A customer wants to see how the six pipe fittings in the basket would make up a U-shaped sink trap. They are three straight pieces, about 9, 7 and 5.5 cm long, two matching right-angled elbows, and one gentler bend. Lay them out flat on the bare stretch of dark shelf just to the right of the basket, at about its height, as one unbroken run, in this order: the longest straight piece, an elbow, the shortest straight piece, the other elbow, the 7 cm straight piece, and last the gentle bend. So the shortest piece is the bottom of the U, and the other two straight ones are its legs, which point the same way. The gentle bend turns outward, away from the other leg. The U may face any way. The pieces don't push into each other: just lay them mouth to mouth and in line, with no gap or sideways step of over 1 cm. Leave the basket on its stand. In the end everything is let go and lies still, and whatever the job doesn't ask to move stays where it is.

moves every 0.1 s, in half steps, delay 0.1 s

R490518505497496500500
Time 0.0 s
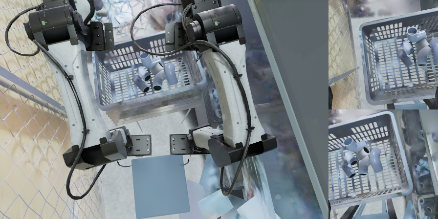C576 R524638336499589545600500503098 L451641336497590543600500507098

R481536512496492499500
R468560520491486498500
R460572526491484498500
R462566530494484500500
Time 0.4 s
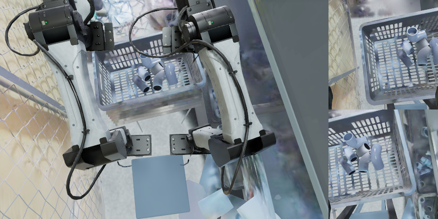C576 R521645336498591541600499507098 L451641336497590543600500507098

R460566529497484500500
R459564530499482501500
R453570531497480500500
R453576528497480500494
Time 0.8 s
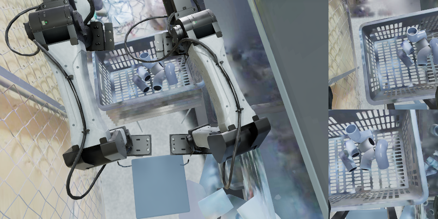C576 R516657339496593536599499514098 L451641336497590543600500507098

R453578525497480500494
R454576521499480501500
R454576524499480501491
R453578522499480501491
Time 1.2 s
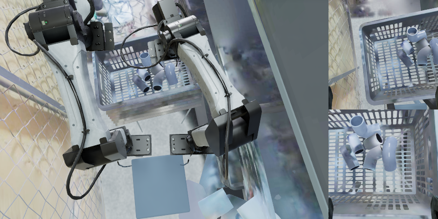C576 R510670342494595531597499523091 L451641336497590543600500507098

R453578522500480500495
R454578524501480501490
R456578528501480501490
R458578532500482503495
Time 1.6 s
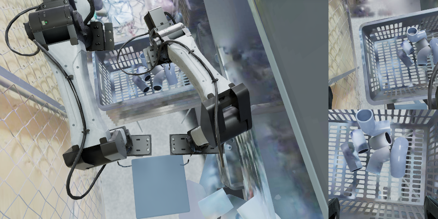C576 R503685345492596527594499533076 L451641336497590543600500507098

R456578533500482503491
R456580531502482504491
R458578529502482504495
R457580515502480504493
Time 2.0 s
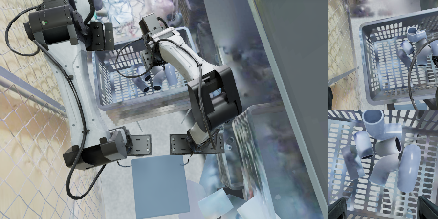C576 R498697348490596525592500539068 L451641336497590543600500507098

R456580504503478503493
R457580491503476503500
R460576475502474504500
R463572464503474506500
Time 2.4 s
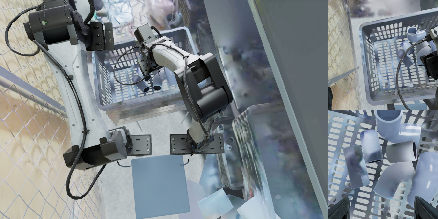C576 R493710348487597523588500548061 L451641336497590543600500507098

R465564458503474506500
R472542475503482506500
R475536483504484504500
R481534485504488504500
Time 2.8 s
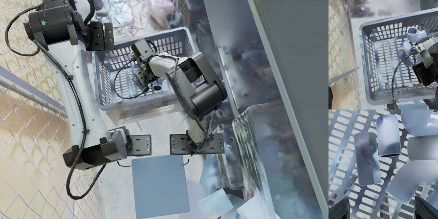C576 R489719341484596521582501557061 L451641336497590543600500507098

R486538477501486501500
R487538475499488501500
R489526485499490501500
R490524491499492501500
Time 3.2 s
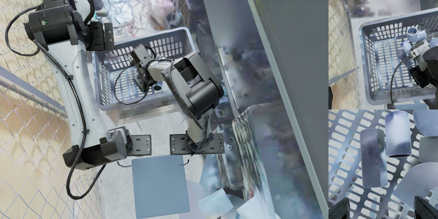C576 R487724339482596521579502561061 L451641336497590543600500507098

R492524490500494500500
R494526489
R497528489
R497526492499496499500
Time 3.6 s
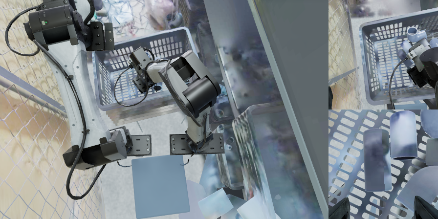C576 R486727338481596521578502563061 L451641336497590543600500507098

R500524492
R500518492
R500514492
R500510492
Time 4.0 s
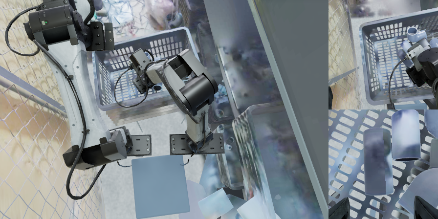C576 R486728338480596522578502563061 L451641336497590543600500507098

R501510490
R502510489
R502510489
R502510489
R502510489
R502510489
R502510491
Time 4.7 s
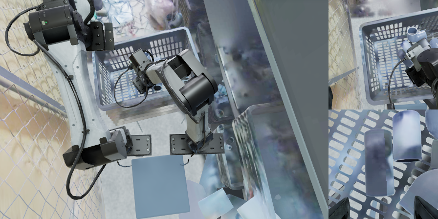C576 R485729338480596521577502563061 L451641336497590543600500507098

R503508494
R503504497
hold
hold
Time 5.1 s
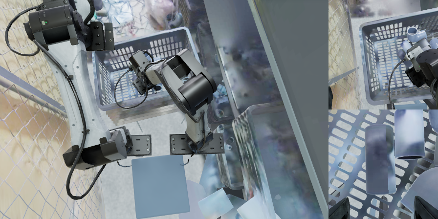C576 R486730337481596521577502564061 L451641336497590543600500507098

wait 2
R493520505499498501500
R486542509
R482556514497498500500
R477548520
R469530528503498506500
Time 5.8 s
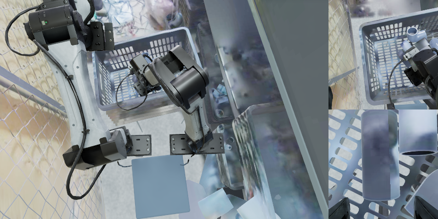C576 R486739336484597516577502564061 L451641336497590543600500507098

R470510530507498507500
R474510525506498505500
R480510519504498504500
R481514518
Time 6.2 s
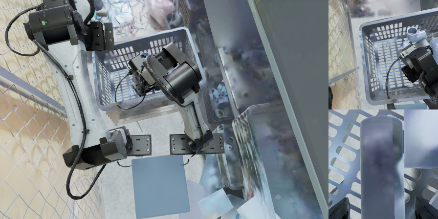C576 R484742338482597517576502565061 L451641336497590543600500507098

R485510516
R484508518
R485510516
R487512515
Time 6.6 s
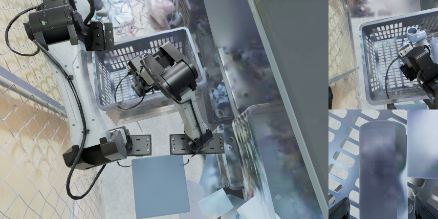C576 R483745339482597518576502565061 L451641336497590543600500507098

R488512513
R491508510
R493504507
R495500506
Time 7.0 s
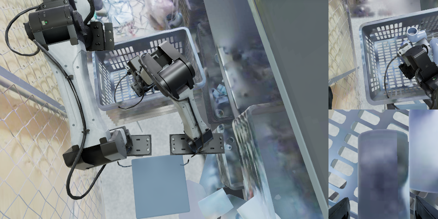C576 R482747340481596519576502565061 L451641336497590543600500507098

R496500504
R496500504
R496500504
R496500504
R496500504
R496500504
R496500504
R497500503
hold
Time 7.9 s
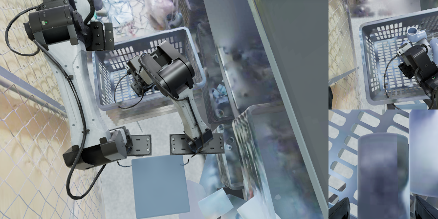C576 R481747341481596519576502565061 L451641336497590543600500507098

hold
R500500500499502501460
R500498500499502501460
R500498500499502501460
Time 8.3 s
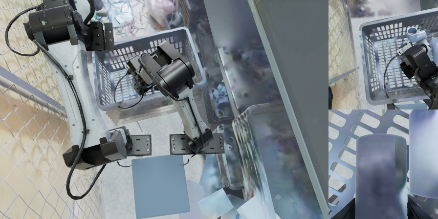C576 R481747341481596519576502566042 L451641336497590543600500507098

R500498500500502500460
R500498500500502500460
R500498500500502500460
hold
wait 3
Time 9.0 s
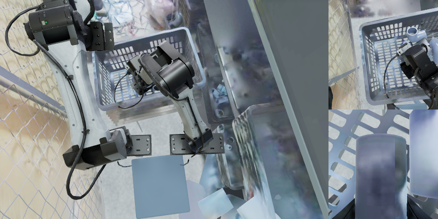C576 R481747341481596519576502565041 L451641336497590543600500507098

R499494501
R499488501
R497470503
R496454504
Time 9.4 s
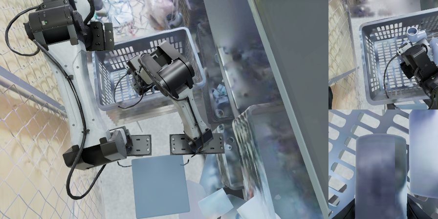C576 R481747341481596519576503565041 L451641336497590543600500507098

R492428506
R487408515
R494394527506508503490
R509390532506516503490
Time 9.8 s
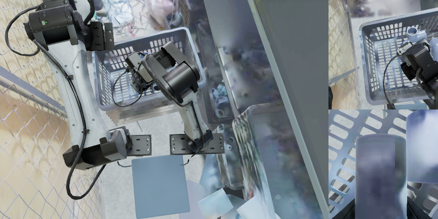C576 R481739341482597518576503565041 L451641336497590543600500507098

R536398535506530500490
R559408539504542498490
R576418544507552495490
R580424548510556495490
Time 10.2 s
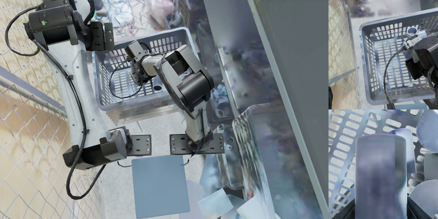C576 R484725345482596522584503554041 L451641336497590543600500507098

R582424547511556497490
R583422548514556496490
R586418551515556498490
R586414551518556498490
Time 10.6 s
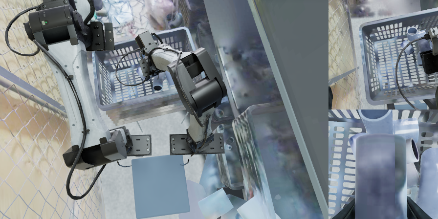C576 R496716350491596527596501529041 L451641336497590543600500507098

R589414548520556499490
R593414546521556498490
R596416543521554498490
R597416545521554498490
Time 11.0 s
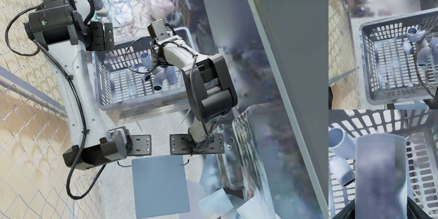C576 R510705356501594535600500499041 L451641336497590543600500507098

R596422540521554498490
R593424538521554498490
R571440526517540496490
R574442526517540496490
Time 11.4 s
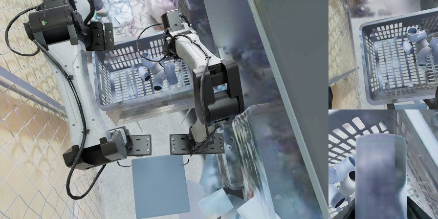C576 R523698360510592539597501474041 L451641336497590543600500507098

R579442526518544495490
R569446525518536495490
R578446524520540496490
R583450524520544496490
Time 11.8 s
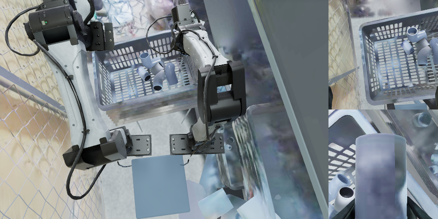C576 R531695362516591539591501459041 L451641336497590543600500507098

R599456525520552496490
R609464526519558493490
R606482520517558493490
R604502516512558492490
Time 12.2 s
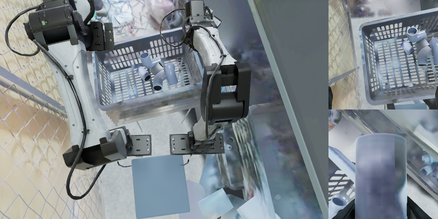C576 R543692364525589539579505439041 L451641336497590543600500507098

R576504512510542492490
R574512513510542492490
R576512517512544492490
R565508518512536492490
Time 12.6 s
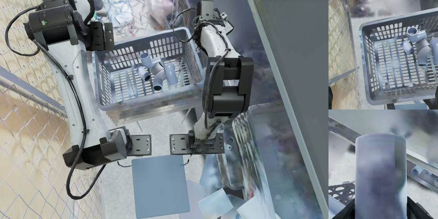C576 R553696363533589532563504423041 L451641336497590543600500507098

R573516515512542492490
R576520512515546492490
R585532510515552492490
R589538505514556491490
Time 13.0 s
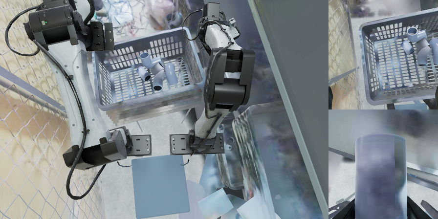C576 R561703363538589525547505412041 L451641336497590543600500507098

R571522508515544489490
R563514511515536489490
R559506513515530489490
R559510510512528489490
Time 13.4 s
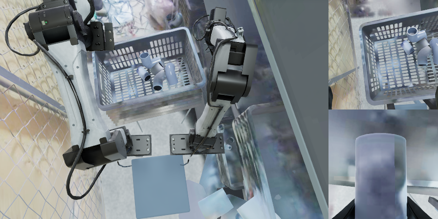C576 R569710362542589519528507404041 L451641336497590543600500507098

R556510507509524487490
R546502509508518488490
R542494511508514488490
R542492511508512488490
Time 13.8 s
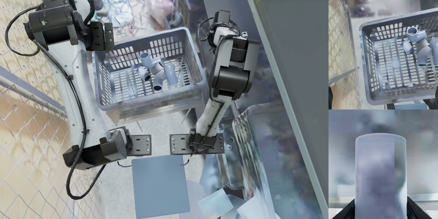C576 R573714361544588516519508402041 L451641336497590543600500507098

R543492509508510488490
R541496508505508488490
R541498508505508488490
R540498506502508489490
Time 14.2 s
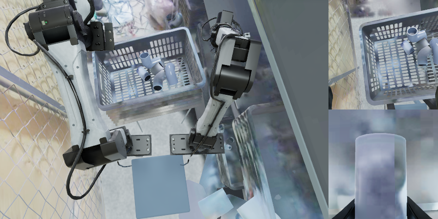C576 R576715361545588516515510402041 L451641336497590543600500507098

R534494507502506489490
R532490507504504487490
R529486507505504488490
R527486506504504487490
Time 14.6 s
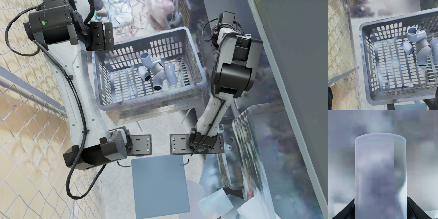C576 R578716362545588516514511402041 L451641336497590543600500507098

R526488502502504489490
R526488502502504489490
R524488503501504490490
R526488502501504490490
R524488500501504490490
R524488500501504490490
R523488502501504490490
R523488502501504490490
R523488502501504490490
R523488502501504490490
R523488502501504490490
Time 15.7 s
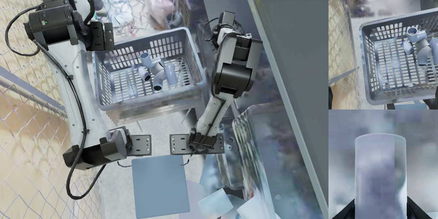C576 R578716362546587516514511402041 L451641336497590543600500507098

R523488502501502490490
R517492502501502493490
R509494502
R504496504
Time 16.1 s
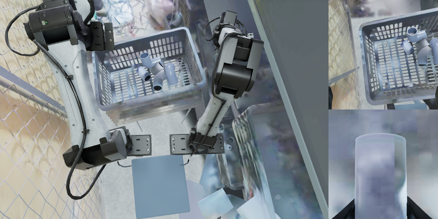C576 R580715362549586516512511401041 L451641336497590543600500507098

R503496503
R503496503
R503498503
R502498504
R502498504
R502498504
R502498504
R502498504
R502498504
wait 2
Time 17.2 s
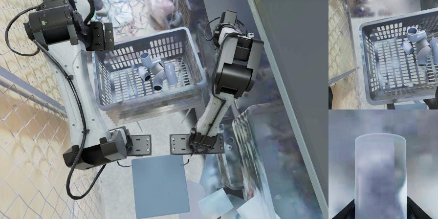C576 R581715362549585516512511401041 L451641336497590543600500507098

hold
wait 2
R506506500
R513508501
R514510499
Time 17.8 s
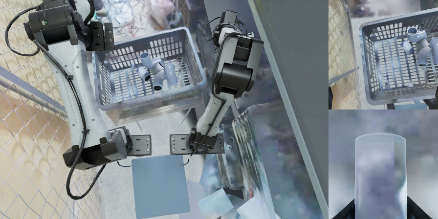C576 R581715362550585516513511401041 L451641336497590543600500507098

R516510501
R513512501
R509512502
R504514501
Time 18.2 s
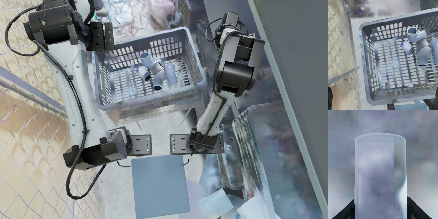C576 R583717362550585516513511401041 L451641336497590543600500507098

R503514500
R501510499
R500508497
R500508494
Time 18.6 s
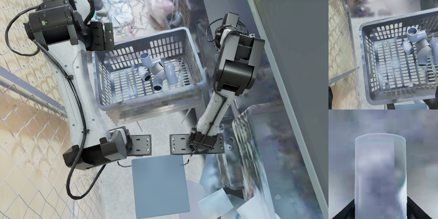C576 R584718363550585516513511402041 L451641336497590543600500507098

R500508494
R498508493
R498508493
R498506493
R500506492
R500506492
R498506493
R498506493
R498506493
R498506493
R498506493
R498506493
R498506493
R497506494
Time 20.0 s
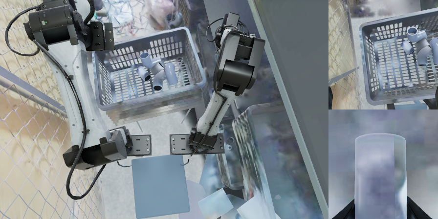C576 R584718363550585517513512402041 L451641336497590543600500507098

R495506493
R496506496
R496504496
R496504499
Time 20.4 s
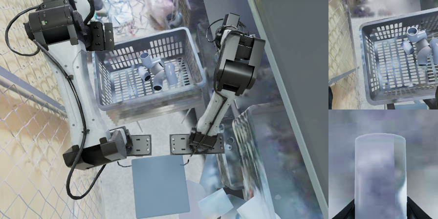C576 R584719363550585516513511401041 L451641336497590543600500507098

R496504499
R496504499
R496504499
R496504499
R496504499
R496502499
hold
R499500499500500500535
R499500499500500500535
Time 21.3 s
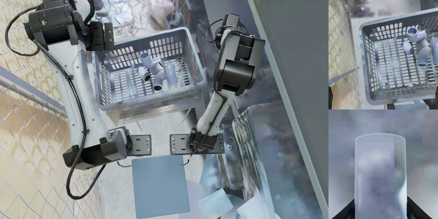C576 R584719363550585516513511401042 L451641336497590543600500507098

R499500499500500500530
hold
hold
hold
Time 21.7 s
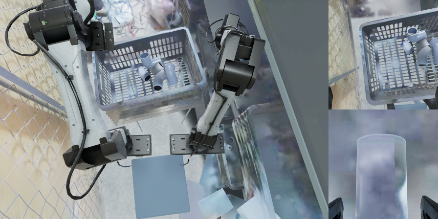C576 R584719363550585516513511401074 L451641336497590543600500507098

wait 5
R496496499
R493492499
R486484495
R480474493
R470462492
R464448495
R456438492500496497500
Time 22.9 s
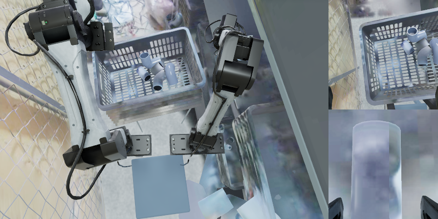C576 R581718361549586515513510401074 L451641336497590543600500507098

R448434488494494497500
R434428484484484499500
R423422481476476500500
R413410486473468500500
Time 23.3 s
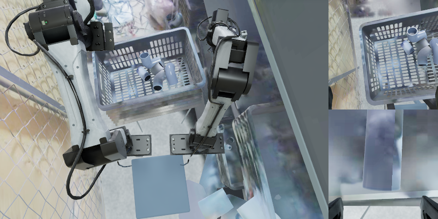C576 R571710361547587515520506402074 L451641336497590543600500507098

R406406485472462501500
R410416481470464503500
R415430477470466503500
R425442476472470504500
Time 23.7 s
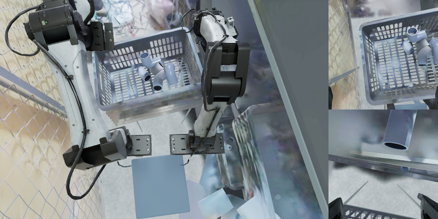C576 R556699362544589514538497407074 L451641336497590543600500507098

R421454474472470504500
R417464476471468506500
R421472477473470506500
R421490474471470506500
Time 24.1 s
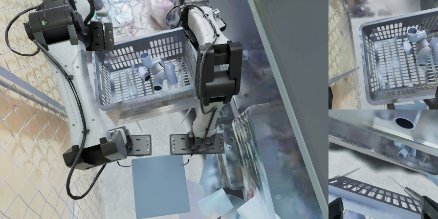C576 R544692361540591512552488416074 L451641336497590543600500507098

R419506470466470505500
R428512473468474503500
R428522473466472505500
R429528471466472505500
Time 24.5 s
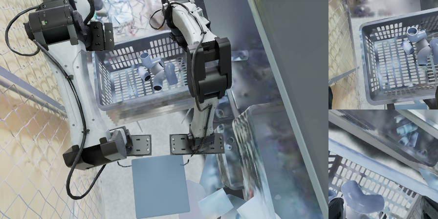C576 R531692359537593506565479427074 L451641336497590543600500507098

R441528473469476504500
R442540475468478506505
R445550474466478505505
R448554477466480505500
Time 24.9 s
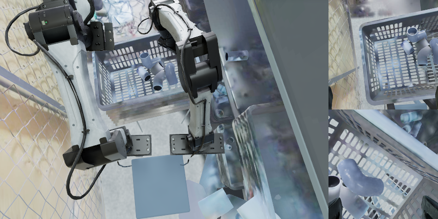C576 R522699357535594498573472438077 L451641336497590543600500507098

R443558473468476506500
R439556472468476506500
R439552472469474507500
R430546470471472506500
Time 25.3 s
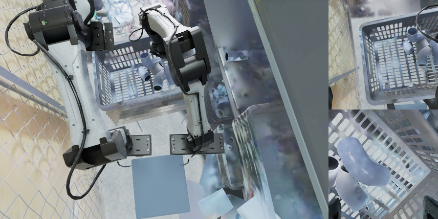C576 R513709354534593489580465452078 L451641336497590543600500507098

R426540463473470503500
R426532460476468503500
R434528459477470501500
R450524460482474500500
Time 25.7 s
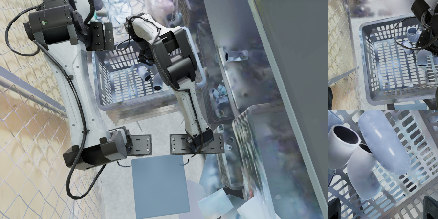C576 R501717351534593486587463469078 L451641336497590543600500507098

R464520465483480498500
R472518469486484498500
R477516474487486499500
R485516478490490499500
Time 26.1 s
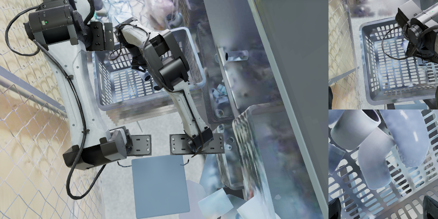C576 R495720346536592485590461481078 L451641336497590543600500507098

R491516483492494500500
R496520483491494498500
R502524480491496498500
R503526476490494496500
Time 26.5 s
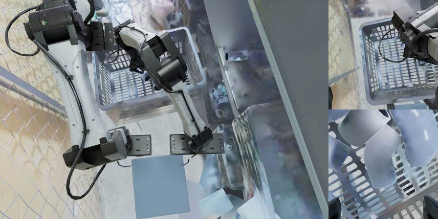C576 R493722346536592486591462484078 L451641336497590543600500507098

R503526476490494496500
R500518482491496498500
R501514484491496498500
R502508486491498498500
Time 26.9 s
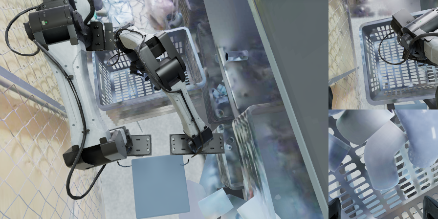C576 R493724345536592485591462485078 L451641336497590543600500507098

R502508486491498498500
R503508484491498498500
R503508484491498498500
R503506484491498498500
R503506484491498498500
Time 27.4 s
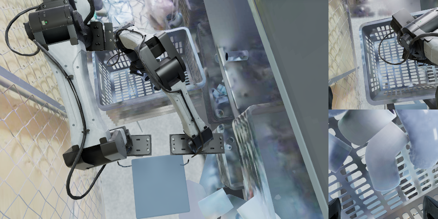C576 R493725345536592486591462486078 L451641336497590543600500507098

R503506484491498498500
R503506484491500498500
R505506483491500498500
R505506483491500498500
R505506483491498498500
R503504484491498498500
R503504484491500498500
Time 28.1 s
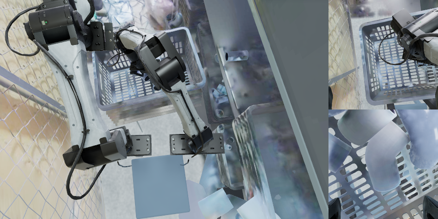C576 R493725345536592486591462486078 L451641336497590543600500507098

R502504486493500496500
R502502486493500496500
R502502486491498498500
R502502486491500498500
R502502486493498496500
R502502486493500496500
R502502486491500498500
R503504484491498498500
R502502486493498496500
R502502486493500496500
R502502486493500496500
R502502486491498498500
R502502486491498498500
R502502486493500496500
R502502486493500496500
R502502486493500496500
R502502486493500496500
R502502486491500498500
R502502486491500498500
R502502486493500496500
R504500487493498496500
R504500487493498496500
R504500487493500496500
R504500487493500496500
R504500487493500496500
R504500487493500496500
R502498489494500497500
R501498490494500497500
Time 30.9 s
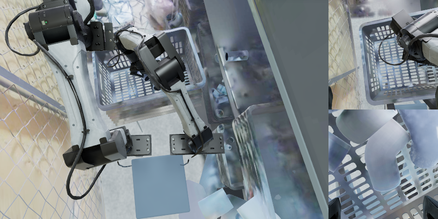C576 R493726344537592484591461487078 L451641336497590543600500507098

R500496494
R500496497
R500496497
hold
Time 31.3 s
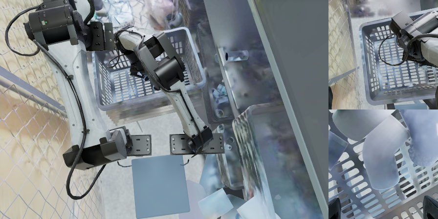C576 R494726344538591483591460487078 L451641336497590543600500507098

hold
hold
hold
hold
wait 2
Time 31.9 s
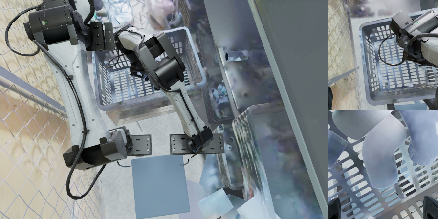C576 R494725343538591483591460487078 L451641336497590543600500507098

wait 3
R507518495497502503500
R517534491495504506500
R526548486488506511500
R533558484485508514500
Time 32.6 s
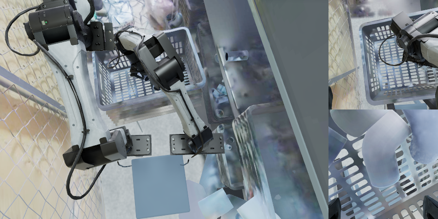C576 R495728341536591479591461488078 L451641336497590543600500507098

R524546495491506513500
R517542496495504512500
R507540495499500510500
R505540494499500507500
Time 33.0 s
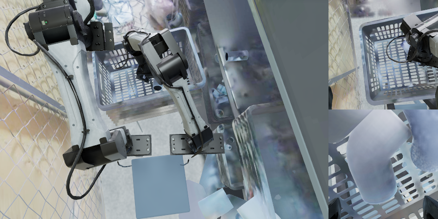C576 R499733340532591473592463486078 L451641336497590543600500507098

R510540492
R508534497
R508530497
R508522500
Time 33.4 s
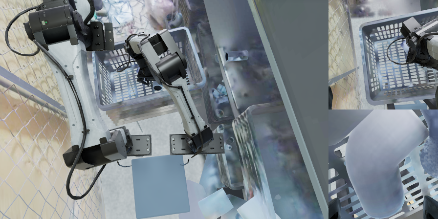C576 R499738339531591472593465486078 L451641336497590543600500507098

R510522498
R511524497
R511526497
R511524497
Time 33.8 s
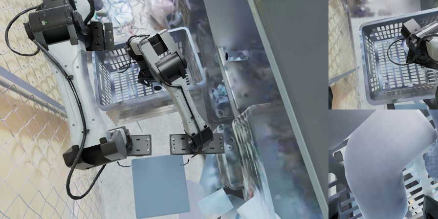C576 R500740338530591472593465486078 L451641336497590543600500507098

R510518498
R508512500
R507510501
R507508501
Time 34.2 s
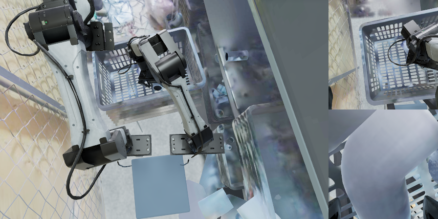C576 R500741338530591472593465486078 L451641336497590543600500507098

R508508500
R508508500
R508508500
R508508500
R508508500
R506506500
R501504501
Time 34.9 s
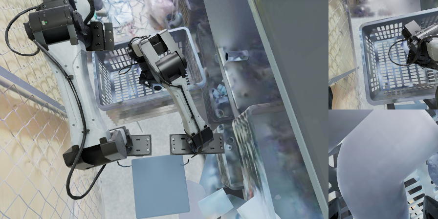C576 R501742338530591472593465486078 L451641336497590543600500507098

hold
hold
hold
R500500500500498500460
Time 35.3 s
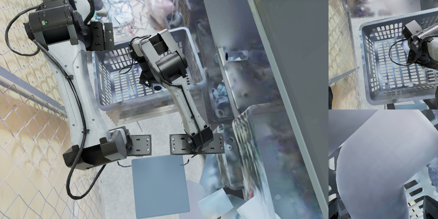C576 R501742338530592473593466486078 L451641336497590543600500507098

R500500500500498500460
R500500500500500500460
R500500500500500500460
R500500500501500501460
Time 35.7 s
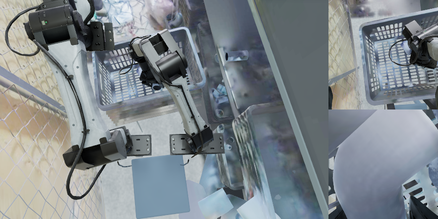C576 R501742338530591473593466486052 L451641336497590543600500507098

R500500500501500501460
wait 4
R497494500
R494490500
R486474498
R476460497
R466438496
R455416497
R448408498506510503490
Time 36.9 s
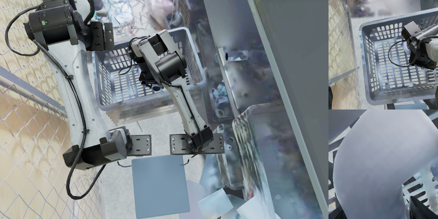C576 R500741336530591471593465487052 L451641336497590543600500507098

R450410498512520505490
R461430492513530506490
R472450483513538506490
R476468476513544504490
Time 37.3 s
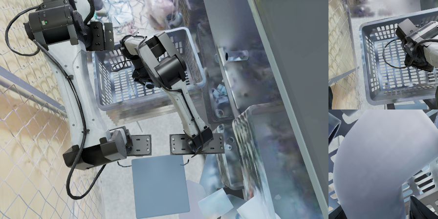C576 R493733336526593472592468479052 L451641336497590543600500507098

R472478477516546503490
R460486488520548505490
R455490497522550506490
R455496505523550504490
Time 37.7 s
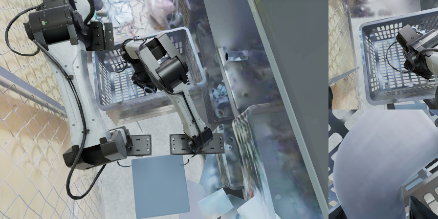C576 R492733330521593470586468460052 L451641336497590543600500507098

R459502509521552503490
R462508509521550503490
R465512509519550503490
R465508506518548500490
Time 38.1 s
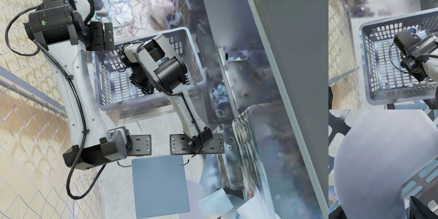C576 R488736328515595473574471439052 L451641336497590543600500507098

R463502505518546498490
R462496501518542495490
R462492495518540492490
R471500493515532492490
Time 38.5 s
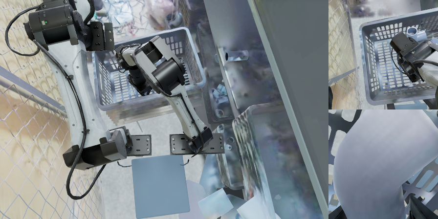C576 R483738328512597477560475424052 L451641336497590543600500507098

R483506495512524495490
R493510499510518495490
R497510503508514497490
R496512504507508495490
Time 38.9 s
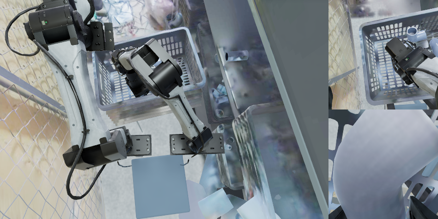C576 R480740326511597480550477417052 L451641336497590543600500507098

R499514501506506497490
R501514499504502496490
R503510500504502496490
R501506501504502496490
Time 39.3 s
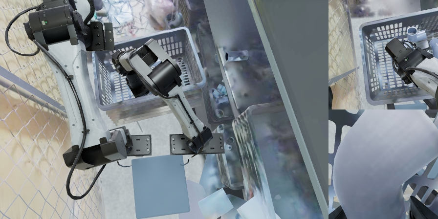C576 R480742325511597480549477416052 L451641336497590543600500507098

R501506501
hold
hold
hold
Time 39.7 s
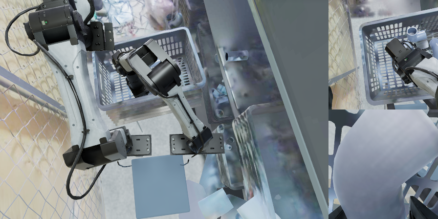C576 R480743326511597480549477416052 L451641336497590543600500507098

hold
hold
hold
hold
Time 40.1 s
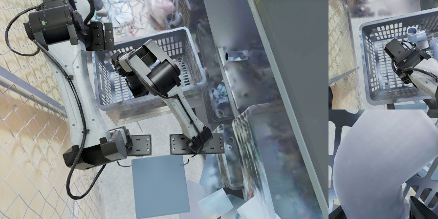C576 R480743326512597481548478415052 L451641336497590543600500507098

hold
hold
hold
hold
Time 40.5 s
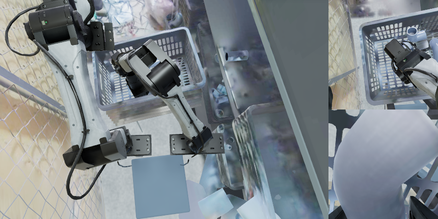C576 R481743326513598482548478415052 L451641336497590543600500507098

R499500499499500501522
R497500497497500503522
R496494499497500503519
R494488500
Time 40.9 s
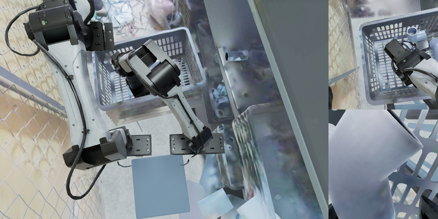C576 R481743326513598482548478415071 L451641336497590543600500507098

R493474502
R492460506
R489442509
R484426515
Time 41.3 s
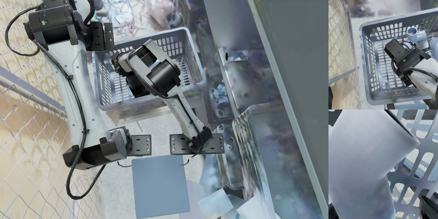C576 R481742325514597481547476415072 L451641336497590543600500507098

R488416522498492511500
R491412527497486519500
R501422525494478524500
R510434525492472530500
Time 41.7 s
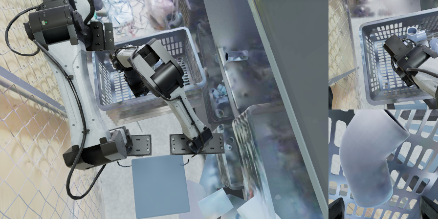C576 R481733328512597480552477418072 L451641336497590543600500507098

R513444525492464536500
R511450521492458539500
R512454516494454540500
R508458515497450543500
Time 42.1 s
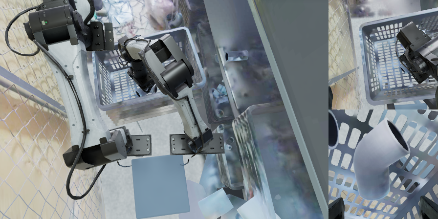C576 R485729332503597477565481426072 L451641336497590543600500507098

R506460514502448542500
R501460517505446542500
R494462522509444543500
R489464527512444543500
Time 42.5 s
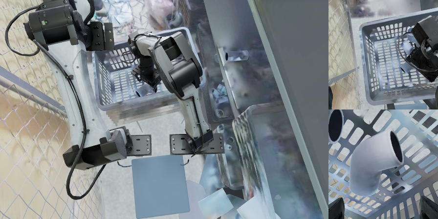C576 R489726333495596474581489443072 L451641336497590543600500507098

R487466526513444542500
R486466525516444539500
R483468525519444539500
R481470524519442539500
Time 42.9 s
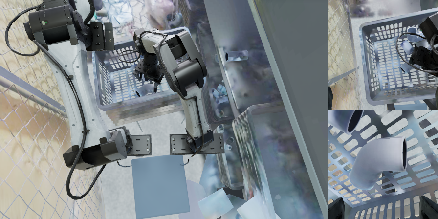C576 R490725335488596474595503468072 L451641336497590543600500507098

R480470525519442539500
R482472526519444539500
R483472525519444539505
R484472526519444539505
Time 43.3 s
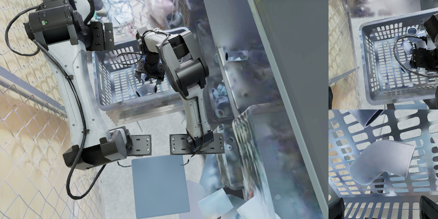C576 R491725337483595473599516494074 L451641336497590543600500507098

R486472525520444540505
R486474522520444540500
R487474520521444543500
R487474520521444543500
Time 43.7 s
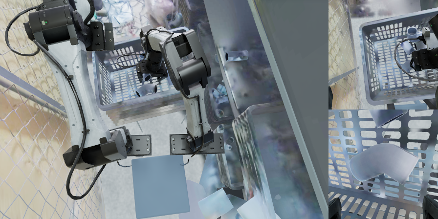C576 R491725338478594472594527519078 L451641336497590543600500507098

R487474520522446544500
R487474520522446544500
R487476518522446544500
R487476518522446544500
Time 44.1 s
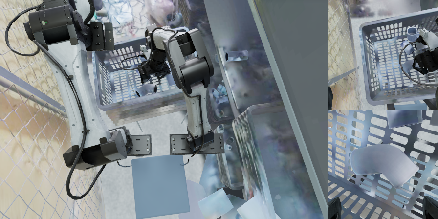C576 R492725339473592471584537540078 L451641336497590543600500507098

R487478515522446544506
R486480512522446544506
R486484509522446544500
R486486506521446543500
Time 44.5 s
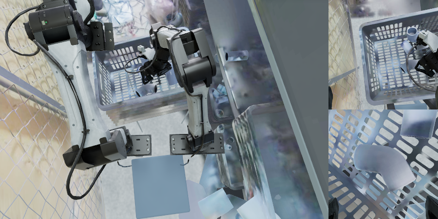C576 R493724341468590471565544562083 L451641336497590543600500507098

R488490505521446543500
R489492503519446542500
R492496503518448543500
R494496503516448542500
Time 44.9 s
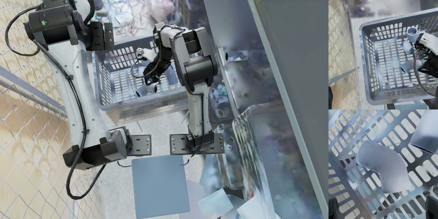C576 R493724341463587469538545581083 L451641336497590543600500507098

R497496503518448543500
R497494506519448542500
R499492507521450543500
R500494508522450544500
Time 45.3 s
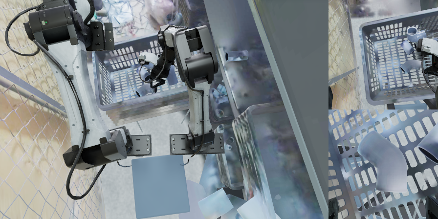C576 R495727340460584465511543590083 L451641336497590543600500507098

R497498506521452543500
R496500504519458542500
R490496505515468535500
R485494505511478529500
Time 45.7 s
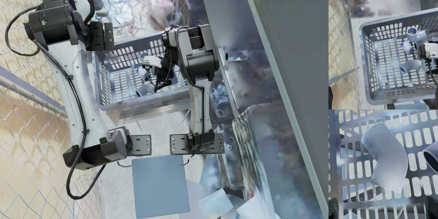C576 R497729340457582462487536592083 L451641336497590543600500507098

R480494504510486525500
R479498502507490522500
R477502501505492521500
R479502500504496520500
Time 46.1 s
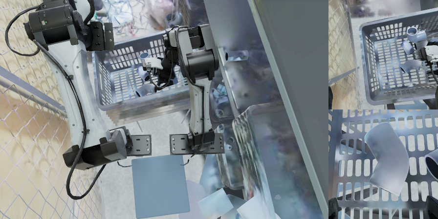C576 R497730340457581462479533592083 L451641336497590543600500507098

R482498500502498518500
R482492502502500518500
R482490505502500515500
R482490505502500515500
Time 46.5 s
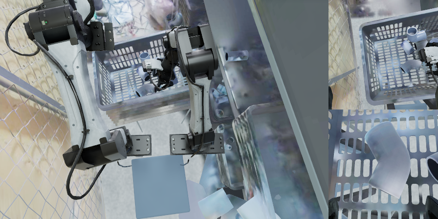C576 R496731339456581461477532592083 L451641336497590543600500507098

R483490504502502515500
R483490504502502515500
R483490504501502514500
R483488507501502514500
R483488507501502514500
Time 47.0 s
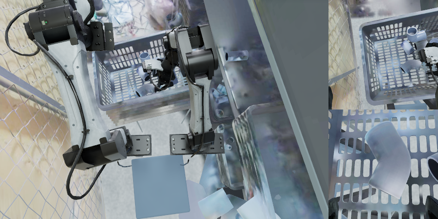C576 R496731339456581461477531592083 L451641336497590543600500507098

R483488507501502514500
R483488507501502514500
R483488507502502515500
R483490507501502514500
R488492505502500510500
R490494505500500508500
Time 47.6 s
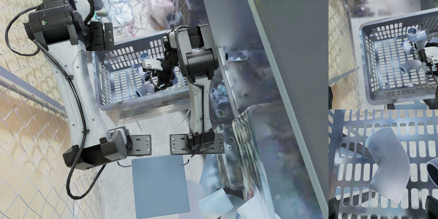C576 R495730339453579461476531592083 L451641336497590543600500507098

R492494506502500507500
R492494506502500507500
R493494505502500507500
R495494506502500507500
R495494506
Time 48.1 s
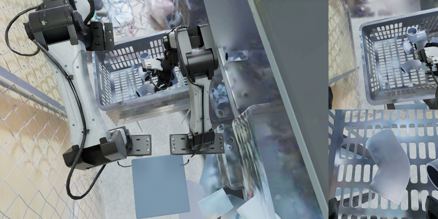C576 R495730339453579461476531592083 L451641336497590543600500507098

R493494505
R493494505
R493494505
R493494505
R493494505
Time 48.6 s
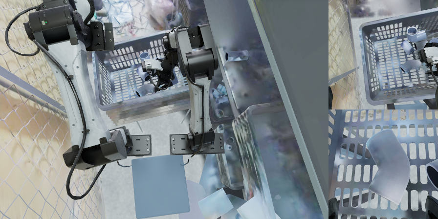C576 R495730339452579461475530592083 L451641336497590543600500507098

R493496505
R496496504
R497498506
R499498504
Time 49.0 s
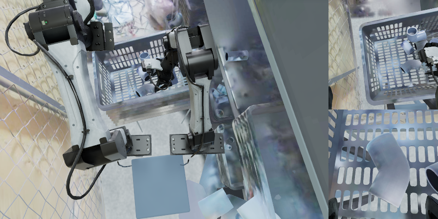C576 R494730339451578461475530592083 L451641336497590543600500507098

R499500504
hold
R499500504
R489518498500498500500
R478538494500496500500
R471552490500494500500
R467552489501494499500
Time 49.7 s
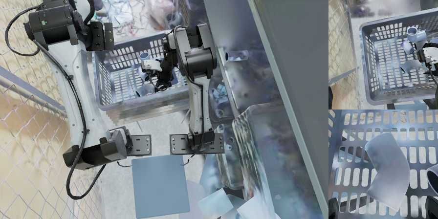C576 R492734338451577459473531591083 L451641336497590543600500507098

R470544492503496500500
R480526501
R486522498
R488522495
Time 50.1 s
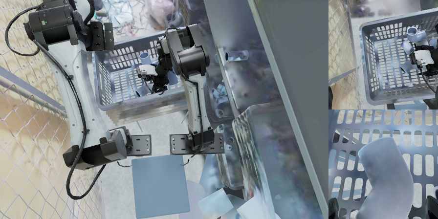C576 R489739337453578459470530591083 L451641336497590543600500507098

R487524488
R489522485
R489520485
R491518489
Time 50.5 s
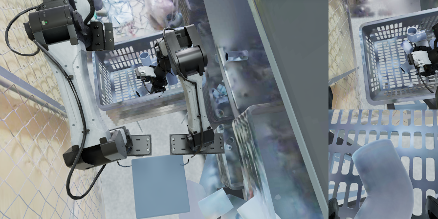C576 R487741336452578460470529591083 L451641336497590543600500507098

R489518488
R491520486
R492516488
R495510490
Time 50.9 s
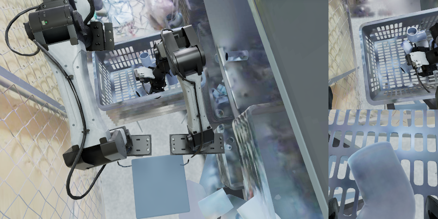C576 R486743335452578460470528591083 L451641336497590543600500507098

R498506493
R500504492
R500504492
R500504492
R500504492
R500504492
R500504492
R500504492
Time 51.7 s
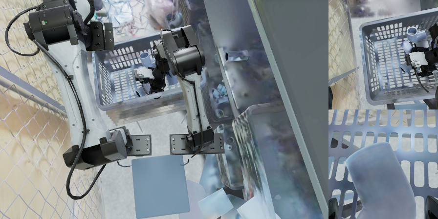C576 R486744335452578460471529591083 L451641336497590543600500507098

R500502494
hold
hold
R499502499500500500460
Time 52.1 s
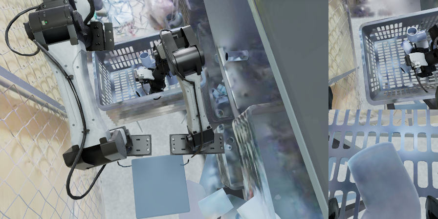C576 R486744334452578460471529591083 L451641336497590543600500507098

R499502499500500500460
R499502499500500500460
R500500497499498499460
R500500497500498500460
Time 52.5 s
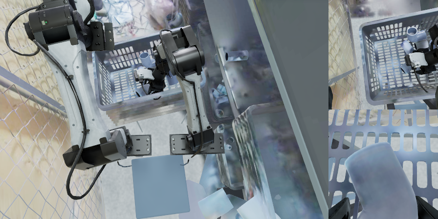C576 R486744334452578460471529591061 L451641336497590543600500507098

R500500497500498500460
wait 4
R503496500
R506490500
R510474501
R517458502
R523434504
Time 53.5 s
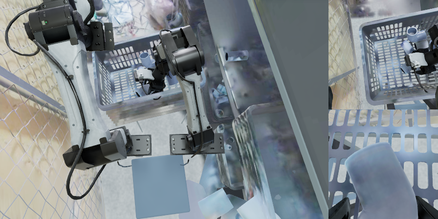C576 R486744333453578458471530591061 L451641336497590543600500507098

R527410511
R531392528504508498490
R536386535503516494490
R536394543502530489490
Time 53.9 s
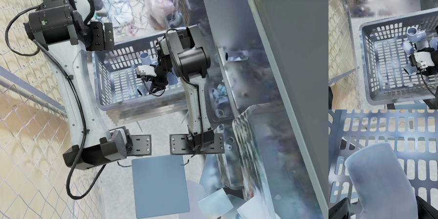C576 R488734335451577460472530591061 L451641336497590543600500507098

R535400553501540484490
R533410562502548483490
R533418568503552481490
R536424570505556483490
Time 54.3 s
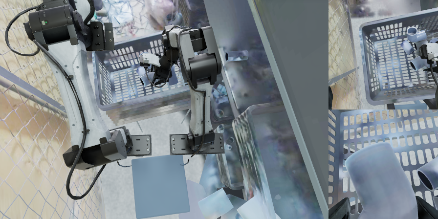C576 R493722342448580469490531595061 L451641336497590543600500507098

R539426576508556483490
R544428583510558482490
R546428590513558482490
R551428592515558484490
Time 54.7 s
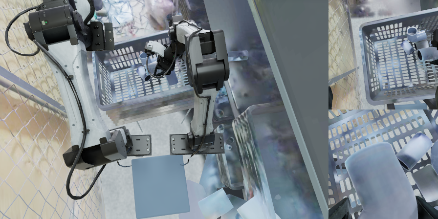C576 R498715350448583481517531593061 L451641336497590543600500507098

R555428598519558485490
R559430602522558485490
R562430602523558483490
R565430604525558485490
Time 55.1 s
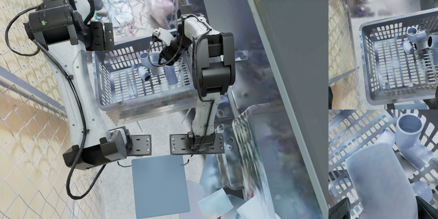C576 R505709359451587496543528586061 L451641336497590543600500507098

R568430604525558485490
R570430604526560486490
R572430603526560486490
R572432603528560484490
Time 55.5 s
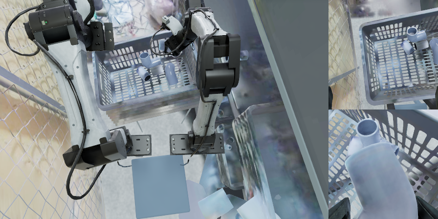C576 R515705370459591511568522570060 L451641336497590543600500507098

R575432602529560486490
R576434604529562486490
R579440601528562487490
R582446601528562487490
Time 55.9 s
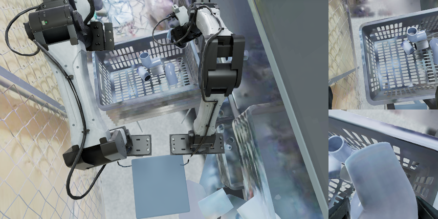C576 R523701378468592523583516553060 L451641336497590543600500507098

R584454600528562487490
R587468597525564487490
R590478597525564487490
R593482597526564486490
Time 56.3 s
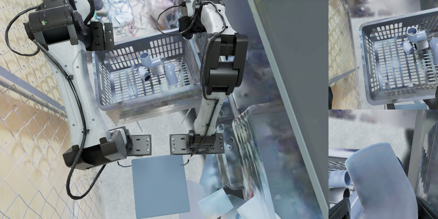C576 R533700387481592534596510526060 L451641336497590543600500507098

R594482599528564484490
R597480598529564486490
R600480598530564484490
R601482594530564484490
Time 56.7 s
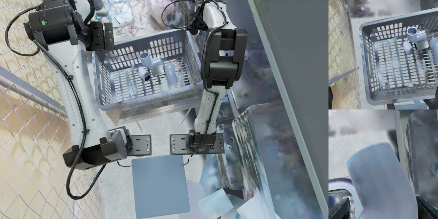C576 R543705395495592539600506500060 L451641336497590543600500507098

R604484591532566483490
R602482587533566484490
R602480584536566484490
R602476581537564483490
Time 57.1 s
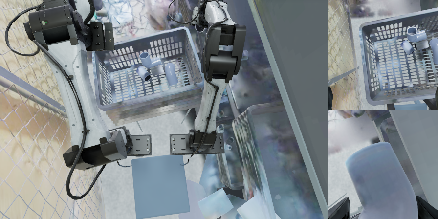C576 R551710401508591541597502477060 L451641336497590543600500507098

R602474581540564482490
R603472577540564482490
R603470574542564484490
R587462562536550484490
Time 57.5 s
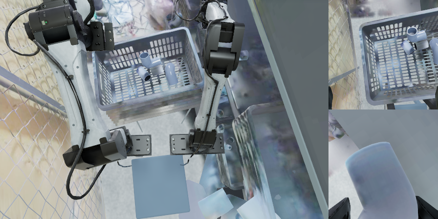C576 R562716407524587543587501450060 L451641336497590543600500507098

R582458555536544484490
R578458548533538484490
R578462548533536484490
R572462546530532484490
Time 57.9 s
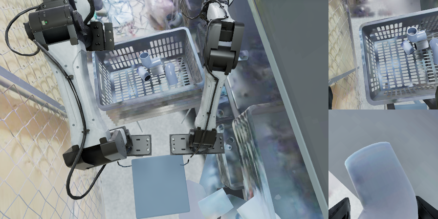C576 R567717410532584545579502439061 L451641336497590543600500507098

R567464539526528486490
R563464532523522486490
R560466530522520488490
R561468528521518486490
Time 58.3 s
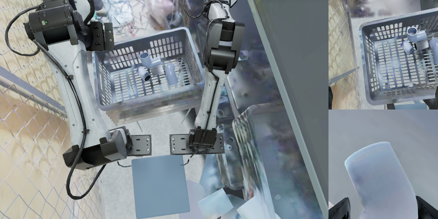C576 R571718412536581546575504434061 L451641336497590543600500507098

R560470530519518488490
R559472527518518486490
R552472523516516488490
R546470520516514488490
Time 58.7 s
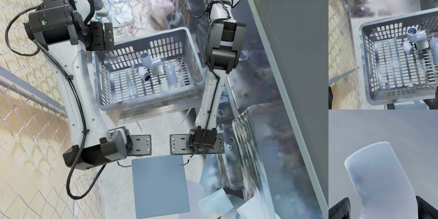C576 R574718413538580547573506432060 L451641336497590543600500507098

R542470519514514488490
R541470518514514488490
R541470518514514488490
R541470518514512488490
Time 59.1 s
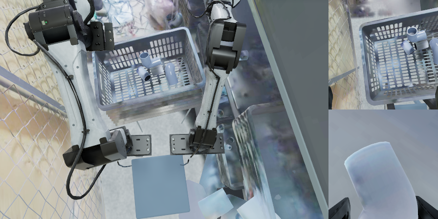C576 R574718413538580547572506431060 L451641336497590543600500507098

R541470518514512488490
R541470518514512488490
R541470518514512488490
R541470518514512488490
R536470517514512488490
R525470517514508491490
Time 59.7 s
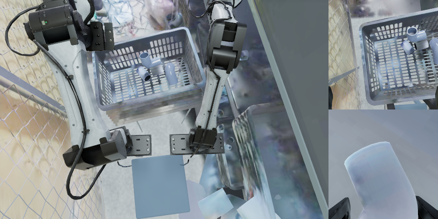C576 R577718414541578547571505429060 L451641336497590543600500507098

R512474516511504494490
R502476515508502497490
R499480513507502498490
R499480513507500498490
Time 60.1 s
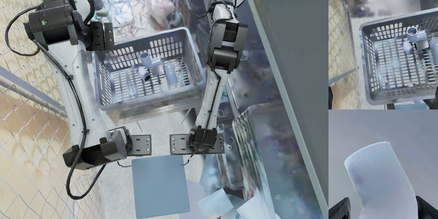C576 R579717414544576547569505428060 L451641336497590543600500507098

R499482510506500497490
R499484510506500497490
R499484510506500497490
R499484510506500497490
R499484510506500497490
R499484510
R499484510
R498486509
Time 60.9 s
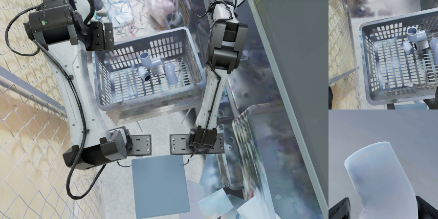C576 R580716415544576548569506427060 L451641336497590543600500507098

R497488506
R497488506
R499488504
R499490504
R499490504
R499496504
R499502504
R497508503500500500490
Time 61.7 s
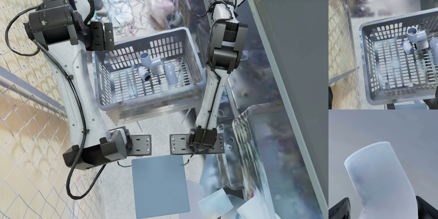C576 R580716415545575549568506427060 L451641336497590543600500507098

R497510503
R497516500
R497518500
R499512501
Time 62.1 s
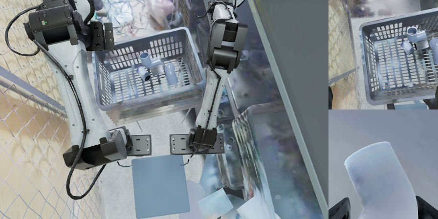C576 R580717415545575548568506427060 L451641336497590543600500507098

R499508501
R497506500
R497506500
R497506500
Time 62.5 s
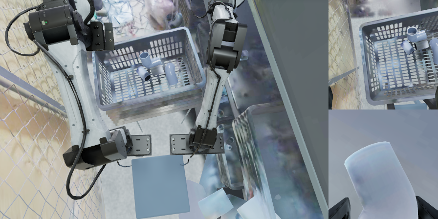C576 R580718415545575549568506427060 L451641336497590543600500507098

R499506499
R496506499
R496504499
R496506499
R499506499
R499506499
R499506499
R497506500
R496506499
R497506497
R499506499
R499506499
R497506497
R497506497
R499506499
R499506499
R497506497
R497506497
R497506497
R497506497
R497506497
R499506499
R497506497
R499506499499500501535
R499506499499500501535
R499506499499500501529
R497506497
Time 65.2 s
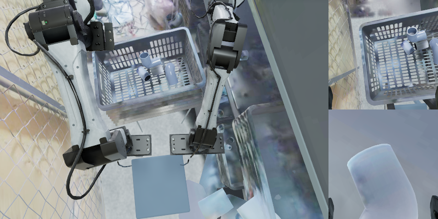C576 R580718416545574549568506427093 L451641336497590543600500507098

R497506497
R497506497
R498506496
R497502494
R494498492
R488490486
R483482480
R476468473
R469446472
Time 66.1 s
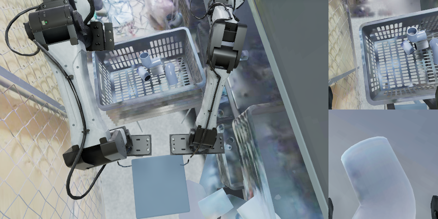C576 R580720414545576547568505427093 L451641336497590543600500507098

R456422471503496500500
R447414469501494499500
R432424462500488494500
R423438457494486492500
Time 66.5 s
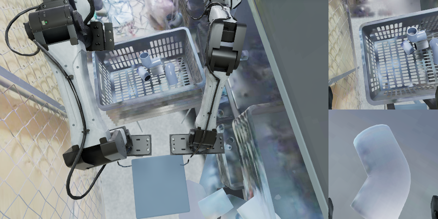C576 R572712410545575549570505429093 L451641336497590543600500507098

R421452453492484490500
R421454456494482489500
R424454453494480489500
R424450456496480486500
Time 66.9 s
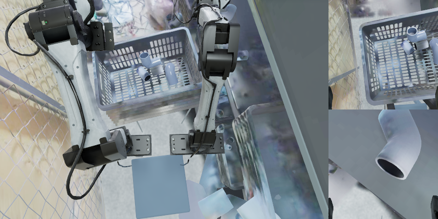C576 R561709404543575549575500434093 L451641336497590543600500507098

R446452470499484489500
R446454470501484490500
R442456466501482490500
R431456457501480487500
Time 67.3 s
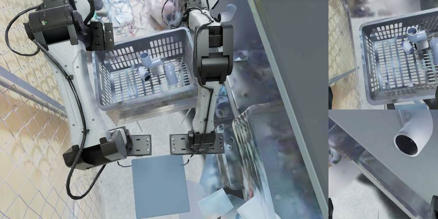C576 R550705400542574552581495441093 L451641336497590543600500507098

R445458469501484490500
R439458469502482491493
R440462465502482491493
R432466452502480489500
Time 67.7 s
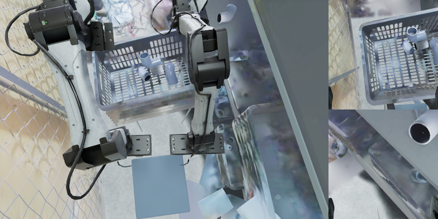C576 R540702396540573556586492449089 L451641336497590543600500507098

R447466466502484491500
R443470465504482493494
R443474462504482493494
R436478448502480491500
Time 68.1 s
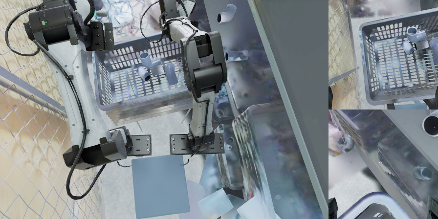C576 R529700391537571560590489457084 L451641336497590543600500507098

R448476462502484491500
R446484462504482493494
R448492459504482493494
R441502446501480493500
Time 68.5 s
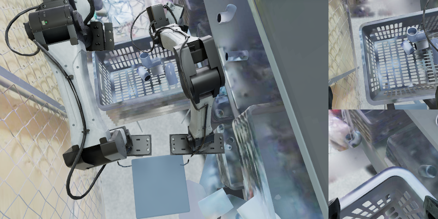C576 R519701384534570564593486467077 L451641336497590543600500507098

R453494460503484494500
R453500463504484496494
R456508463504486496494
R450520454501484496500
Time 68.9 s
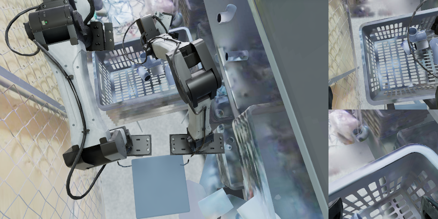C576 R510704379530569566595483475073 L451641336497590543600500507098

R458512462501486496500
R457518461500486497500
R460530458498486496500
R452542449498484496500
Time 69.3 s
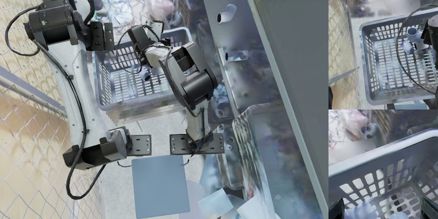C576 R502707373525568569597482483072 L451641336497590543600500507098

R464538457497488494500
R464542454497488494500
R465540452500488494500
R460546443500486494500
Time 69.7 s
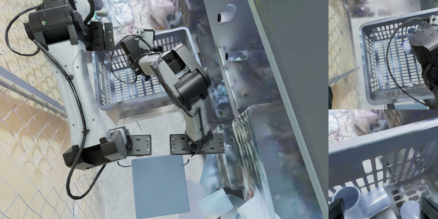C576 R494712368520568570598481491072 L451641336497590543600500507098

R469540451498488496500
R474536460498488496500
R481532467501490496500
R484534467501490496500
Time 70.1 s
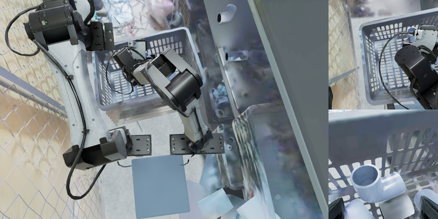C576 R487718362515568572598480499072 L451641336497590543600500507098

R485536465500490494500
R487528470498492496500
R496518480498494496500
R504518487498496496500
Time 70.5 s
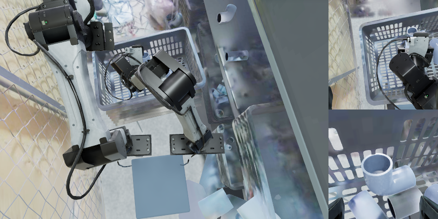C576 R484722358512567573598479503072 L451641336497590543600500507098

R508522491498496493500
R510528492497496492500
R510528492497496492500
R507524495497496494500
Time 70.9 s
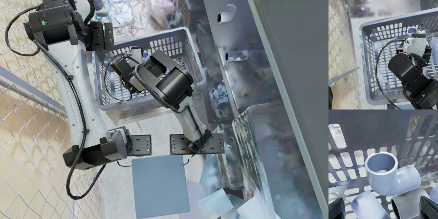C576 R483725359512567574598479504072 L451641336497590543600500507098

R506518497497496494500
R505512494498496496500
R504508493498496496500
R504506493
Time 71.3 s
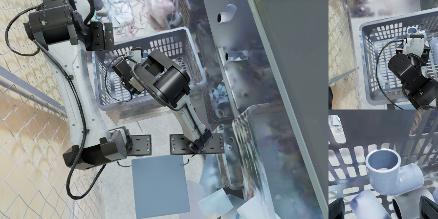C576 R483727359511566574598478505072 L451641336497590543600500507098

R508506491497498494500
R509508490495498493500
R509508490495498493500
R511508491495498493500
R511508491495498493500
R509508490495498493500
R509508490494498495500
R509508490495498493500
R509508490495498493500
R509508490495498493500
R511508491494498495500
R511508491494498495500
R509508490494498495500
R508508488495498493500
R508508488495498493500
R509508490494498495500
R511508491494498495500
R509508490495498493500
R508508488495498493500
R508508488495498493500
R511508491494498495500
R511508491494498495500
R509508490495498493500
R508508488495498493500
R509508490494498495500
R511508491494498495500
R509508490495498493500
R508508488494498495500
R508508488494498495500
R509508490495498493500
R509508490495498493500
R509508490495498493500
R511508491494498495500
R509508490494498495500
R509508490494498495500
R508508488494498495500
R509508490494498495500
R509508490494498495500
R509508490494498495500
R508508488494498495500
R508508488494498495500
R507508490496498496500
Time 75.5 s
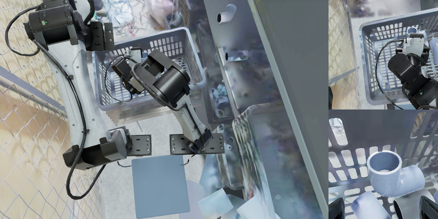C576 R483727359511566574597478505072 L451641336497590543600500507098

R508506491
R508506491
R508506491
R505506491
R505506491
R505506491
R505506491
R507506493
R507506493
R505506491
R505506491
R505506491
R507506493
R507506493
R504504493
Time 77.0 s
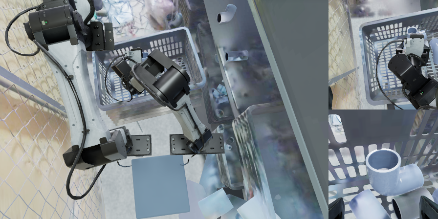C576 R483727359511567574597477505072 L451641336497590543600500507098

R503502494
R501504496
R505516512
R507532531500498500500
R509542546
R501536555
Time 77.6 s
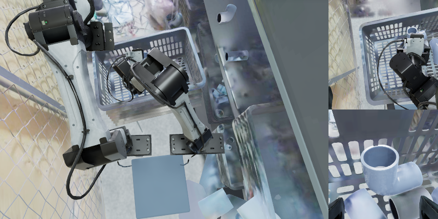C576 R485731360513567573597475505072 L451641336497590543600500507098

R490520553505496507500
R481504539506494508500
R479504532506494508500
R484508529503494508500
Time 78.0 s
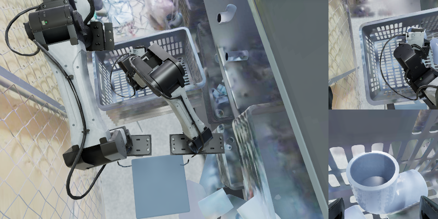C576 R487736365514567573596474505072 L451641336497590543600500507098

R487510529502496507500
R490508526502498507500
R489504525503498506500
R487506523503496506500
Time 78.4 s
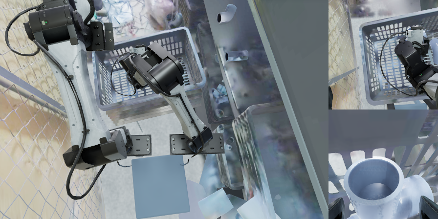C576 R487738368513567573597475506072 L451641336497590543600500507098

R489508525502496507500
R491508525502498507500
R490504520502498507500
R488500516503498506500
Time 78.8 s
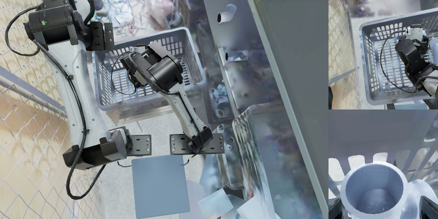C576 R487740370513567573597475506072 L451641336497590543600500507098

R486496512503498506500
R486496512503498506500
R486496512502498507500
R486496512502498507500
R488498511503498506500
R488498511503498506500
R489498509502498504500
R489496509
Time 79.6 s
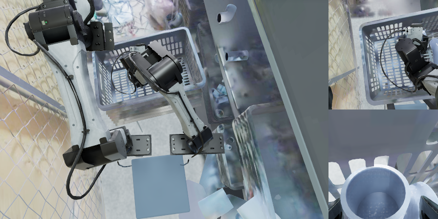C576 R487740371513567573597475506072 L451641336497590543600500507098

R489496509
R489496509502498504500
R489496509
R489496509500498506500
R489496509502498504500
R489496509502498504500
R489496509502498504500
R489496509502498504500
R489496509502498504500
R489498509
R493500505
R496500502
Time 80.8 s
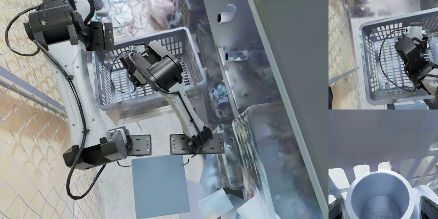C576 R486739372511566574597476506072 L451641336497590543600500507098

R499502501
hold
R499502501500500503460
R499502501500500503460
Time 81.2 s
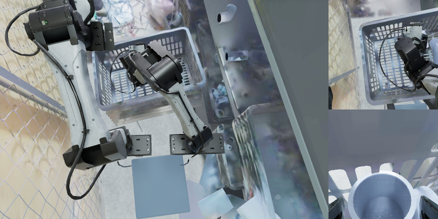C576 R486739372511566574597476507062 L451641336497590543600500507098

R499502501500500503460
R500502500500500503460
R500502500500500503460
R500502500500500500460
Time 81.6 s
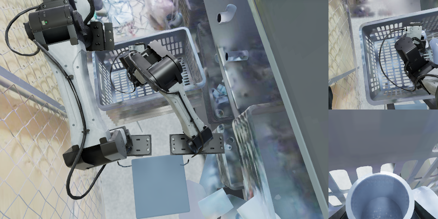C576 R485739372511566574597477507046 L451641336497590543600500507098

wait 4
R500496500
R497492500
R491474498
R486458495
R478436491
R471412490
R474386493500502500490
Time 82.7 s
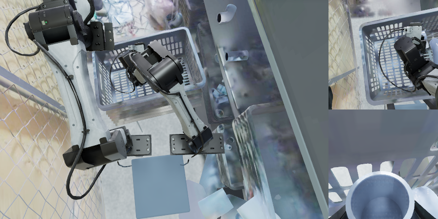C576 R485737371511568572597476508046 L451641336497590543600500507098

R487374496496506496490
R528370499485510487490
R562376497472514477490
R590382495465516471490
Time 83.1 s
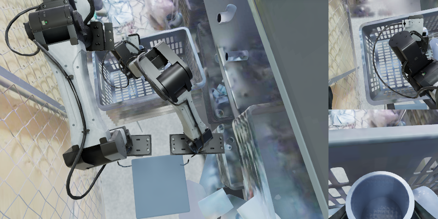C576 R482718372513571570596474508046 L451641336497590543600500507098

R609388496459516468490
R613392491455514470490
R610392486453510471490
R611394482451508474490
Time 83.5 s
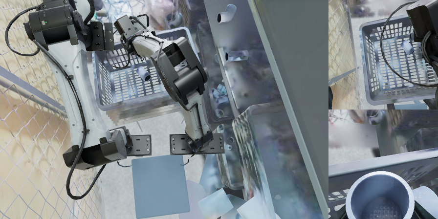C576 R496702378528579555594465503046 L451641336497590543600500507098

R616398473448508477490
R614420466448508480490
R611446457447508481490
R595474451448506483490
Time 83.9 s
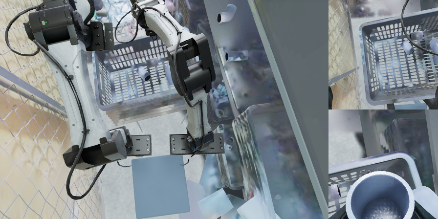C576 R511688381535584541592460502046 L451641336497590543600500507098

R590498454450506484490
R590504460453506487490
R595500467457508488490
R598500472461510489490
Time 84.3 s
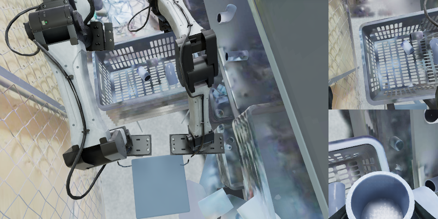C576 R525687380542588523590456505046 L451641336497590543600500507098

R596502474466510490490
R592506473466510493490
R589512470464508495490
R586516470466510496490
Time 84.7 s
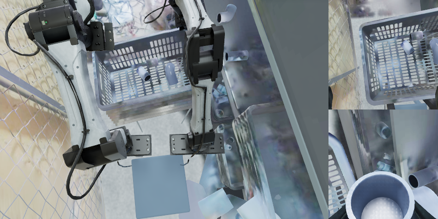C576 R540689382545589509589454503046 L451641336497590543600500507098

R583520467464510498490
R566538460459510504490
R549548452455508508490
R527542449458506508490
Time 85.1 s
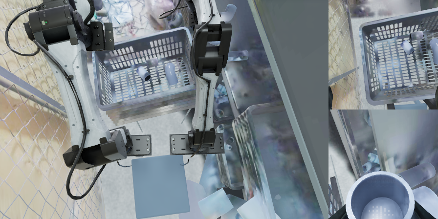C576 R554695382545589494589455502046 L451641336497590543600500507098

R502534448461502510490
R485522451467502510490
R478516453471500511490
R478514456472500510490
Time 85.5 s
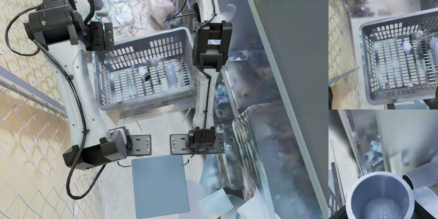C576 R556704379540590481592460505046 L451641336497590543600500507098

R481508456474500508490
R487504461476500505490
R492502464479500505490
R498500466480498504490
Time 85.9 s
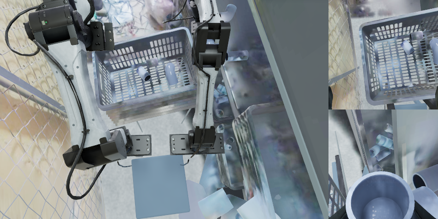C576 R555708377537590476593463506046 L451641336497590543600500507098

R501502466480498504490
R502504464480498504490
R503500467482498502490
R503496467483500501490
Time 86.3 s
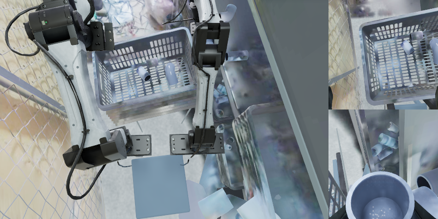C576 R554709377536590474593465507046 L451641336497590543600500507098

R501494469483500501490
R501494469484500499490
R501492469486500501490
R501488469486500501490
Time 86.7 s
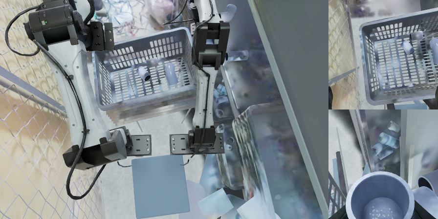C576 R554710376536590474593465508046 L451641336497590543600500507098

R501488469486500501490
R501488469486500501490
R501488469486500501490
R501488469486500501490
R503488470486500501490
R502488474489500501490
R499490483492500500490
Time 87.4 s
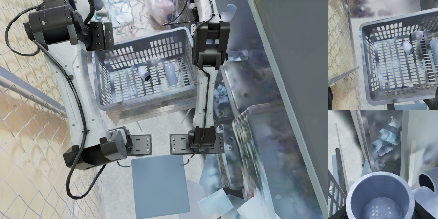C576 R555710374535589471594466509046 L451641336497590543600500507098

R499490489
R498490490
R498492493
R500492494
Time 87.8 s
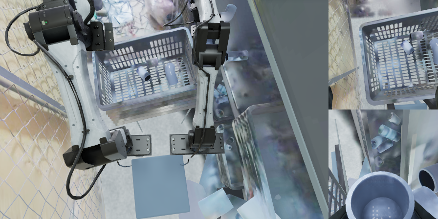C576 R555710373535588469594466509046 L451641336497590543600500507098

R500492494
R498492496
R498492496
R498492496
R498492496
R498492496
R500492497
R499494499
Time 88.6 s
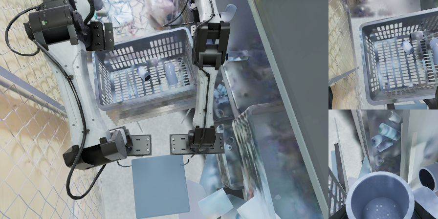C576 R555710373535588468594466509046 L451641336497590543600500507098

R499494499
R499494499
R499494499
R499494499
R499494499
R507506501
R516520501
R517530502
R516542503
R509542505
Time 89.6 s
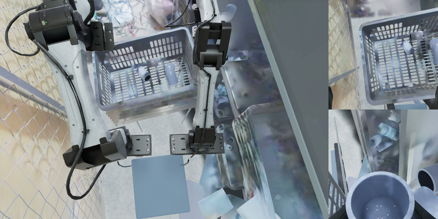C576 R557711373534588468594467509046 L451641336497590543600500507098

R503542506
R502532504
R502524504
R502518504
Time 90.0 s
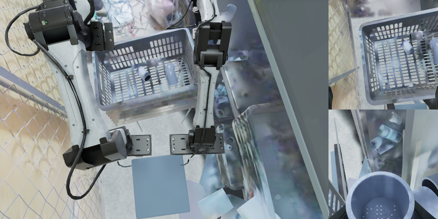C576 R557715373534588468594467509046 L451641336497590543600500507098

R501516501
R501516501
R500516500
R507514501
R511514502
R516514501
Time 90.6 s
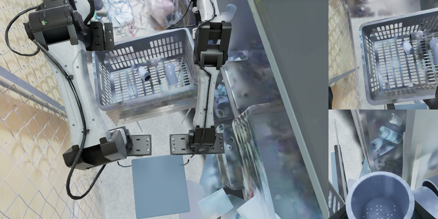C576 R557715373534588468594467509046 L451641336497590543600500507098

R520514502
R524514503
R529514504
R537514507
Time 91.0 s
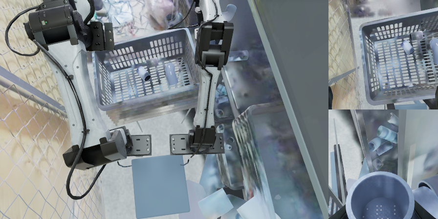C576 R559715373534588468594467509046 L451641336497590543600500507098

R546512509
R553510513
R555506514503496497490
R549504514503494494490
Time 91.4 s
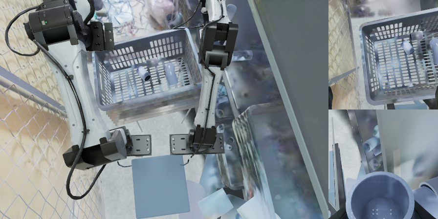C576 R566716373532589466595469508046 L451641336497590543600500507098

R542504513503494494490
R533506514503494494490
R529506516503494494490
R530506514503496494490
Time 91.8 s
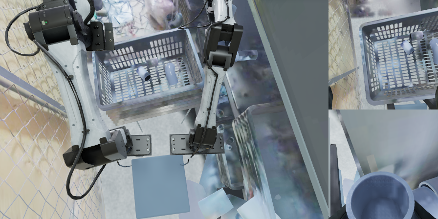C576 R571716373532589467595470509046 L451641336497590543600500507098

R525506514503496494490
R526504510501498493490
R526504510501498493490
R523504507501498493490
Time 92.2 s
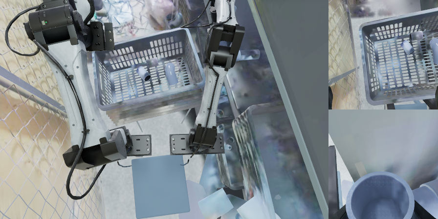C576 R573717374532589468595469509046 L451641336497590543600500507098

R520502505500496494490
R516502503500496494490
R513502504500496494490
R512502505501498493490
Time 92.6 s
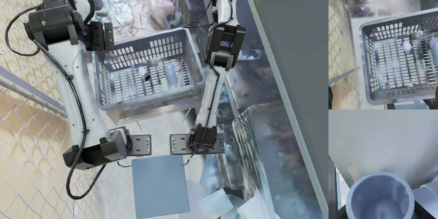C576 R574717374532589468595470509046 L451641336497590543600500507098

R512502505501498493490
R512502505501498493490
R512502505501498493490
R512502505501498493490
R512502505501498493490
R510504504
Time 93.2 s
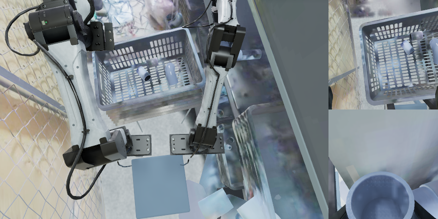C576 R574716374533589468595469510046 L451641336497590543600500507098

R507504504
R504504501
R503504500
R501504499
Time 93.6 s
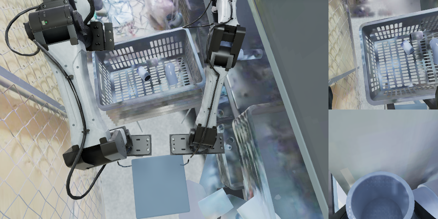C576 R575716375535588469594467510046 L451641336497590543600500507098

R500504500
R501506499
R501506499
R500504500
R501504499
R501504499
R501504499
R501504499
R501504499
R501504499
R501504499
R499504499
R499504499
R499504499
R499502499500500500534
R500498500500500500534
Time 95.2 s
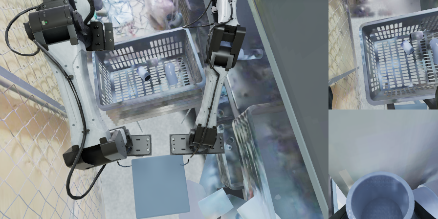C576 R576716375535588469594466510047 L451641336497590543600500507098

R496494499500500500529
R492490500
R484482497
R477472493
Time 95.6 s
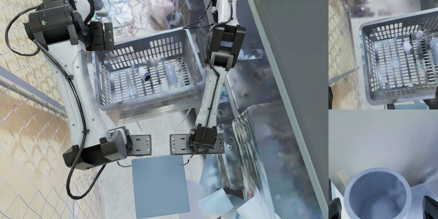C576 R576716375536588469593466511077 L451641336497590543600500507098

R470460489
R463444488
R449420497510498501500
R441404503514496499500
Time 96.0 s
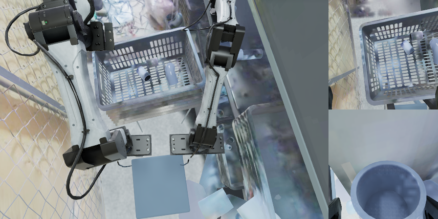C576 R574716373536587466593466512077 L451641336497590543600500507098

R426390511521488498500
R414386514527484497500
R399386514534478498500
R391388520543474503500
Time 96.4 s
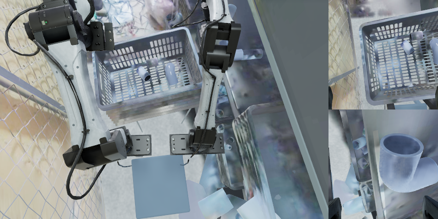C576 R563703373540588475592464518077 L451641336497590543600500507098

R392412515543476512500
R399436514541480521500
R413460513534484525500
R410484507530486532500
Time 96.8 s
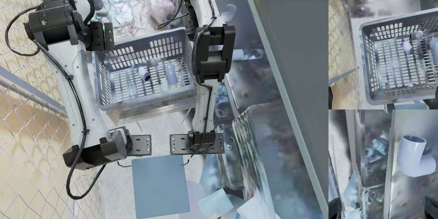C576 R548692372540592494589463525077 L451641336497590543600500507098

R402494504529484537500
R405496503526486537500
R395496505529484537494
R393502505530482538494
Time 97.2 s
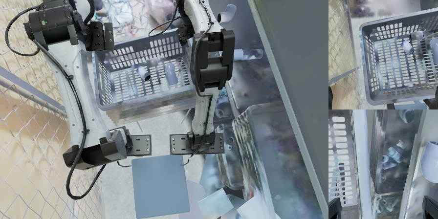C576 R537695369528596503592472529076 L451641336497590543600500507098

R391508499530482538500
R414496509526486531500
R413496516527488530500
R410502513528486531500
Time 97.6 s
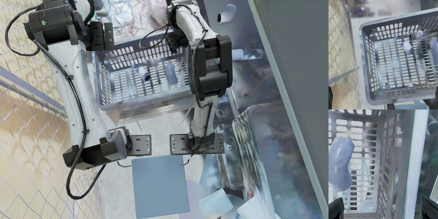C576 R527699365518598509592480534073 L451641336497590543600500507098

R399512498527484533500
R414500506524488530500
R412496514526488531493
R407498516529488534493
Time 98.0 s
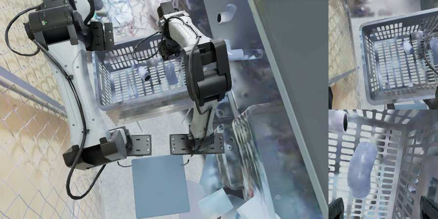C576 R517705362510598515590485541071 L451641336497590543600500507098

R397508504526486537500
R411496509523488531500
R407496513524488536500
R406500512525488538500
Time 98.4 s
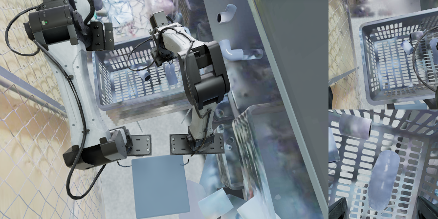C576 R508711359501598520588490546066 L451641336497590543600500507098

R398512500523486543500
R411498506520488537500
R418502504523488540500
R425512502525486544500
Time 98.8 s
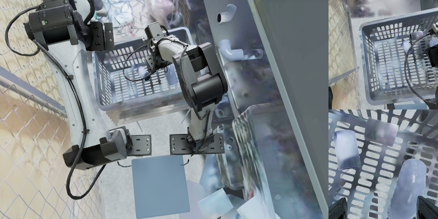C576 R500717355490597523586497551066 L451641336497590543600500507098

R427526488524484546500
R433522494522484544500
R437512507523486543500
R445510513523490537500
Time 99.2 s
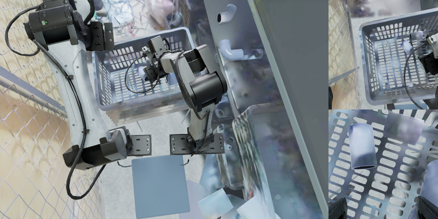C576 R497726349478594526584505554066 L451641336497590543600500507098

R455510511519490533500
R458504511517490529500
R457498518517492526500
R459494522515492522500
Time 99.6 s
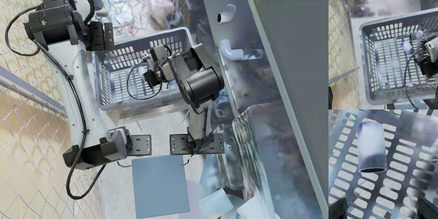C576 R495732347469590530582509557066 L451641336497590543600500507098

R460494523512492519500
R461494519509494519500
R463496517508494518500
R464494516508494518500
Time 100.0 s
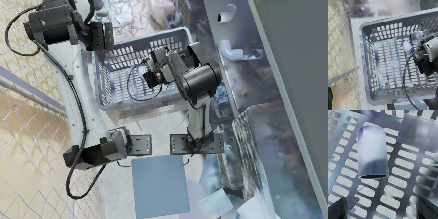C576 R494735348467589531582510557066 L451641336497590543600500507098

R465490515509494517500
R467484516509494517500
R467480513508494515500
R469482510507494517500
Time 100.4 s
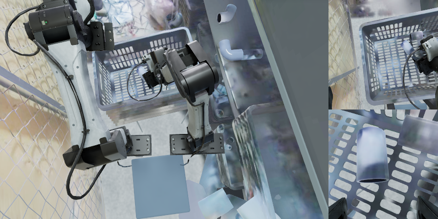C576 R493735349466588533581510557066 L451641336497590543600500507098

R469482510505494515500
R471482509505494515500
R471484509506494514500
R471484509506494514500
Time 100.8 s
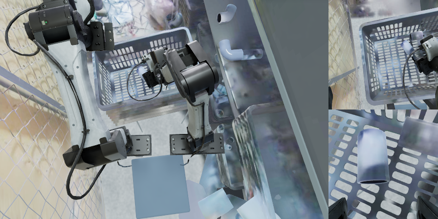C576 R493735349466588533581510557066 L451641336497590543600500507098

R471484509506494514500
R474484508505494512500
R474484508504494514500
R478486507503496511500
R478486507503496511500
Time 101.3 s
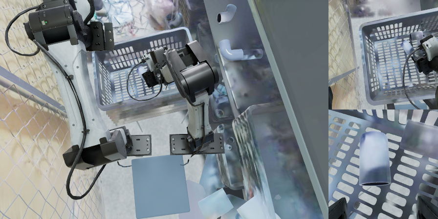C576 R492735349464587533581511558066 L451641336497590543600500507098

R478486507505496510500
R479488508505496510500
R479488508505496510500
R481488507505496510500
R481488507503496508500
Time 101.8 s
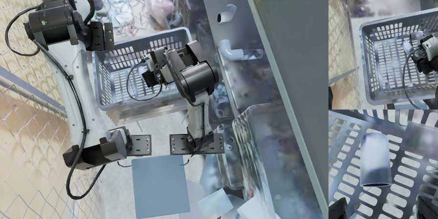C576 R492735350464587533581511558066 L451641336497590543600500507098

R482488505502496510500
R482488505502496510500
R482488505503496508500
R480488504503496508500
R482488505503496508500
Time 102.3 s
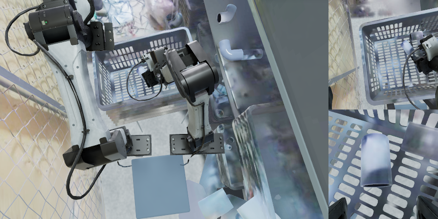C576 R492735350463587533580512558066 L451641336497590543600500507098

R483488507503498508500
R483488507503498508500
R482488505503498508500
R483488507503498508500
R483488507503496508500
R482488505503496508500
R482488505503496508500
R482488505503498508500
R483488507503498508500
R483488507503498508500
R483488507503496508500
R482488505503496508500
R482488505503498508500
R482488505503498508500
R483488507503498508500
R483488507503496508500
R483488507503496508500
R482488505503498508500
R482488505503498508500
R482488505503498508500
R483488507503496508500
R483488507503496508500
R483490507503498508500
R485490505503498508500
R485490505503498508500
R486490504502498507500
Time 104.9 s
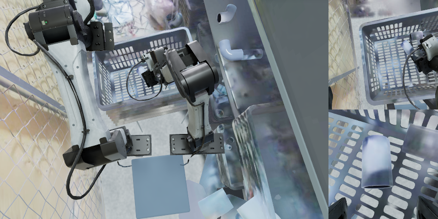C576 R492734350463587534580512558066 L451641336497590543600500507098

R486492504502498507500
R487492502502498507500
R487492502502498507500
R487492502502498507500
R487492502502498507500
R487492502502498507500
R489494501
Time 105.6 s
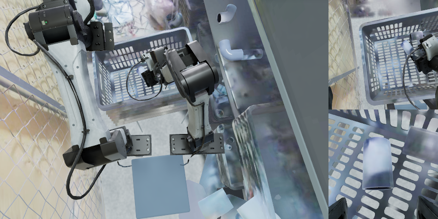C576 R491734350461586534580513559066 L451641336497590543600500507098

R492494500
R494496500
R497498500
R497498500
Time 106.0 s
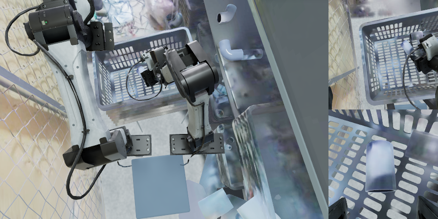C576 R490734351460585534579514559066 L451641336497590543600500507098

hold
R488518508
R477536517503498503500
R470550524
R468544533506498505500
R467528540510500507500
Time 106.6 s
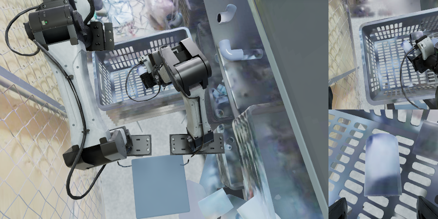C576 R488741350460586532579515560066 L451641336497590543600500507098

R475508534510500507500
R479506529509500505500
R482508526506500503500
R480514525
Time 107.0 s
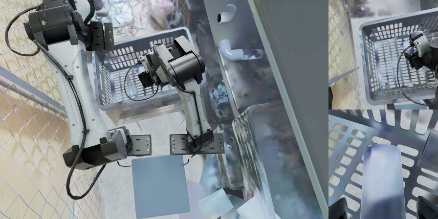C576 R485745354458584534578515560066 L451641336497590543600500507098

R484512518
R485510516
R488510516
R488512519
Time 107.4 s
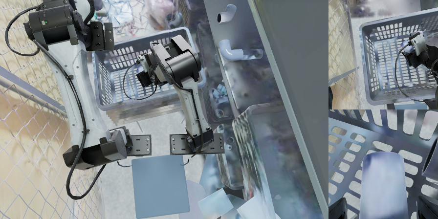C576 R484747355458584534578515561066 L451641336497590543600500507098

R487512518
R489508515
R492502515
R495498512
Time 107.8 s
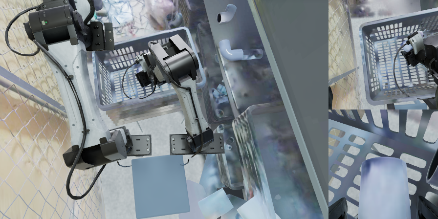C576 R483749356458584533578515561066 L451641336497590543600500507098

R496498513
R496498513
R496498513
R496498513
R496498513
R498498511
R498500509
R500502503
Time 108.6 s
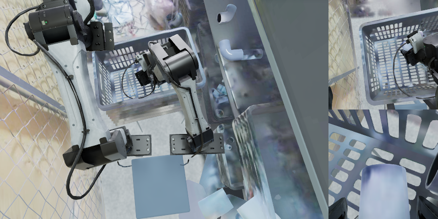C576 R482749357457583534578515561066 L451641336497590543600500507098

R501504501
hold
hold
hold
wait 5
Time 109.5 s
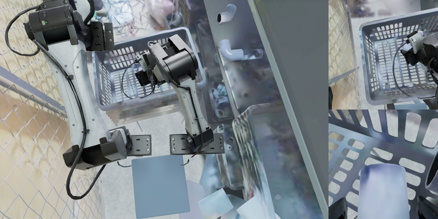C576 R482749357458584535578514561066 L451641336497590543600500507098

R500498503500500500460
R499498501500500500460
R500500500500500500460
R501500499500500500460
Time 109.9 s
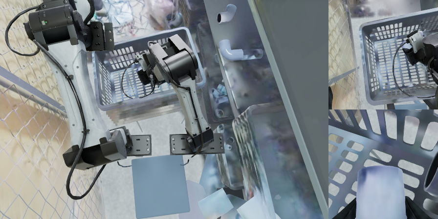C576 R482749357458584535578514560041 L451641336497590543600500507098

R501500499500500500460
R500500500500500500460
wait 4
R501494499
R504490498
R511472497
R517456496
R527434494
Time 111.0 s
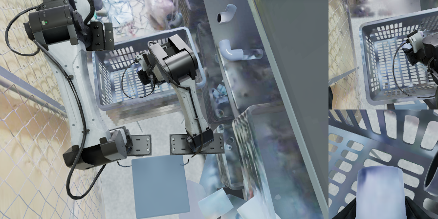C576 R482749357458584535579514560041 L451641336497590543600500507098

R530414497
R533398508501506501490
R533394511499514501490
R529398516496526499490
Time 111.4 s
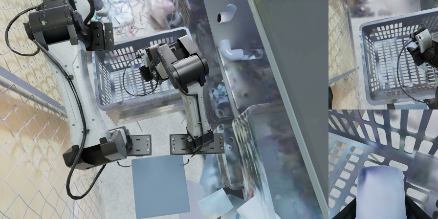C576 R486737358459583538580513558041 L451641336497590543600500507098

R529406521494540497490
R534416531496550496490
R536418538497556497490
R546420539500558497490
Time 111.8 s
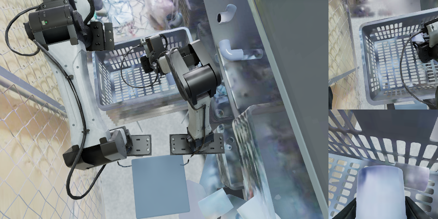C576 R489724363466583544589513544041 L451641336497590543600500507098

R552420538501560499490
R563420538501560499490
R570420539504560498490
R579422541504562498490
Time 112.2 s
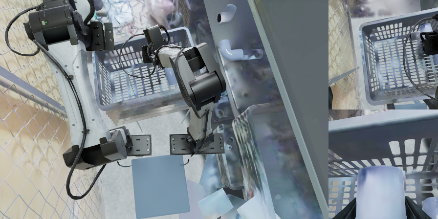C576 R494714368479584551597513519041 L451641336497590543600500507098

R587424541506562497490
R587430541507562498490
R588432539507562498490
R584436541507562498490
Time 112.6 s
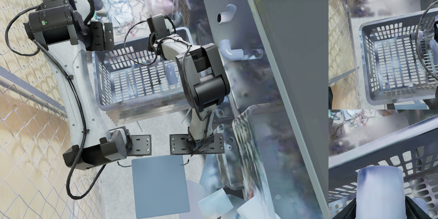C576 R504707374495583555599512491041 L451641336497590543600500507098

R583438545508562497490
R582450547508560497490
R582468544506560497490
R586484540504562496490
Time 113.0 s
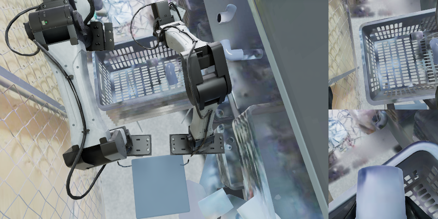C576 R515698384512580559591515461041 L451641336497590543600500507098

R587486541504562496490
R590482544507562495490
R594478548508562497490
R600480544510562495490
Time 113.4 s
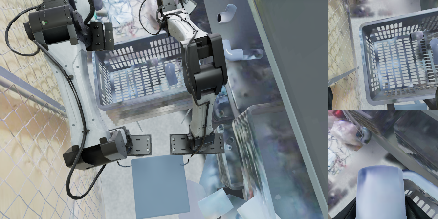C576 R523698391526579556579517440041 L451641336497590543600500507098

R601484540508562494490
R601492534508560494490
R599498530508560494490
R592508524510560492490
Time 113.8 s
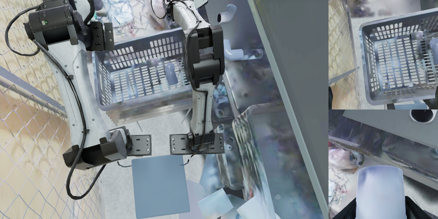C576 R534697401540576551559522422041 L451641336497590543600500507098

R586514521511560491490
R577524516512560489490
R571530513514558488490
R558516501509544490490
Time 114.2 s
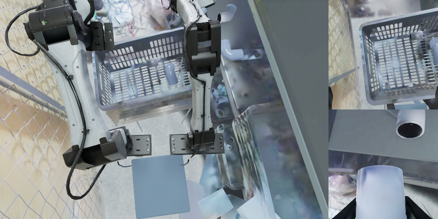C576 R543702408553573544536528411041 L451641336497590543600500507098

R556514494508538488490
R555508490508534488490
R554506497509532487490
R551508495506526487490
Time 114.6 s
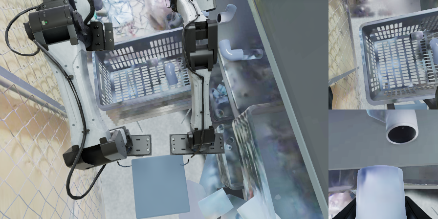C576 R548707410560570539521533408041 L451641336497590543600500507098

R546506491504520487490
R545500489502516489490
R542494492502514489490
R541496494502512489490
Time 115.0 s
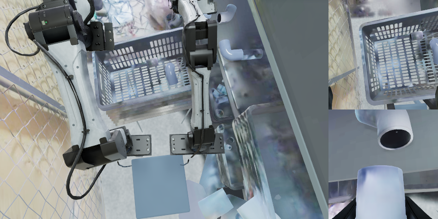C576 R551711410564568536515535407041 L451641336497590543600500507098

R539498495501510490490
R540498498501510490490
R535494497501510490490
R531492496501508490490
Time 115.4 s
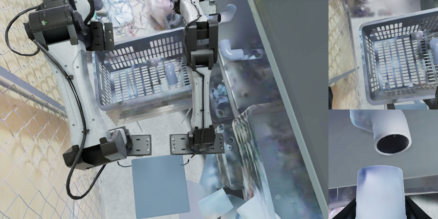C576 R553713410565568535512536407041 L451641336497590543600500507098

R527486494501506490490
R525484493499506489490
R524484492498506490490
R525484490498506490490
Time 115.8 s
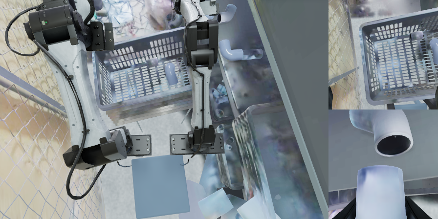C576 R554713411565567535512537408041 L451641336497590543600500507098

R524486489498506490490
R524486489498506490490
R524486489498506490490
R524486489497506489490
R524486489497506489490
R522488490497506492490
R519490491495504493490
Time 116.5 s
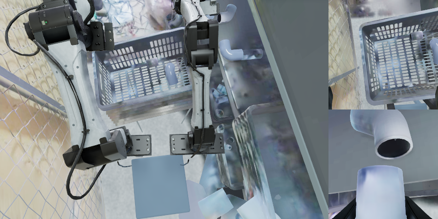C576 R554713411566566535512537408041 L451641336497590543600500507098

R519490491497504494490
R517490491497504494490
R517490491497504494490
R517490491497504494490
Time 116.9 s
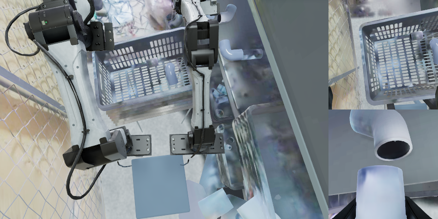C576 R555713411567566535511537408041 L451641336497590543600500507098

R517490491497504494490
R517490491495504493490
R517490491497504494490
R514490491497502494490
R511490494497502494490
R508490494
R508490494
R508492494
R508490494
R508490494
R508492494
R508492494
R508492494
R521502495
R534514495498504496490
R535526497498504496490
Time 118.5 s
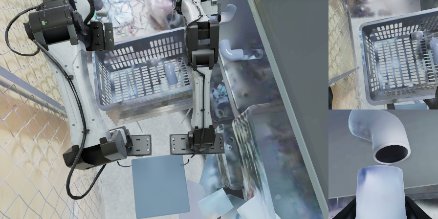C576 R556712410568566534511537408041 L451641336497590543600500507098

R532536494497504494490
R518544492494500495490
R507544493494498495490
R503532494496498496490
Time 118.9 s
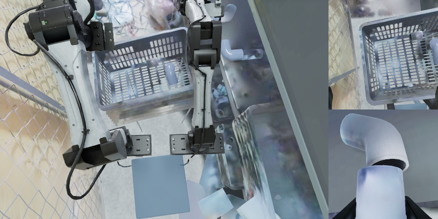C576 R561716410569565532509537408041 L451641336497590543600500507098

R501518499
R501512499
R501510496
R501510496
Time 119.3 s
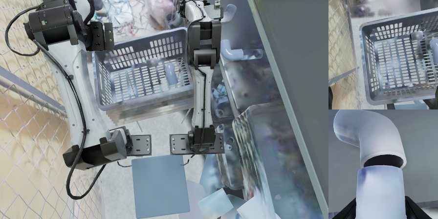C576 R561717410569565533509537408041 L451641336497590543600500507098

R501510496
R507510495
R512510495496498496490
R517510496494498497490
R522512496494500497490
R531510496
R534510498
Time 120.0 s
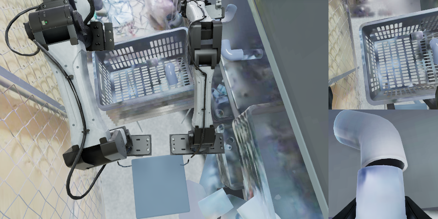C576 R562718410569564532509537407041 L451641336497590543600500507098

R544510502
R551510503
R558510507
R561514507
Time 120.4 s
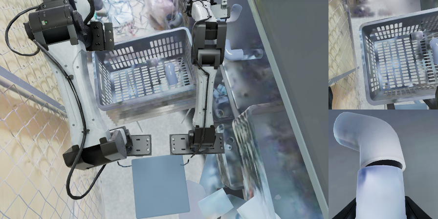C576 R571717410571563531508536407041 L451641336497590543600500507098

R560514508497494503490
R557514511497492503490
R555512514499492501490
R553512516500492503490
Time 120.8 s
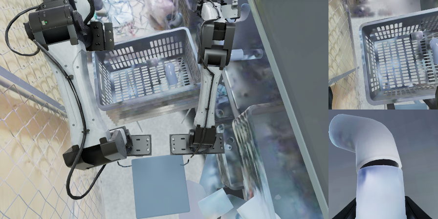C576 R580717410571563529507535407041 L451641336497590543600500507098

R551510519500492503490
R545504522502492504490
R538502521502492504490
R529504518502492504490
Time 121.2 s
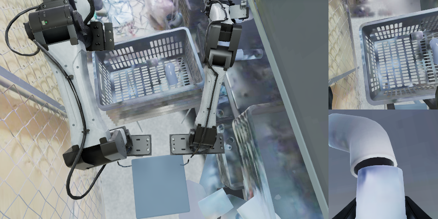C576 R589718411571564529507535406041 L451641336497590543600500507098

R522504517502492504490
R516504518503492503490
R514502518503494503490
R511502518503494503490
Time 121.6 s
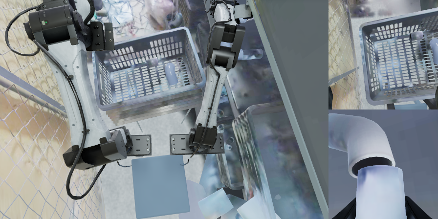C576 R594719411571564529508534406041 L451641336497590543600500507098

R512502516503494503490
R515502513503494503490
R513504512503494503490
R511504512503494503490
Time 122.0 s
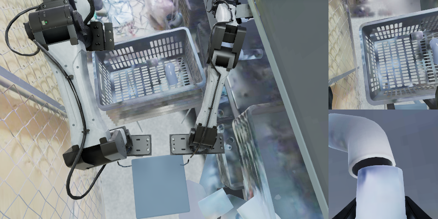C576 R596719412571564530508534406041 L451641336497590543600500507098

R506502514503494503490
R501502514503494503490
R499502516503496503490
R498502514503496503490
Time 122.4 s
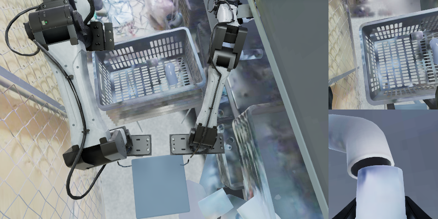C576 R597719412571564530508534406041 L451641336497590543600500507098

R499502513503496503490
R498504509502496504490
R498504509502496504490
R498504509502496504490
R498504509502496504490
R498504509502496504490
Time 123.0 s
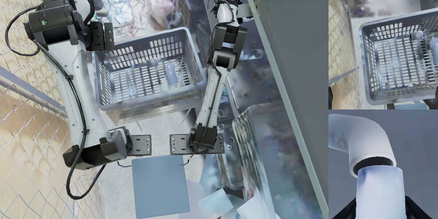C576 R597718412571564530509535407041 L451641336497590543600500507098

R497504506
R499504504
hold
hold
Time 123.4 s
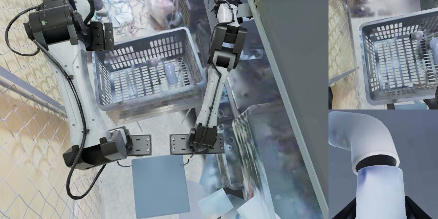C576 R597719413570564531509536407041 L451641336497590543600500507098

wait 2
R500498500
R500494500
R501494499500496500490
R503496500
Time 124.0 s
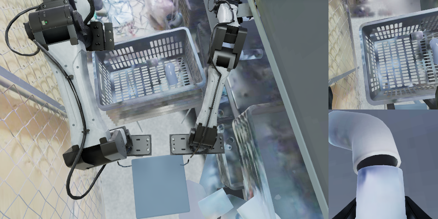C576 R597719413570565532509535407041 L451641336497590543600500507098

R503496500500492500490
R504496498500488500490
R504496498500488500490
R503496497499488501490
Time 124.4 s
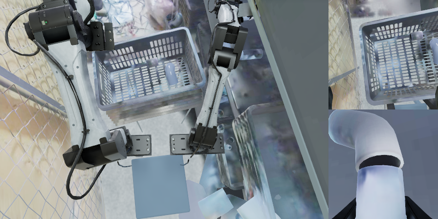C576 R597719414569564535514536408041 L451641336497590543600500507098

R503496494499490501490
R500496492497494503490
R498498490
R498500490
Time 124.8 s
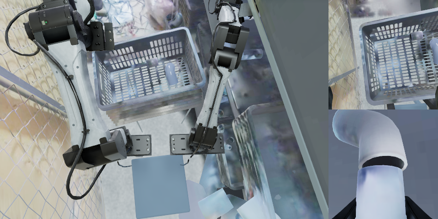C576 R598719415568563537516537408041 L451641336497590543600500507098

R499500489
R499500489
R498500490
R498500490
R498500490
R499500489
R499500489
R499500489
R499500489
R499500489
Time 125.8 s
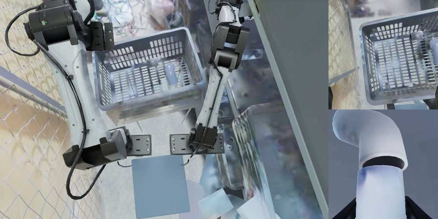C576 R598719415567563538517537409041 L451641336497590543600500507098

R499500489
R499500489
R499500489
R498500490
R497500492
R497500494
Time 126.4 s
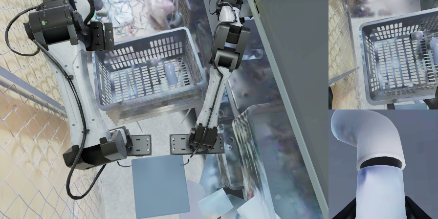C576 R598719414567564538517537408041 L451641336497590543600500507098

R497500494
R497500494
R497500494
R497500494
R497500494
R498500496
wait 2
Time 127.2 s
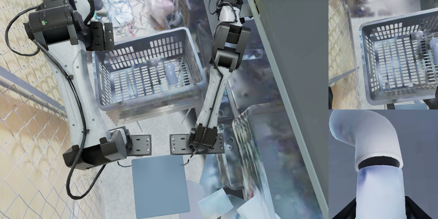C576 R598719414567564537517536408041 L451641336497590543600500507098

hold
R499500499500500500514
R499500499500500500513
R499500499500500500512
hold
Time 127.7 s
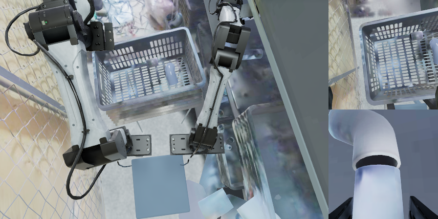C576 R598719413567565537517535408052 L451641336497590543600500507098

hold
hold
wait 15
R499494501501500499507
R496490502501500499507
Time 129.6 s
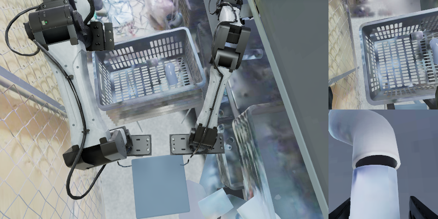C576 R598719413567565537517535408053 L451641336497590543600500507098

R490482496500500500510
R483474492500500500507
R473462489496498496500
R464448489493494493500
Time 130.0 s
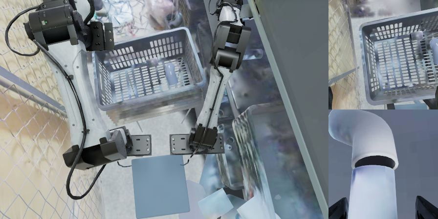C576 R597718412567565537517535408064 L451641336497590543600500507098

R450436493489488488500
R443430492484484482500
R438432488478478477500
R437436483472476472500
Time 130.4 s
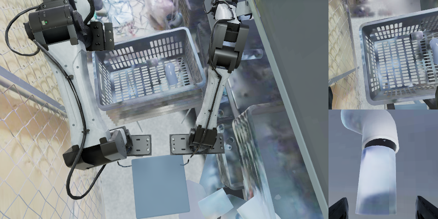C576 R589713410566566537524529407064 L451641336497590543600500507098

R437442478469472469500
R435442476464468468500
R436442475464466468500
R438440476466464469500
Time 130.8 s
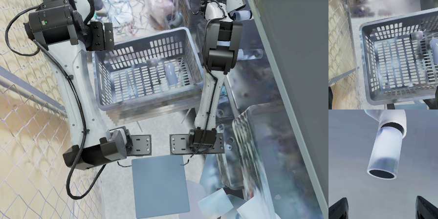C576 R577706407566564539543509410064 L451641336497590543600500507098

R438444476467462471500
R438448476467462473500
R438454479468460476500
R438458479468458479500
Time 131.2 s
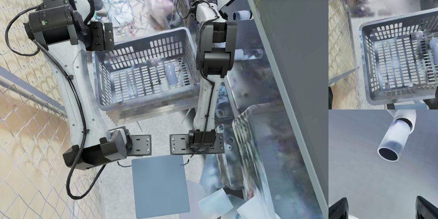C576 R567701404565564542559492420064 L451641336497590543600500507098

R438464479469454483500
R435470479470452486500
R433474482473450489500
R429478487473448491500
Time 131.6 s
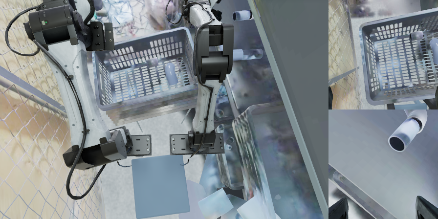C576 R558697400560566545574476437064 L451641336497590543600500507098

R427482485473448491500
R427484485474446493500
R428486481474446490496
R428488478474446490500
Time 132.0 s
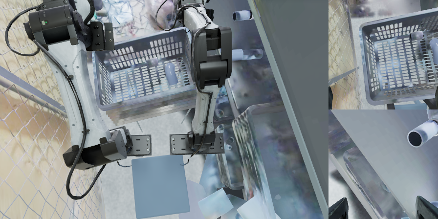C576 R547696396550571550586465464064 L451641336497590543600500507098

R430490480475446489495
R429494477477446487500
R432496474477446487500
R434498475478446486500
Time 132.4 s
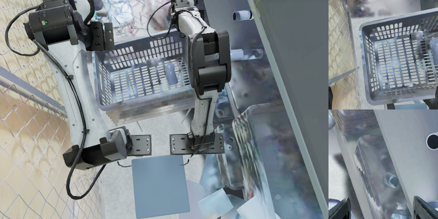C576 R539696393542574552590458488059 L451641336497590543600500507098

R435498476478448486500
R436502475478448486500
R438506471477448484495
R439510466477446484495
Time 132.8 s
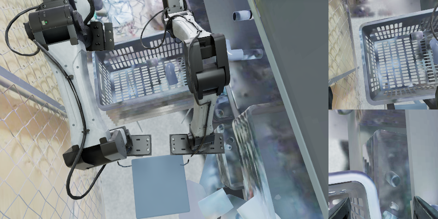C576 R530698389534578553586452515058 L451641336497590543600500507098

R442514466477446484500
R442518466478446486500
R442522466478446486500
R442524466477446487500
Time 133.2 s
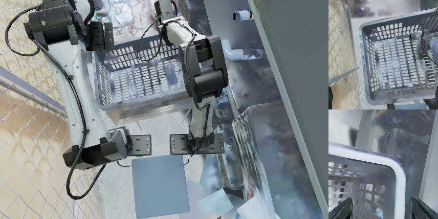C576 R522702383528582550575449542055 L451641336497590543600500507098

R442524469478446488500
R443526468478446488500
R444532466478446488500
R444534466478444488500
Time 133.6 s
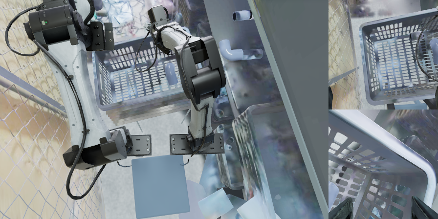C576 R513708377520587546556451567055 L451641336497590543600500507098

R443536468478444488500
R445540469478444488500
R443544470477444487500
R445552469477444487500
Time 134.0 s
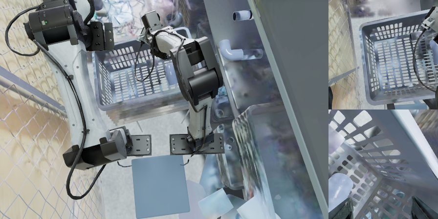C576 R506711374514589543537454581055 L451641336497590543600500507098

R446558467475442486500
R447558469477442487500
R448558472477442487500
R448558474480442487500
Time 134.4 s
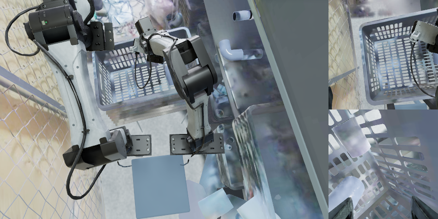C576 R499717370510592538511461591055 L451641336497590543600500507098

R458544484485456492500
R461538492488462495500
R463536499491466498500
R465540500490468496500
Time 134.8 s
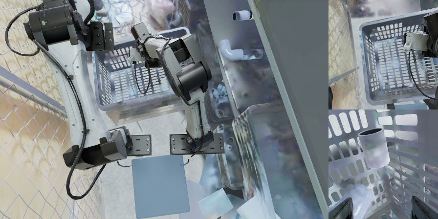C576 R494724366508594533489468594055 L451641336497590543600500507098

R467534500491474498500
R472528504494480500500
R475524507497486500500
R476526508497488500500
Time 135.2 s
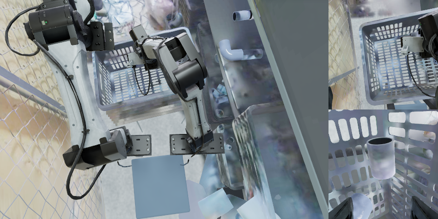C576 R492727366507595531480471594055 L451641336497590543600500507098

R478528507496488502500
R479528505496488502500
R481528507496490502500
R481522507496492502500
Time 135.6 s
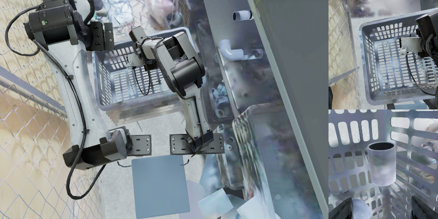C576 R491730366506595531477471593055 L451641336497590543600500507098

R482516505496492502500
R483512504497494503500
R483510504497494503500
R485512502
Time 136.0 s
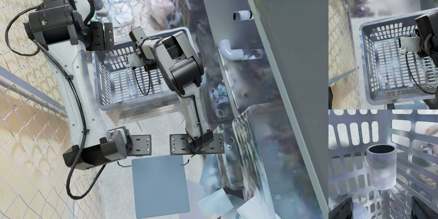C576 R491731366506595531476472593055 L451641336497590543600500507098

R486512501
R486512501
R487512499
R487512499
R487512499
R487512499
R487512499
R487512499
R489510501
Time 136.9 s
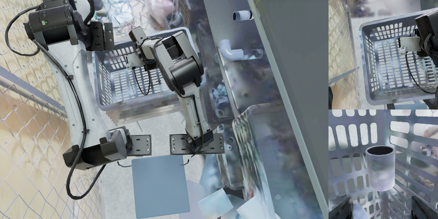C576 R490731367505595531475471593055 L451641336497590543600500507098

R490506499
R493504499
R493504499
R494504497
R494504497
R494504497
R494504497
R494504497
R496504499
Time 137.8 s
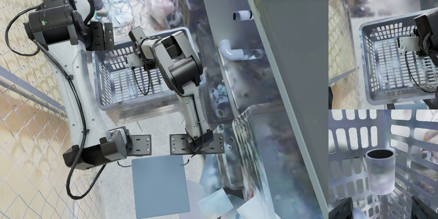C576 R489732367504595530474472592055 L451641336497590543600500507098

R499504499
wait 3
R501508499
R501514501
R503518503
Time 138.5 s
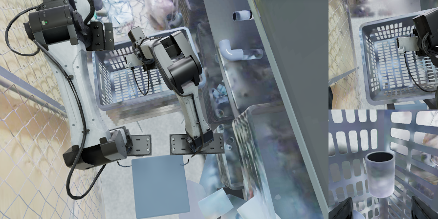C576 R489733367504595530474472592055 L451641336497590543600500507098

R502516507
R501514511
R501514514
R499514516504500504500
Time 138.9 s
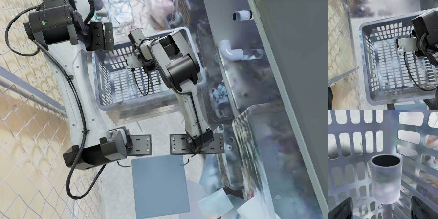C576 R489736366505596528473474593055 L451641336497590543600500507098

R499512513
R499512513
R502514513
R504516514
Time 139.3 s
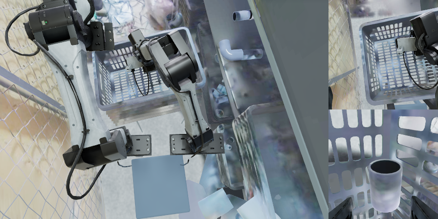C576 R488739367504596529472473592055 L451641336497590543600500507098

R505516515
R504514517502502504500
R504514517
R504514517
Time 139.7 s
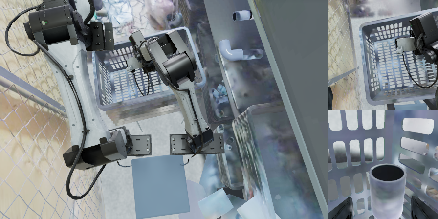C576 R488742368503596528472474592055 L451641336497590543600500507098

R505514515
R505510512
R505510512
R505512515
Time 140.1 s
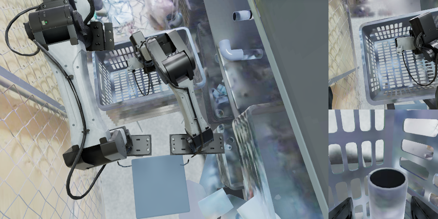C576 R488744368503596528472474592055 L451641336497590543600500507098

R505516515
R505518515
R506512514
R505508512
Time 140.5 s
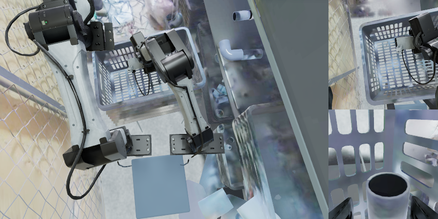C576 R488747369503596528472474592055 L451641336497590543600500507098

R506506511
R505506510
R506510508
R507508507
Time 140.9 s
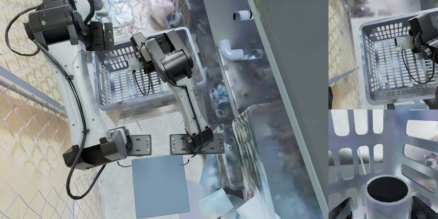C576 R488748370503596528472474592055 L451641336497590543600500507098

R507508507
R507506507503500503495
R509508505501500501495
R510508504
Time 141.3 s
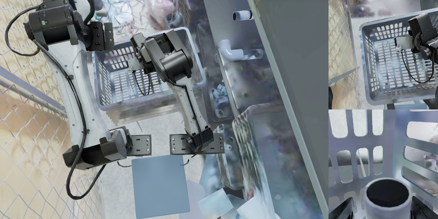C576 R488749370502596529472473592051 L451641336497590543600500507098

R510508501
R510506501
R510506501
R510506501
R510506501
R510506501
R510506501
R508506500
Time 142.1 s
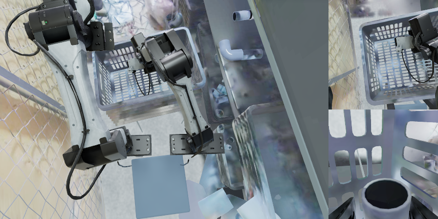C576 R488749370501596529472473592051 L451641336497590543600500507098

R508506500
R507504501501502499460
R507502501501502499460
R508504494500502497462
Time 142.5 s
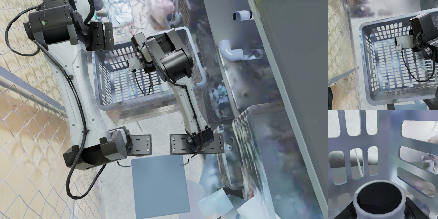C576 R488749371500595530472471592039 L451641336497590543600500507098

R508504494499502499462
R508504494499502499462
R508504494
R507504493
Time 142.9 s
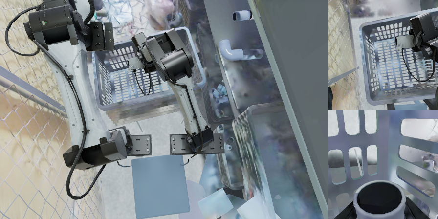C576 R488749372500595530472471592039 L451641336497590543600500507098

R507504493
R505504491
R505504491
R505504491
R507504490
R507504490
R508498491
R509492490
R516476488
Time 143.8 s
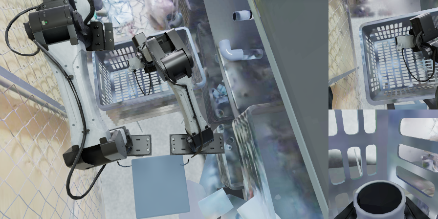C576 R488749372500595531473471592039 L451641336497590543600500507098

R524460489
R531436490
R532416494
R520386505503506500490
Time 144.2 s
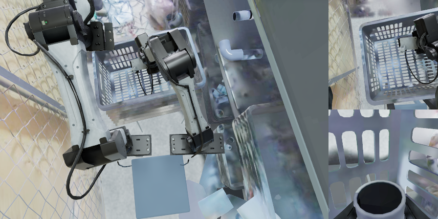C576 R493747369503596527473474593039 L451641336497590543600500507098

R506364514507508504490
R494350516510522507490
R492346515510536507490
R501354520510548504490
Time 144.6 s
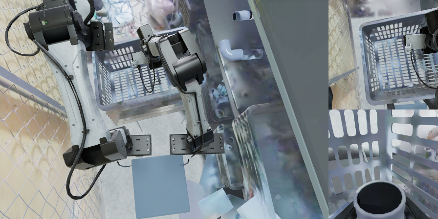C576 R495732369503596528479474594039 L451641336497590543600500507098

R511362526511556502490
R531376528510558501490
R551388527510560498490
R567394531510560498490
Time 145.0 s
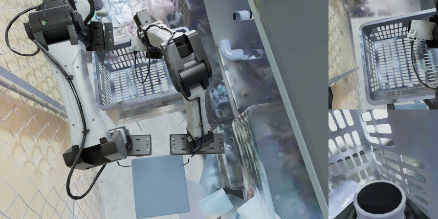C576 R497717373508596528502471596039 L451641336497590543600500507098

R581394538511560497490
R583394540514560496490
R577394540515558498490
R574402534515558498490
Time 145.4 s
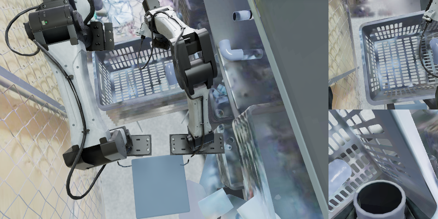C576 R509707379517595526530470591039 L451641336497590543600500507098

R572410530514558499490
R577426529513558498490
R581440527510558498490
R586464524507556495490
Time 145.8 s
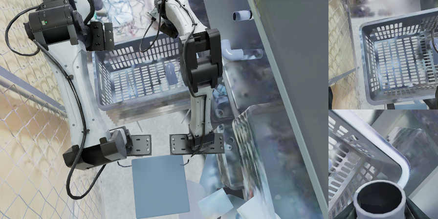C576 R521696385523594526554465577039 L451641336497590543600500507098

R590478522504556496490
R566480514503542494490
R564486515505542494490
R566492516505544494490
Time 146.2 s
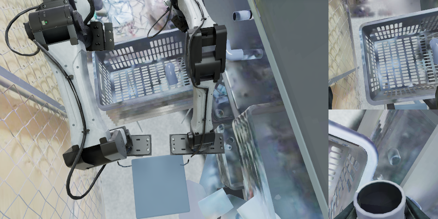C576 R534696388529594519572465560039 L451641336497590543600500507098

R550490516507534495490
R555500517507538495490
R560506514505544494490
R560518520507552495490
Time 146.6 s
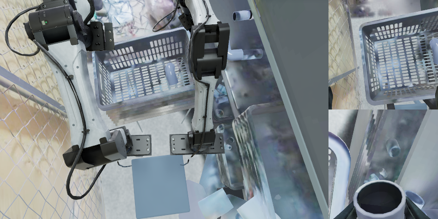C576 R543700390533594511583466545039 L451641336497590543600500507098

R560528517504554496490
R543514506504540496490
R534510504504534493490
R529502504505528494490
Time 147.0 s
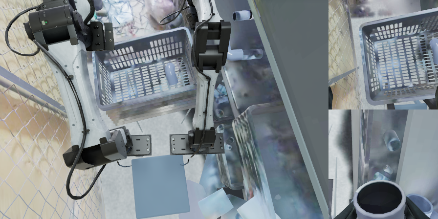C576 R552708391534594503591467525039 L451641336497590543600500507098

R529502510507526493490
R527502509505524494490
R523494504504518493490
R523488504504512493490
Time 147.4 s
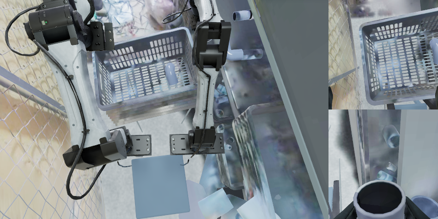C576 R554712392534594500593466515039 L451641336497590543600500507098

R520482505504508493490
R520484507504508493490
R523488507504508493490
R523490507504506493490
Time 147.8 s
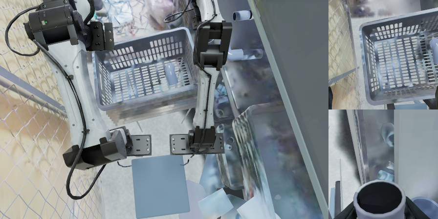C576 R556713392534594499593466513039 L451641336497590543600500507098

R524488506504506493490
R519484509505504494490
R513484509505504494490
R509482511505502494490
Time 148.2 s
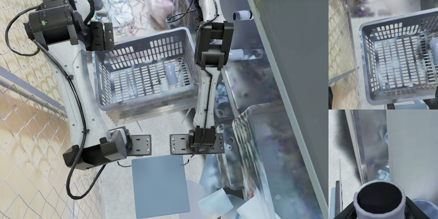C576 R559714392534594498594466511039 L451641336497590543600500507098

R506482511505502494490
R506480511507502493490
R506480511507502493490
R506478511507502493490
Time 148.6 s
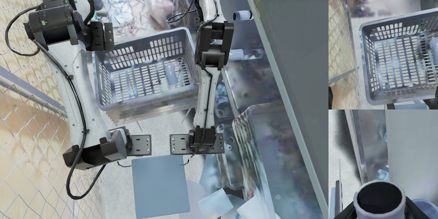C576 R559715392534594498594466510039 L451641336497590543600500507098

R506478511507500493490
R506478511505500494490
R506478511505500494490
R506478508505500494490
R506478508505500494490
R506478508504500493490
R506478508504500493490
R506478508504500493490
R506478508504500493490
R506478508504500493490
R505480507505500494490
R504486504
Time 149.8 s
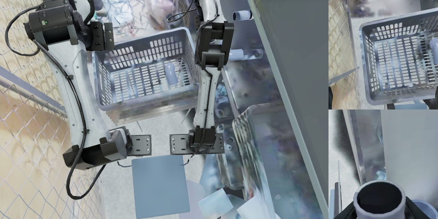C576 R559714392535594499593465510039 L451641336497590543600500507098

R501490501
R501490501
R499490501
R499490501
R499490501
R501490501
R501490501
R501490501
R499490501
R499490501
R499490501
R511492502
R521492503
R530494506
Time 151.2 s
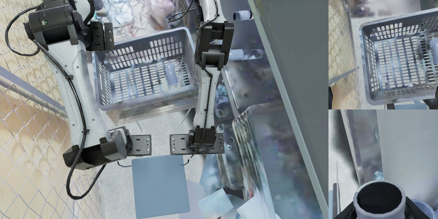C576 R560713393536593499593464510039 L451641336497590543600500507098

R537494507
R537496509
R535496512
R533500514
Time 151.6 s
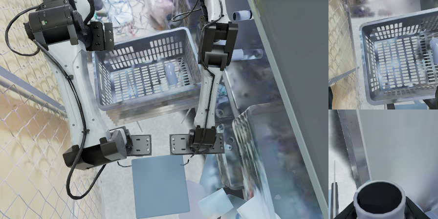C576 R565713392536593498593464508039 L451641336497590543600500507098

R532502513
R530506511
R530506511
R527506511
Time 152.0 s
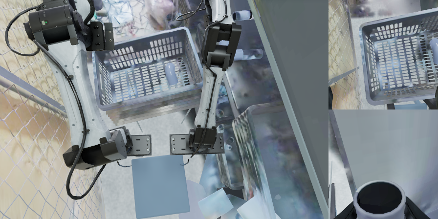C576 R570714393536593498593464508039 L451641336497590543600500507098

R526504513
R519502512
R513506512
R508510510
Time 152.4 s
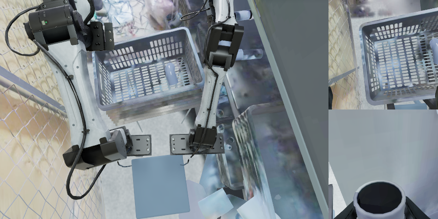C576 R573714393536593498593464509039 L451641336497590543600500507098

R505510510
R505510507
R504506501
R506506497
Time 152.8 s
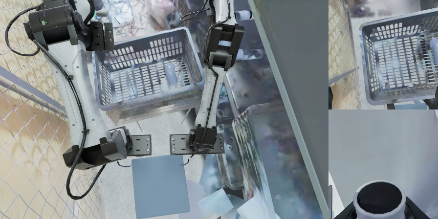C576 R574715394537593499593464509039 L451641336497590543600500507098

R505506491
R507498490
R505490494
R506490497
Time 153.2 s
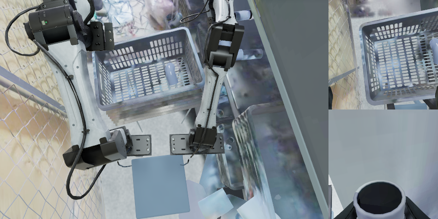C576 R574717393537593499593464509039 L451641336497590543600500507098

R506490497
R506490497
R506490497
R504490496
R504490496
R505490494
R505490494
R504490496
R504490496
R504490496
R506490497
R506490497
R506490497
R506490497
R506490497
R506490497
R506490497
R506490497
R506490497
R506490497
R506490497
R506490497
R506490497
R506490497
R506490497
R506490497
R504490496
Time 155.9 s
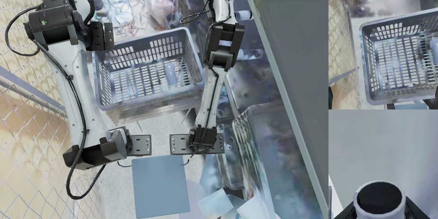C576 R574717393537593500593463509039 L451641336497590543600500507098

R504490498
R503490500
R499490501
R497490503
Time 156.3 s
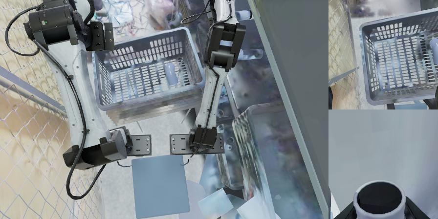C576 R575717392537593499593463509039 L451641336497590543600500507098

R497490503
R497492503
R497490503
R497490503
R497490503
R497490503
R497490503
R497490503
R497492503
R497492503
R497492503
R497492503
R497492503
R497492503
R499492504
R499492504
R499492504
R497492506
R497492506
R499492504
R499492504
R497492506
R497492506
R497492506
R497492506
R497492506
R497492506
R499492504
R499496501503500500529
R500500500500500500529
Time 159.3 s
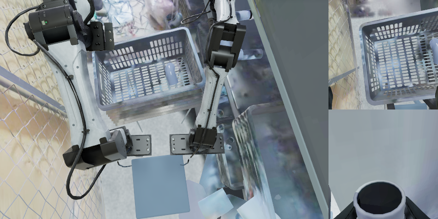C576 R575717392537593499593464509040 L451641336497590543600500507098

R499502499500500500525
R499508499
R500508500
R499508499
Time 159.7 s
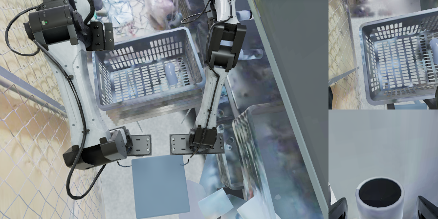C576 R575716392537593500593463509066 L451641336497590543600500507098

R499508499
R499508499
R499508499
R499508499
R499508499
R499508499
R499508499
R499508499
R499508499
R500508497
R500508497
R499506499
R500504500
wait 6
R497498500
R494494500
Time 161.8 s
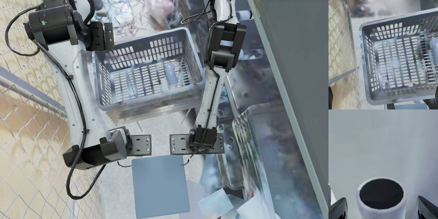C576 R574717392537593499593463509066 L451641336497590543600500507098

R489484501
R484472499
R480458501
R473444503
R459428504504502496500
R449418500504502493500
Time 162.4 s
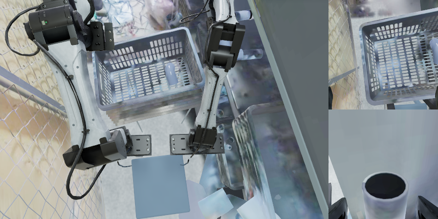C576 R572714391537593498593464510066 L451641336497590543600500507098

R426406487509504484500
R410400478514506475500
R410408465517508475500
R422424462519510476500
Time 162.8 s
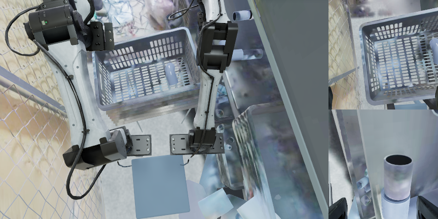C576 R559702390543590503590457510066 L451641336497590543600500507098

R440442459519512476500
R466462472516512482500
R467470471516512485500
R460472464519512488500
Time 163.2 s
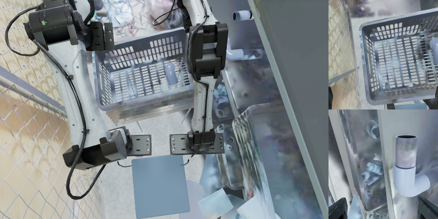C576 R546693383551586508586449506066 L451641336497590543600500507098

R448472453521510486500
R453472468518508489500
R453484468519508491500
R458502462518510489500
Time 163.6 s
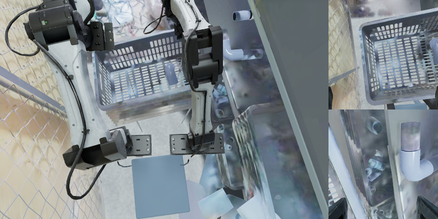C576 R538691376554583512584445503066 L451641336497590543600500507098

R455514446514510488500
R463508464515508489500
R459512468518506489500
R463518466518508486500
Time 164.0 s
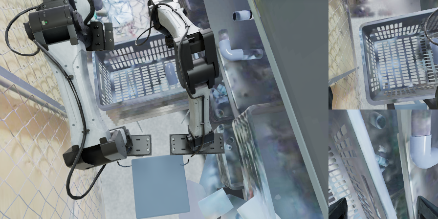C576 R529695367558580514581442500066 L451641336497590543600500507098

R459526455518508484500
R467518468516506488500
R467524465516504488500
R468528463519504488500
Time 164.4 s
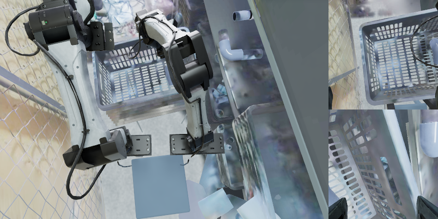C576 R522700360562577517578437497066 L451641336497590543600500507098

R465534455520502483500
R470524468518500486500
R467528471519500488500
R471538466519500485500
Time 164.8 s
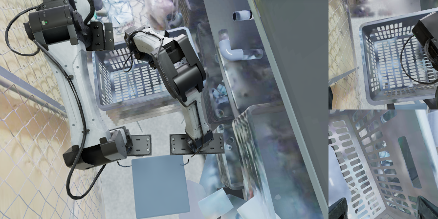C576 R516705353565573522575434495066 L451641336497590543600500507098

R469550453518498484500
R459560450516498482500
R454562453515500484500
R458556462516502485500
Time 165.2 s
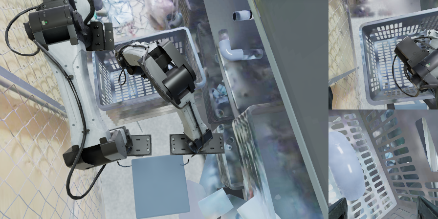C576 R508713344568567530572431493066 L451641336497590543600500507098

R463548478512510484500
R468536493511516485500
R475526501508518485500
R488520492501516484500
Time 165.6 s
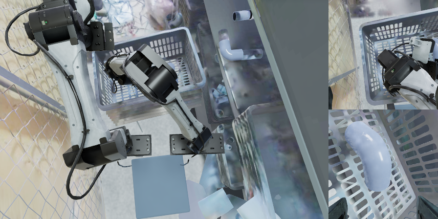C576 R501720343570564531570430487066 L451641336497590543600500507098

R502512486496512483500
R512512484493510483500
R522512485492508485500
R525514487491506486500
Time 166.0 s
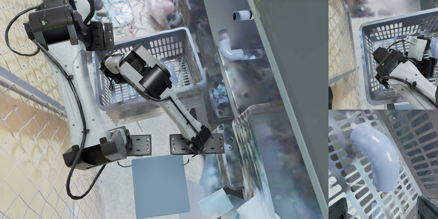C576 R499722343573562529568429481066 L451641336497590543600500507098

R525516490491506489500
R526518492491506489500
R528522493491506489500
R524522492491506489500
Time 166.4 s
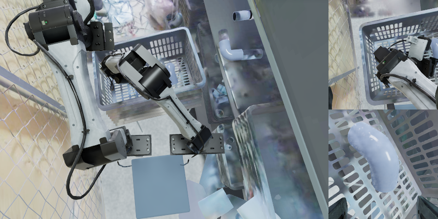C576 R500723343574561527567428480066 L451641336497590543600500507098

R519518491492504490500
R514514491492502490500
R512512492494502492500
R512512492494502492500
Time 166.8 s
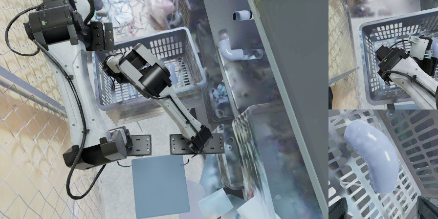C576 R501724343575561526566427480066 L451641336497590543600500507098

R512512492494502492500
R512512492494502492500
R512512492494502492500
R511508494495502493500
R507502495497502494500
R504496496
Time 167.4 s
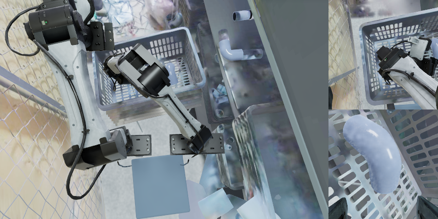C576 R502726343576560525564426481066 L451641336497590543600500507098

R503494497
R504494496
R504494496
R504496496
R504496496
R504496496
R504496496
R504496496
R503496497
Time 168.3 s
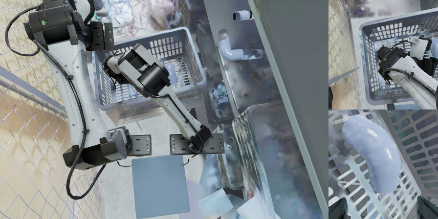C576 R502726343577559524564425481066 L451641336497590543600500507098

R501496499
hold
hold
hold
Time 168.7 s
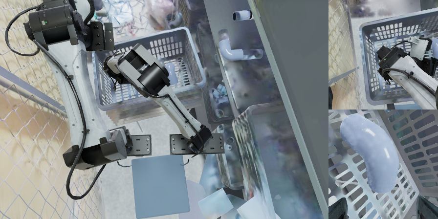C576 R502726343577559524563425481066 L451641336497590543600500507098

hold
R519514506501498501500
R537528509504496501500
R552540514506496503500
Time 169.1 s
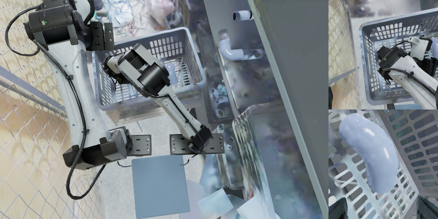C576 R504727342578559523563424482066 L451641336497590543600500507098

R548538524510494504500
R531530534513492506500
R512516532513490506500
R506510529513490506500
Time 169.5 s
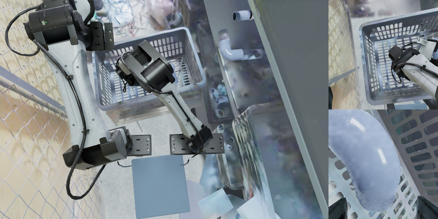C576 R513734342578559522562424481066 L451641336497590543600500507098

R506508527512492505500
R510506525510494504500
R510502525509494502500
R510502522509494502500
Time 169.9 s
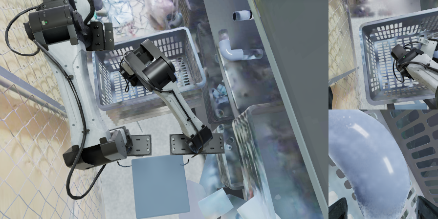C576 R515736344577559524564425481066 L451641336497590543600500507098

R509504519507494501500
R511504518507494501500
R512504519507494501500
R509502517506494500500
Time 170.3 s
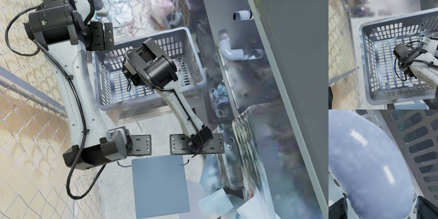C576 R517737345576560524564426481066 L451641336497590543600500507098

R505498515506494500500
R499496516507494501500
R499496513507496501500
R501496511506496500500
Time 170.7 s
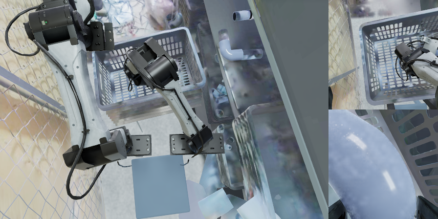C576 R517738346576560525564426481066 L451641336497590543600500507098

R501494511506496500500
R501494511506496500500
R501494511506496500500
R501494511506496500500
R501494511506496500500
R500494508506496500500
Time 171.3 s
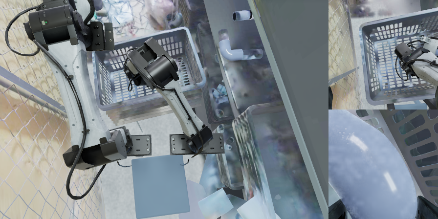C576 R517738346576560525564426481066 L451641336497590543600500507098

R499494507
R497494506
R496494507
R496494504
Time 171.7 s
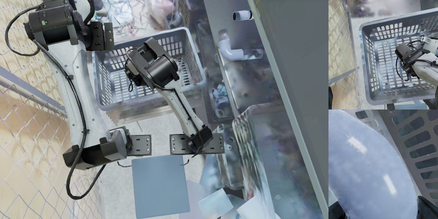C576 R518738346576559527564425481066 L451641336497590543600500507098

R496494504
R496494504
R496494504
R496494504
R496494504
R496494504
R496494504
R496494504
R497494503
R497494503
R497494503
hold
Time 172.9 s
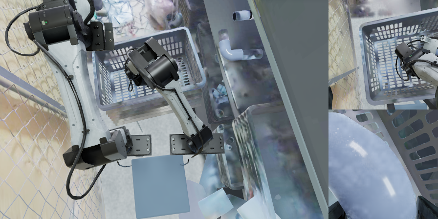C576 R518737347576559528564426481066 L451641336497590543600500507098

R500498500500500500460
R500498500500500500460
R500498500500500500460
R499500499500500500460
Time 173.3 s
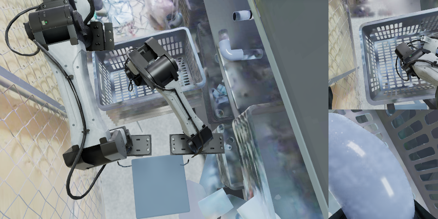C576 R518737347576559528564426481046 L451641336497590543600500507098

R499498499500500500460
R499498499500500500460
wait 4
R503494500
R504488498
R510472498
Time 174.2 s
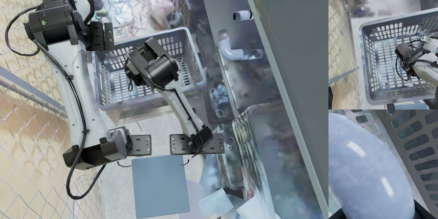C576 R518737347576559528564426481046 L451641336497590543600500507098

R515460498
R524442497
R532432497
R525440493489500506490
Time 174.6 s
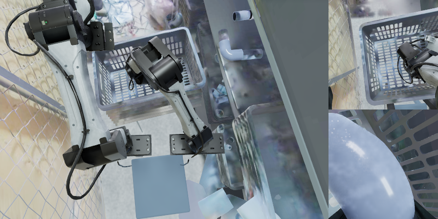C576 R519731347575560529566428479046 L451641336497590543600500507098

R514454491481500512490
R495480488469500523490
R482502478461500532490
R472514475455498538490
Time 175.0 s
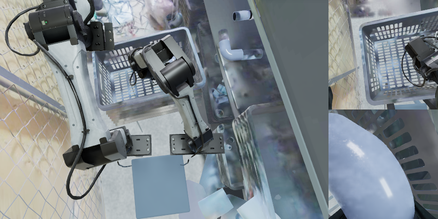C576 R521722347571566525571431482046 L451641336497590543600500507098

R463516478457498542490
R459512482460496547490
R457508482461496549490
R459506479462494552490
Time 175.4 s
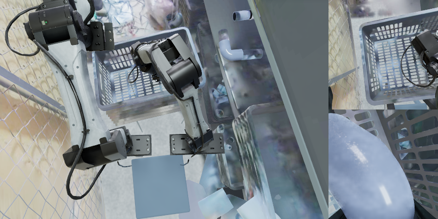C576 R519724345557581512582443494046 L451641336497590543600500507098

R458504478462494552490
R458504478462494552490
R456504477463494553490
R455502475465492554490
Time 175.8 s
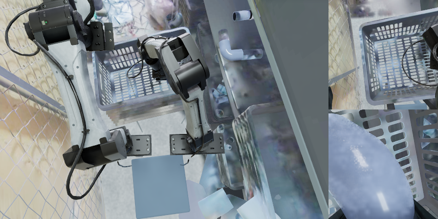C576 R516725342539592498592461503046 L451641336497590543600500507098

R452500473466492556490
R451498474466490556490
R449498473466492558490
R449498476468492560490
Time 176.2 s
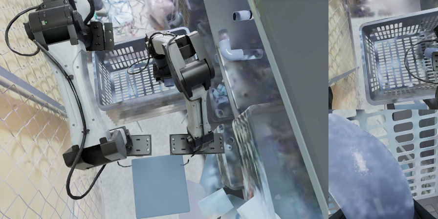C576 R513726339518597484598483509046 L451641336497590543600500507098

R449502473468492560490
R449506473468492560490
R450514471466492561490
R452522467465494560490
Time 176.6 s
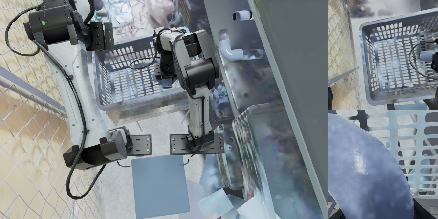C576 R509726336494595470599510513046 L451641336497590543600500507098

R454524461462494560490
R454520458463496561490
R454516456465496563490
R455510451466498561490
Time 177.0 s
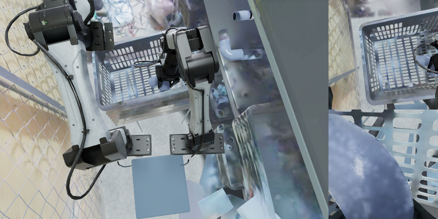C576 R507731332477588458594531512046 L451641336497590543600500507098

R455506448468498563490
R456506447469500561490
R459506447470504557490
R465502458475506545490
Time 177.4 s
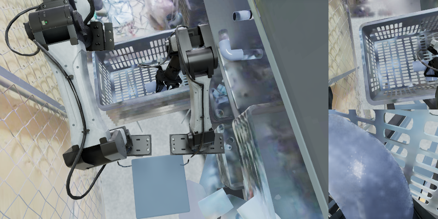C576 R504734326460575447585552509046 L451641336497590543600500507098

R471504463481506536490
R474506472483506531490
R479512473483508525490
R482514473483508522490
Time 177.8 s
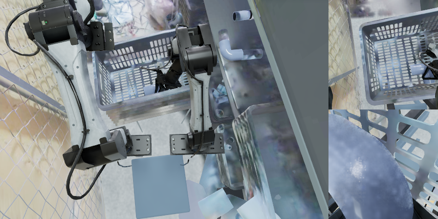C576 R502736323453567443578562507046 L451641336497590543600500507098

R482508478487508520490
R482508484488508519490
R482510487490508518490
R484512488491508516490
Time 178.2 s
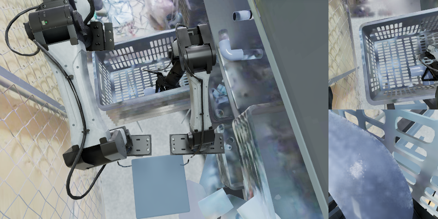C576 R502738321451564441577564506046 L451641336497590543600500507098

R482512490492508515490
R483510492492510515490
R482508490491510513490
R484506488489510515490
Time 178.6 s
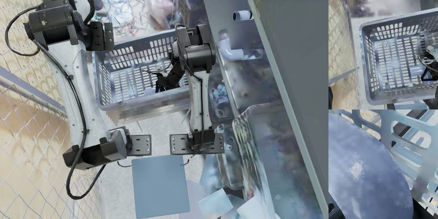C576 R502739321451564441576564506046 L451641336497590543600500507098

R484504488489510515490
R484502488488510513490
R482502487489508515490
R482502487489508515490
R482502487489508515490
R482502487489508515490
R484500488491508513490
R484500488491508513490
R482500490491508513490
R484500488489508512490
R484500488489508512490
R484500488491508513490
R484500488491508513490
R484500488491508513490
R484500488489508512490
R484500488489508512490
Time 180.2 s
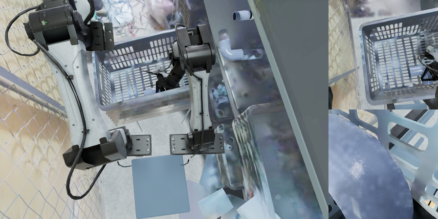C576 R502740321450564441576565506046 L451641336497590543600500507098

R485500489489508512490
R487500491491508510490
R487500491491506510490
R487500491492506509490
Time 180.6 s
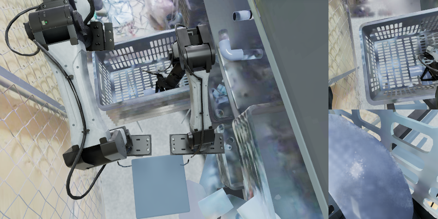C576 R502740320449563441575566505046 L451641336497590543600500507098

R490500491492506509490
R490500491492506509490
R490500491492506509490
R490500491492506509490
R490500491492506509490
R490500491492506509490
R491500492493504507490
R494500492496502504490
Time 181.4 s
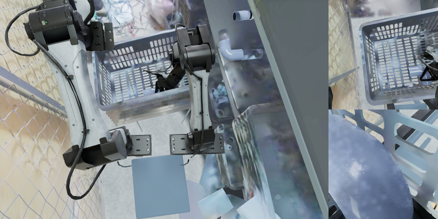C576 R501740320445560441573568501046 L451641336497590543600500507098

R497502494
R498502496
R498502496
R498502496
R504502501501498496522
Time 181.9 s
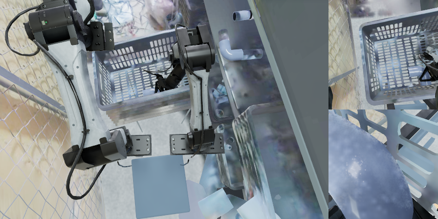C576 R500740320444559441572569501046 L451641336497590543600500507098

R509500505505494491522
R510496509504494493520
R520504510509490487500
R526494518509490487500
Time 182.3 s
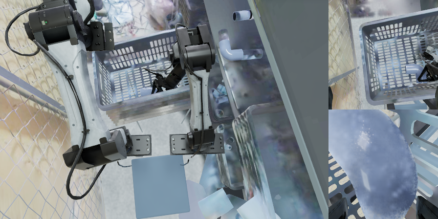C576 R499738320441556442570571497066 L451641336497590543600500507098

R530482524509490487500
R534466534509490490500
R535452539510492492500
R525444538505494488500
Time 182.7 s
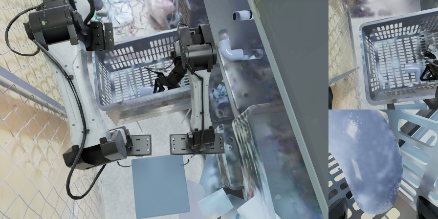C576 R503737323445559441573568500066 L451641336497590543600500507098

R519442533502494483500
R508450524499496477500
R505458518497498473500
R499464513494500468500
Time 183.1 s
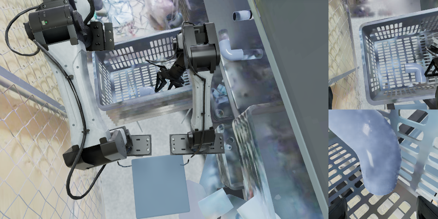C576 R505732327448562441576565500066 L451641336497590543600500507098

R494468513494502462500
R488470516495506455500
R485468519497510449500
R486468525499516445500
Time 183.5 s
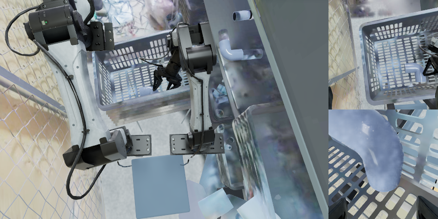C576 R503730328457566439585552497066 L451641336497590543600500507098

R486470528498520442500
R487472532498526442500
R489474533498530442500
R492476533498532442500
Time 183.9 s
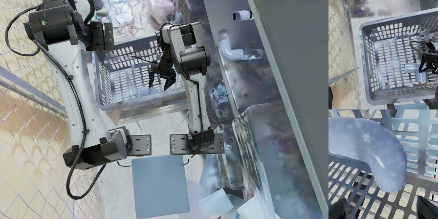C576 R499727330469573440595530488066 L451641336497590543600500507098

R493478532499534445500
R494482527497536444500
R494486522497536444500
R492492517496536442500
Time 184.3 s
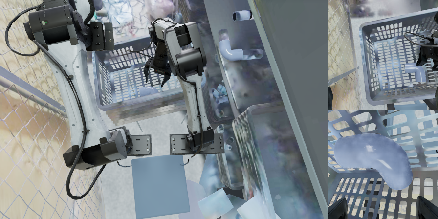C576 R497725335477579443596508473066 L451641336497590543600500507098

R489496515496534442500
R488500511497534441500
R489498509500534441500
R489496506503534440500
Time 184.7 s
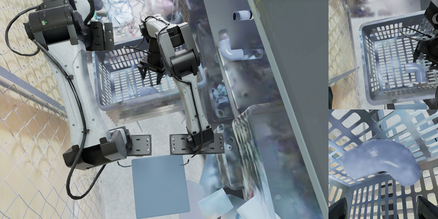C576 R492724337488582444589484457066 L451641336497590543600500507098

R490498508503534440500
R492500509504536442500
R493502507504536442500
R496500504505538440500
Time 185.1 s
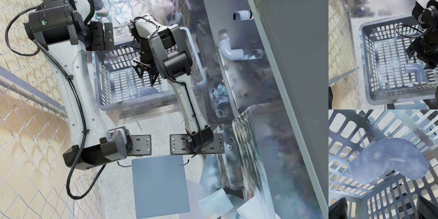C576 R489724338497584446577467445066 L451641336497590543600500507098

R497498503507538442500
R497494503508538440500
R499492501510536441500
R499488501513536441500
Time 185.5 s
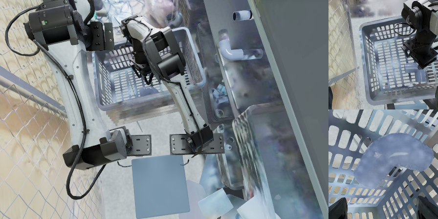C576 R485725338507584447557453433066 L451641336497590543600500507098

R498486496513536441500
R501488493514534443500
R502492491514532445500
R511498488512524457500
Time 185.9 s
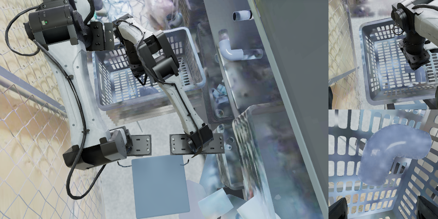C576 R481724337518584448531445422066 L451641336497590543600500507098

R517502491510516466500
R519504491509510473500
R519508491507506477500
R517508493507504480500
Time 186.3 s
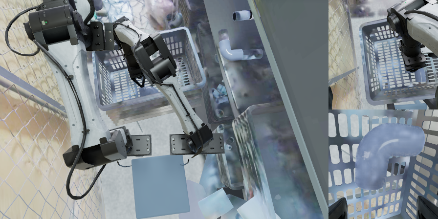C576 R482725334523582447519443420066 L451641336497590543600500507098

R510504501509502484500
R507500507511500488500
R507500507509498490500
R507500507508498491500
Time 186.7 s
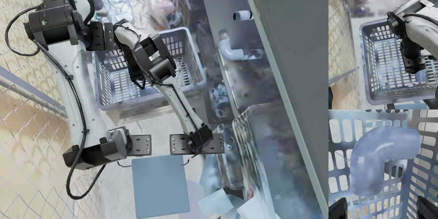C576 R483726333524581447516443420066 L451641336497590543600500507098

R506498508508498491500
R506498508508498491500
R506498508508498491500
R506498508508498491500
R506498508508498491500
R505498507507496493500
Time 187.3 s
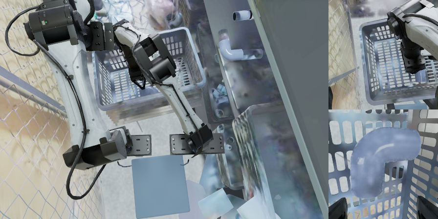C576 R483726334525582448516443419066 L451641336497590543600500507098

R503496506505498494500
R500496506
R500496506
R499496504
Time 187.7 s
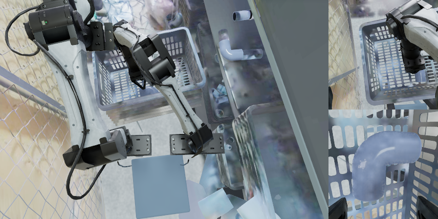C576 R483726334528582450515444418066 L451641336497590543600500507098

R499496504
R499496504
R499496504
R499496504
R497496503
R499498501
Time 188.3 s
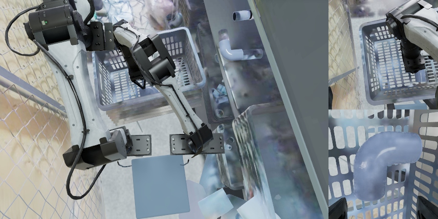C576 R483726334528582450515445418066 L451641336497590543600500507098

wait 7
R506498500499494504500
R510496501496488510500
R516494501495478517500
R519490503496472523500
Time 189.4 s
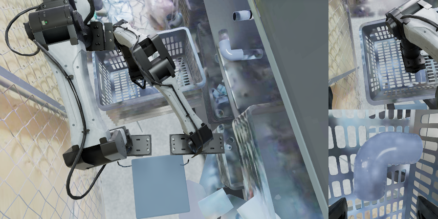C576 R484726333529581449519443420066 L451641336497590543600500507098

R516484509499466531500
R512476519502464537500
R510472522503460538500
R507476519505458537500
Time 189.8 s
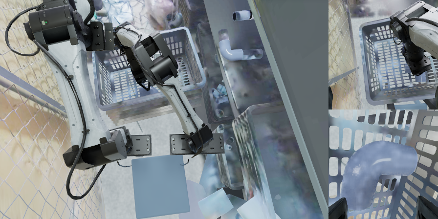C576 R487726332528582449535442426066 L451641336497590543600500507098

R506480514505456537500
R505482510503456535500
R505484510503454535500
R503484511503454535500
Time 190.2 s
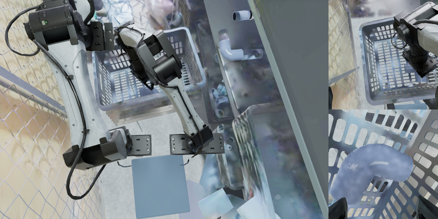C576 R489724332526584452556447437066 L451641336497590543600500507098

R503486508503454535500
R503486508503454535500
R503488508503454535500
R502490510506452535500
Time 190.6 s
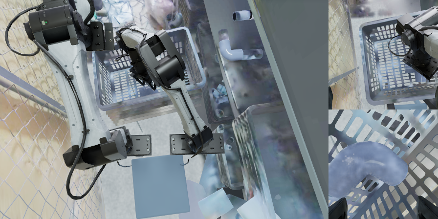C576 R491723330524586455574453452066 L451641336497590543600500507098

R503492508505452537500
R503492508505452537500
R502492510505450537500
R501492511505450537500
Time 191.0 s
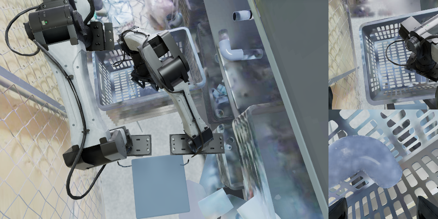C576 R493723328522588457590464474066 L451641336497590543600500507098

R501490511505450537500
R498490511505450537500
R499492510505452537500
R496494510506456535500
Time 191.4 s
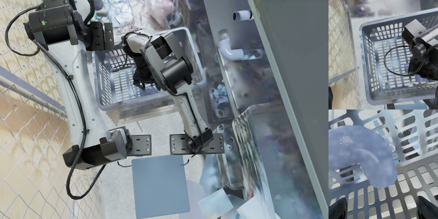C576 R495723327521589460597475493066 L451641336497590543600500507098

R496500510506464529500
R493504510507472525500
R492506512507480522500
R492502512508488518500
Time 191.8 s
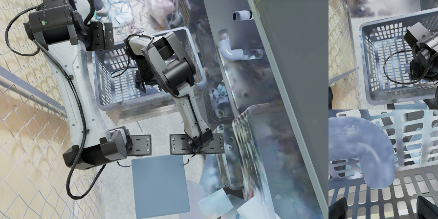C576 R496724326519590461598483510066 L451641336497590543600500507098

R489498515509492517500
R488494516508496515500
R488492516509498514500
R489492515509498514500
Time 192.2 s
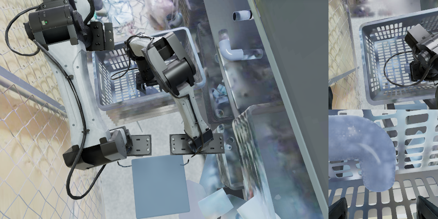C576 R496725326519590462598485514066 L451641336497590543600500507098

R489492515509500514500
R489492515508500512500
R489492515508500512500
R489492515508500512500
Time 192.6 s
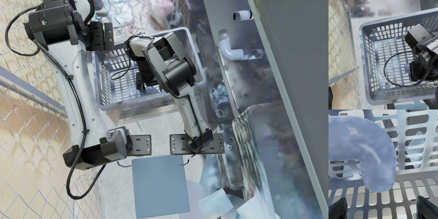C576 R496725326519591462598486514066 L451641336497590543600500507098

R489492515508500512500
R489492515508500512500
R489492515508500512500
R491492513506500511500
R493496507503500508500
R496500502
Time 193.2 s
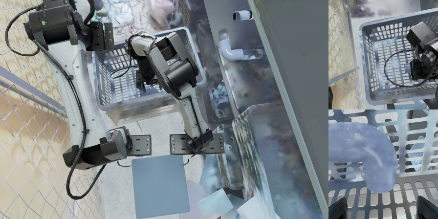C576 R495724328515593465598489514066 L451641336497590543600500507098

hold
hold
hold
hold
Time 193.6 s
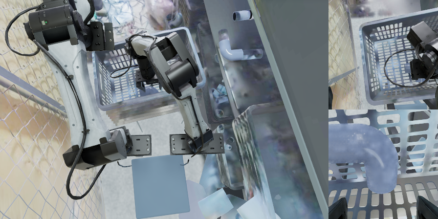C576 R495724328514593465599490514066 L451641336497590543600500507098

hold
hold
R502520491
R506542484503498500500
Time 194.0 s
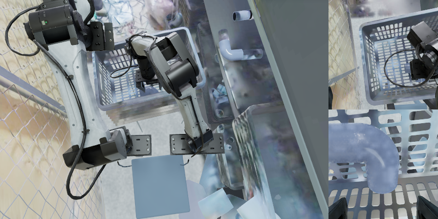C576 R495724328514593465599490514066 L451641336497590543600500507098

R507558480
R503560484
R500556492
R498544496
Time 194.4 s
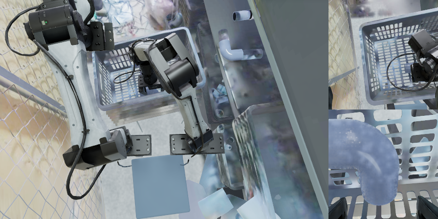C576 R497730325513593466599491514066 L451641336497590543600500507098

R501544490
R502544489
R505544483
R505540483497500494500
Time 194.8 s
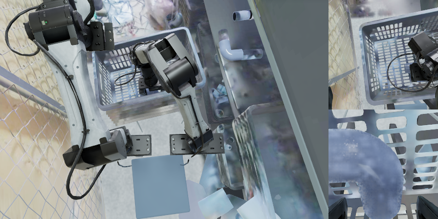C576 R497734325512594468599492513066 L451641336497590543600500507098

R503536484497500494500
R503536484497500494500
R505538483497500494500
R506538481495500493500
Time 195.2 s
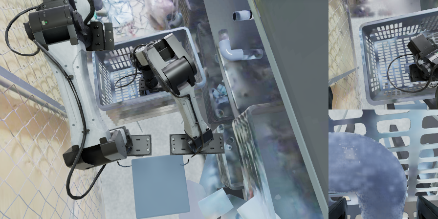C576 R497737324512594468599492514066 L451641336497590543600500507098

R506532484495500493500
R504526487497500494500
R504522487497500494500
R505520486495500493500
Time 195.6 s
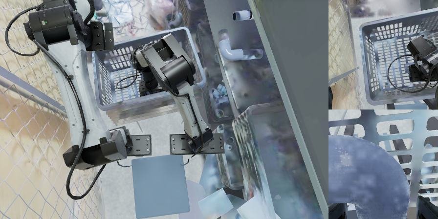C576 R497739324512594468599492514066 L451641336497590543600500507098

R504518487495500493500
R504518487495500493500
R504518487495500493500
R504518487495500493500
R505518488495500493500
R504514490497500494500
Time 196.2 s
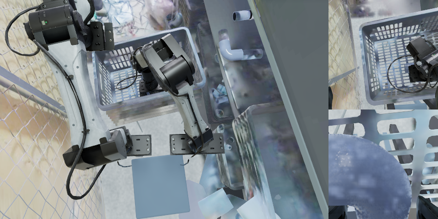C576 R497740323513594468599492514066 L451641336497590543600500507098

R501508496
hold
hold
hold
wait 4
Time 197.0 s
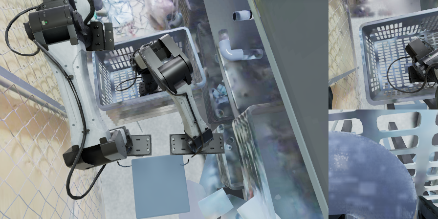C576 R497741322514593466599491514066 L451641336497590543600500507098

hold
hold
R500500503500500500460
R500500503500500500460
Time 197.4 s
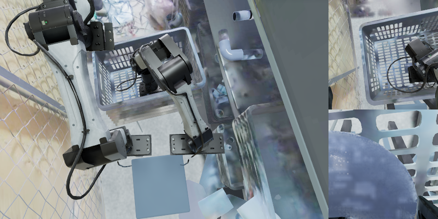C576 R498741321514593466599490514057 L451641336497590543600500507098

R500500503500500500460
R501498501500500500460
R500498503500500500460
R501498501500500500460
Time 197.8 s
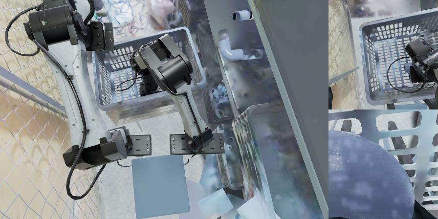C576 R498741321514593466599490514046 L451641336497590543600500507098

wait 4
R503494503
R504488504
R509472508
R515458511
R522434517
R525412523
R533428532502490504490
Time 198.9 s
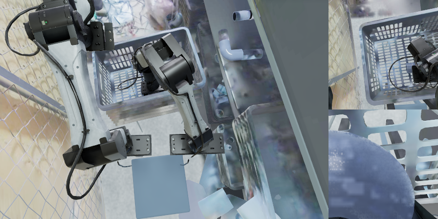C576 R500736323514593466599490513046 L451641336497590543600500507098

R539454535499480504490
R555488526493468505490
R562504518490460505490
R550506507492464503490
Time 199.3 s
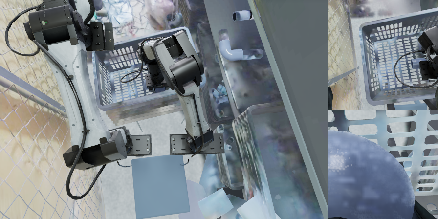C576 R506732329514594468597493522046 L451641336497590543600500507098

R548506498490464502490
R545506492492464503490
R536504490492470503490
R529512489493478502490
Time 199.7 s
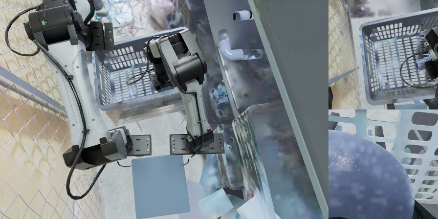C576 R512734329518593467593494535046 L451641336497590543600500507098

R518516492497486503490
R514520488496490502490
R514522488496492502490
R510516492
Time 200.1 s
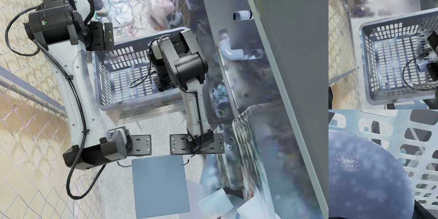C576 R514736329520592466591496542046 L451641336497590543600500507098

R510514492
R508514494
R510514492
R508514491
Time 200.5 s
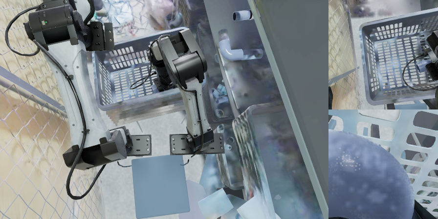C576 R514738329520592467590496543046 L451641336497590543600500507098

R508510491
R508508491
R508506491
R508504491
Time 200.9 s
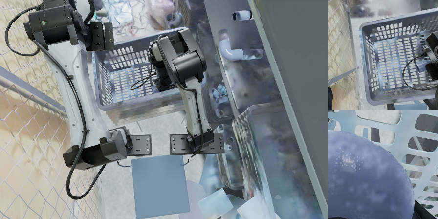C576 R515739328520592467590496543046 L451641336497590543600500507098

R508502491
R508502491
R507502493
R505500494
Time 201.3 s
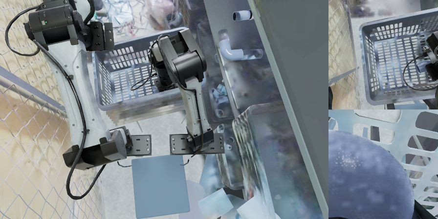C576 R515740328520592467590496543046 L451641336497590543600500507098

R505500494
R505500494
R505500494
R504500493
R504500493
R504500493
R504500493
R504500493
R504500493
R503500497500500500522
R499500501500500500522
R497494503500500500520
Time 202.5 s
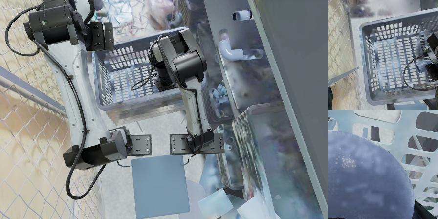C576 R515740328520592467590496543056 L451641336497590543600500507098

R493486510
R492474515
R490460518
R486442525
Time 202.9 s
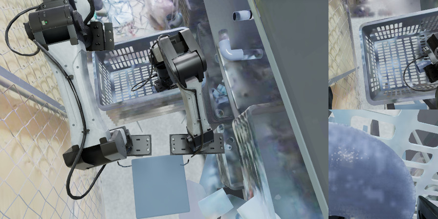C576 R516739327520592466590497543067 L451641336497590543600500507098

R482430529
R478418534507508498500
R475414531507514493500
R476420524508528485500
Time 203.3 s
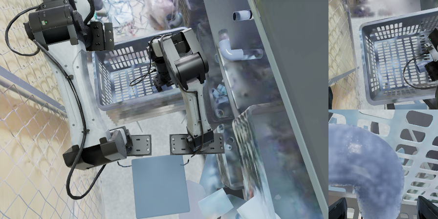C576 R514732331520592466591496542067 L451641336497590543600500507098

R477430517507538480500
R475440513509546475500
R474446514511550473500
R472458516513552471500
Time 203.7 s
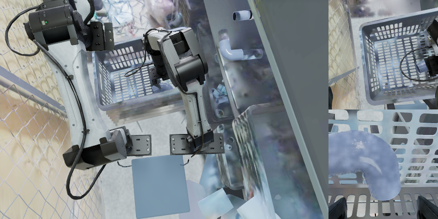C576 R511725334522591466596487527067 L451641336497590543600500507098

R474468514513552468500
R474482511510552466500
R474488511511552464500
R474490511511552464500
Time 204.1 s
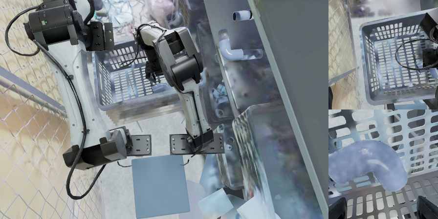C576 R506721337526591466596474503067 L451641336497590543600500507098

R476488511512554463500
R478490510514554464500
R479492508514552464500
R482496505512552463500
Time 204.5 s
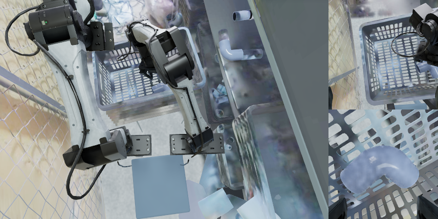C576 R502722340531588465589460478067 L451641336497590543600500507098

R482498505512552463500
R482496505515552462500
R483492504515550462500
R479488502517550464500
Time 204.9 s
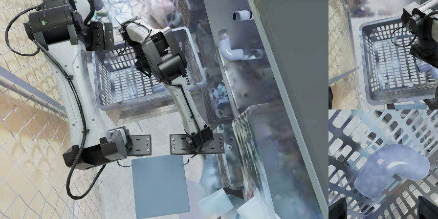C576 R498724341535586462574450455067 L451641336497590543600500507098

R477484501518550462500
R480486495517546464500
R483488492517544464500
R495494488511532470500
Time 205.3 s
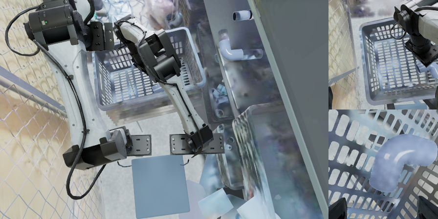C576 R493724343538584462555446436067 L451641336497590543600500507098

R503498484507524477500
R509500484505516483500
R512504484502510486500
R509506487504508487500
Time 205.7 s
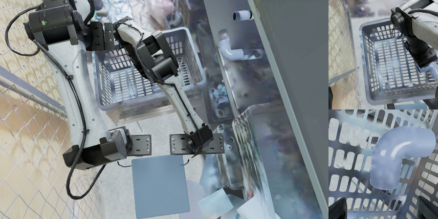C576 R493725340541582459541444428067 L451641336497590543600500507098

R504502496505506491500
R500498500505504494500
R499496501505502494500
R499494501504500496500
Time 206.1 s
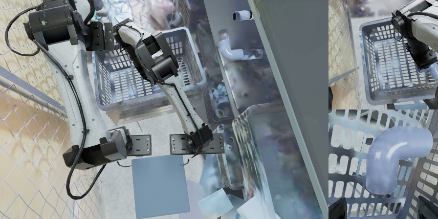C576 R494726339541581459539443427067 L451641336497590543600500507098

R499494501
R499494499
R499494499
R500494500
R499492501
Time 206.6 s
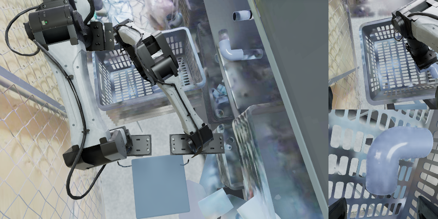C576 R494726339541581459538443427067 L451641336497590543600500507098

R499492501
R499492501
R499492501
R497492500
R497492500
R497492500
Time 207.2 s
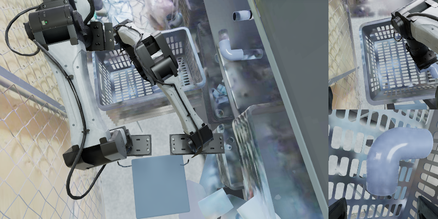C576 R494726339543581460538444427067 L451641336497590543600500507098

R499492501
R499492501
R499494501
R499494501
R499492501
R499492501
R499494501
R499494501
R499492501
R499492501
R499494501
R499494501
R510512492503504500500
R520530483504506498500
R529542477506508500500
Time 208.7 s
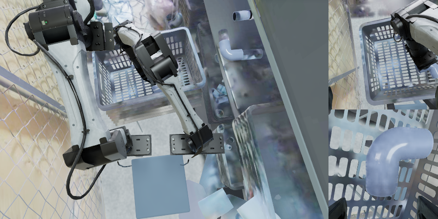C576 R495728338544580459537442427067 L451641336497590543600500507098

R519538491513508504500
R509528505517506508500
R498510520518506510500
R498508520515504508500
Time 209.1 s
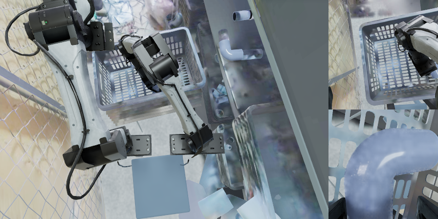C576 R500735331545578457534440427067 L451641336497590543600500507098

R501506517512504508500
R505506510509502505500
R505502510509502505500
R502500513509502505500
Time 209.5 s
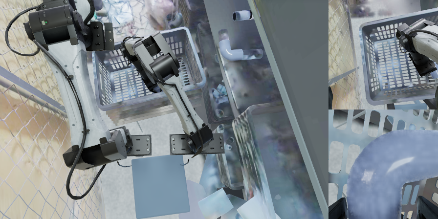C576 R501739331544580458534443426067 L451641336497590543600500507098

R501500511509502505500
R502500513507502504500
R503500511507502504500
R502498513507502504500
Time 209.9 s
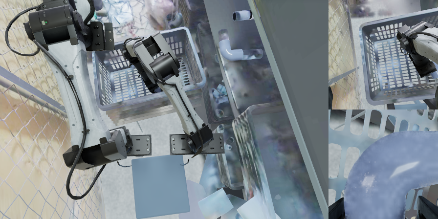C576 R501740330544580459534443425067 L451641336497590543600500507098

R502498513507502504500
R502498513504502504500
R502498513504502504500
R502496513504502504500
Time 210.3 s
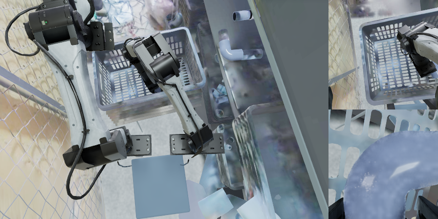C576 R502740330543581460534444424067 L451641336497590543600500507098

R502498513504502504500
R501498511504502504500
R501496511
R501496511
R501498511
R501498511
R501496511
R501496511
R501496511
R501498511
R501496511
R501496511
R499496510
R499496510
R498496509
R498496509
R498496509
R498496509
R498496509
R498496509
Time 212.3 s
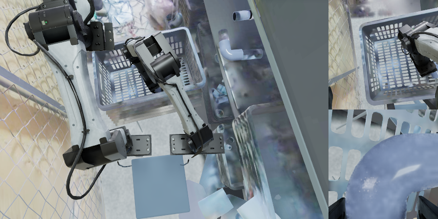C576 R502741331542581460534445424067 L451641336497590543600500507098

R499496507
R497496506
R499496504
R499496504501500501460
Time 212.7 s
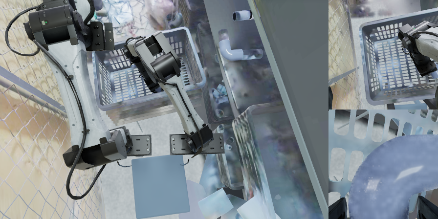C576 R502741331542582460534445423067 L451641336497590543600500507098

R499496504501500501460
R497494503501498501460
R497494503500498500460
R497494503500498500460
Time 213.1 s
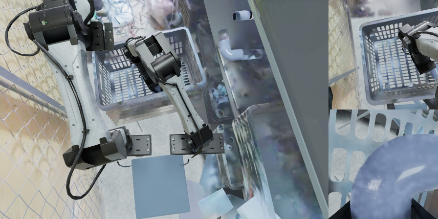C576 R502741331542582461534446423046 L451641336497590543600500507098

R499494501500498500460
R497494503
R499494501
R497494503
R497494503
R499494501
R497494503
R497494503
R499494501
R497494503
R499494501
R499494501
R499494501
R499494501
R497494503
R499494501
R499494501
R499494501
R499494501
R499494501
R499494501
R499494501
R499494501
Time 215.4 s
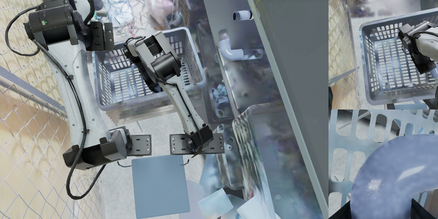C576 R502741331542582461535446423046 L451641336497590543600500507098

R499494501
R499494501
R499496501
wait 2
R503498497
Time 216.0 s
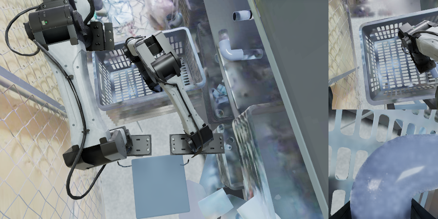C576 R502741332541583462535447423046 L451641336497590543600500507098

R503498497
R504492496
R506486497
R510470498
R514456496
R522440496
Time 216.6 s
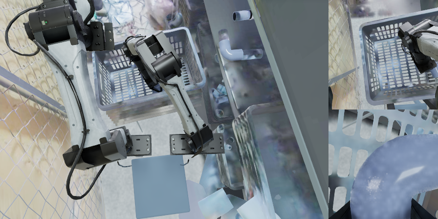C576 R501738333541583463536448423046 L451641336497590543600500507098

R531428493
R534420501494494497490
R532414513496486499490
R524416533499472501490
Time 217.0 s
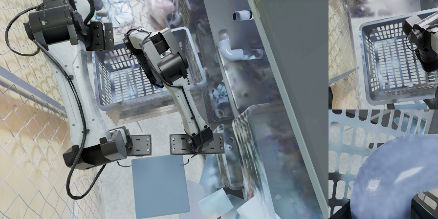C576 R503727335540585465537450422046 L451641336497590543600500507098

R514418553503460503490
R509422568506452505490
R509424570507448504490
R513420569506446503490
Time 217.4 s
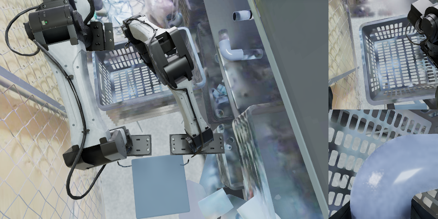C576 R504714344542588476553455428046 L451641336497590543600500507098

R516414571507446501490
R528412576507444501490
R540410582507444501490
R554432581504450501490
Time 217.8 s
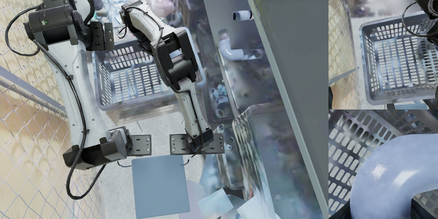C576 R506699357543590494573461444046 L451641336497590543600500507098

R562454580501454501490
R564472579500458500490
R540486560500468500490
R537492566504470501490
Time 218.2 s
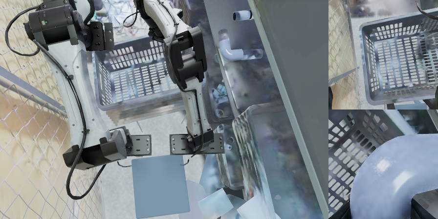C576 R517691367542591500582461458046 L451641336497590543600500507098

R542502573506470503490
R552508582506468503490
R542508573509476502490
R546512577509476502490
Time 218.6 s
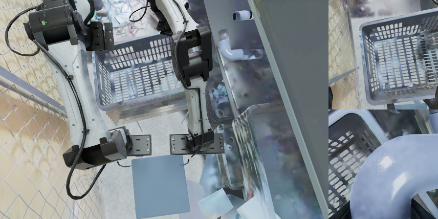C576 R524690372541591503587462468046 L451641336497590543600500507098

R546520577507474504490
R554522586507472504490
R541526574507478504490
R544540577506476503490
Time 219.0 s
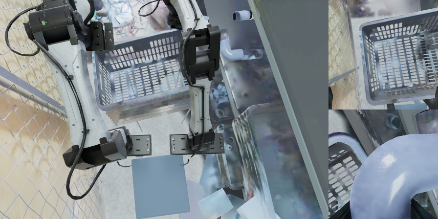C576 R535688381539591508590463477046 L451641336497590543600500507098

R541548580504472504490
R548554590506468505490
R534546579509476505490
R532556578507474507490
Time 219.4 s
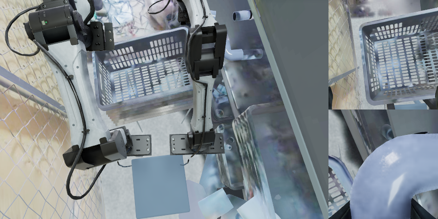C576 R542691386539592510592462488046 L451641336497590543600500507098

R525568582507470507490
R526582591506466508490
R515572579507474507490
R519570571509478508490
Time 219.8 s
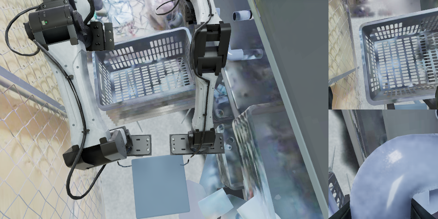C576 R549699394536592512593463501046 L451641336497590543600500507098

R516560566510480507490
R513560566512482508490
R513562560510484507490
R511558556510486507490
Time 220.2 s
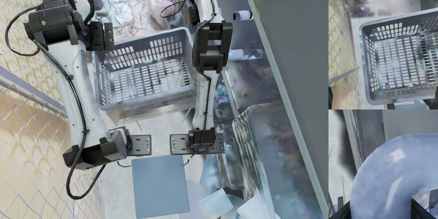C576 R552703397535593514593464508046 L451641336497590543600500507098

R508550551510490507490
R507542549513492506490
R507538546513494506490
R509540543513496506490
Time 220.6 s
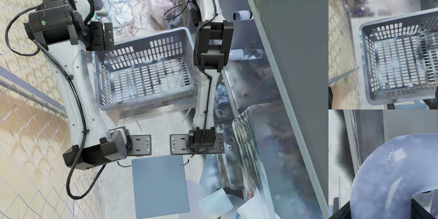C576 R555707399534593514592464512046 L451641336497590543600500507098

R509544541512496508490
R510546539510496507490
R505544537510496507490
R500540535510498507490
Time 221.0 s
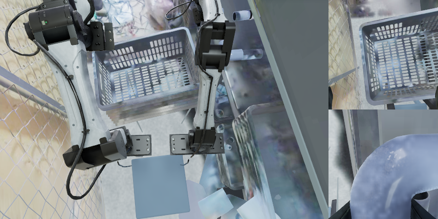C576 R557708400534593515592464513046 L451641336497590543600500507098

R495536536510498507490
R493536534510498507490
R493534534510498507490
R493534534510498507490
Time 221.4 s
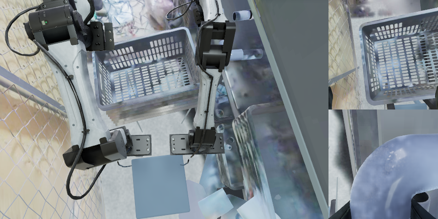C576 R557709400534593515592464514046 L451641336497590543600500507098

R493532534510498507490
R493532534510498507490
R493532534510500507490
R493532534510500507490
R495532533510500507490
R494534530510498507490
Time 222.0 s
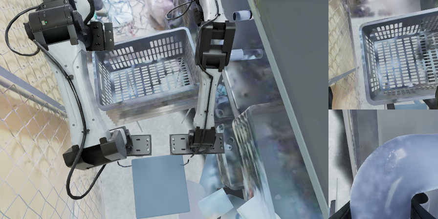C576 R557709401534593516592464514046 L451641336497590543600500507098

R494534530510498507490
R494534530510498507490
R494534530510500507490
R494534527510500507490
R494534527510500507490
R494534527509500505490
R494532527509500505490
R494532527510500507490
R494532527510500507490
R494532527509500505490
R494532527509500505490
R494532527509500505490
R494532527509500505490
R494532527509500505490
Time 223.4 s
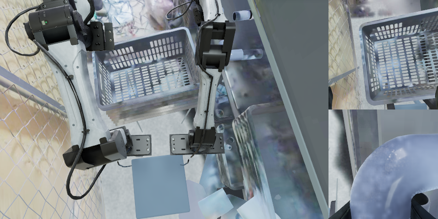C576 R557709401533593516592464514046 L451641336497590543600500507098

R496530526509500505490
R496520523509500505490
R498506520507500504490
R499500516509500502490
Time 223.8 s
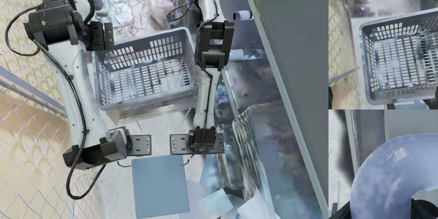C576 R557713403532593517593466514046 L451641336497590543600500507098

R501498514507500501490
R502498513507500501490
R502500510
R500500508
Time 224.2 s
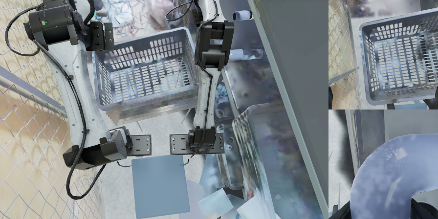C576 R557713403531593518593466514046 L451641336497590543600500507098

R502500507
R502500507
R515502508
R527502509
R540504509
R544506510
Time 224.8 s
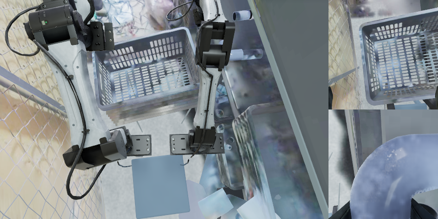C576 R558713404531593519593466513046 L451641336497590543600500507098

R542508513
R536508517
R532506518
R532502521504498501490
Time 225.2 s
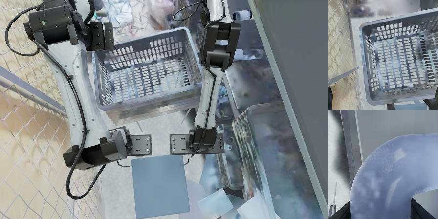C576 R565715403531593517593466512046 L451641336497590543600500507098

R532500521506498500490
R532504518
R519504509
R512510511
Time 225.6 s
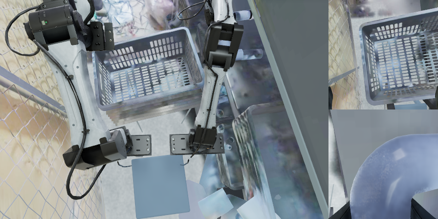C576 R571715404532593517593466512046 L451641336497590543600500507098

R506512514
R504508514504498501490
R504506514506498503490
R504502514507498501490
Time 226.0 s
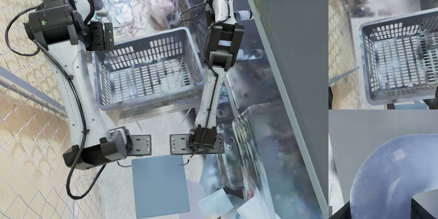C576 R571717404531594517593467513046 L451641336497590543600500507098

R509498511507498501490
R513498506506498500490
R515498498
R518496495
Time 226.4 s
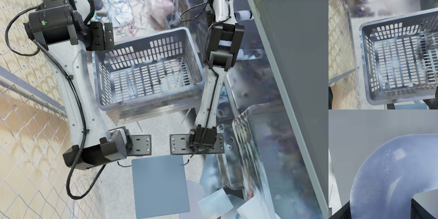C576 R572718405531593518593466513046 L451641336497590543600500507098

R512496492
R511494491
R507494493
R505494491
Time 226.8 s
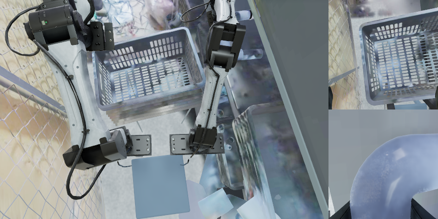C576 R573718405532593520593466512046 L451641336497590543600500507098

R505494491
R505494491
R505494491
R505494491
R504494493
R503494494
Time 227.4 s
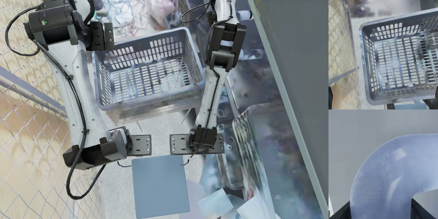C576 R574718405531593520593466513046 L451641336497590543600500507098

R500494497
R497494497
R497496497
R497494497
R497494497
R497494497
R497494497
R497494497
R497494497
R496496499
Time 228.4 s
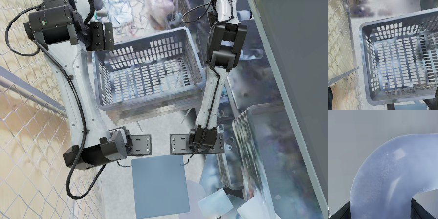C576 R574718404531593520593466513046 L451641336497590543600500507098

R496496499
R496496499
R496496499
R497496500
R497496500
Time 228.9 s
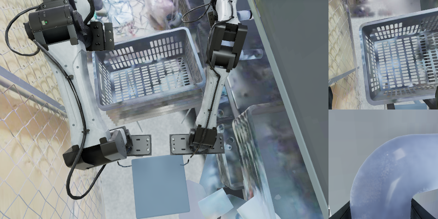C576 R574718404531593520593466513046 L451641336497590543600500507098

R497496500
R497496500
R497496500500500500528
R496496502501500501528
R497496503501500501525
R497496506
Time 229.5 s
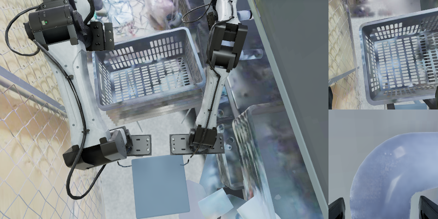C576 R574718403531593519593467513071 L451641336497590543600500507098

R497496506
R496496504
R496496504
R493492505
R492486506
R486476506
R481466507
R475450507
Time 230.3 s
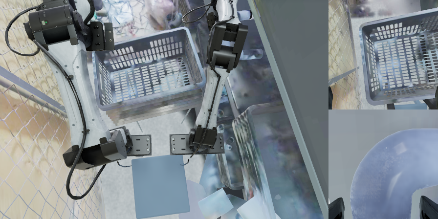C576 R574718402530594518594467513072 L451641336497590543600500507098

R472436513507502498500
R466426520512506492500
R462424525518510489500
R467436519522518482500
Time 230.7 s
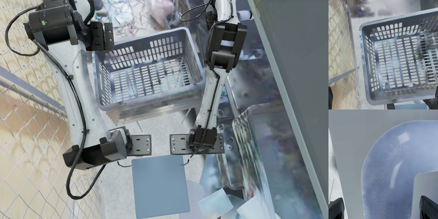C576 R570713401530594516594468513072 L451641336497590543600500507098

R475448513526526477500
R483460504531534474500
R488464505537538471500
R490448505545540474505
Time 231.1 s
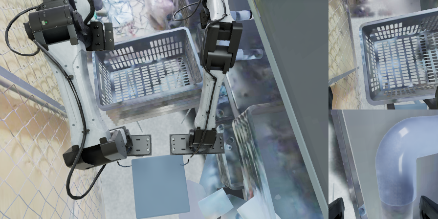C576 R565709398539591517592460503072 L451641336497590543600500507098

R489428506551540476505
R489404501557542482508
R490388496562542486506
R488390492563542487509
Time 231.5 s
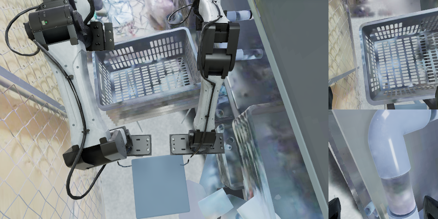C576 R562703393549584522587454482080 L451641336497590543600500507098

R487400488560540487507
R487416488559538486510
R486426485559538486507
R489428482559538486508
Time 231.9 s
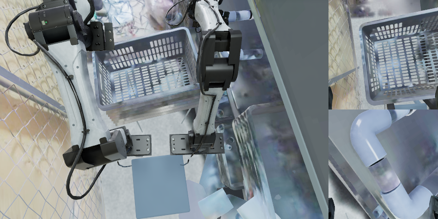C576 R559691386557576531580457458092 L451641336497590543600500507098

R489424482562536486505
R489418479564536485500
R489416476564534485500
R492418479563532487500
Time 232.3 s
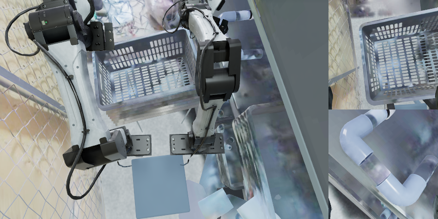C576 R556683377566564538569466437097 L451641336497590543600500507098

R493424481560530487500
R496436486553526489500
R498444490546522491500
R500456500535516491500
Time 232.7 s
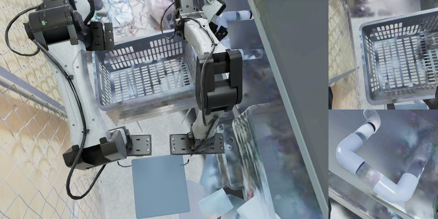C576 R555677372572555542562476426097 L451641336497590543600500507098

R500464508528512493500
R499470513522510493500
R498474511518508495500
R498474511517506493500
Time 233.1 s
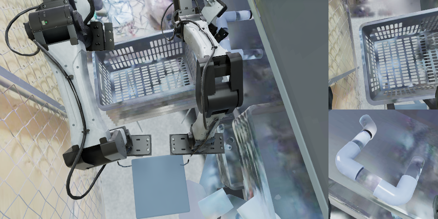C576 R555675371574552543559480422097 L451641336497590543600500507098

R498476511514504494500
R496476510514504494500
R495476512514504494500
R498476511514504494500
R495476512514504494500
R498476511514504494500
R498476511514504494500
R496476513514504494500
R498476511514504494500
R498476511514504494500
R498476511514504494500
R498476511514504494500
R498476511514504494500
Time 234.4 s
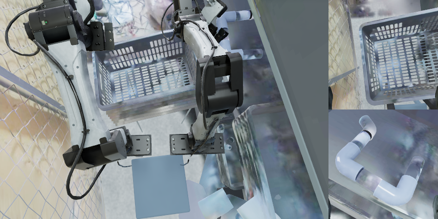C576 R555675371575551543558481421097 L451641336497590543600500507098

R496480510512504495500
R498484509511502497500
R499488507507502498500
R499492504
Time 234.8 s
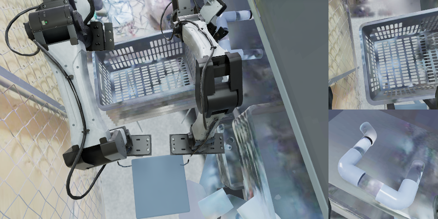C576 R555673372576548544557483420097 L451641336497590543600500507098

R500494503
R500494503
R499496504
R499496504
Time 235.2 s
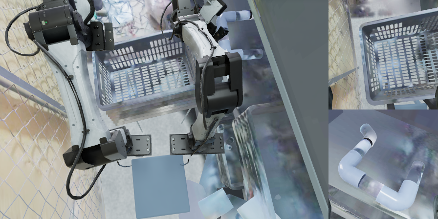C576 R555673372576547544557484419097 L451641336497590543600500507098

R497496503
R497496503
R500496503
R500496503
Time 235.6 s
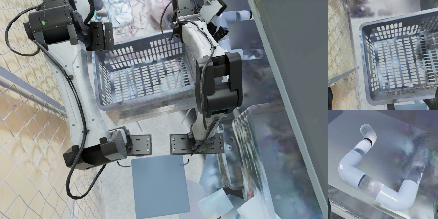C576 R555673372576547544557484419097 L451641336497590543600500507098

R500496503
R500496503
R500496503
R500496503
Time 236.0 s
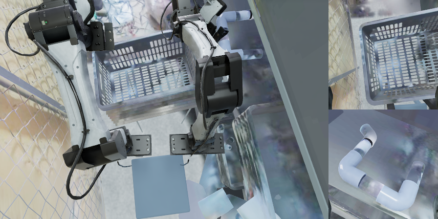C576 R555673372576547544557484419097 L451641336497590543600500507098

R500496503
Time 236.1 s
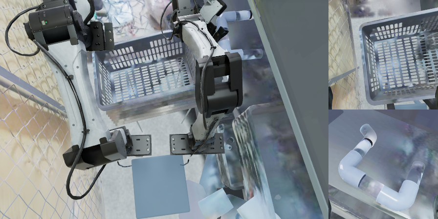C576 R555673372576547544557484419097 L451641336497590543600500507098

done
